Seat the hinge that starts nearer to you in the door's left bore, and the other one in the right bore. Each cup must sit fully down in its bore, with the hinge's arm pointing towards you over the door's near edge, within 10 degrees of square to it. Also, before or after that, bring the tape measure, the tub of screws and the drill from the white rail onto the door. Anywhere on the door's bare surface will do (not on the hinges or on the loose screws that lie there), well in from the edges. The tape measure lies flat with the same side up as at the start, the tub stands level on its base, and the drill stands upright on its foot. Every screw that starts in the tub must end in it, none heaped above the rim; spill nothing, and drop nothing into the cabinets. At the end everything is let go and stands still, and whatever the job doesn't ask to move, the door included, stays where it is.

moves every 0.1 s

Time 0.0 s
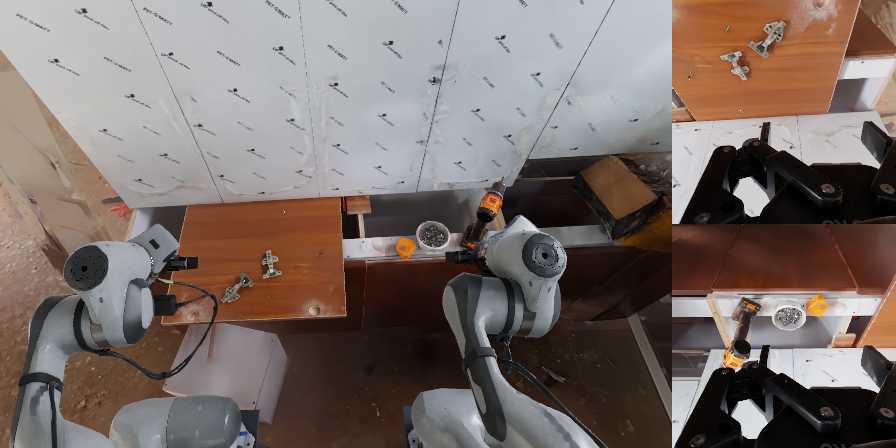C556 R577711368499588548400500497087e567667219 L398709365496587549400496499087e416668215

R499511508498496499500 L501509502498492500460
R498522516496493498500 L501519504496484500460
R498528523495491498500 L502525506495481501460
R498526523495491498500 L502522507496481500465
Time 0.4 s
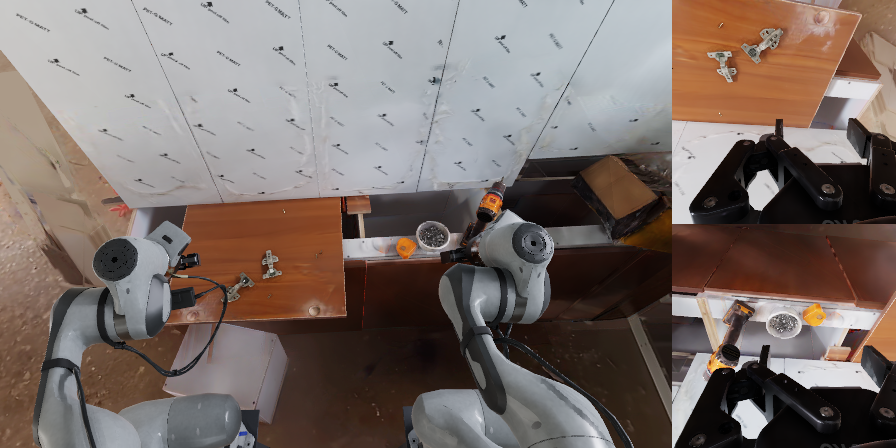C556 R576721374497591542401503487087e570659227 L398716366487590542403497477060e422664220

R499524520495491498500 L503521505496482499475
R499525521496492497500 L503521505495482499484
R499525522496492497500 L502522506495481498494
R498525521496491497500 L502521507496481498500
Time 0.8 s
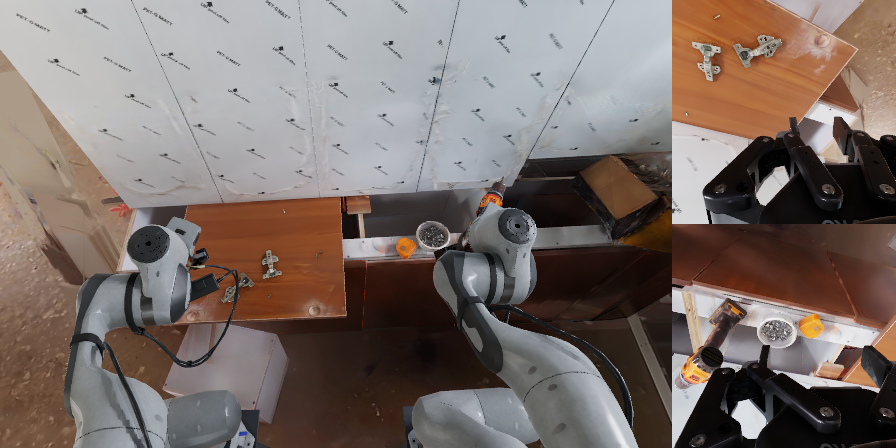C556 R575731382496593535404506474087e573649242 L398725368480593531413497451039e428657229

R498525521496491497500 L503521506496482498500
R498525522496491496500 L503522506496482498500
R498526522496491496500 L503521506496482498500
R499525522496491496500 L503521506496481497500
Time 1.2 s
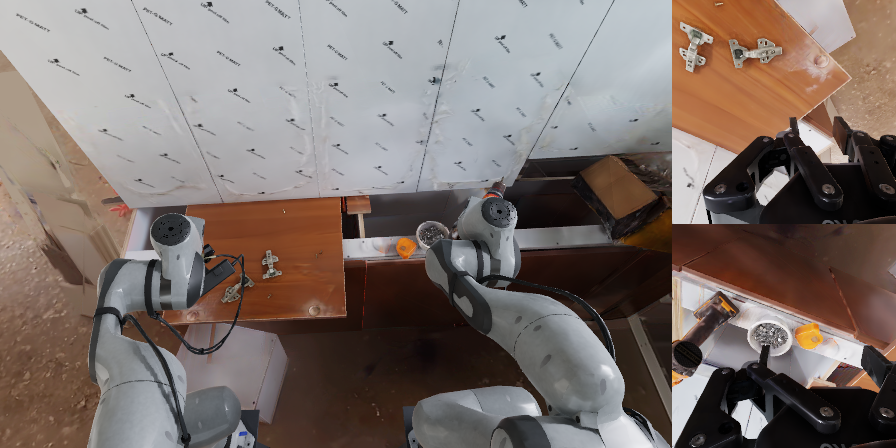C556 R574742390498596529409510461087e574643259 L399735370476595519430497429039e432651240

R499525521496491496500 L504521506497481497500
R499525521497491496500 L503522506497482497500
R498526522497491496500 L503522506497482496500
R499526521497491496500 L503522506498482496500
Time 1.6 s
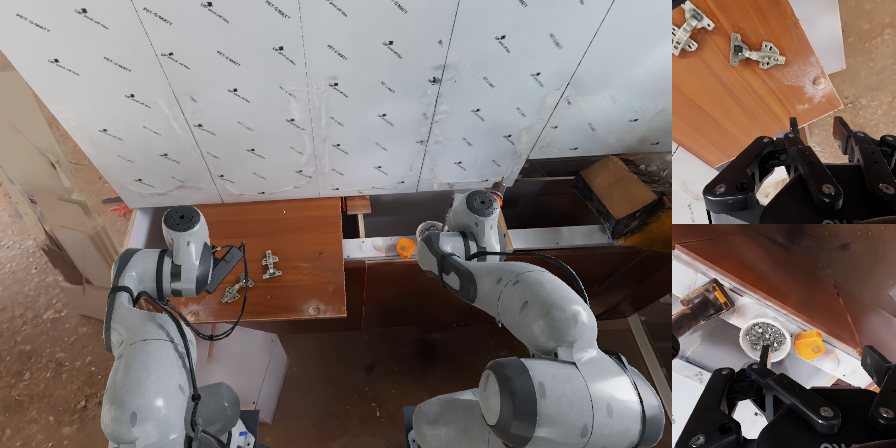C556 R573754398500597524416513448087e572640276 L400744372478597509452497412039e434646252

R498525521497491495500 L503522506498482496500
R499525522497491495500 L504522506498482496500
R499526521497491495500 L504522507498482495500
R499526522498490495500 L504522507499482496500
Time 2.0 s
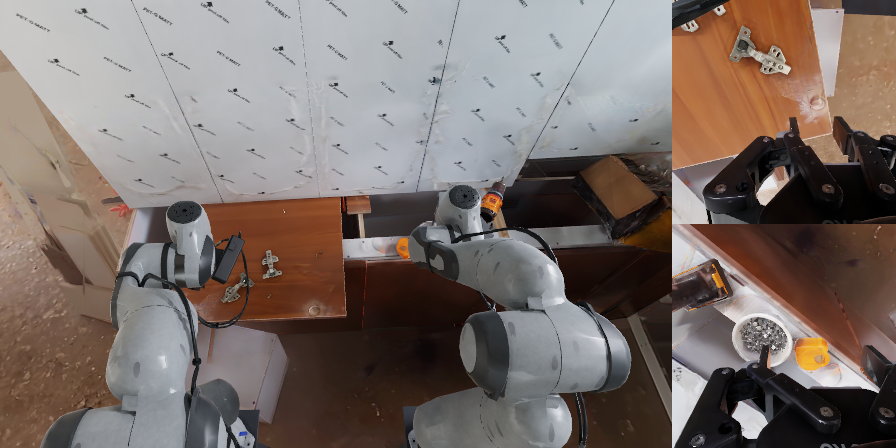C556 R572764407504598520425517436087e569641293 L401753374483599501478497402039e432643264

R499526522498490495500 L504522506499482496500
R499526521498491495500 L504522506499482496500
R498526522498491495500 L503522507500482495500
R498525522499491495500 L504523507501482495500
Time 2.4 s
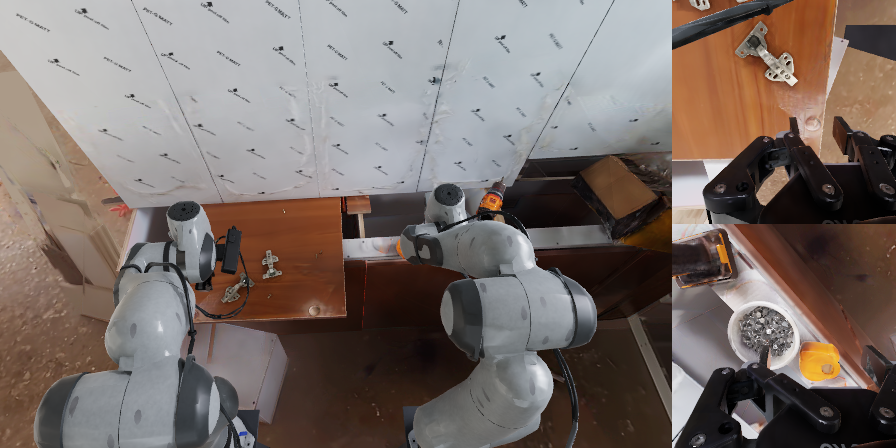C556 R571775415509598519436520426087e565645308 L402762376490599497506497400039e428641274

R498526521499491494500 L504522505501481495500
R499526521499490494500 L504522505501482495500
R498515513499494497500 L503522506501482495500
R500504505 L503523506501482496500
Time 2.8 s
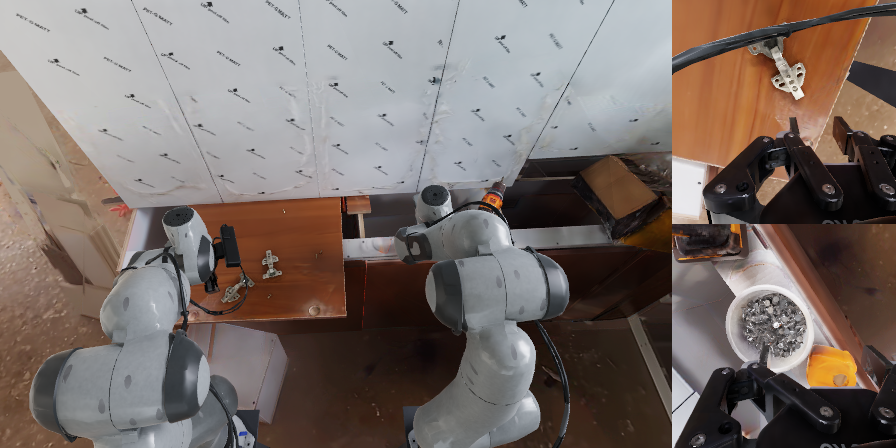C556 R570784422513597519446523419087e562649319 L403771378498600497533498406039e423640282

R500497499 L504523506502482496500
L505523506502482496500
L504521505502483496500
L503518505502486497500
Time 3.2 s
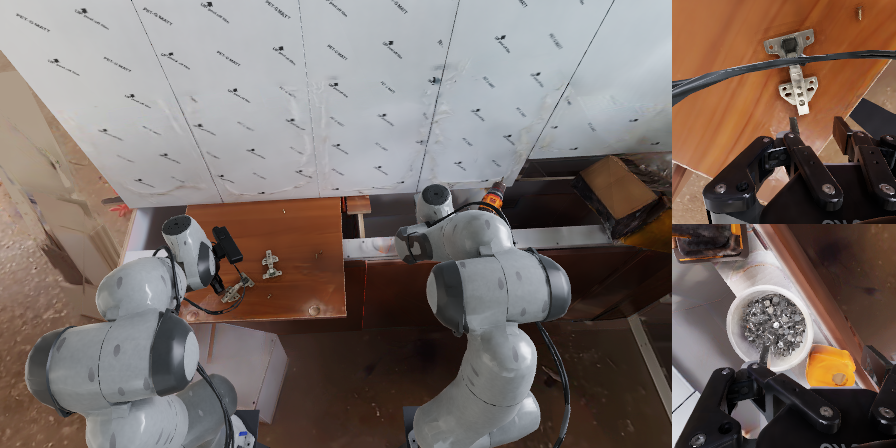C556 R570783421513597518446522419087e562649318 L405780380504600500557497418039e418640290

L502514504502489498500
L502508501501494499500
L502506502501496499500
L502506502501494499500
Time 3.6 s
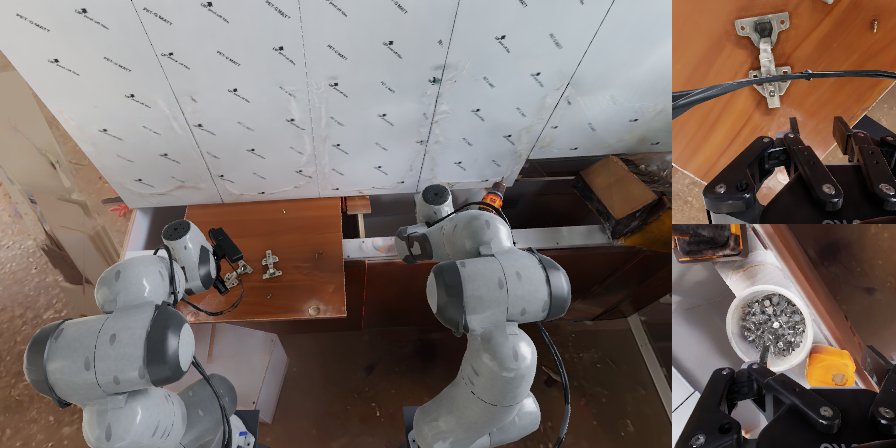C556 R570783421513597518446522419087e562649318 L405783381506600502565498424039e416641293

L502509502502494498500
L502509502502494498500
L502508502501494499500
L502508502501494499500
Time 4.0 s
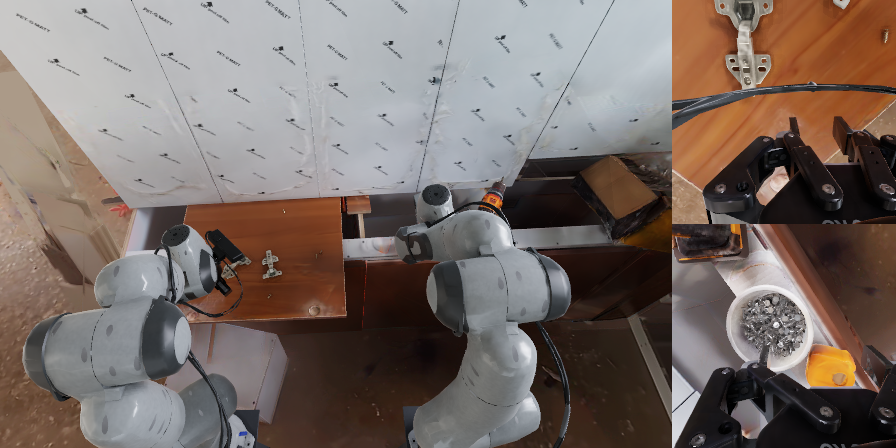C556 R570783421513597518446522419087e562649318 L406786381507600505572498430039e414641295

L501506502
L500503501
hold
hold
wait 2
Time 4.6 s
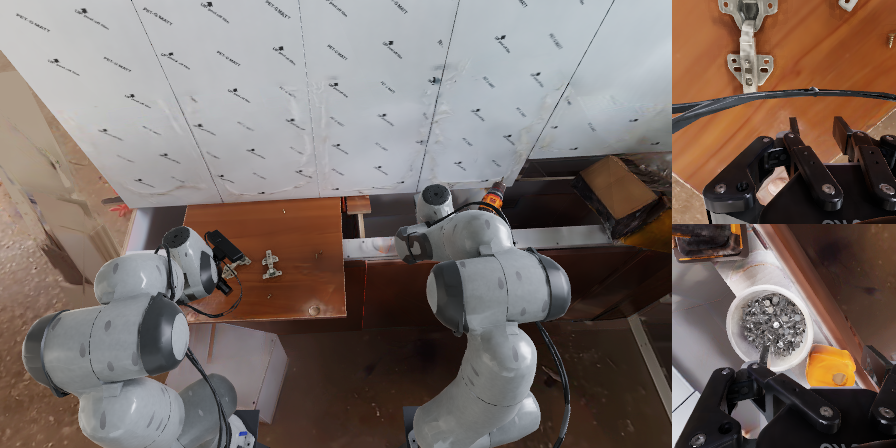C556 R570783421513597518446522419087e562649319 L406787382508600506573498432039e413642297

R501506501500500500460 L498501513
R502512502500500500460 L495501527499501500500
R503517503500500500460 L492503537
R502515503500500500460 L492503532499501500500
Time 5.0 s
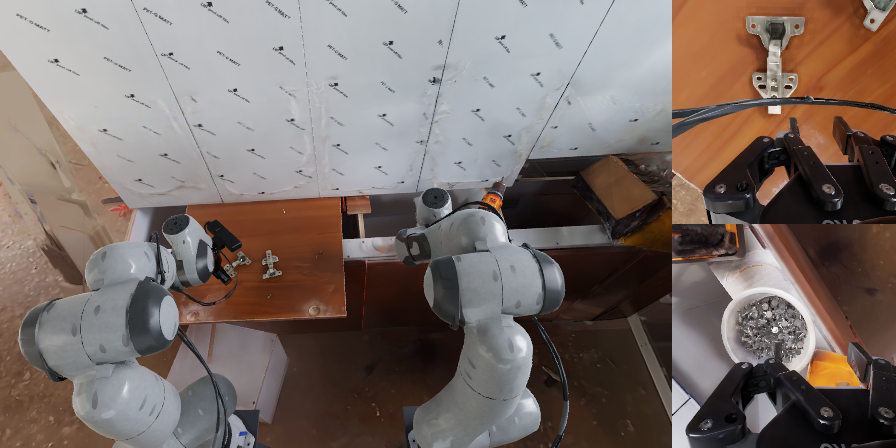C556 R571789422513597518446522419061e562651322 L403788392508600505572498431039e407644304

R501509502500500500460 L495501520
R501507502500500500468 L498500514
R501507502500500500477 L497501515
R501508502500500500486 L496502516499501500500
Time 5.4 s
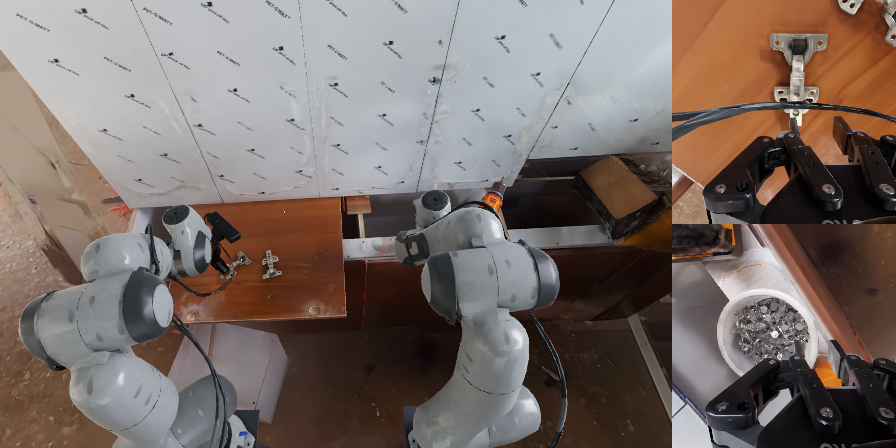C556 R571792423513598518446522419027e561653325 L401788399508600505572498430039e403646308

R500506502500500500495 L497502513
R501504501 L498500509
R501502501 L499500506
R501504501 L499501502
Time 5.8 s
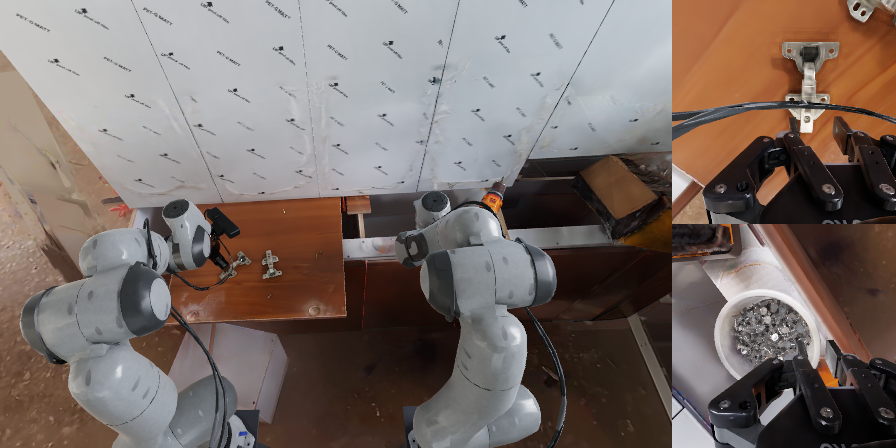C556 R571794423513598518445522419024e561654326 L400788403508600505571498430039e401648311

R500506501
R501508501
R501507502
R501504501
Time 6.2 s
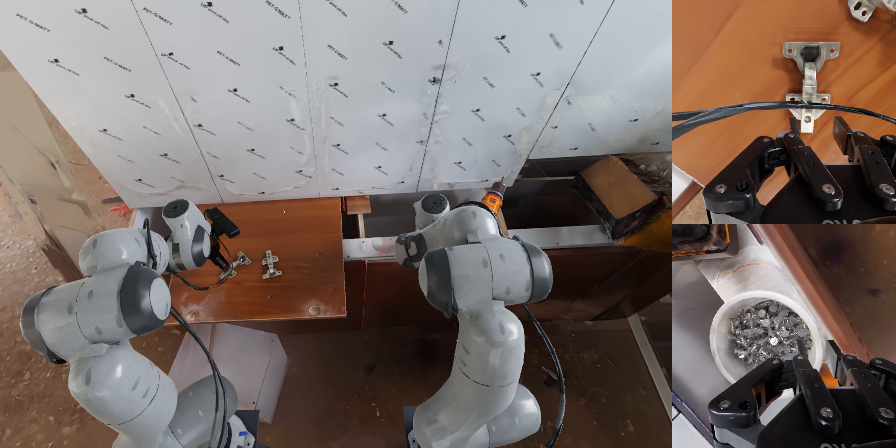C556 R572797424513598518445522419024e561656328 L400788403508600504571498430039e401648311

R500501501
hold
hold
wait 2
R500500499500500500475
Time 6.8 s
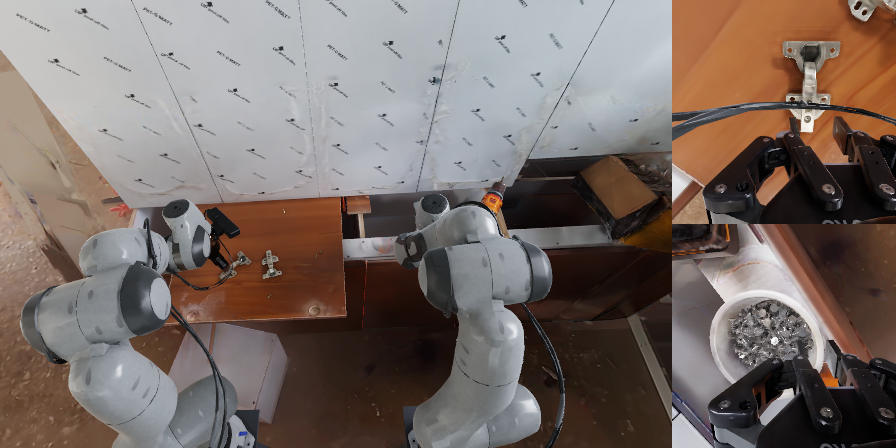C556 R572797424513597518446522419023e561656329 L400788403508600504571498430039e401648311

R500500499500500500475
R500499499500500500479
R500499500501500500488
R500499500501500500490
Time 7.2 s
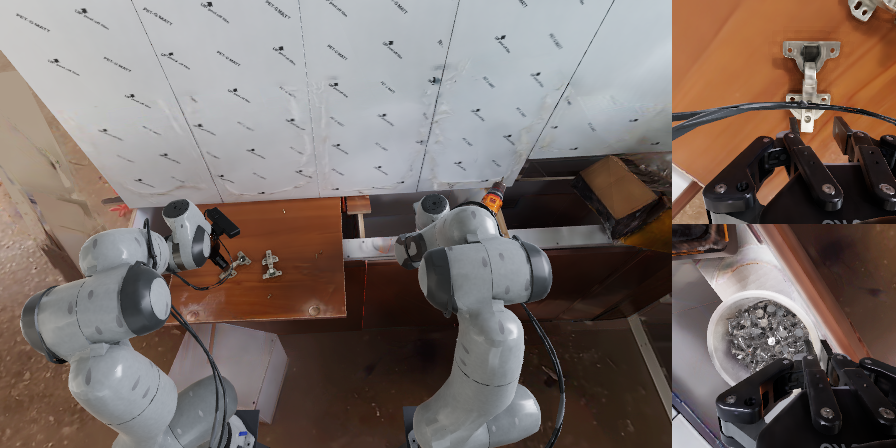C556 R572797424513597518446522419010e561656329 L400788403508600504571498430039e401648311

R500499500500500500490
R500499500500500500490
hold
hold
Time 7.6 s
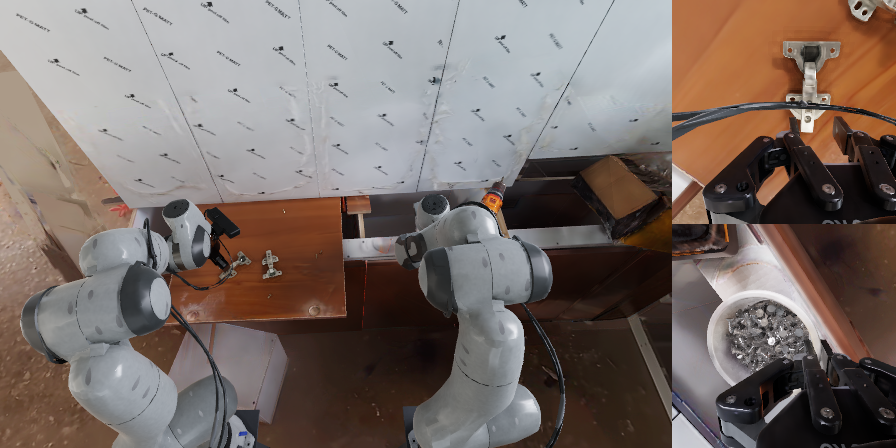C556 R572797424513597518445522419010e561655328 L400788403508600504571498430039e401648311

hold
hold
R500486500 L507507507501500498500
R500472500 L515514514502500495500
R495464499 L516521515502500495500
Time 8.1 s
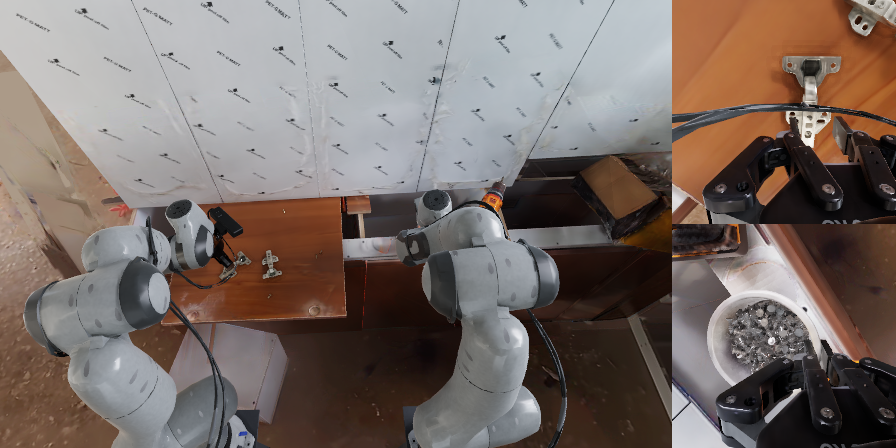C556 R571789424512597519445523419010e562653324 L404792406512599506571496430039e399650315

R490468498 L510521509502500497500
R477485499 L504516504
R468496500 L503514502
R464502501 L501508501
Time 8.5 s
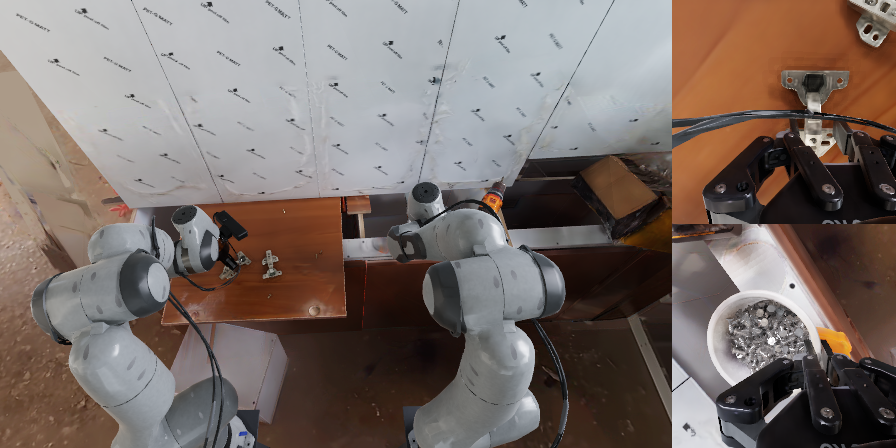C556 R561783423512597519446522419010e560650319 L406799408513599507571495430039e397654321

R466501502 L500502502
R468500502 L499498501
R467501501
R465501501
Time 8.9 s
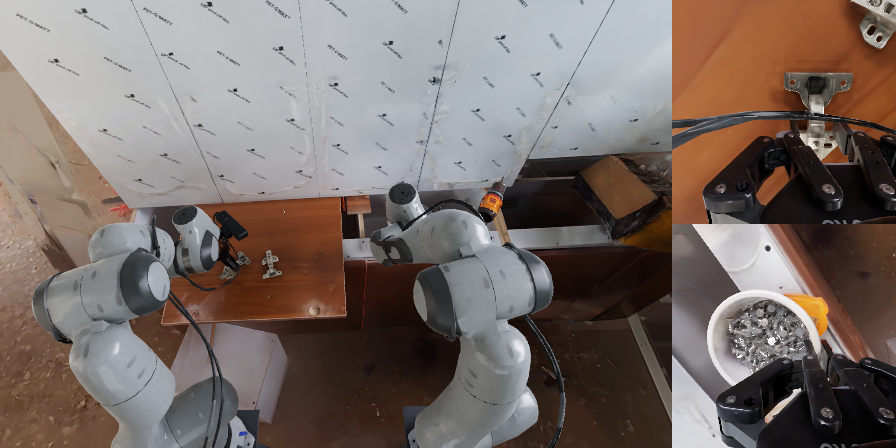C556 R546783422512597519446522419010e556650319 L406800408513599507571496430039e396654321

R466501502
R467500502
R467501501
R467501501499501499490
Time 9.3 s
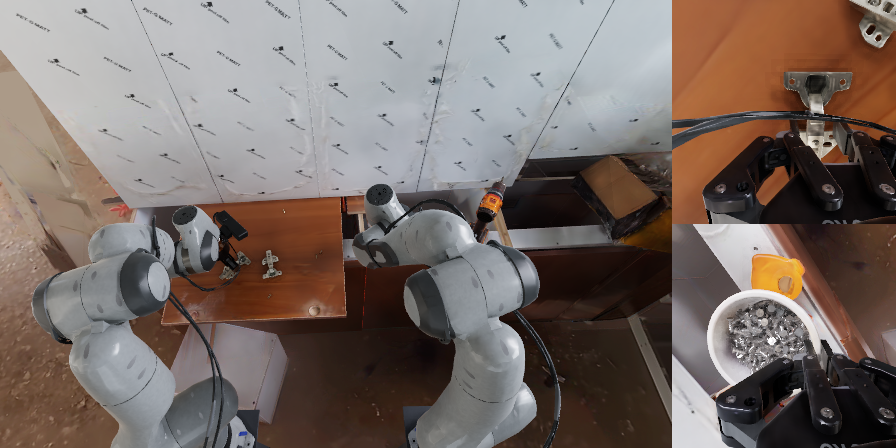C556 R532783422512597519446522419010e552651319 L406799408513599507571496430039e396654321

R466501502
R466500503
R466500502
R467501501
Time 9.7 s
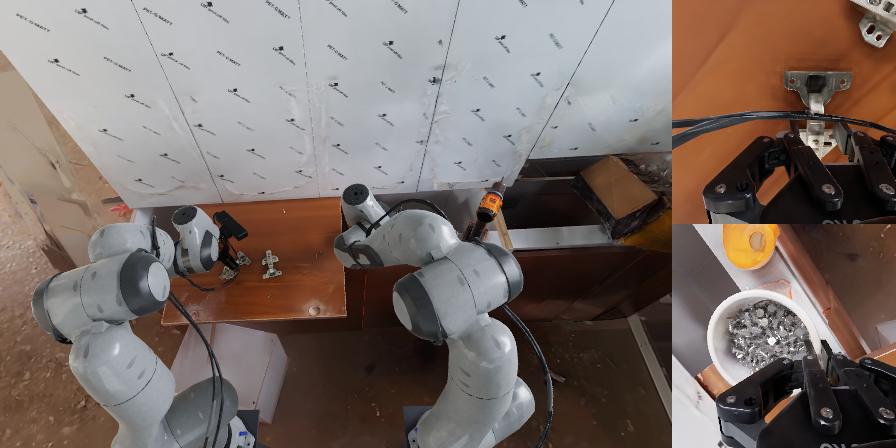C556 R517783422513598518445522419010e547653321 L406799408513599507571496430039e396654321

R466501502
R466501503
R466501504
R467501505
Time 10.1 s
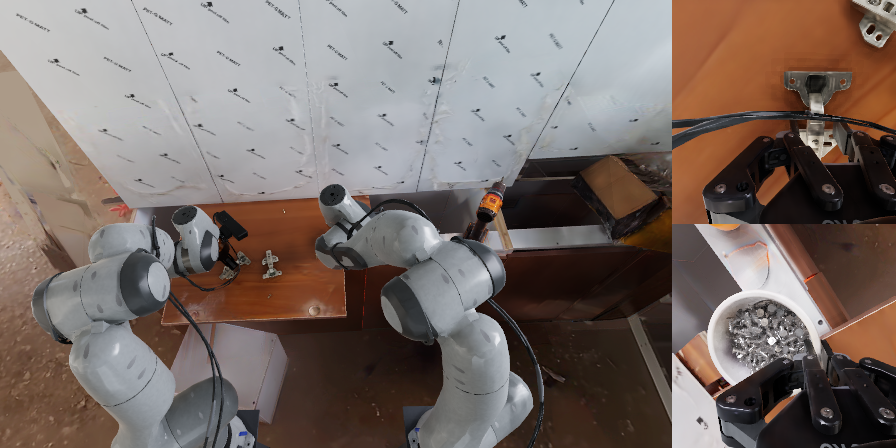C556 R503783422513598518445522419010e542656322 L406799408513599507571496430039e396654321

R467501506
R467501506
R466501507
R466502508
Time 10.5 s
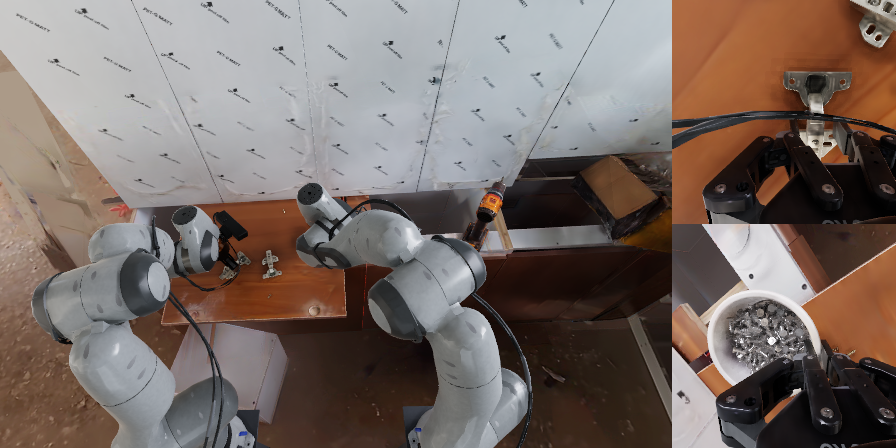C556 R488783423513597519445522419010e536660325 L406799408513599507571496430039e396654321

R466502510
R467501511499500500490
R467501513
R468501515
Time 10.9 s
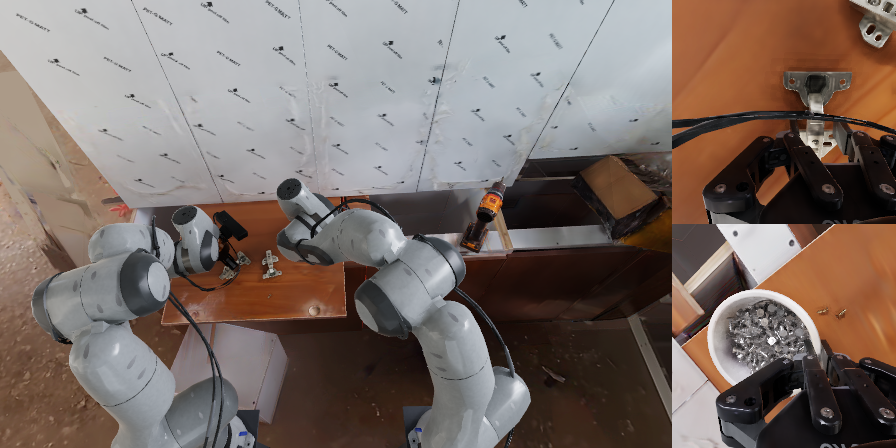C556 R474783427512598518446522419010e530667329 L406799408513599507571496430039e396654321

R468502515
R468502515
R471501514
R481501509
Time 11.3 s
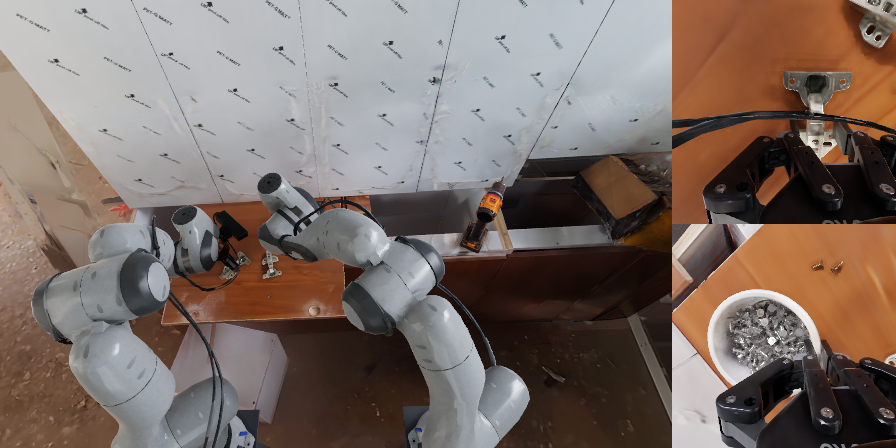C556 R462784433512598518446522419010e524676333 L406799408513599507571496430039e396654321

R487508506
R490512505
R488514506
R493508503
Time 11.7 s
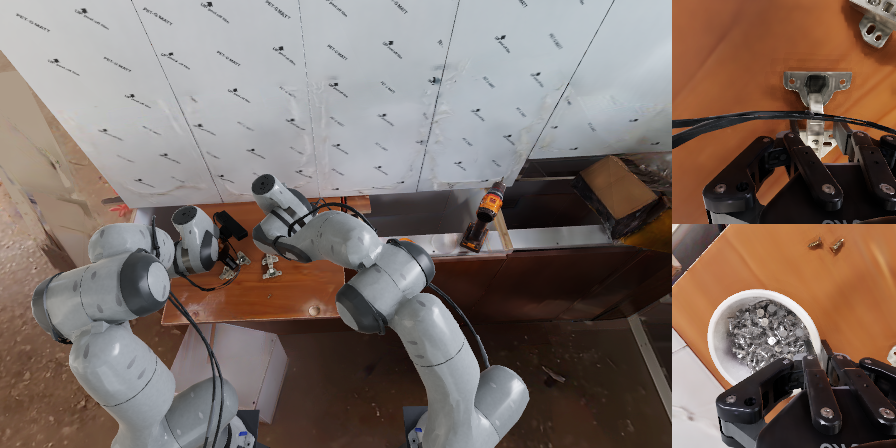C556 R458788435512598518446522419010e521682336 L406799408513599507571496430039e396654321

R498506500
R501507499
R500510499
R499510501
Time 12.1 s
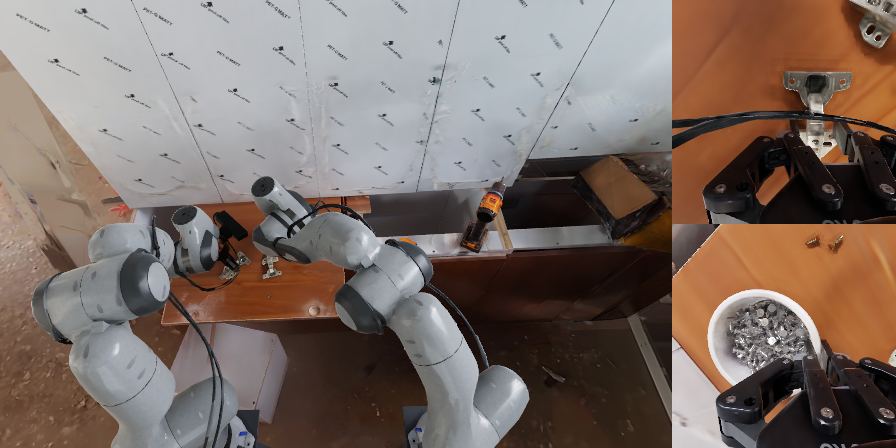C556 R457791434513598518446522419010e521684336 L406799408513599507571496430039e396654321

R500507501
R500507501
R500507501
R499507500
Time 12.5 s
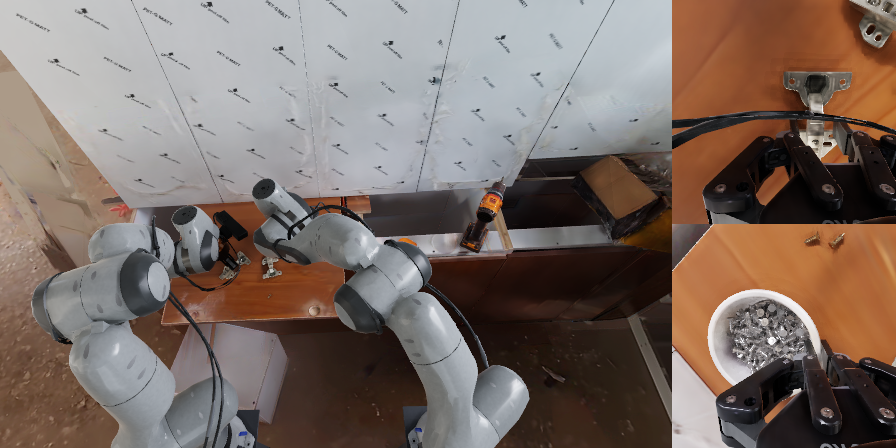C556 R458793434513598518446522419010e520685337 L406799408513599507571496430039e396654321

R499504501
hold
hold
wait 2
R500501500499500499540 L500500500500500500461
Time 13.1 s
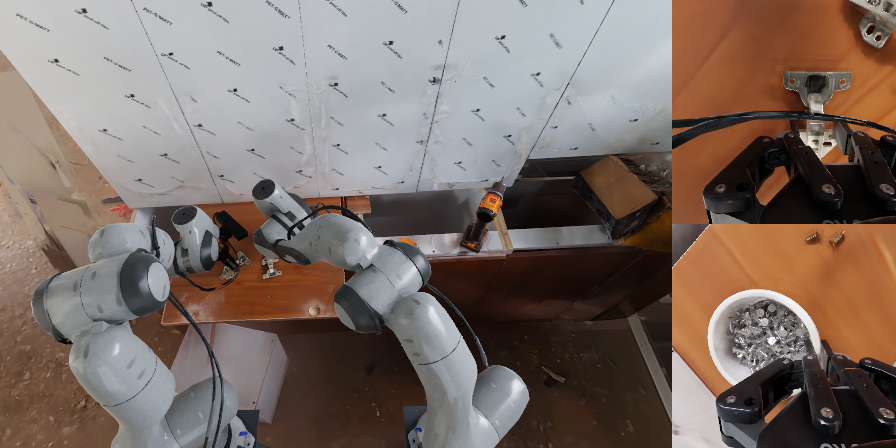C556 R457794435513598518445522419010e520685337 L406799408513599507571496430038e396654321

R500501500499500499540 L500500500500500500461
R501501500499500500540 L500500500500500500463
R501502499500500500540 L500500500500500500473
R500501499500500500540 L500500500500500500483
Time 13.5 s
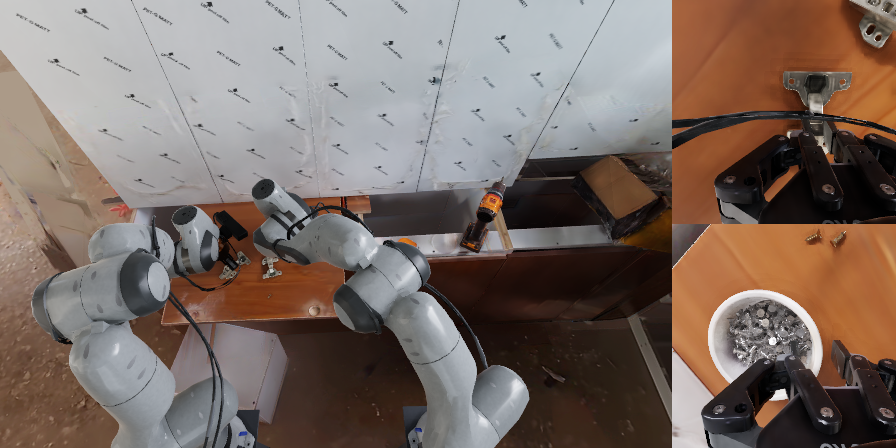C556 R457794435513598517446522419041e520686337 L406799408513599507571496430017e396654321

R500500499500500500540 L500500500500500500483
R500499499500500500540 L500500500500500500483
R501500499500500500534
R500500499500500500525
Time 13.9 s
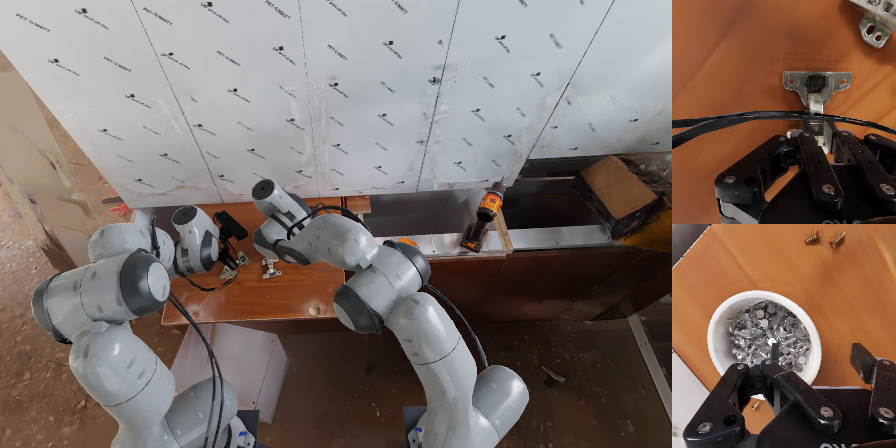C556 R457794434513598517446522419075e520686337 L406799408513599507571496430016e396654321

R500500500500500500517
R500500500500500500508
hold
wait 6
R499487499493500505500 L499487499498500503490
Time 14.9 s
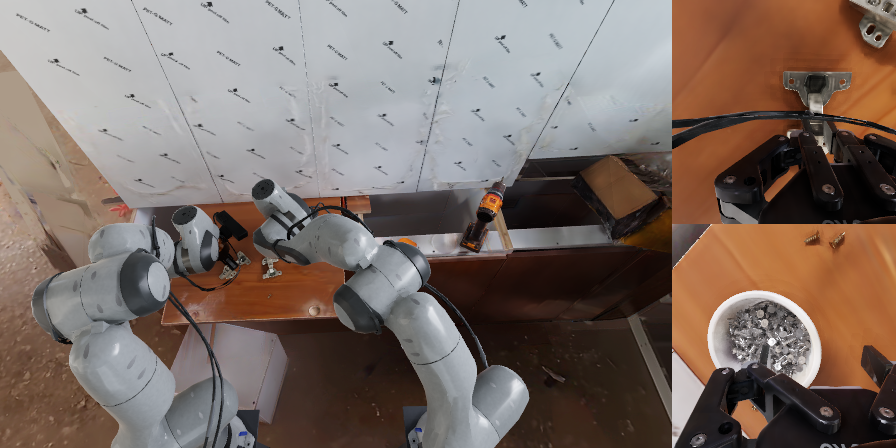C556 R457794434512598516445520419087e521685337 L406799408513599507571496430016e397653320

R498473497487500510500 L498473497497499506490
R514471497487500510500 L494473488496495507490
R528482495492500507500 L490487479497491505490
R523497492496499504500 L488501480499493502490
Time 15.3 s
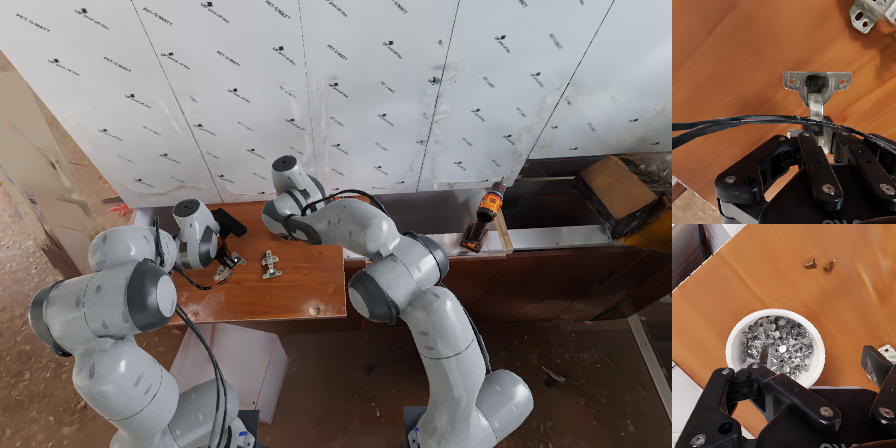C556 R464784433502600501444502417087e529680340 L403791402505600503577497436016e403648313

R523499494498499502500 L490501484500494501490
R528500495 L491498483500493501490
R535502495 L489499479499492501490
R536501495 L489499480500492501490
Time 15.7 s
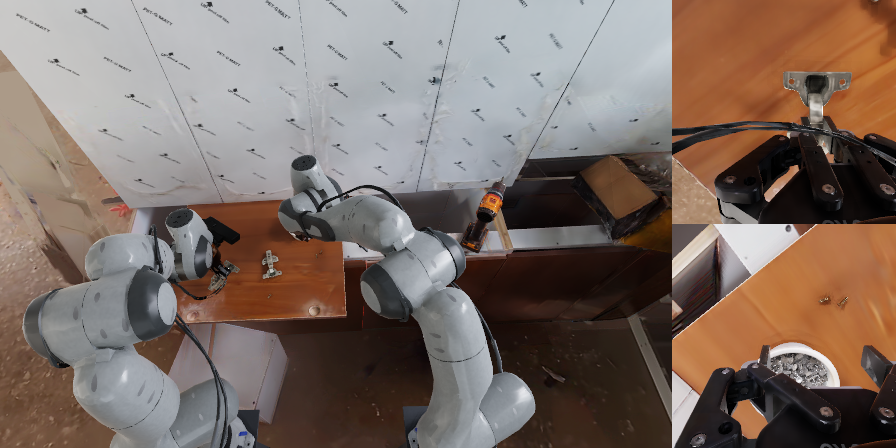C556 R477785432501600500444500417087e535673338 L400791394504600502583498444016e405646308

R534501494 L490499480500492501490
R533502494 L490500480500492501490
R534502495500499501500 L489500479499492501490
R534502495 L489500481499492501490
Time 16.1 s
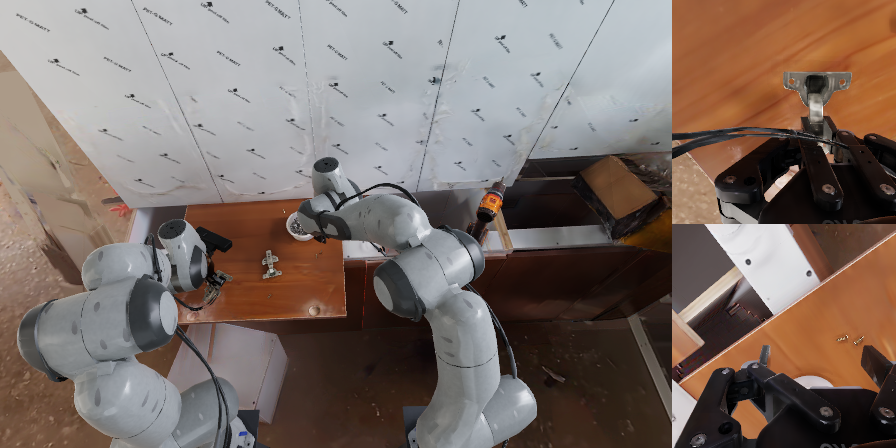C556 R492785431501600499444500417087e541667336 L396791385503600501589498455016e407644303

R533501495 L490499481500492501490
R533501495 L490499480500492501490
R534501495500499500500 L489499479499492501490
R534502495 L489499480499492501490
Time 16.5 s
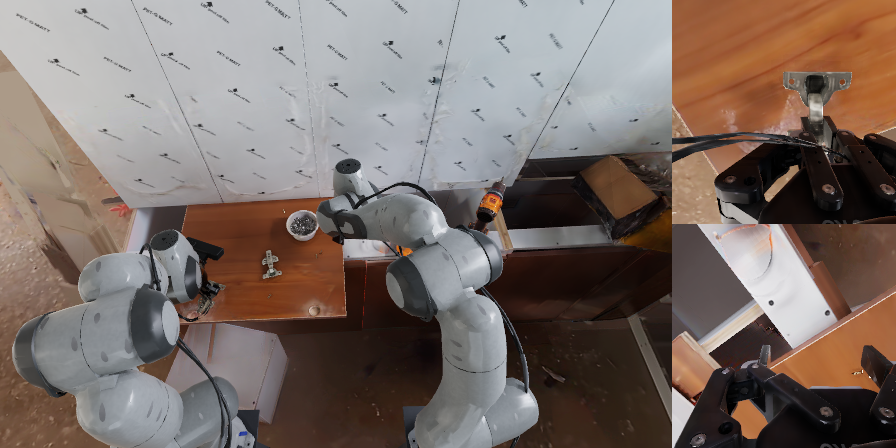C556 R506786429501600499445500417087e547663334 L392791376502600500594498466016e409642298

R533502496 L490499481499492501490
R533501496 L490500480499492501490
R534501495501499501500 L489500480500492501490
R534501495 L489500480500492501490
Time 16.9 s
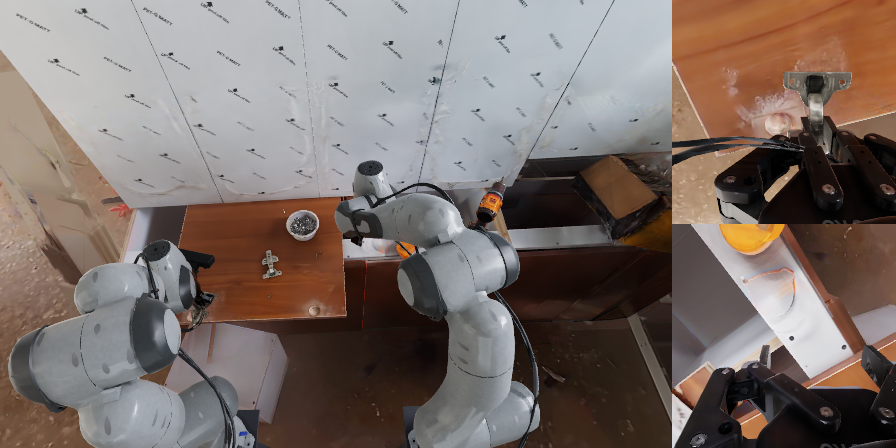C556 R521787428501600500445500416087e552660332 L388791367501600499597499477016e411641293

R534502495 L489500480499492501490
R533501496 L490499481499492501490
R533501495500499500500 L489499481499492500490
R533501495 L489499480499492500490
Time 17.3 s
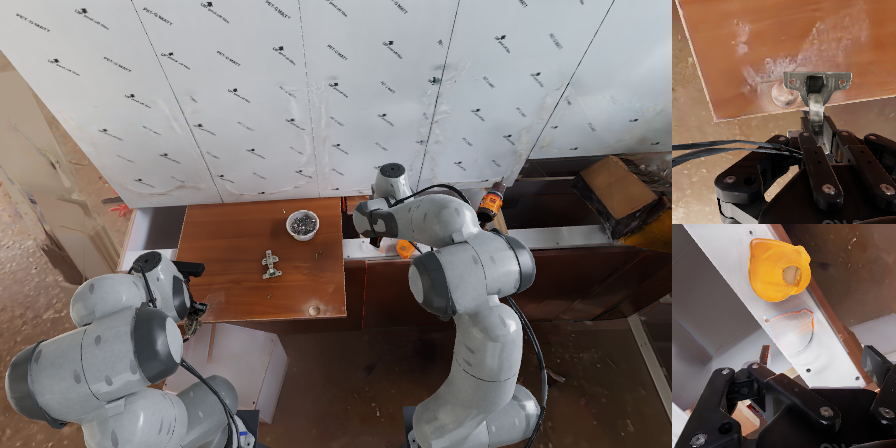C556 R536788427501600500446500416087e557658330 L384791358501600497599499490016e413640289

R530501496 L490500481499493500490
R519501498 L494500489500496501490
R514501498 L496500492500496501490
R513501498 L495499492500496500490
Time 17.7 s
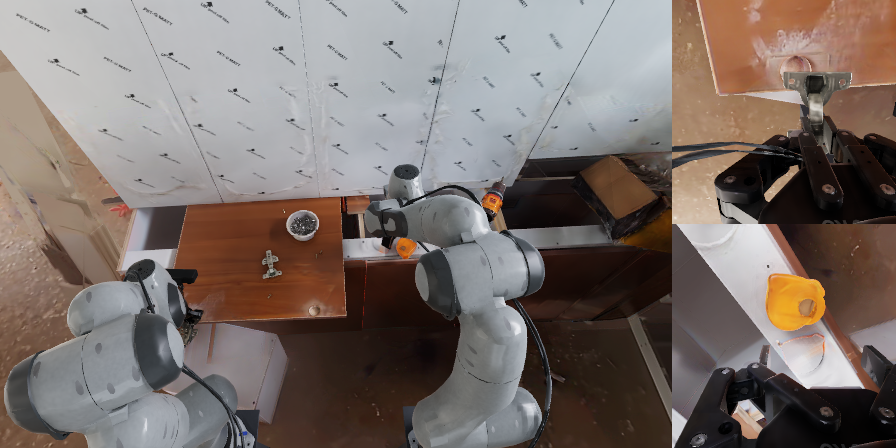C556 R544788426501600500446500416087e560657329 L381791353501600496600499497016e414640286

R517500498 L494499491499497500490
R513500498 L495499493499497500490
R508500499 L497500495
R507500499 L497500495500498501490e507500500
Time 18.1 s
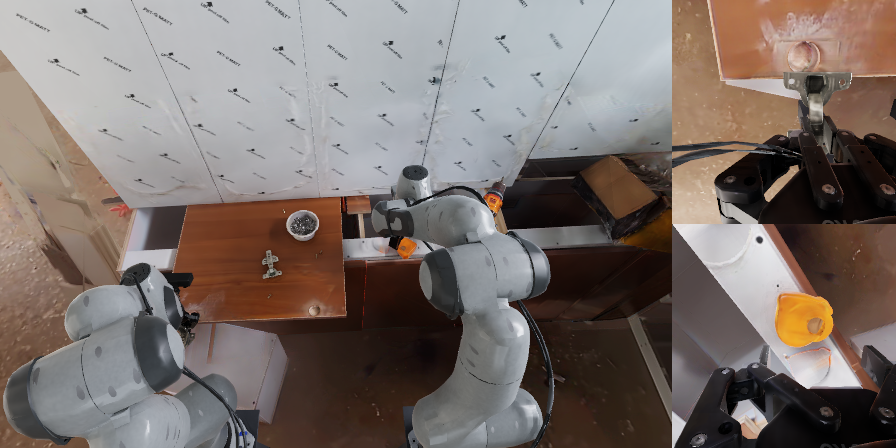C556 R549789426501600500446500416087e561656329 L380791350501600495600499501016e415640285

R508500499 L497499496e508500499
R507500499 L498499497500498500490
R506500499 L498500497
R506499500500499500500 L497500497
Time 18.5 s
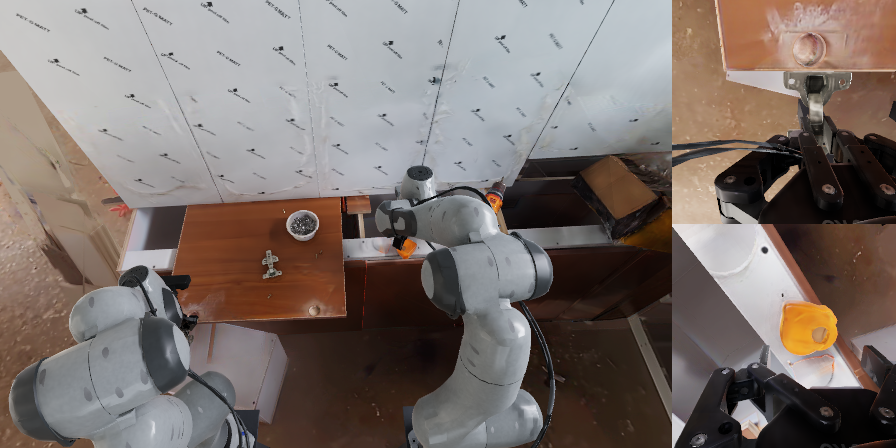C556 R552789426501600500446500416087e562656329 L379791348501600495600499503016e417640284

R504499500 L498499499
hold
hold
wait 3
R499513499500497500500 L500503510500499500490
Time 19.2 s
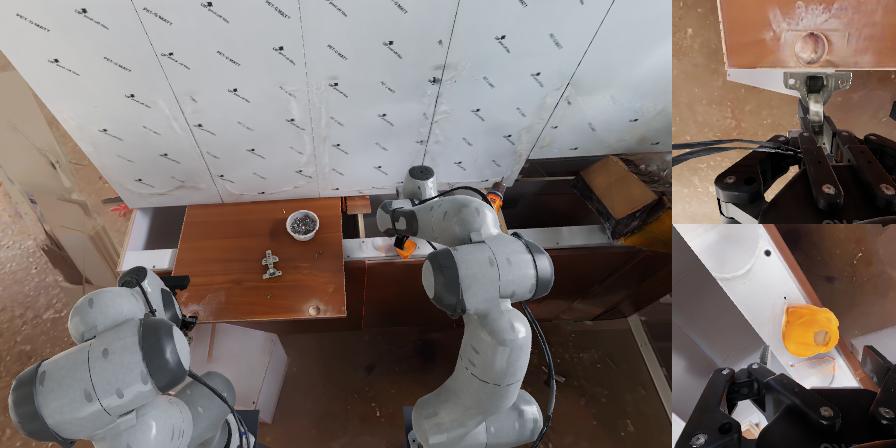C556 R553789426501600500447500415087e562656329 L379791348501600495600499503016e416640285

R497524498500495500500 L499505518
R498522500500497500500 L499506516
R500517502 L499507513
R501512502 L499506512
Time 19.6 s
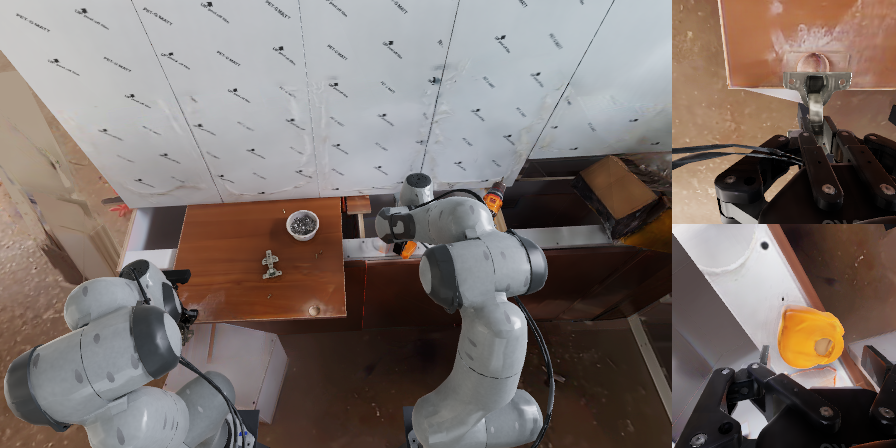C556 R552797425501600499450500413087e562659333 L378793354501600495600499504017e412640290

R501517501 L500507514500499501490
R501516502 L499508508
R501510502 L499508502
R501508502 L500508501
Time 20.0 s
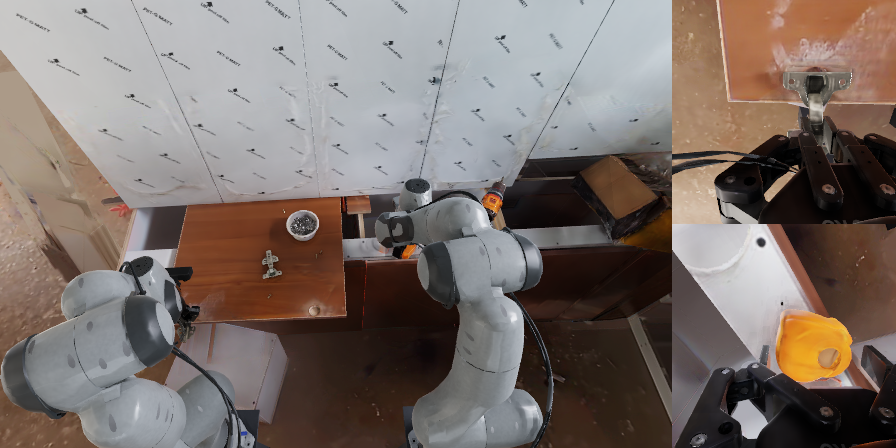C556 R552802425501600499450500413087e562662336 L378795356500600495600500505017e408641294

R501507502 L500506502
R501505501 L500506502
L500507501
L501508501
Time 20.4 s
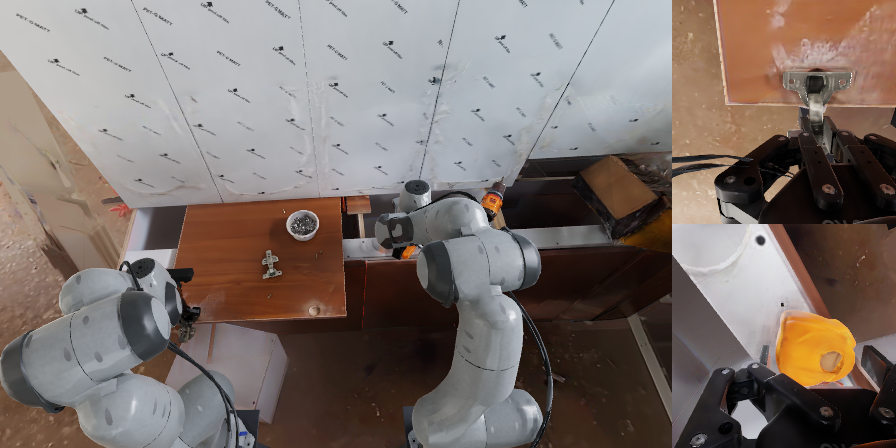C556 R552804425501600499450500413087e562662336 L378798356500600495600500505017e406642295

L501506500
L500503499
L500502499
hold
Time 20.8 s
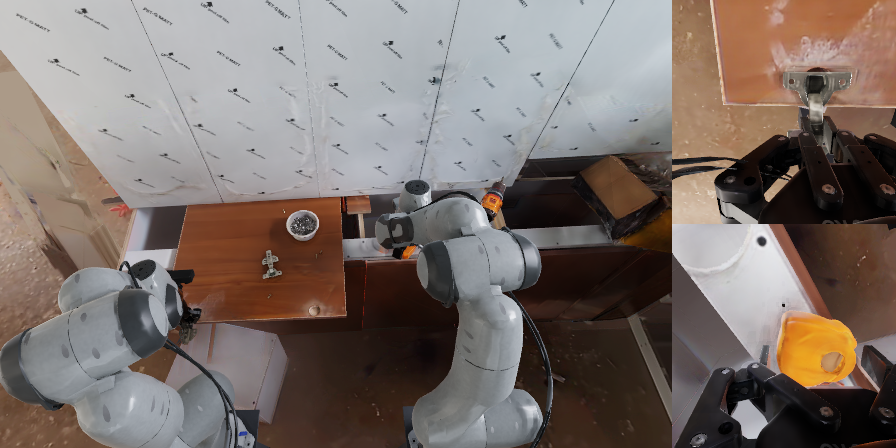C556 R553804425501600499450500413087e562662336 L378799356500600495600500505017e405642296

hold
hold
hold
hold
hold
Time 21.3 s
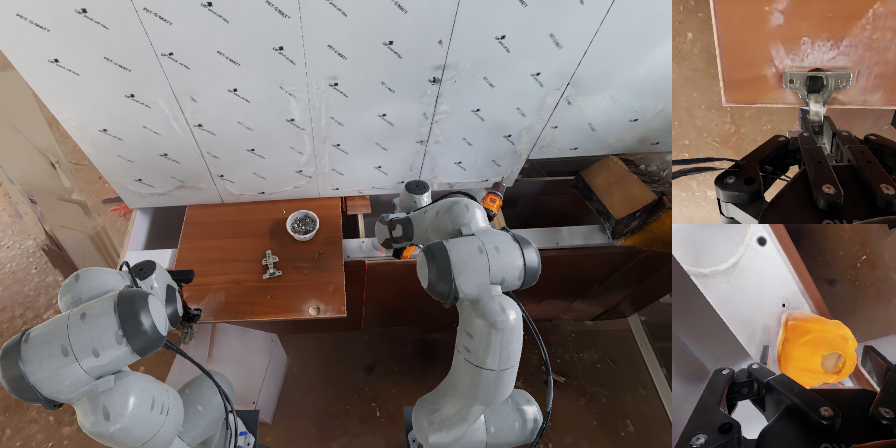C556 R553804425501600499450500413087e562662336 L378799356500600495600500505017e405642296

hold
hold
hold
R500500501500499500460
R500500501500499500460
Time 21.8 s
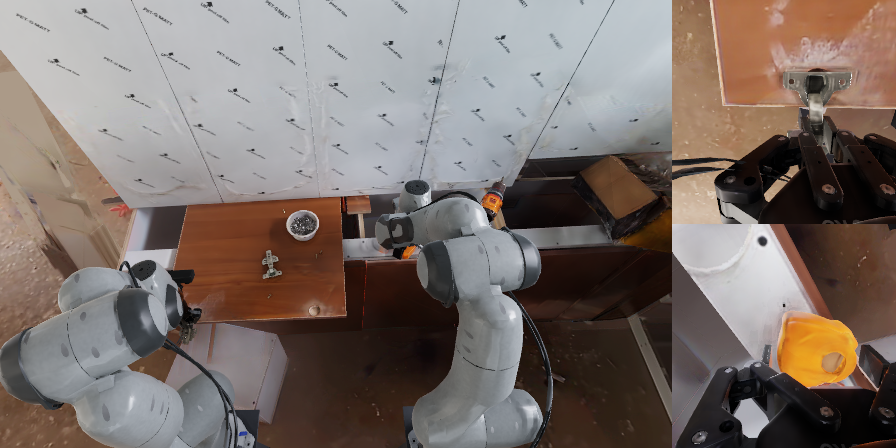C556 R553804425501600500451500413079e562662337 L378799356500600495600500505017e405642297

R500500500500500501460
R500499500500500501460
R500500499500500500460
R499500500500500500460
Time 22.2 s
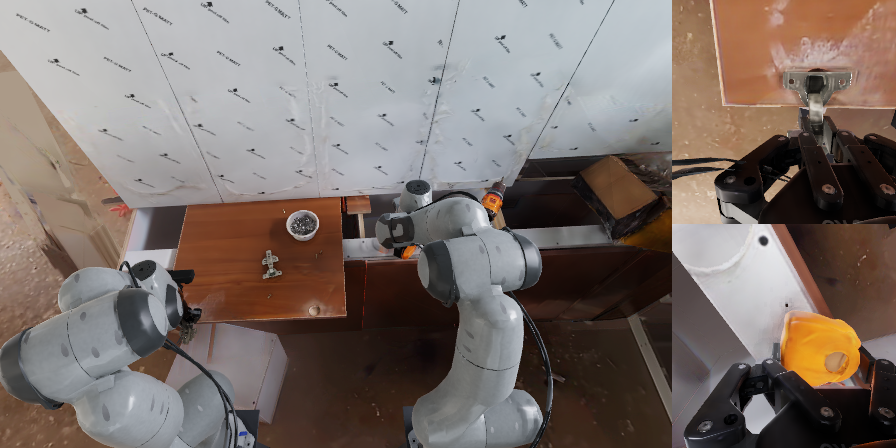C556 R553804425500600500451500413069e562662336 L378799356500600495600500505017e405642297

R499500500500500500460
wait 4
R500486500
R500472500
R490468499
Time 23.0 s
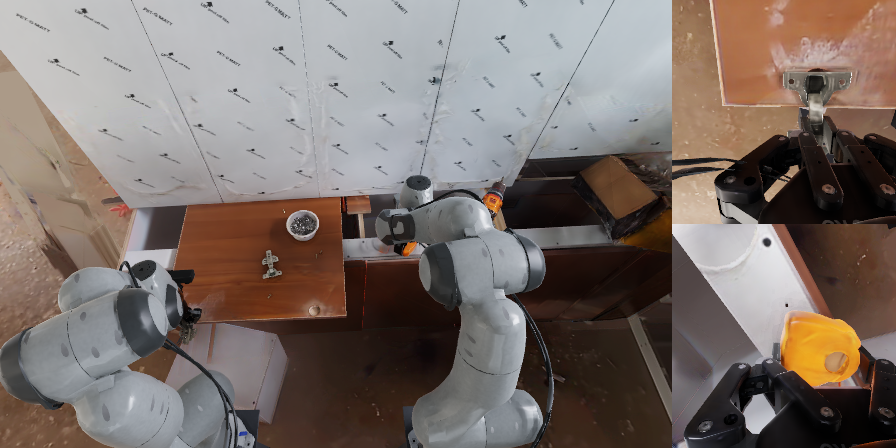C556 R552797426500600500451500413069e562660334 L378799356500600495600500505016e405642297

R480476498
R469493499
R467498500
R467499501
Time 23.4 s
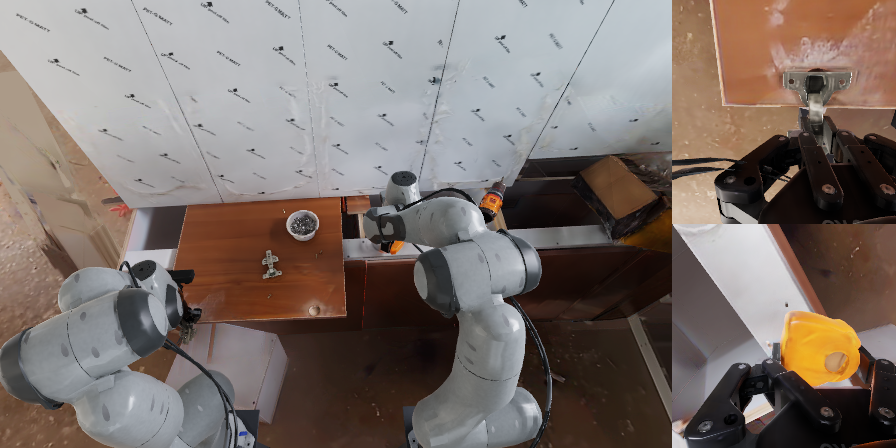C556 R539793424500600500451500413069e558658331 L378799356500600495600500505016e405642297

R467499502
R468499502
R468500501
R468500501
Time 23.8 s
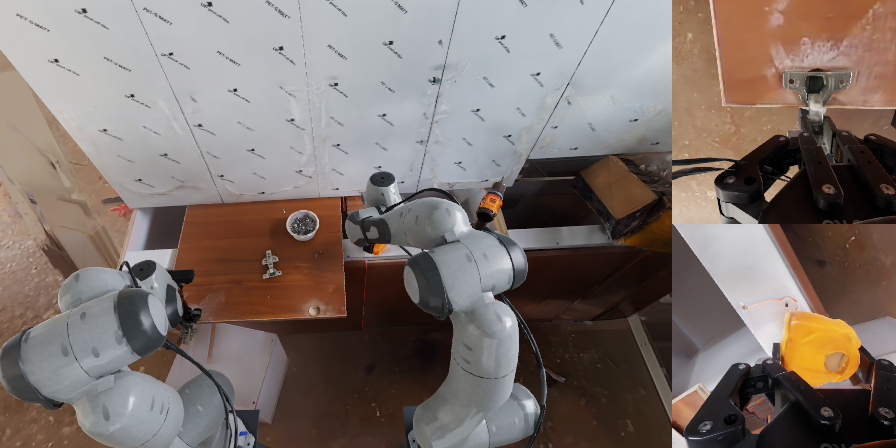C556 R525793424500600500451500413069e554659332 L378799356500600495600500505016e405642297

R467500501
R468499500
R467499499
R468499497
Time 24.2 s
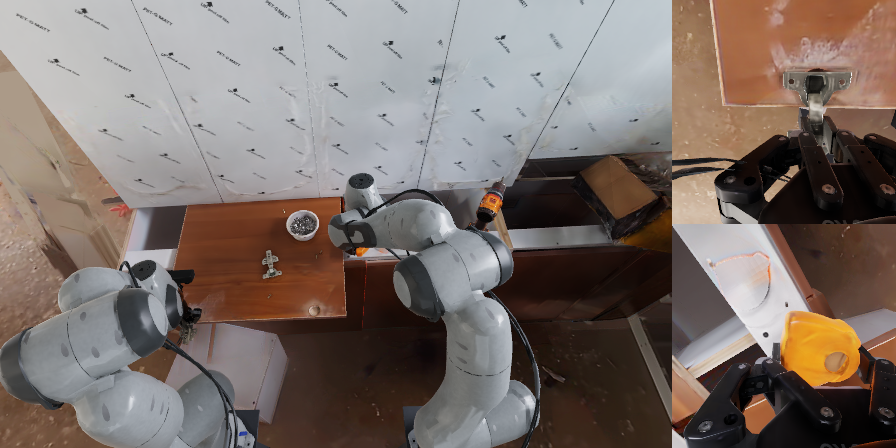C556 R510793423500600500451500413069e549661332 L378799356500600495600500505016e405642297

R468500496
R469500494
R469500493
R469499490499500499490
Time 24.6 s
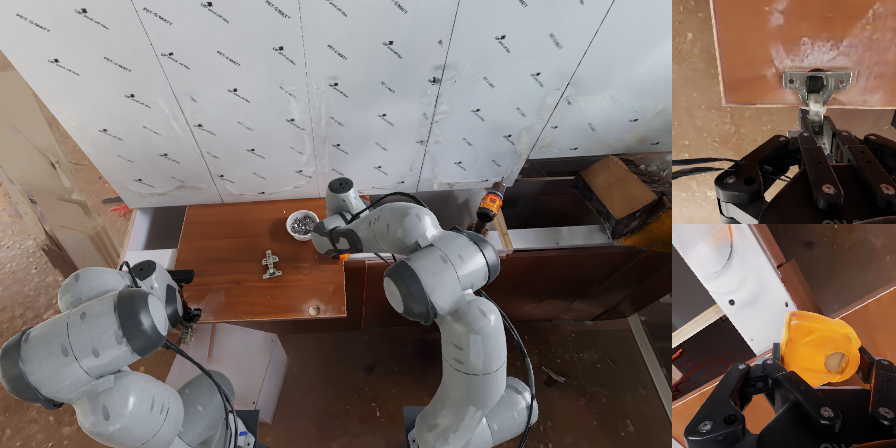C556 R497793419500600499451499413069e544662332 L378799356500600495600500505016e405642297

R469499488
R471499486
R473500485
R475500482
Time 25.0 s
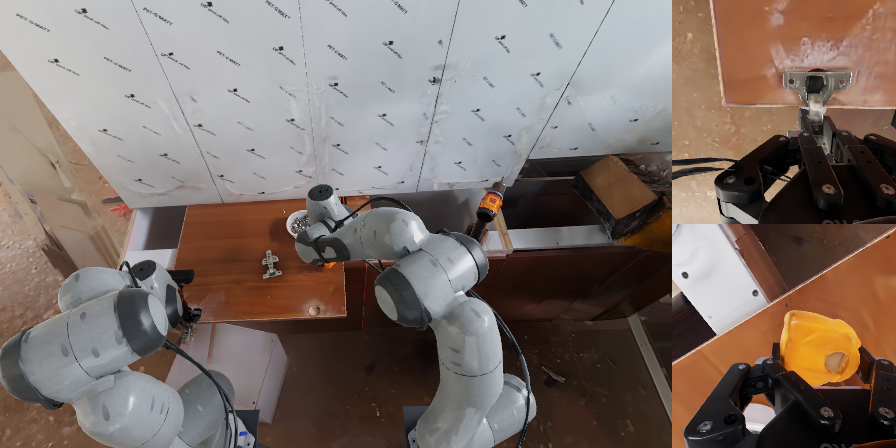C556 R484794411501600498451499413069e540663330 L378799356500600495600500505016e405642297

R474499480
R475498478
R477498480
R487499489
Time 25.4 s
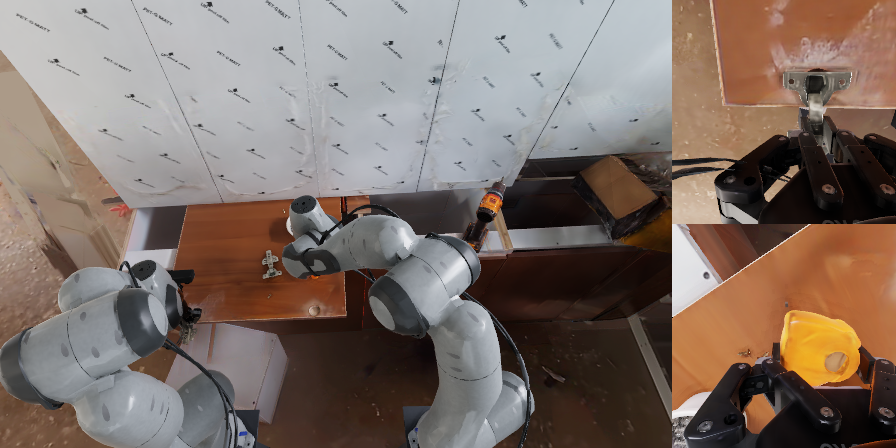C556 R474794402501600498451499413069e537662327 L378799356500600495600500505016e405642297

R490500491
R489501491
R486501488
R490500492
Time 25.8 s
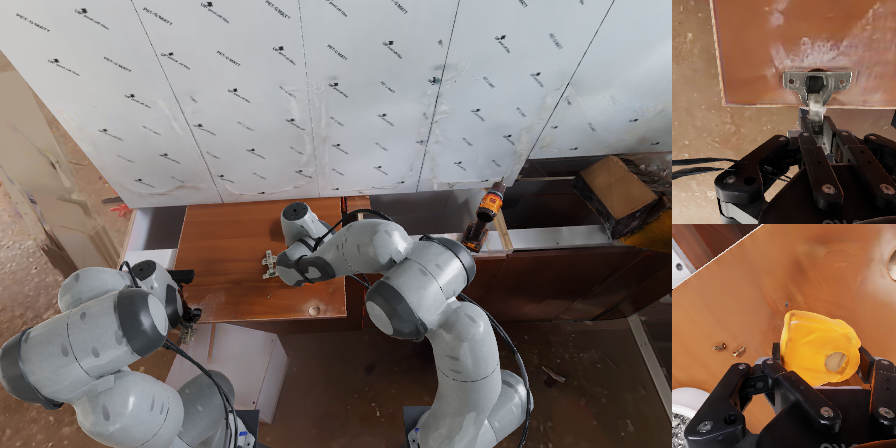C556 R469794398501600498451499413069e535662326 L378799356500600495600500505016e405642297

R497503498
R500506501
R499509501
R499508501
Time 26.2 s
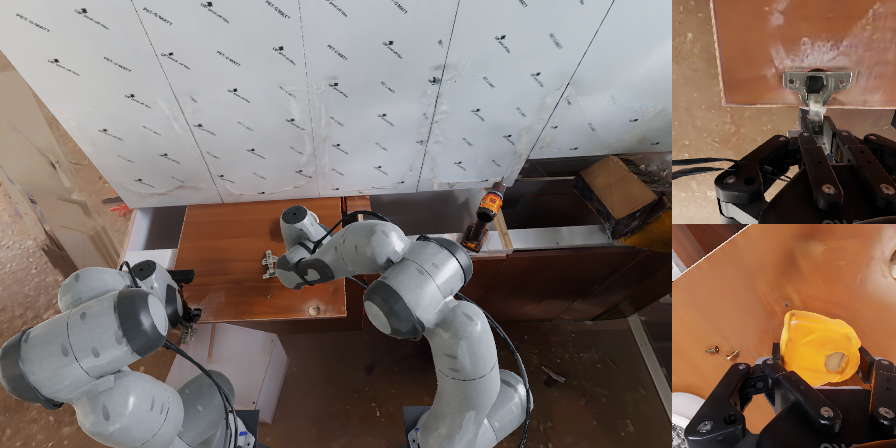C556 R469797397501600498451499413069e534663327 L378799356500600495600500505016e405642297

R499504501
R499503501
R500505501
R500505502
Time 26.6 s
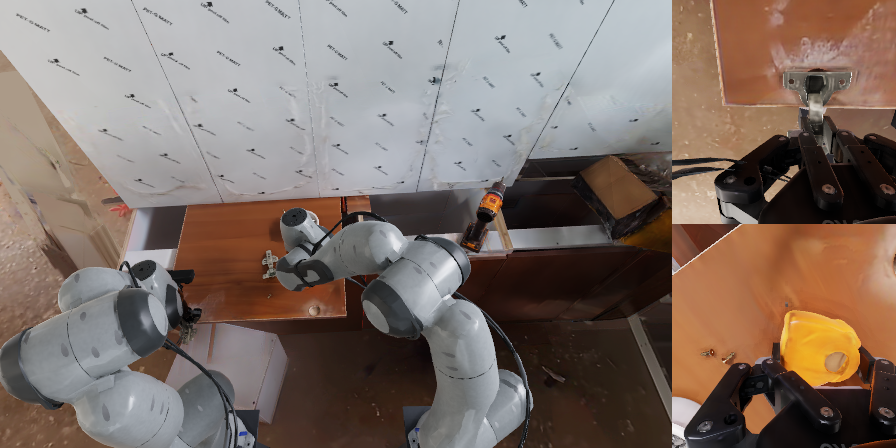C556 R469799397501600498451499413069e533664328 L378799356500600495600500505016e405642297

R500502502
hold
hold
hold
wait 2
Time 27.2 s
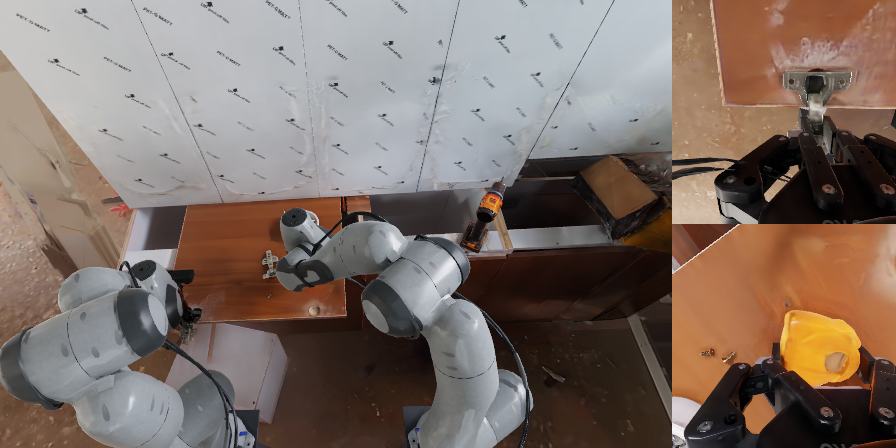C556 R469799397501600499451499413069e533664328 L378799356500600495600500505016e405642297

R501501501500501500519 L500500500500500500523
R501501501500501500519 L500500500500500500523
R500501500499500500519 L500500500500500500523
R499499500500500500512 L500500500500500500515
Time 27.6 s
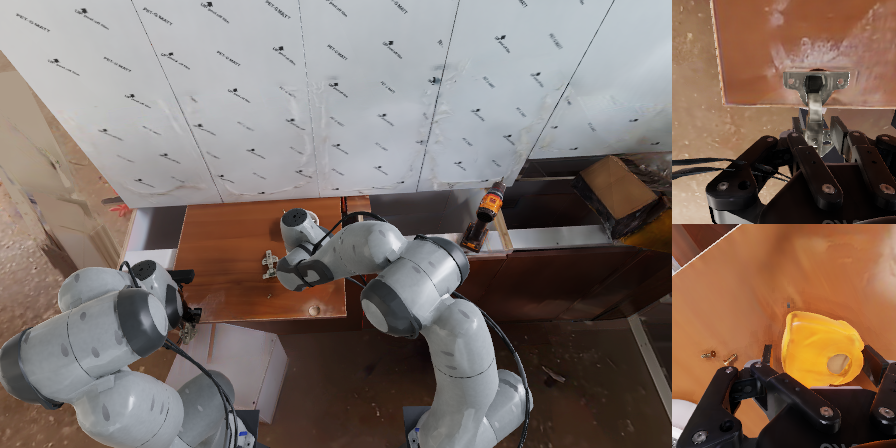C556 R469800398501600499450499413085e533664328 L378799356500600495600500505037e405642297

R499498499 L500500500500500500505
hold
hold
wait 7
R500484500 L500490500502500500500
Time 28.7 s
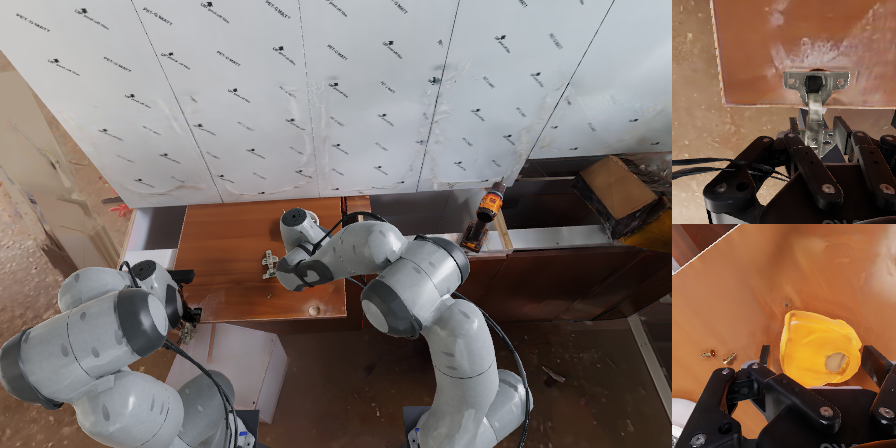C556 R469799397501600499450499413087e534663327 L378799356500600495600500505039e406642295

R500468501 L500480500
R515460502499504500500 L500471499503500500500
R530466505499508500500 L502471498503500500500
R538482508500509500500 L502485499503517500500
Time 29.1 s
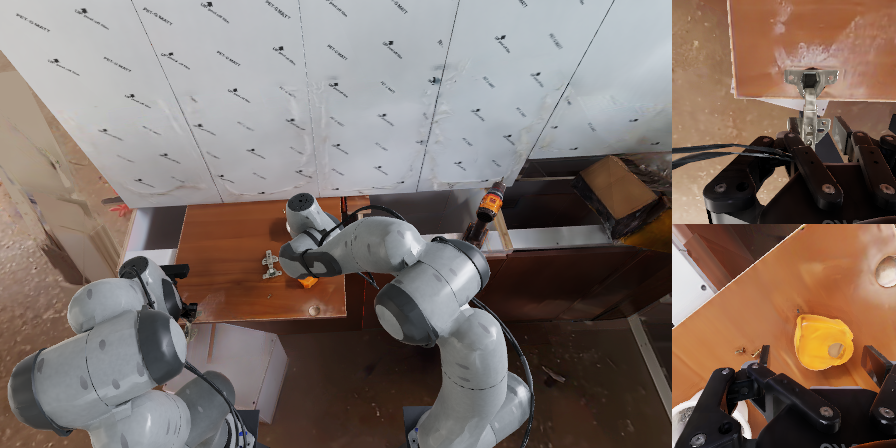C556 R476785400501600499443499418087e539657322 L378789357499600500600501500039e415640287

R534489506500509500500 L501497498501534500500
R528493504500509500500 L500502499500535499500
R530491506500509500500 L498500500500535499500
R532489507501509500500 L500499500500537500500
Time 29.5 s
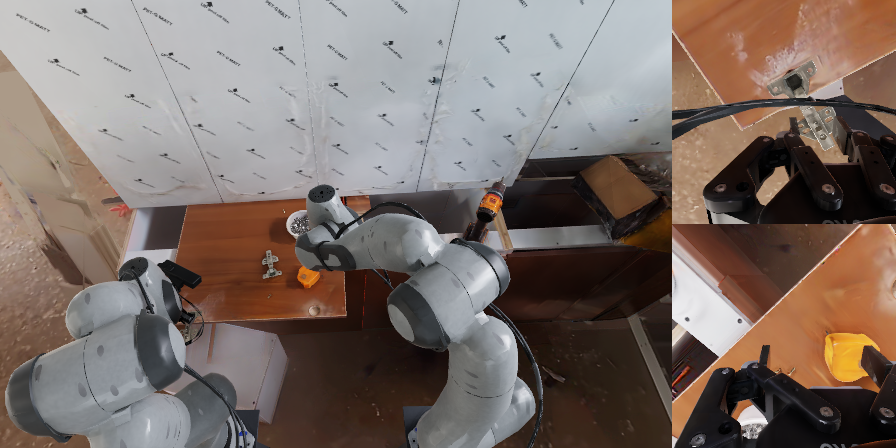C556 R489780403501600499432500426087e545653319 L378789356500600500585500448039e415640285

R532490506500509500500 L500500500500535500500
R531491506500509501500 L499500499500536500500
R532491506500509501500 L499500499500538499500
R531491506501508500500 L500500499500535499500
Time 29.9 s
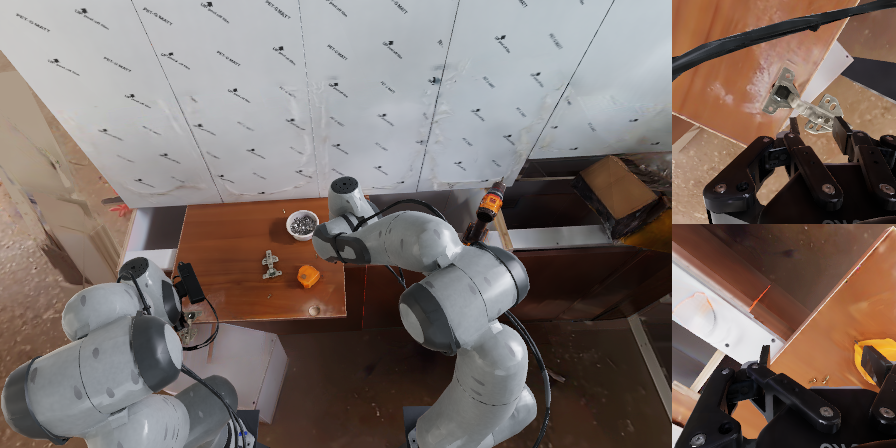C556 R503776406500600499423500436087e550650316 L378789356499600500545500411039e414640285

R531490506501509500500 L500500500500535499500
R531491506500509500500 L500500500500537500500
R532491507500509500500 L500500499500535499500
R531490507500509500500 L508500508500524498500
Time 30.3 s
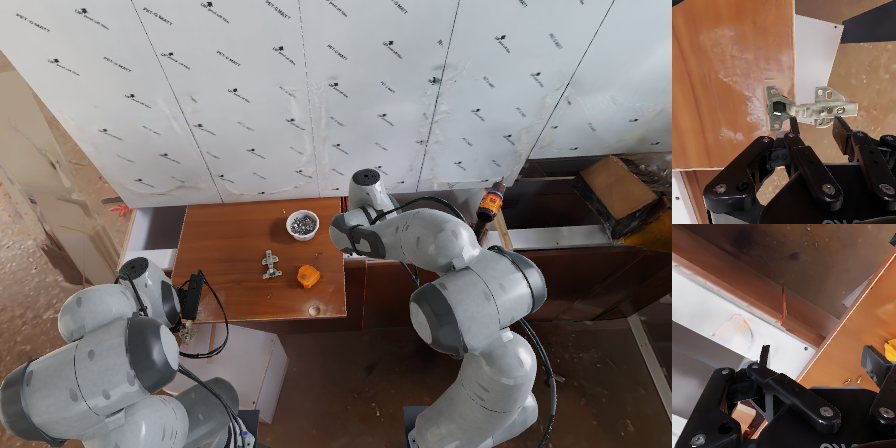C556 R516772410500600500415500448087e554648313 L378789357500600500495500400039e413640285

R531490506500509500500 L516500516500514498500
R531490505500508500500 L521500522500511498500
R532490506500509500500 L521500521500511497500
R531491506500509500500 L521499521500512497500
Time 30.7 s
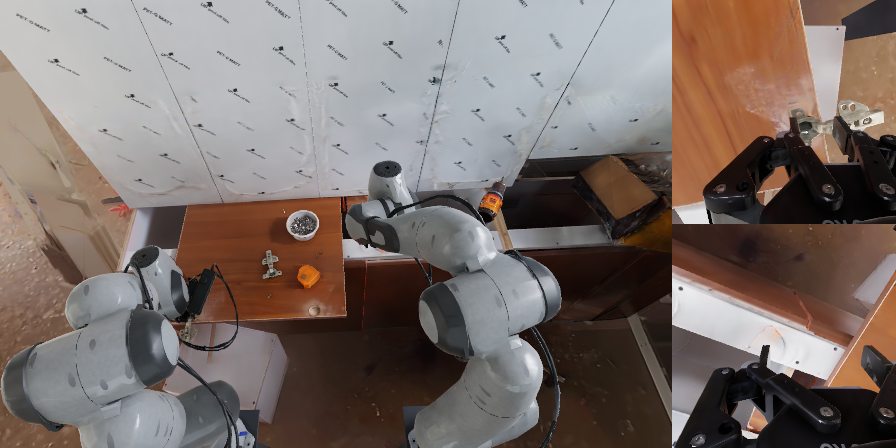C556 R529768413501600500408501460087e557646311 L386789365503600500477500403039e412640289

R531491507500509500500 L522499522499512497500
R531490507500509500500 L523500522499513497500
R531490507500509500500 L522500522499513497500
R531490506500509500500 L522500521499512497500
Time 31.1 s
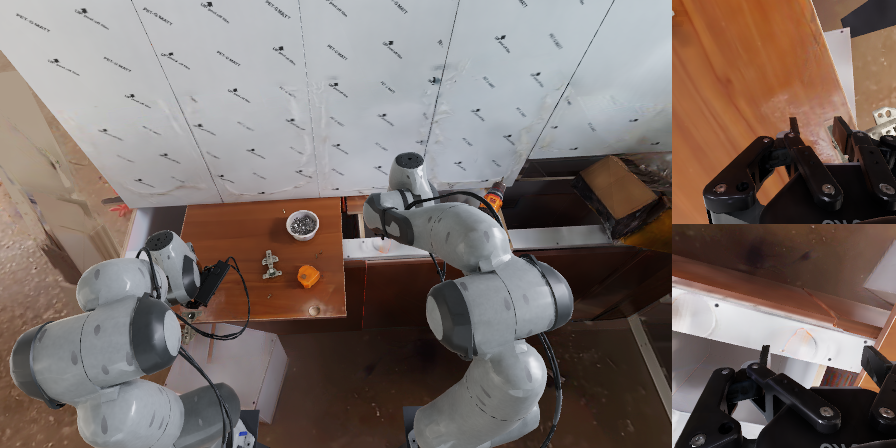C556 R543764416501600500404501473087e560645310 L395788375506600497459500409039e411641295

R531491507500509500500 L522500522499512497500
R531490507500509500500 L521500523499513497500
R530490507500508500500 L521500522499512498500
R531490507500509500500 L522499521499512498500
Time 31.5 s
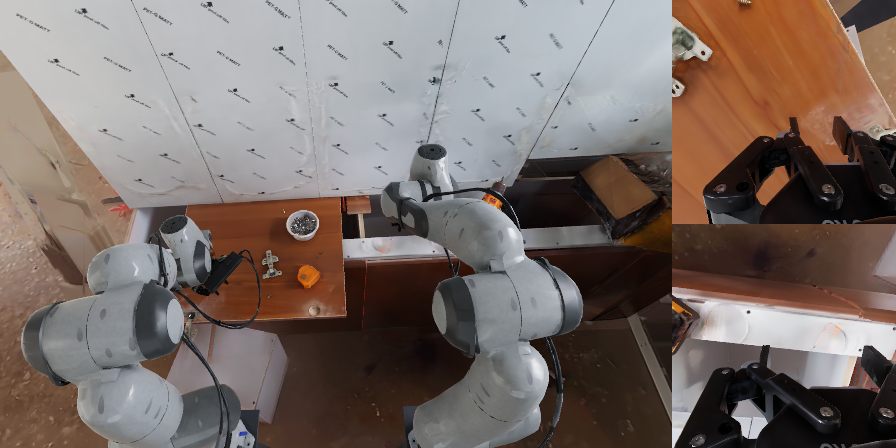C556 R556760420501600501401501487087e563645310 L403789384508600495442501418039e410643302

R531490507500509500500 L522499522498513498500
R531490507500509500500 L521499521498512498500
R531491507500509500500 L520500522498512498500
R531491508499509500500 L521500522498513498500
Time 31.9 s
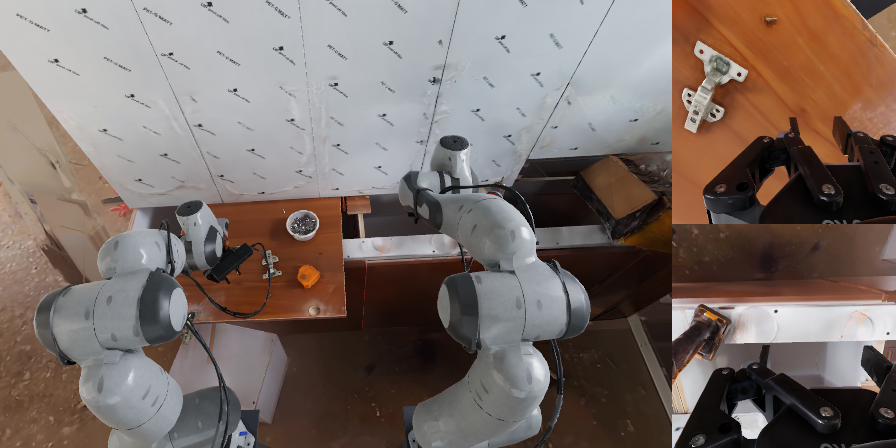C556 R569756423501600501400501501087e565645310 L412788393510599491428501431039e409646310

R531491508499509500500 L521499522498513498500
R532490508500509500500 L521499522498512499500
R531491508500509499500 L521499521498513499500
R531492508500508499500 L522500521498513499500
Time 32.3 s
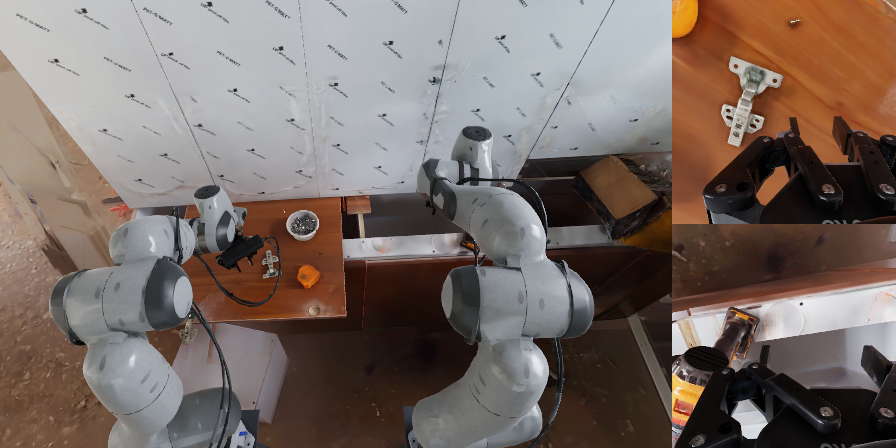C556 R582752426502600501401502514087e567646312 L420788403509599487416501446039e409650318

R531491509500508500500 L521500523498512498500
R532491508500509500500 L520499523498513498500
R532490507499509500500 L521499522497512499500
R531491508499509500500 L522499521497512500500
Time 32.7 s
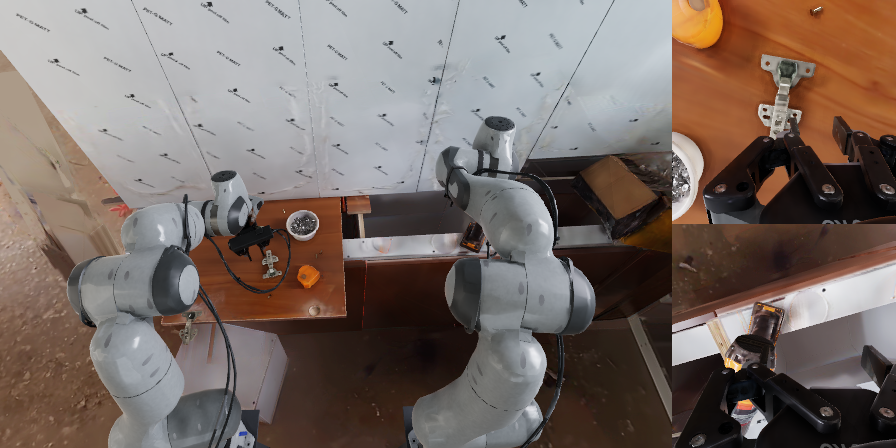C556 R596748429502600500404502528087e570648316 L429788412509598482407501462039e409656326

R531491509500509500500 L521500522497513499500
R530492507500508500500 L519499520498512499500
R517495505500505500500 L511499513499507500500
R512496505500504500500 L504499504
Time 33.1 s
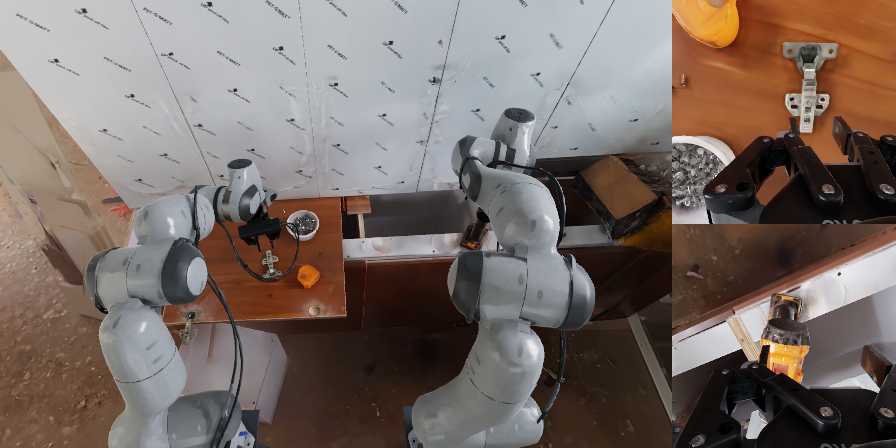C556 R605745432503600501407502537087e572650319 L435788419507598479403501475039e409661333

R513496504500504500500
R517496504499504500500
R513497504499503500500
R509498504500503500500
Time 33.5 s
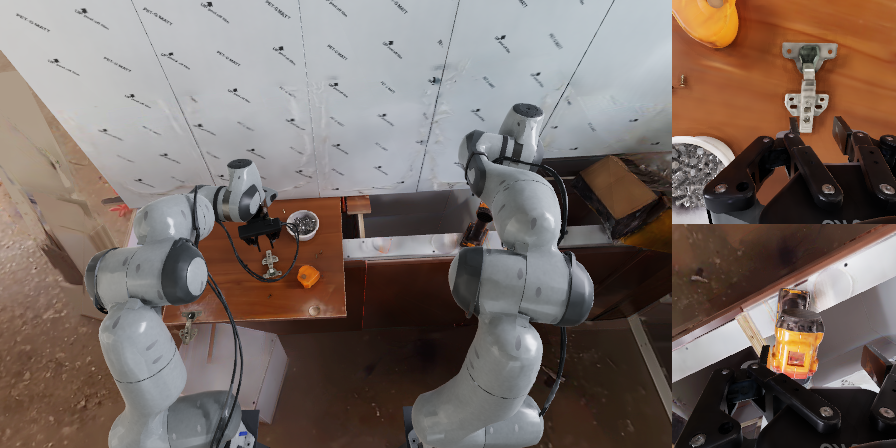C556 R611743434503600500410503543087e573651321 L435788419506598479403501475039e409661333

R508498502
R508498502500502500500
R507498503
R506499503500502500500
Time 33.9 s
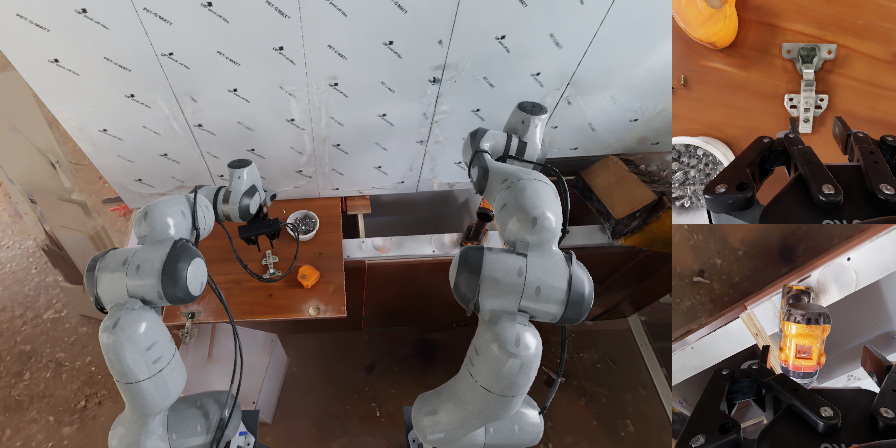C556 R614742434503600500411503545087e573652322 L435788419506598479403501475039e409661332

R507499502
R504499501
hold
hold
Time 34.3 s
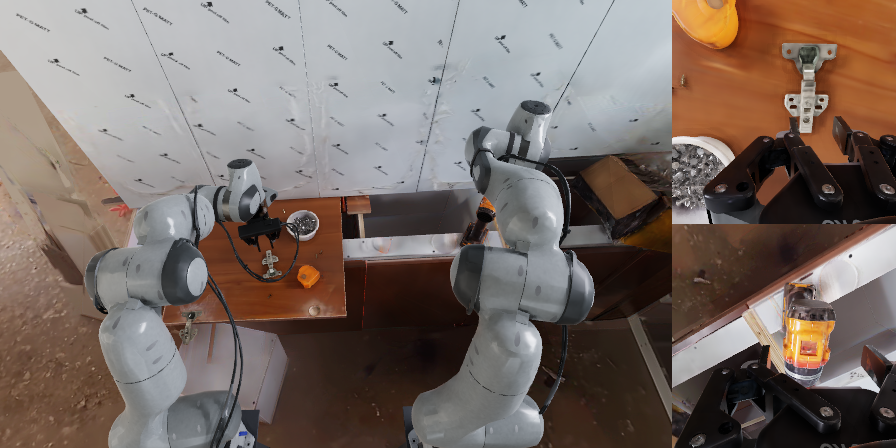C556 R615742434503600500411502546087e573652323 L435788419506598479403501475039e410661332

hold
hold
hold
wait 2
R502512501500505500500 L503507489
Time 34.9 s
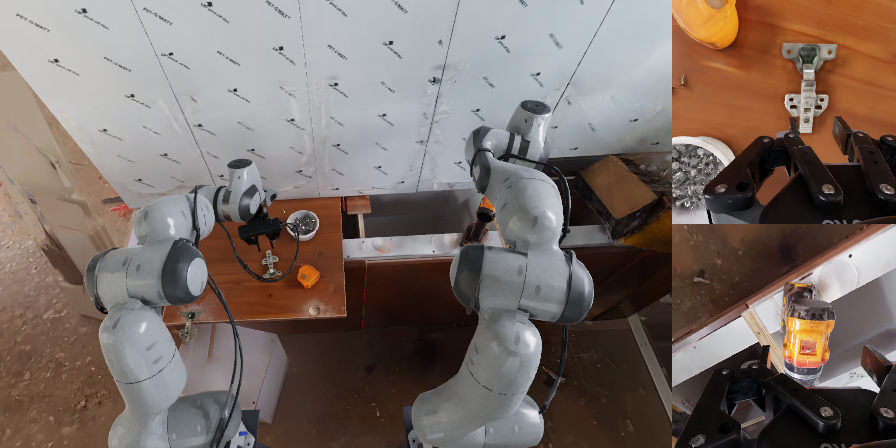C556 R615742435503600500412502547087e573652323 L435788418506597479403501475039e410661332

R503523502500509500500 L505514479500501500500
R502519503500506499500 L505511484
R500516502 L503511491
R499513500 L502511493
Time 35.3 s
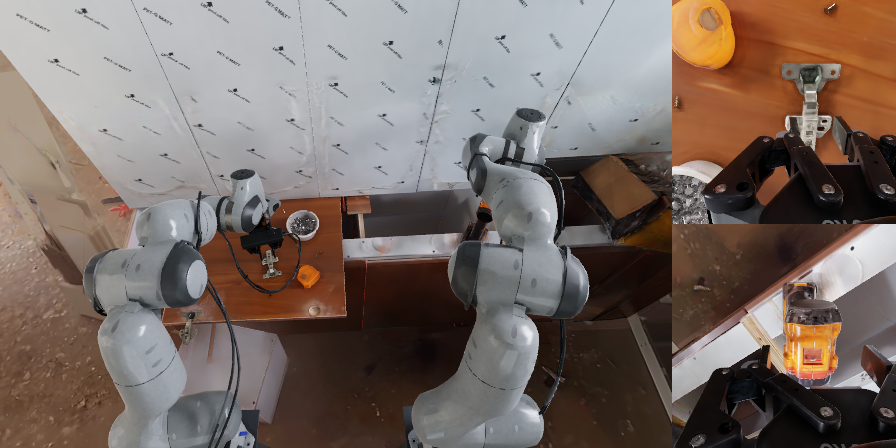C556 R615750435503600499415503553087e573654326 L436793412506597478403501476039e410660331

R501517499 L502514492
R501515501 L502512497
R500510500 L501509500
R500510500 L501509500
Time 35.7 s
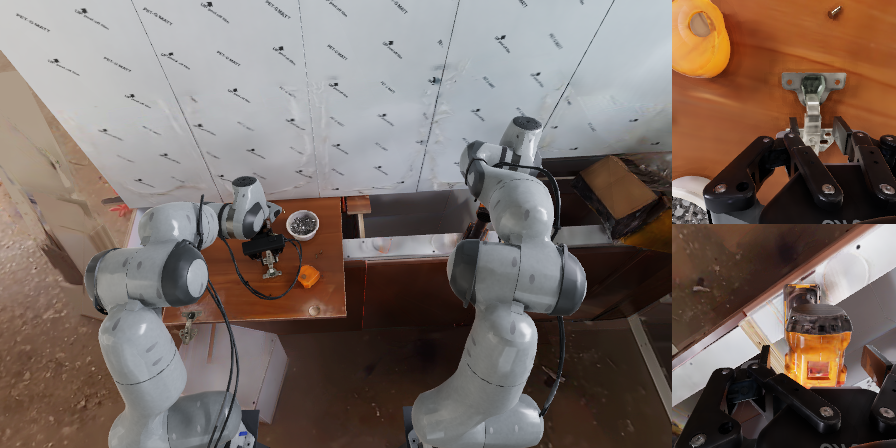C556 R616756435503600499415503553087e573655327 L437797410506597479403501476039e410660332

R500510501 L501509500
R500505501 L501505501
R500504500 L500502501
R500505500
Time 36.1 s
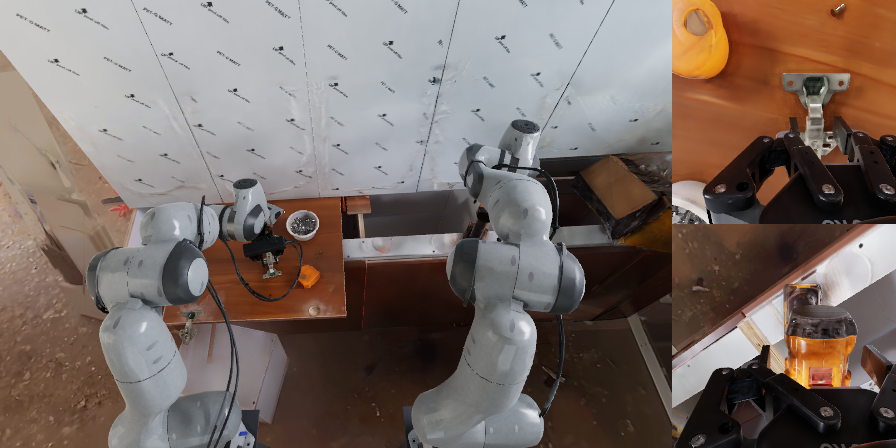C556 R616758435503600499415503553087e573656328 L437799410507597479403501476039e410661333

R500508500
R500508501
R500505501
hold
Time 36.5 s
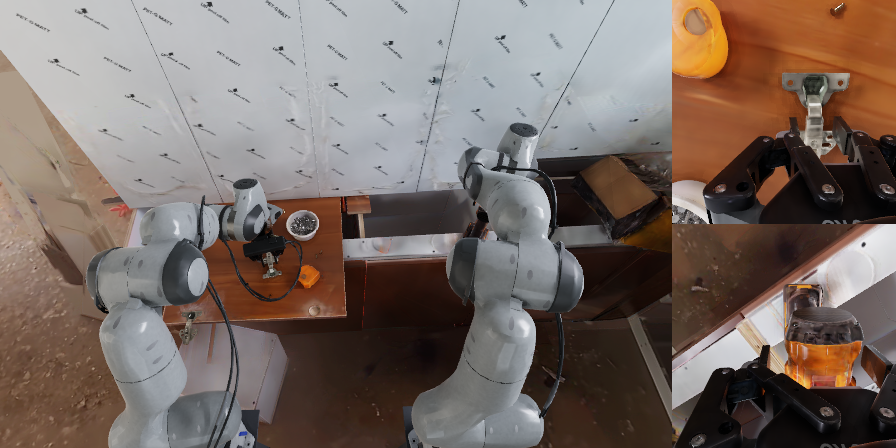C556 R616761435504600499415503553087e574656329 L437799410506598479403501476039e410661333

hold
hold
R500500500501500500460 L501500501500500499461
R500500500500500500460 L501500500500500499461
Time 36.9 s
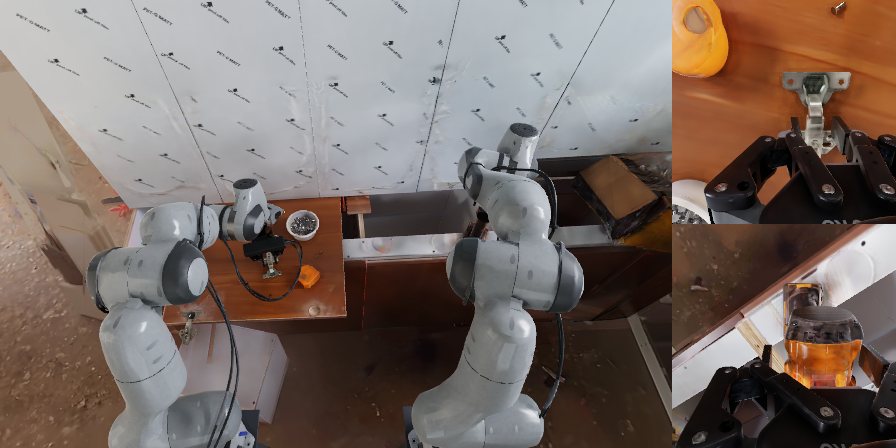C556 R616761436503600500415503553079e574656329 L437799410507598479403501476031e410661333

R499500499500500500460 L500500500500500500464
R499499499500500500460 L501500499500500500474
R500499499500501500460 L501500499500500500483
R500500499500501500460 L500500500500500500483
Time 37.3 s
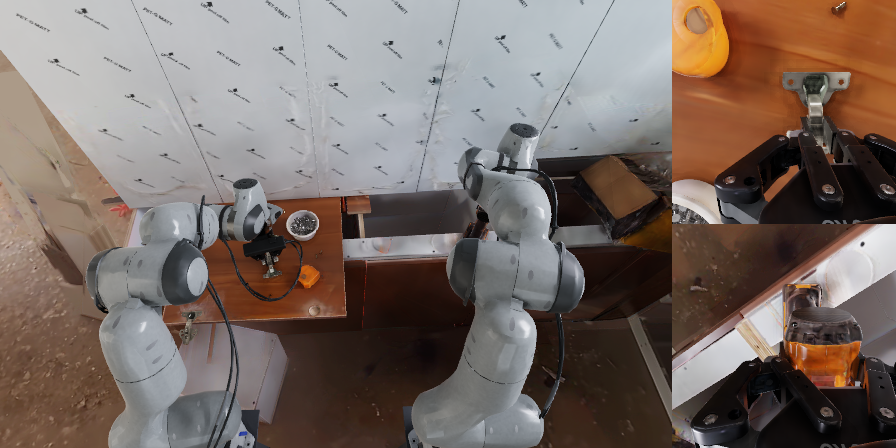C556 R616761435503600500416503553056e574656329 L437799410507598479403501476017e410661333

R500500500500500500460 L500500500500500500483
R500500500500500500460
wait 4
R500486500 L500490500506500501490
R500473500 L500479501512500503490
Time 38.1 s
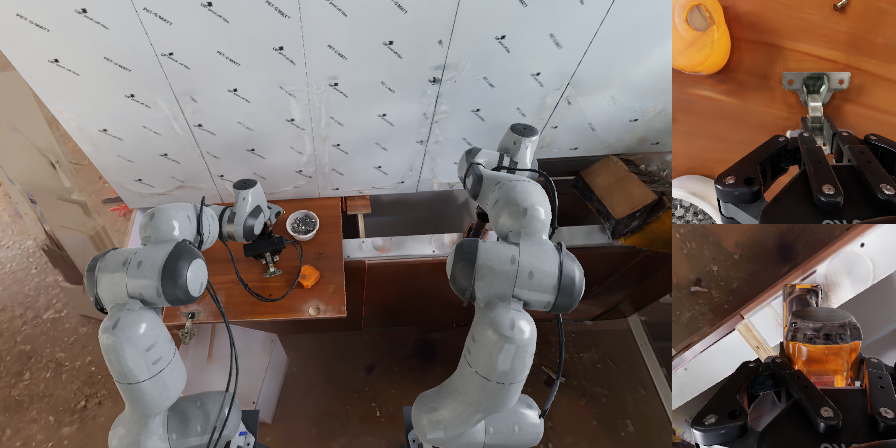C556 R616759435503600499416503553056e573656328 L437797411506599484403502476017e410659330

R490466501 L499471498515500505490
R480468502 L498471497515500505490
R468486501 L498486500509524502490
R466495502 L497497499503548500490
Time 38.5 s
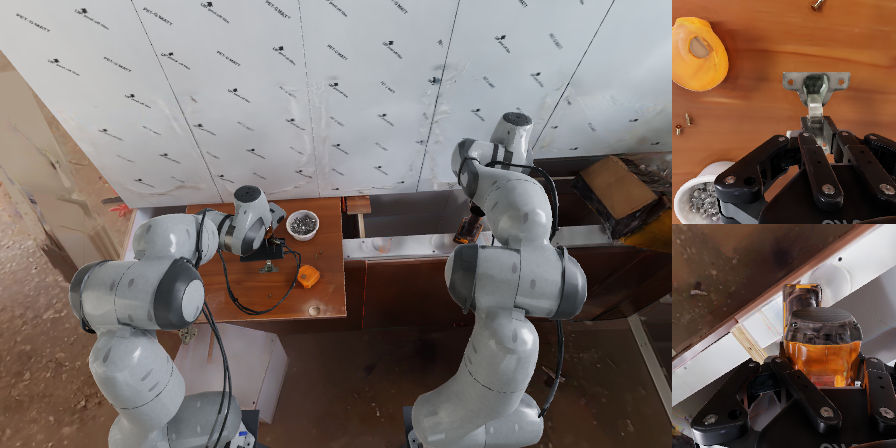C556 R606752434503600499415503553056e571653324 L438788410499600500400499501017e413651319

R468495502 L498502502499554499490
R469492503 L498500503500555500490
R467492502 L500499501500555500490
R467494502 L500498501499554500490
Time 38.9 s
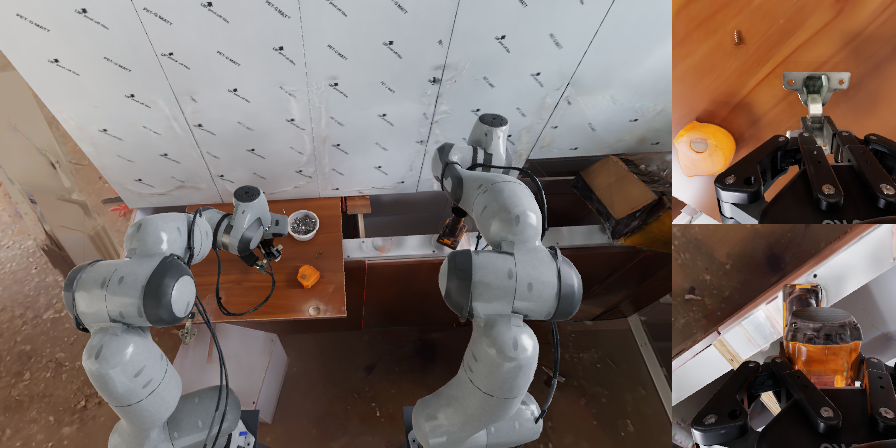C556 R592752434503600499415503553056e568651322 L438789410500600500434500575017e409652320

R467494502500500500490 L503497494499538500490e501497496
R468493502 L509495486500522500490e507493489
R468492502 L516493479501518500490
R467493502 L511493481501518500490
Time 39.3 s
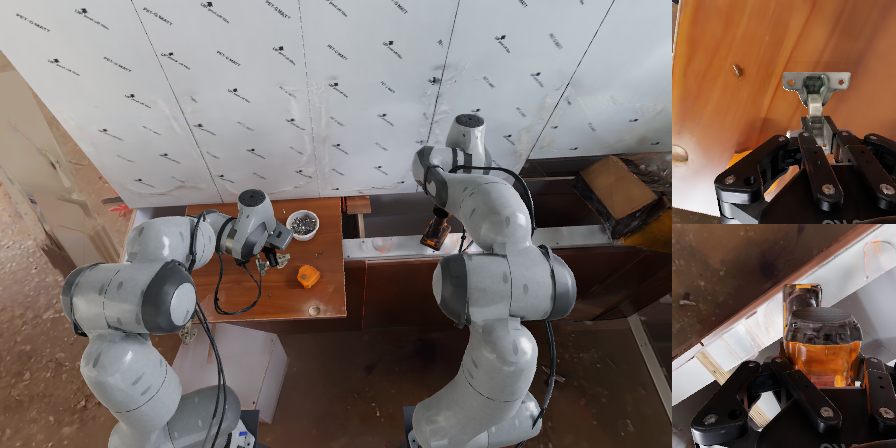C556 R578752434503600498415503553056e565650320 L442787405500600500467500594017e411650317

R467493502 L509497482500518499490
R467493503 L512498482500518499490
R468493503 L512497481500519499490
R468493502 L511497481501519499490
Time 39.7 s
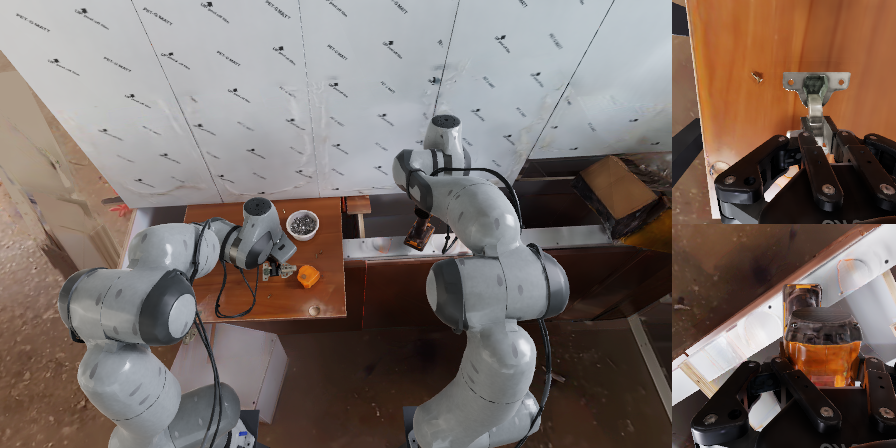C556 R563752433503600498415503553056e562650319 L448787397501600500495500600017e413647313

R467494502 L511498482501518499490
R467493502 L512499481500518500490
R467493503 L512498481500518500490
R467493503 L511498482500518499490
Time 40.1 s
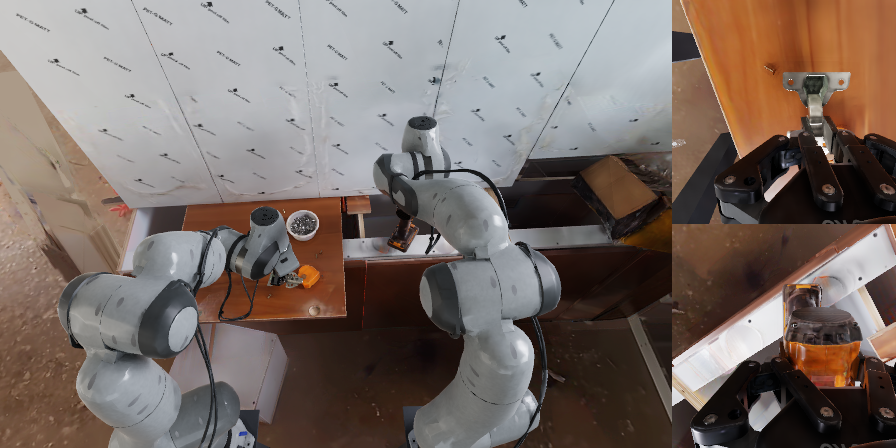C556 R549752432503600498415503553056e559650319 L453787389502600500522500597017e415646308

R467493503 L511499481500518499490
R467494503500500500490 L512499481500518499490
R467494504 L512498482500518500490
R467493504 L511499482501518500490
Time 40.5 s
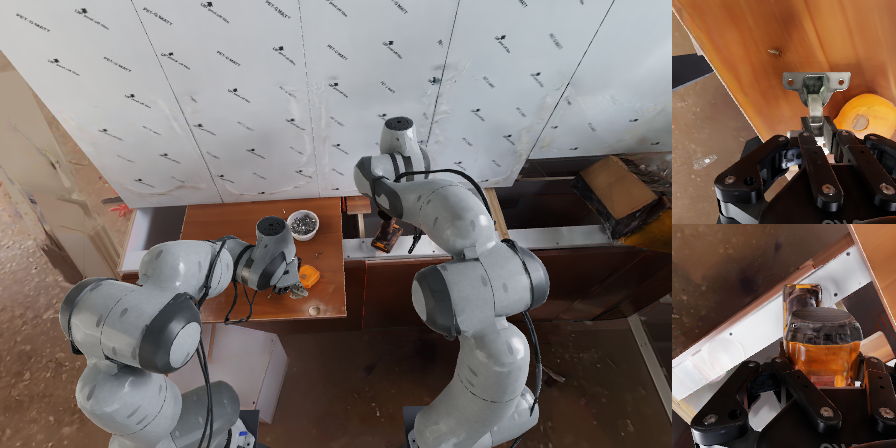C556 R535752432503600498415503553056e556651320 L459787382502600499548500588017e418644304

R481493504 L512500482500518500490
R495493503 L512501482500518499490
R505494503 L510501482500518499490
R502494503 L510502481500518499490
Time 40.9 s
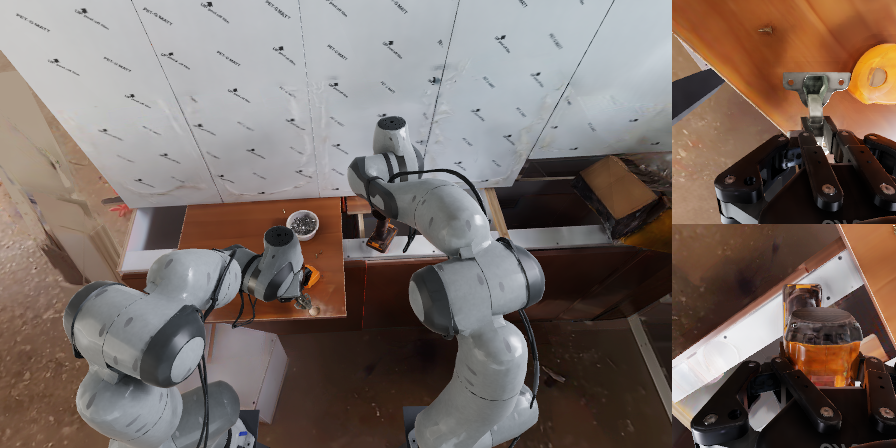C556 R533752432503600498415504553056e555651320 L464788374503600498570499571017e421643300

R498494502 L510502480500518500490
R499495501 L510501481500518500490
R501497500 L509501481500518500490
L509502480500519499490
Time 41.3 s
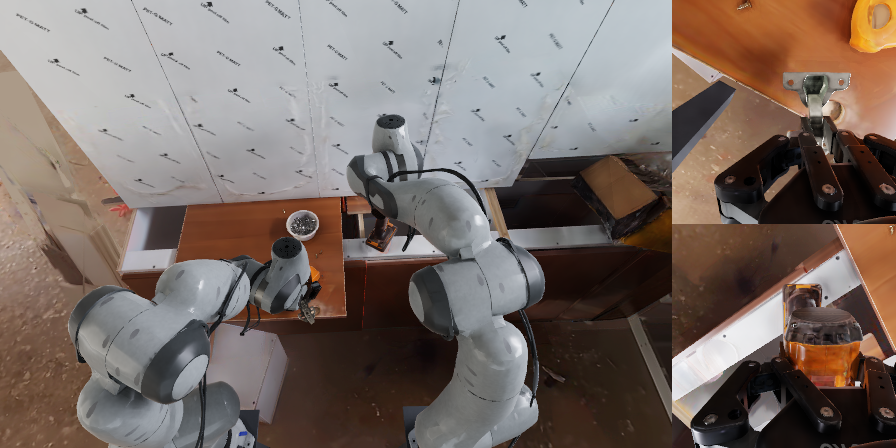C556 R532750432503600498415503553056e555651320 L469789365503600497587499549017e424642296

L510502480500519499490
L510501481500518500490
L506500490500510500490
L505500491500508500490
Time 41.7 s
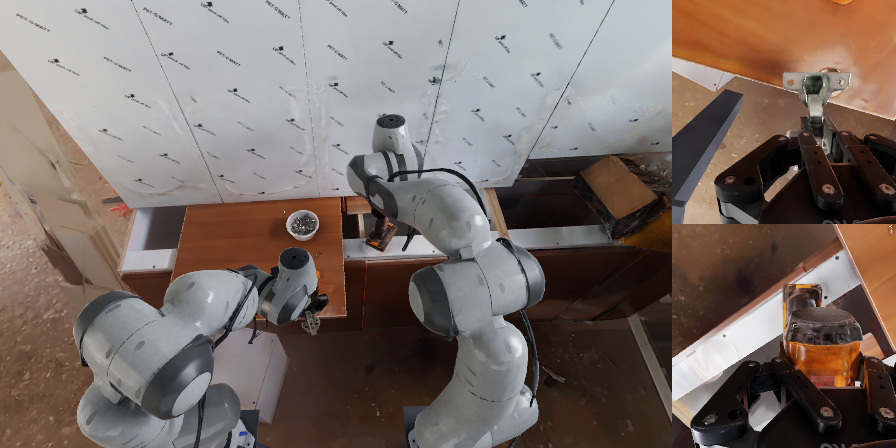C556 R532750433503600499415503553056e555651320 L473789359502600496596499529017e426642293

L504501489500511500490
L506501486500511500490
L503499493500506500490
L501499496500505500490
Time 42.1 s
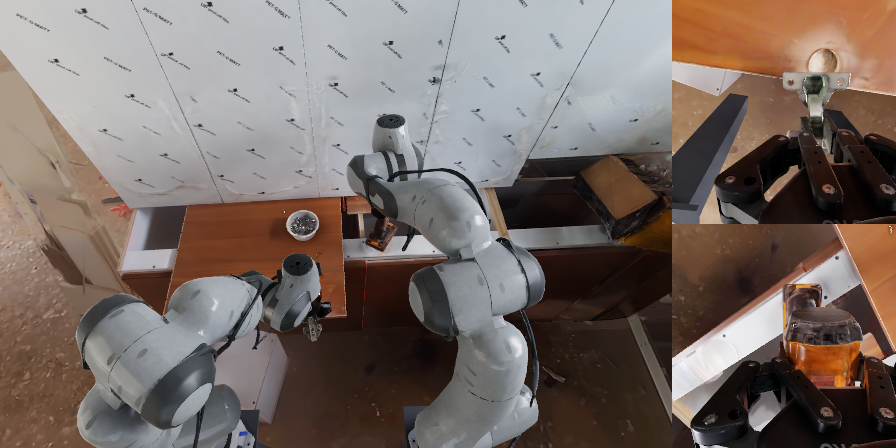C556 R532750433503600499415503553056e555651320 L475790355502600495599499517017e428642291

L502500495500506500490
L504500493500506500490
L503500494500506500490
L503500495500506500490
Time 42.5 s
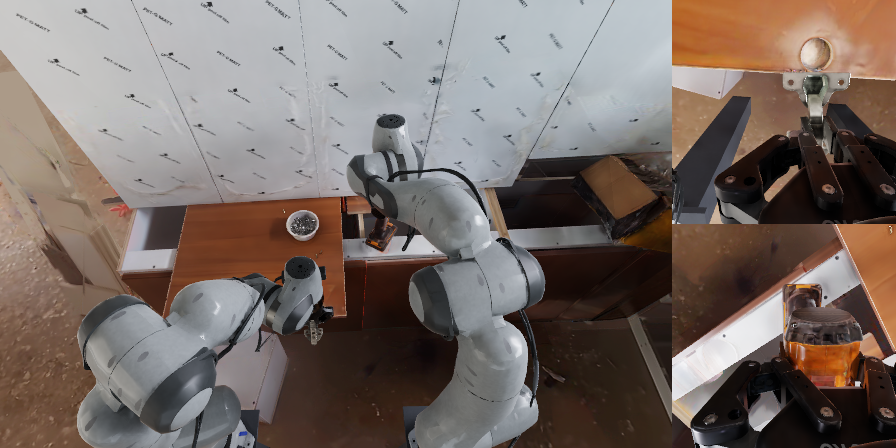C556 R532750433503600499415503553056e555651320 L476790352502600495600499508017e428642290

L502500494500506500490
L502499496500504500490
hold
hold
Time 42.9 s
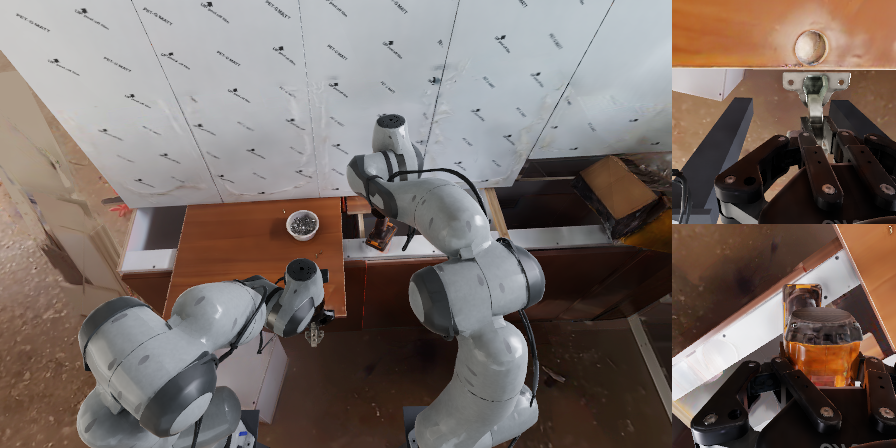C556 R532750433503600499415503553056e555651320 L477790351502600495600498504017e428642290

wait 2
L500502510
L500505519
L501505516
L501507512
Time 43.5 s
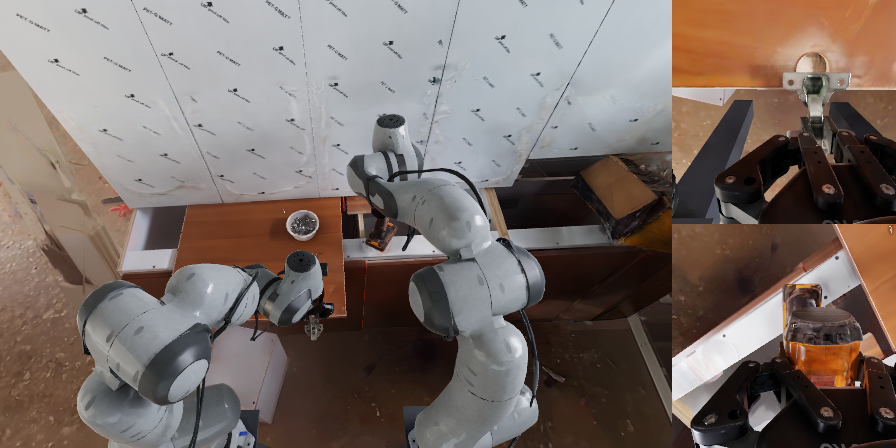C556 R532750433503600499415503553056e555651320 L476792357502600494600498504017e424643299

L500505510
L501506511
L501509508
L501509502
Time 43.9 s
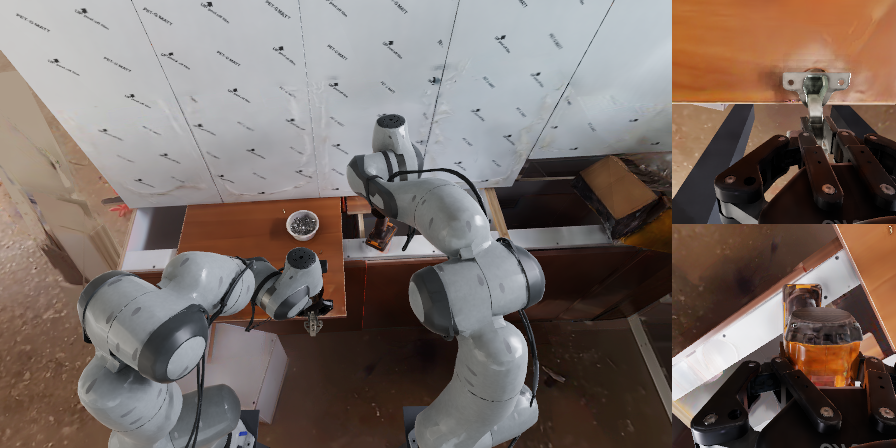C556 R532750433503600499415503553056e555651320 L476794360502600494600499504017e422645305

L502507500
L501507501
L501508501
L502508500
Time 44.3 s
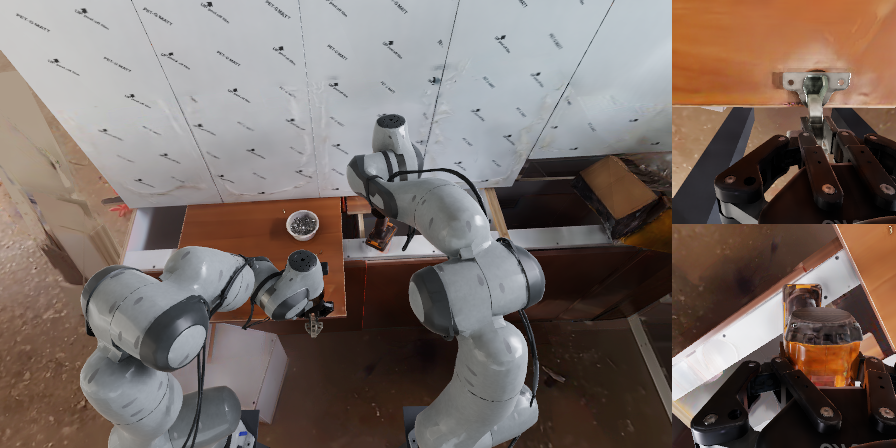C556 R532750433503600499415503553056e555651320 L476797360501600494600499504017e421646308

L501505499
L501502498
L501501498
hold
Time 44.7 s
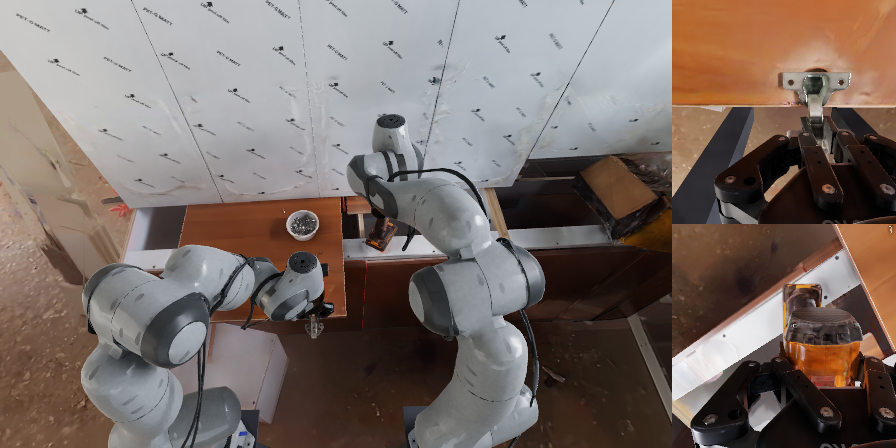C556 R532750433503600499415503553056e555651320 L476798359502600494600499504017e421646310

hold
hold
R487495500 L500501500501500500522
R474491499 L500501500501500500522
R463488499 L500500500500500500522
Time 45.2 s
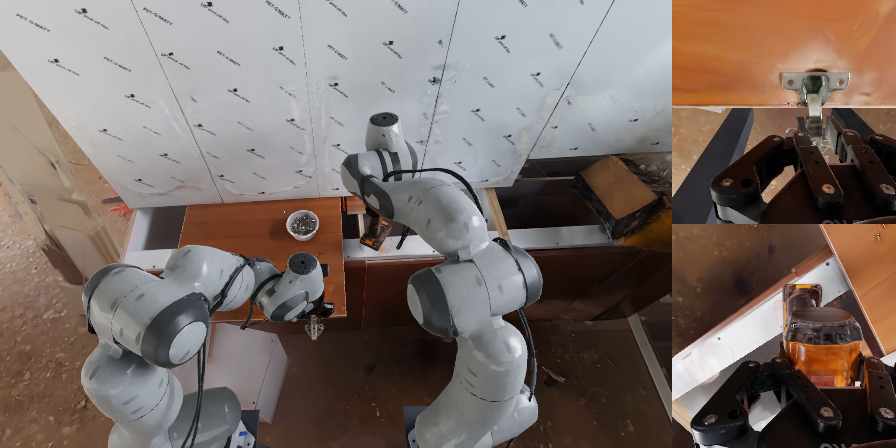C556 R525747432502600499415503553056e553651320 L476798359502600495600499504029e421646309

R465489499 L500500500500500500514
R469491500 L499486500500500500505
R470491499499501500490 L499472500
R467492497 L487468498500498501500
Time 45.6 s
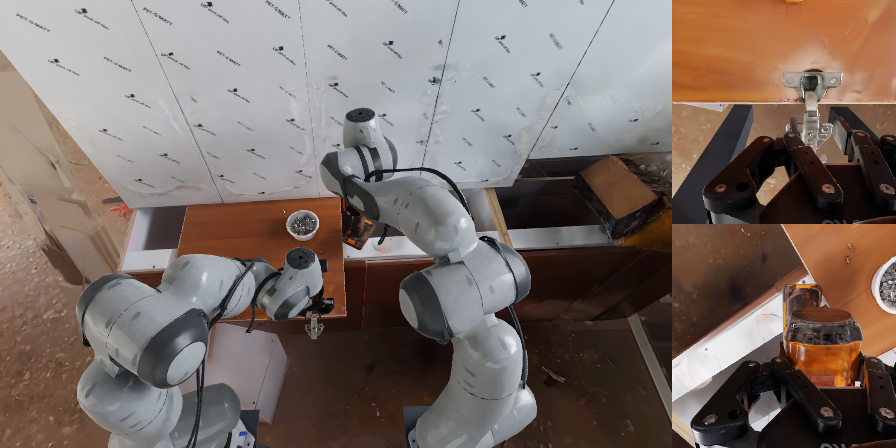C556 R511743430502600498415503553056e550652320 L475791360502600495600499505039e423644300

R466492496 L478474495500497501500
R466493496 L470485496500497500500
R466494495 L467490497500496499500
R467495494 L467493497500495499500
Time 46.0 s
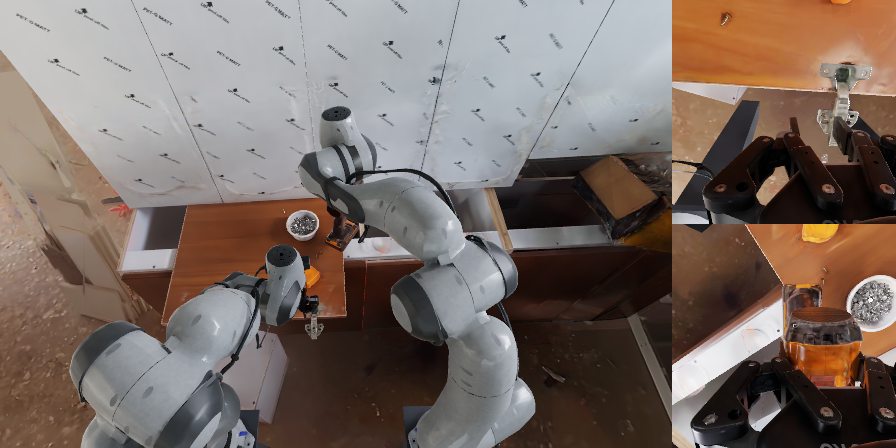C556 R497740427502600498415503553056e546654321 L463784358501600496599499511039e431641279

R468496494 L466493497500496500500e493499478
R467497493 L467492496500496500500e489498480
R467497492 L466492496500496500500
R467499491 L464492497501496500500
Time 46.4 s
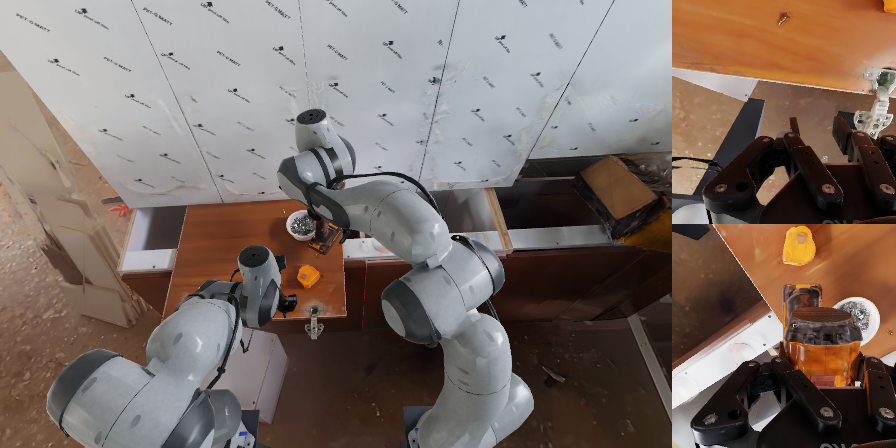C556 R483738423502600498415503553056e542655321 L449781357502600497598499517039e429641271

R468499490 L467491496501496500500
R468500490 L467492496500496500500
R467501490 L465493498500496501500
R467501489 L465492498500496501500
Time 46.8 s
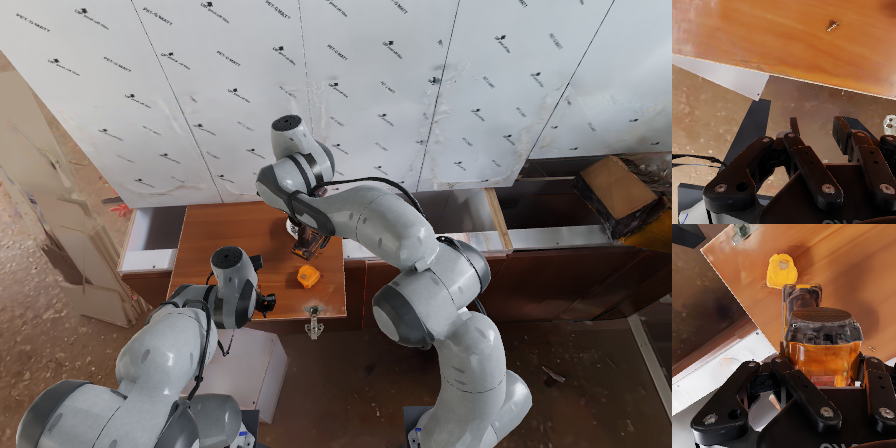C556 R469738417502600498415503553056e537657322 L434778355501600498597499524039e424641264

R468501489499500500490 L466492496500496500500
R468501489 L466492496500496500500
R468501489 L466492497501496501500
R466501488 L466492497501496501500
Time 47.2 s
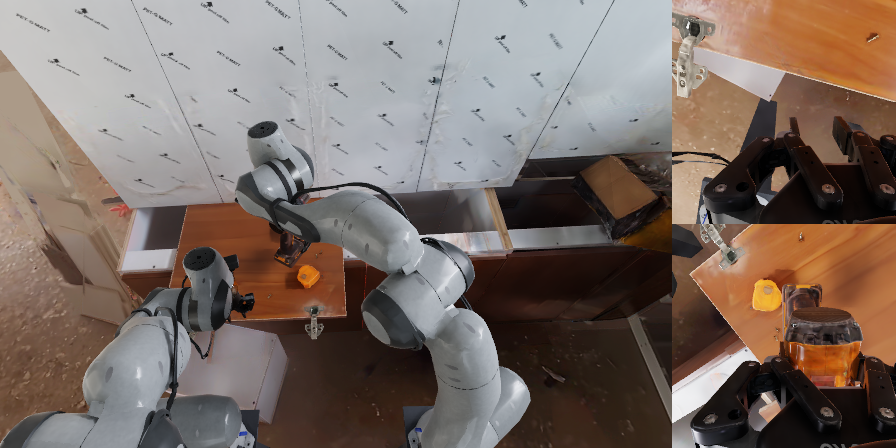C556 R456738412501600497415503553056e532660322 L420775354501600499595499530039e419642258

R467501488 L464492497500495501500
R468501489 L464492497500495500500
R468502490 L465492497500496500500e486503490
R467502489 L466492497500496500500
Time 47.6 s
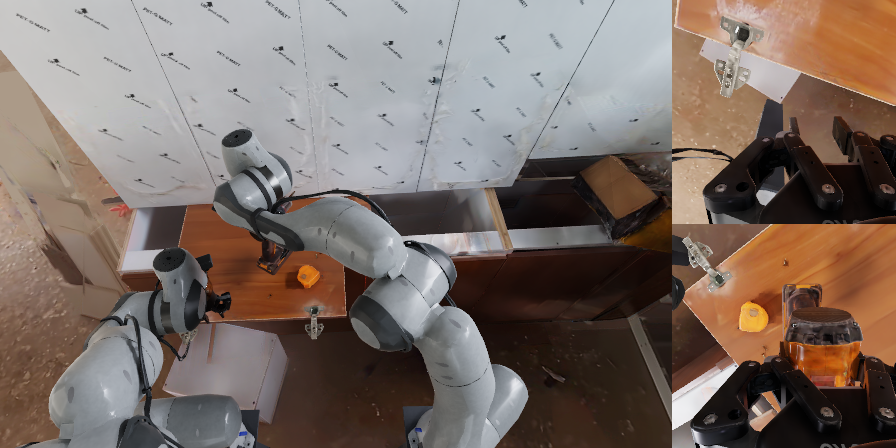C556 R442738406501600496415503553056e527664323 L406771352501600499593499537039e416643253

R467503488 L466493497500496501500
R479516493 L465492498500496501500
R491528498 L467492497500496501500
R500524502 L479495498
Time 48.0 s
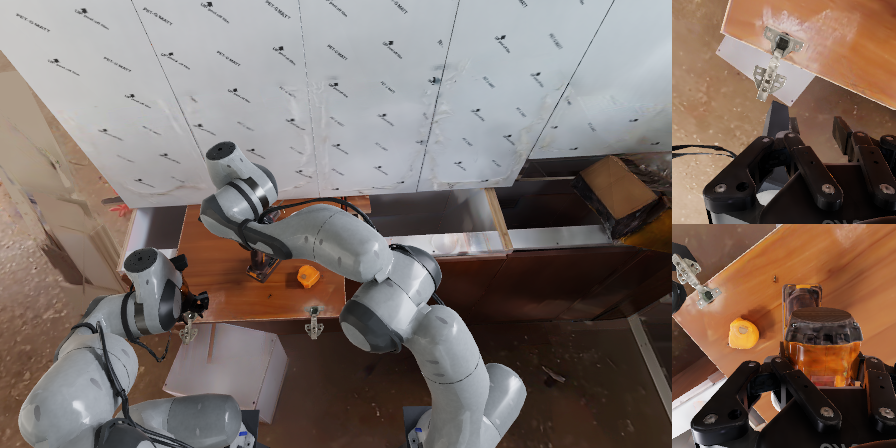C556 R435746402502600496415504553056e522668324 L392768351500600500591500542039e413644249

R499517502 L484497498500498501500e487503495
R498511499 L483497498e484503495
R499515499 L481495498500498500500
R499516500 L486496499500498500500
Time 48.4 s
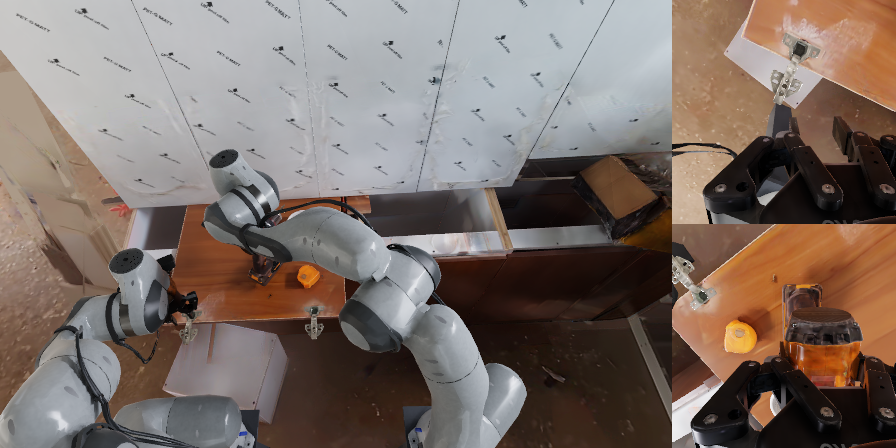C556 R435751402502600496415504553056e522669324 L386767350500600500589500545039e408645247

R499508501 L492499499
R500506501 L496500499e483504496
R500507500 Le478505494
R500510500
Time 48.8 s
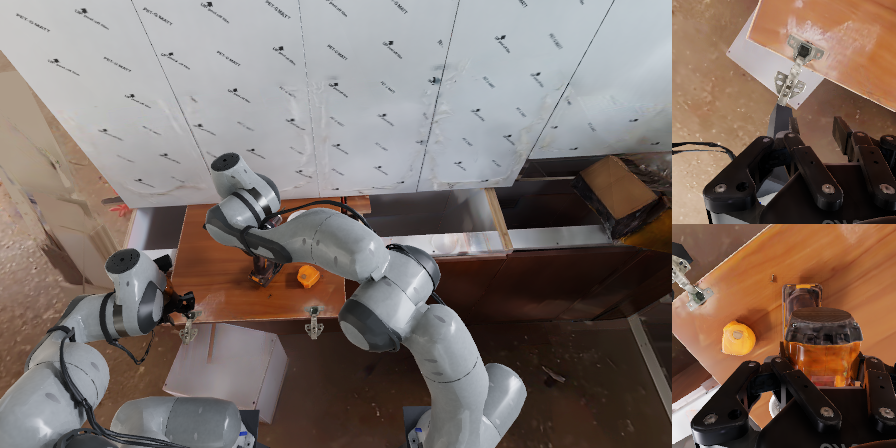C556 R435754402502600496415503553056e522669324 L385766350500600500589500545039e404646246

R499509500
R499508501
R499508501 Le482505496
R499507500 Le477507494
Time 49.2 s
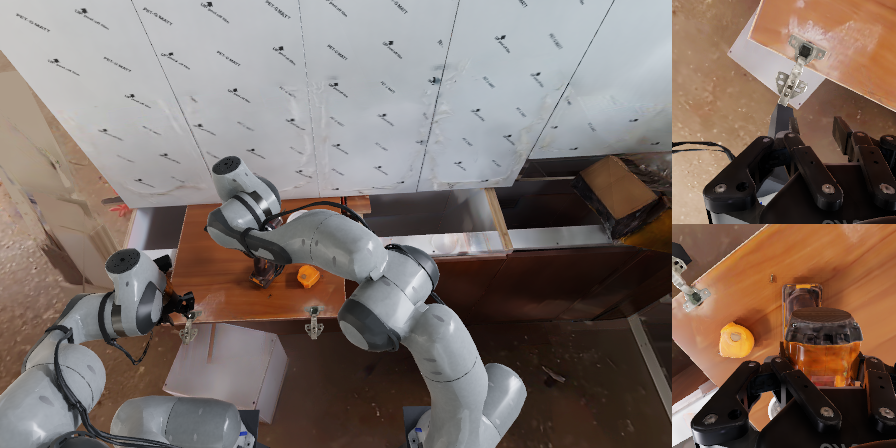C556 R435756403502600496415503553056e521670325 L384766350500600500589500545039e402647245

R500504500
hold
hold
L501502501
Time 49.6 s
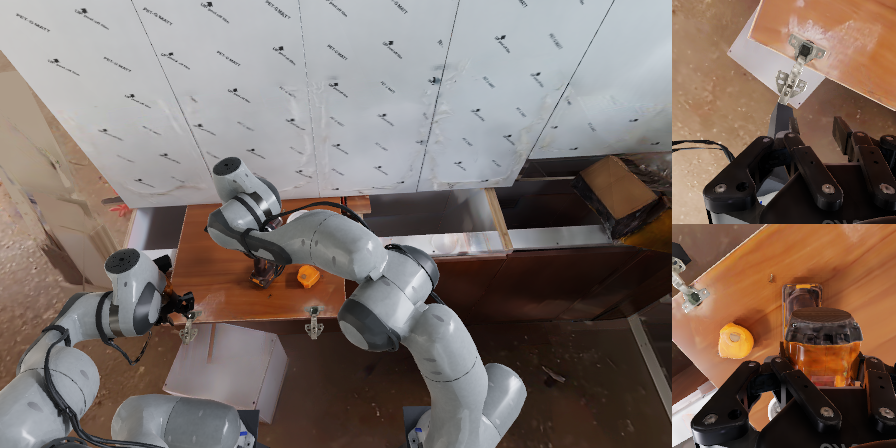C556 R435757403502600496415503553056e521670325 L384766350500600500589500545039e400648244

hold
hold
hold
hold
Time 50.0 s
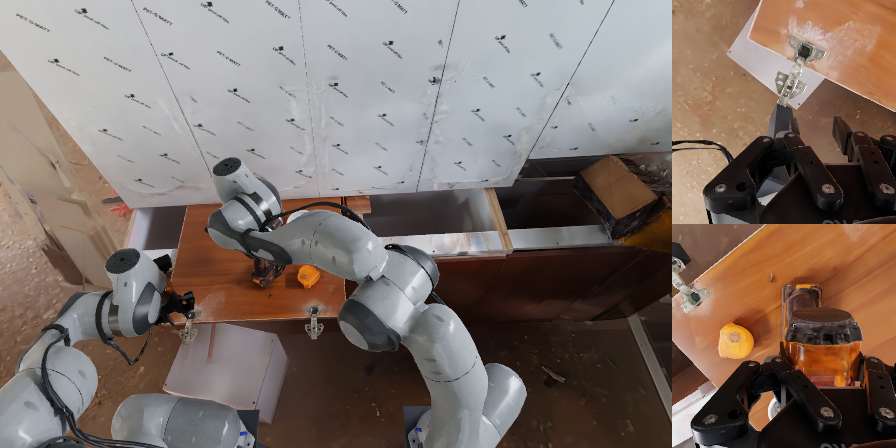C556 R435757403502600497415503553056e521670325 L384766350500600500589500545039e398648244

hold
R500500500500500500531
R500500500500500500531
R500500500500500500531
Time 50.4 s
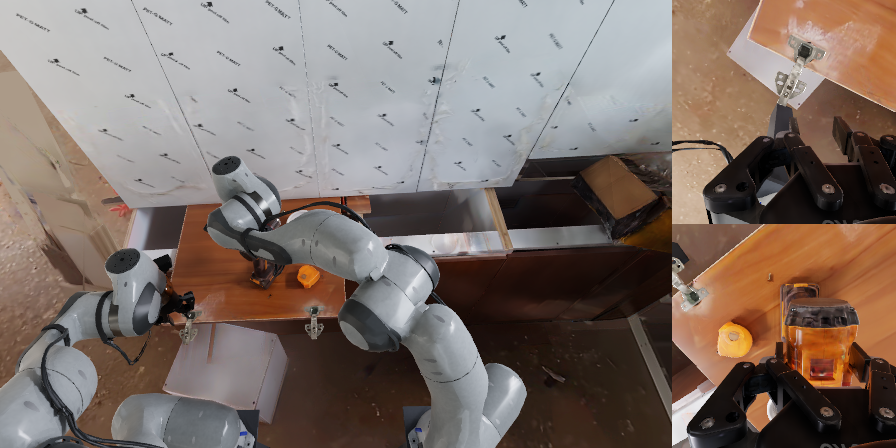C556 R435755403501600497415503553068e521669324 L384766350500600500589500545039e398648244

R501506498499500499524
R500509500499500499515
R499503501500500500507
hold
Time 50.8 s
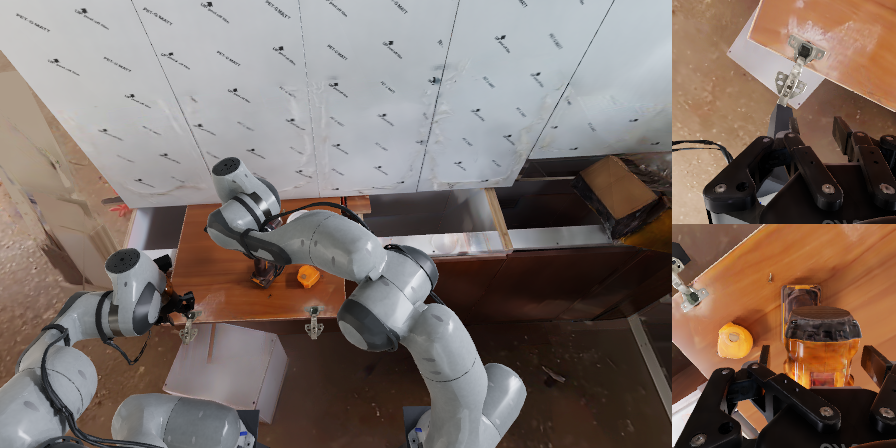C556 R435757403502600497415503553087e521670325 L384766350500600500589500545039e398648244

hold
R500502499
hold
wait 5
R500484500
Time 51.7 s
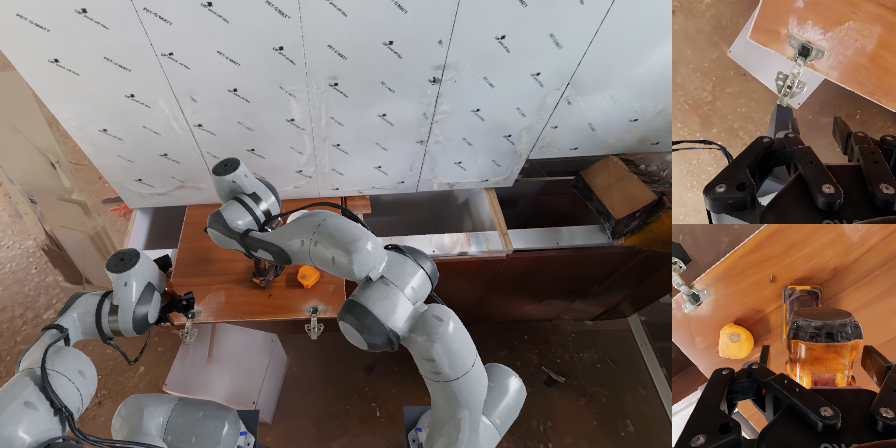C556 R435756403502600497415503553087e521670324 L384766350500600500589500545039e398648244

R500468501
R503452498
R504449495
R512454487
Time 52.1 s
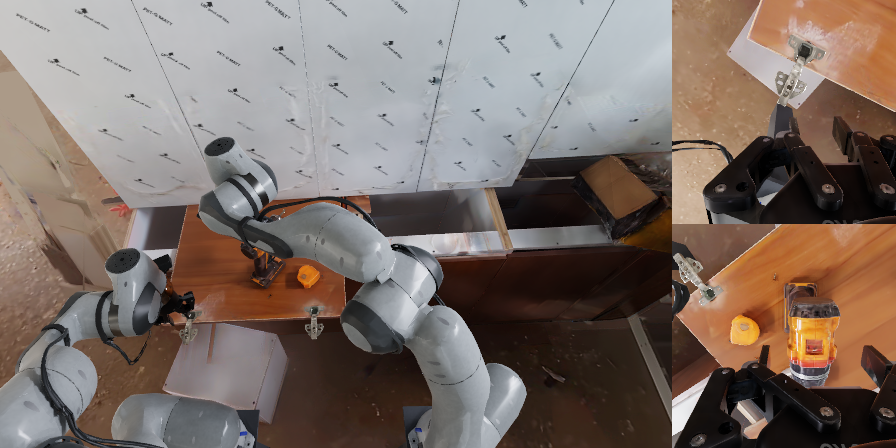C556 R436738402502600497415503553087e523667322 L384766350500600500589500545039e398648244

R519458479
R515477484
R505495494
R499508502
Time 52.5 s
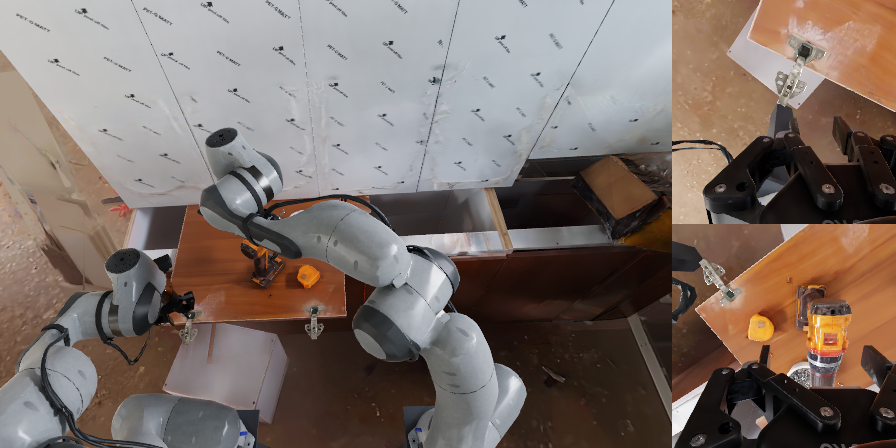C556 R440730397502600497415504553087e528660318 L384766350500600500589500545039e398648244

R499503502
R501496499
R501498498
hold
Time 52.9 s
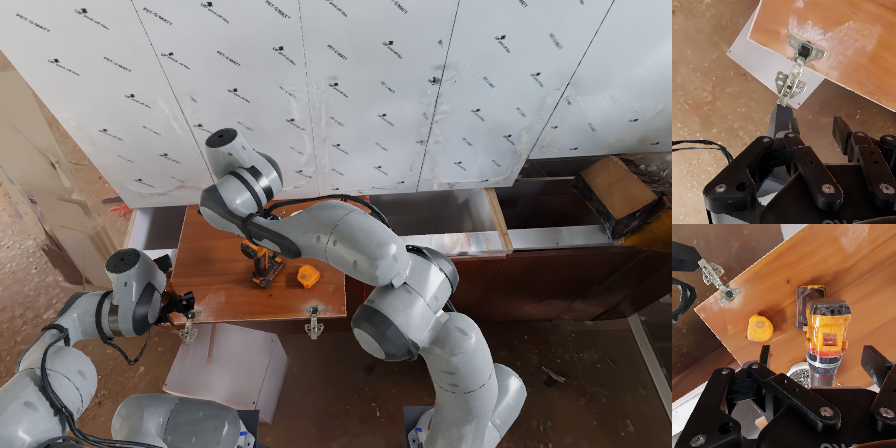C556 R440729397502600497415504553087e527661318 L384766350500600500589500545039e398648244

hold
hold
hold
hold
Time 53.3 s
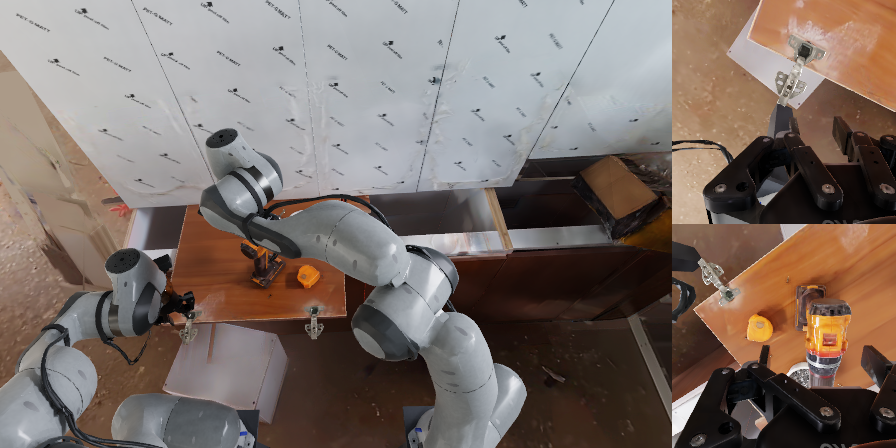C556 R440730397502600497415504553087e527661318 L384766350500600500589500545039e398648244

hold
hold
hold
hold
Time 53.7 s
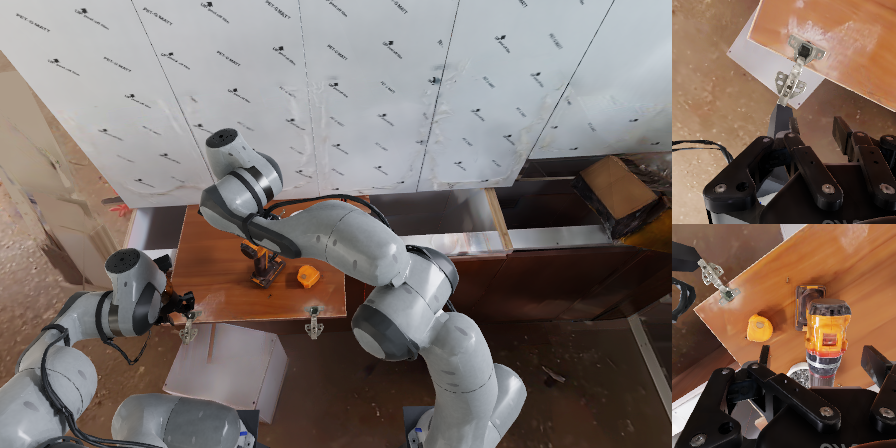C556 R440729398502600497415504553087e527661318 L384766350500600500589500545039e398648244

hold
hold
hold
hold
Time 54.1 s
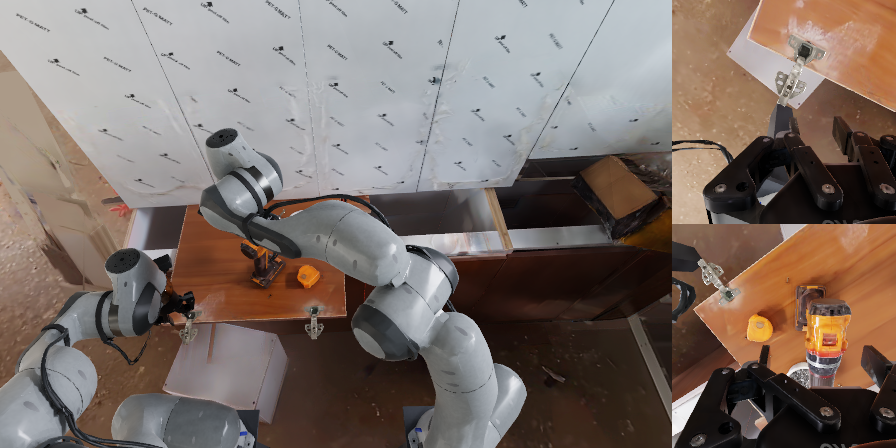C556 R440729398502600497415504553087e527661318 L384766350500600500589500545039e398648244

done
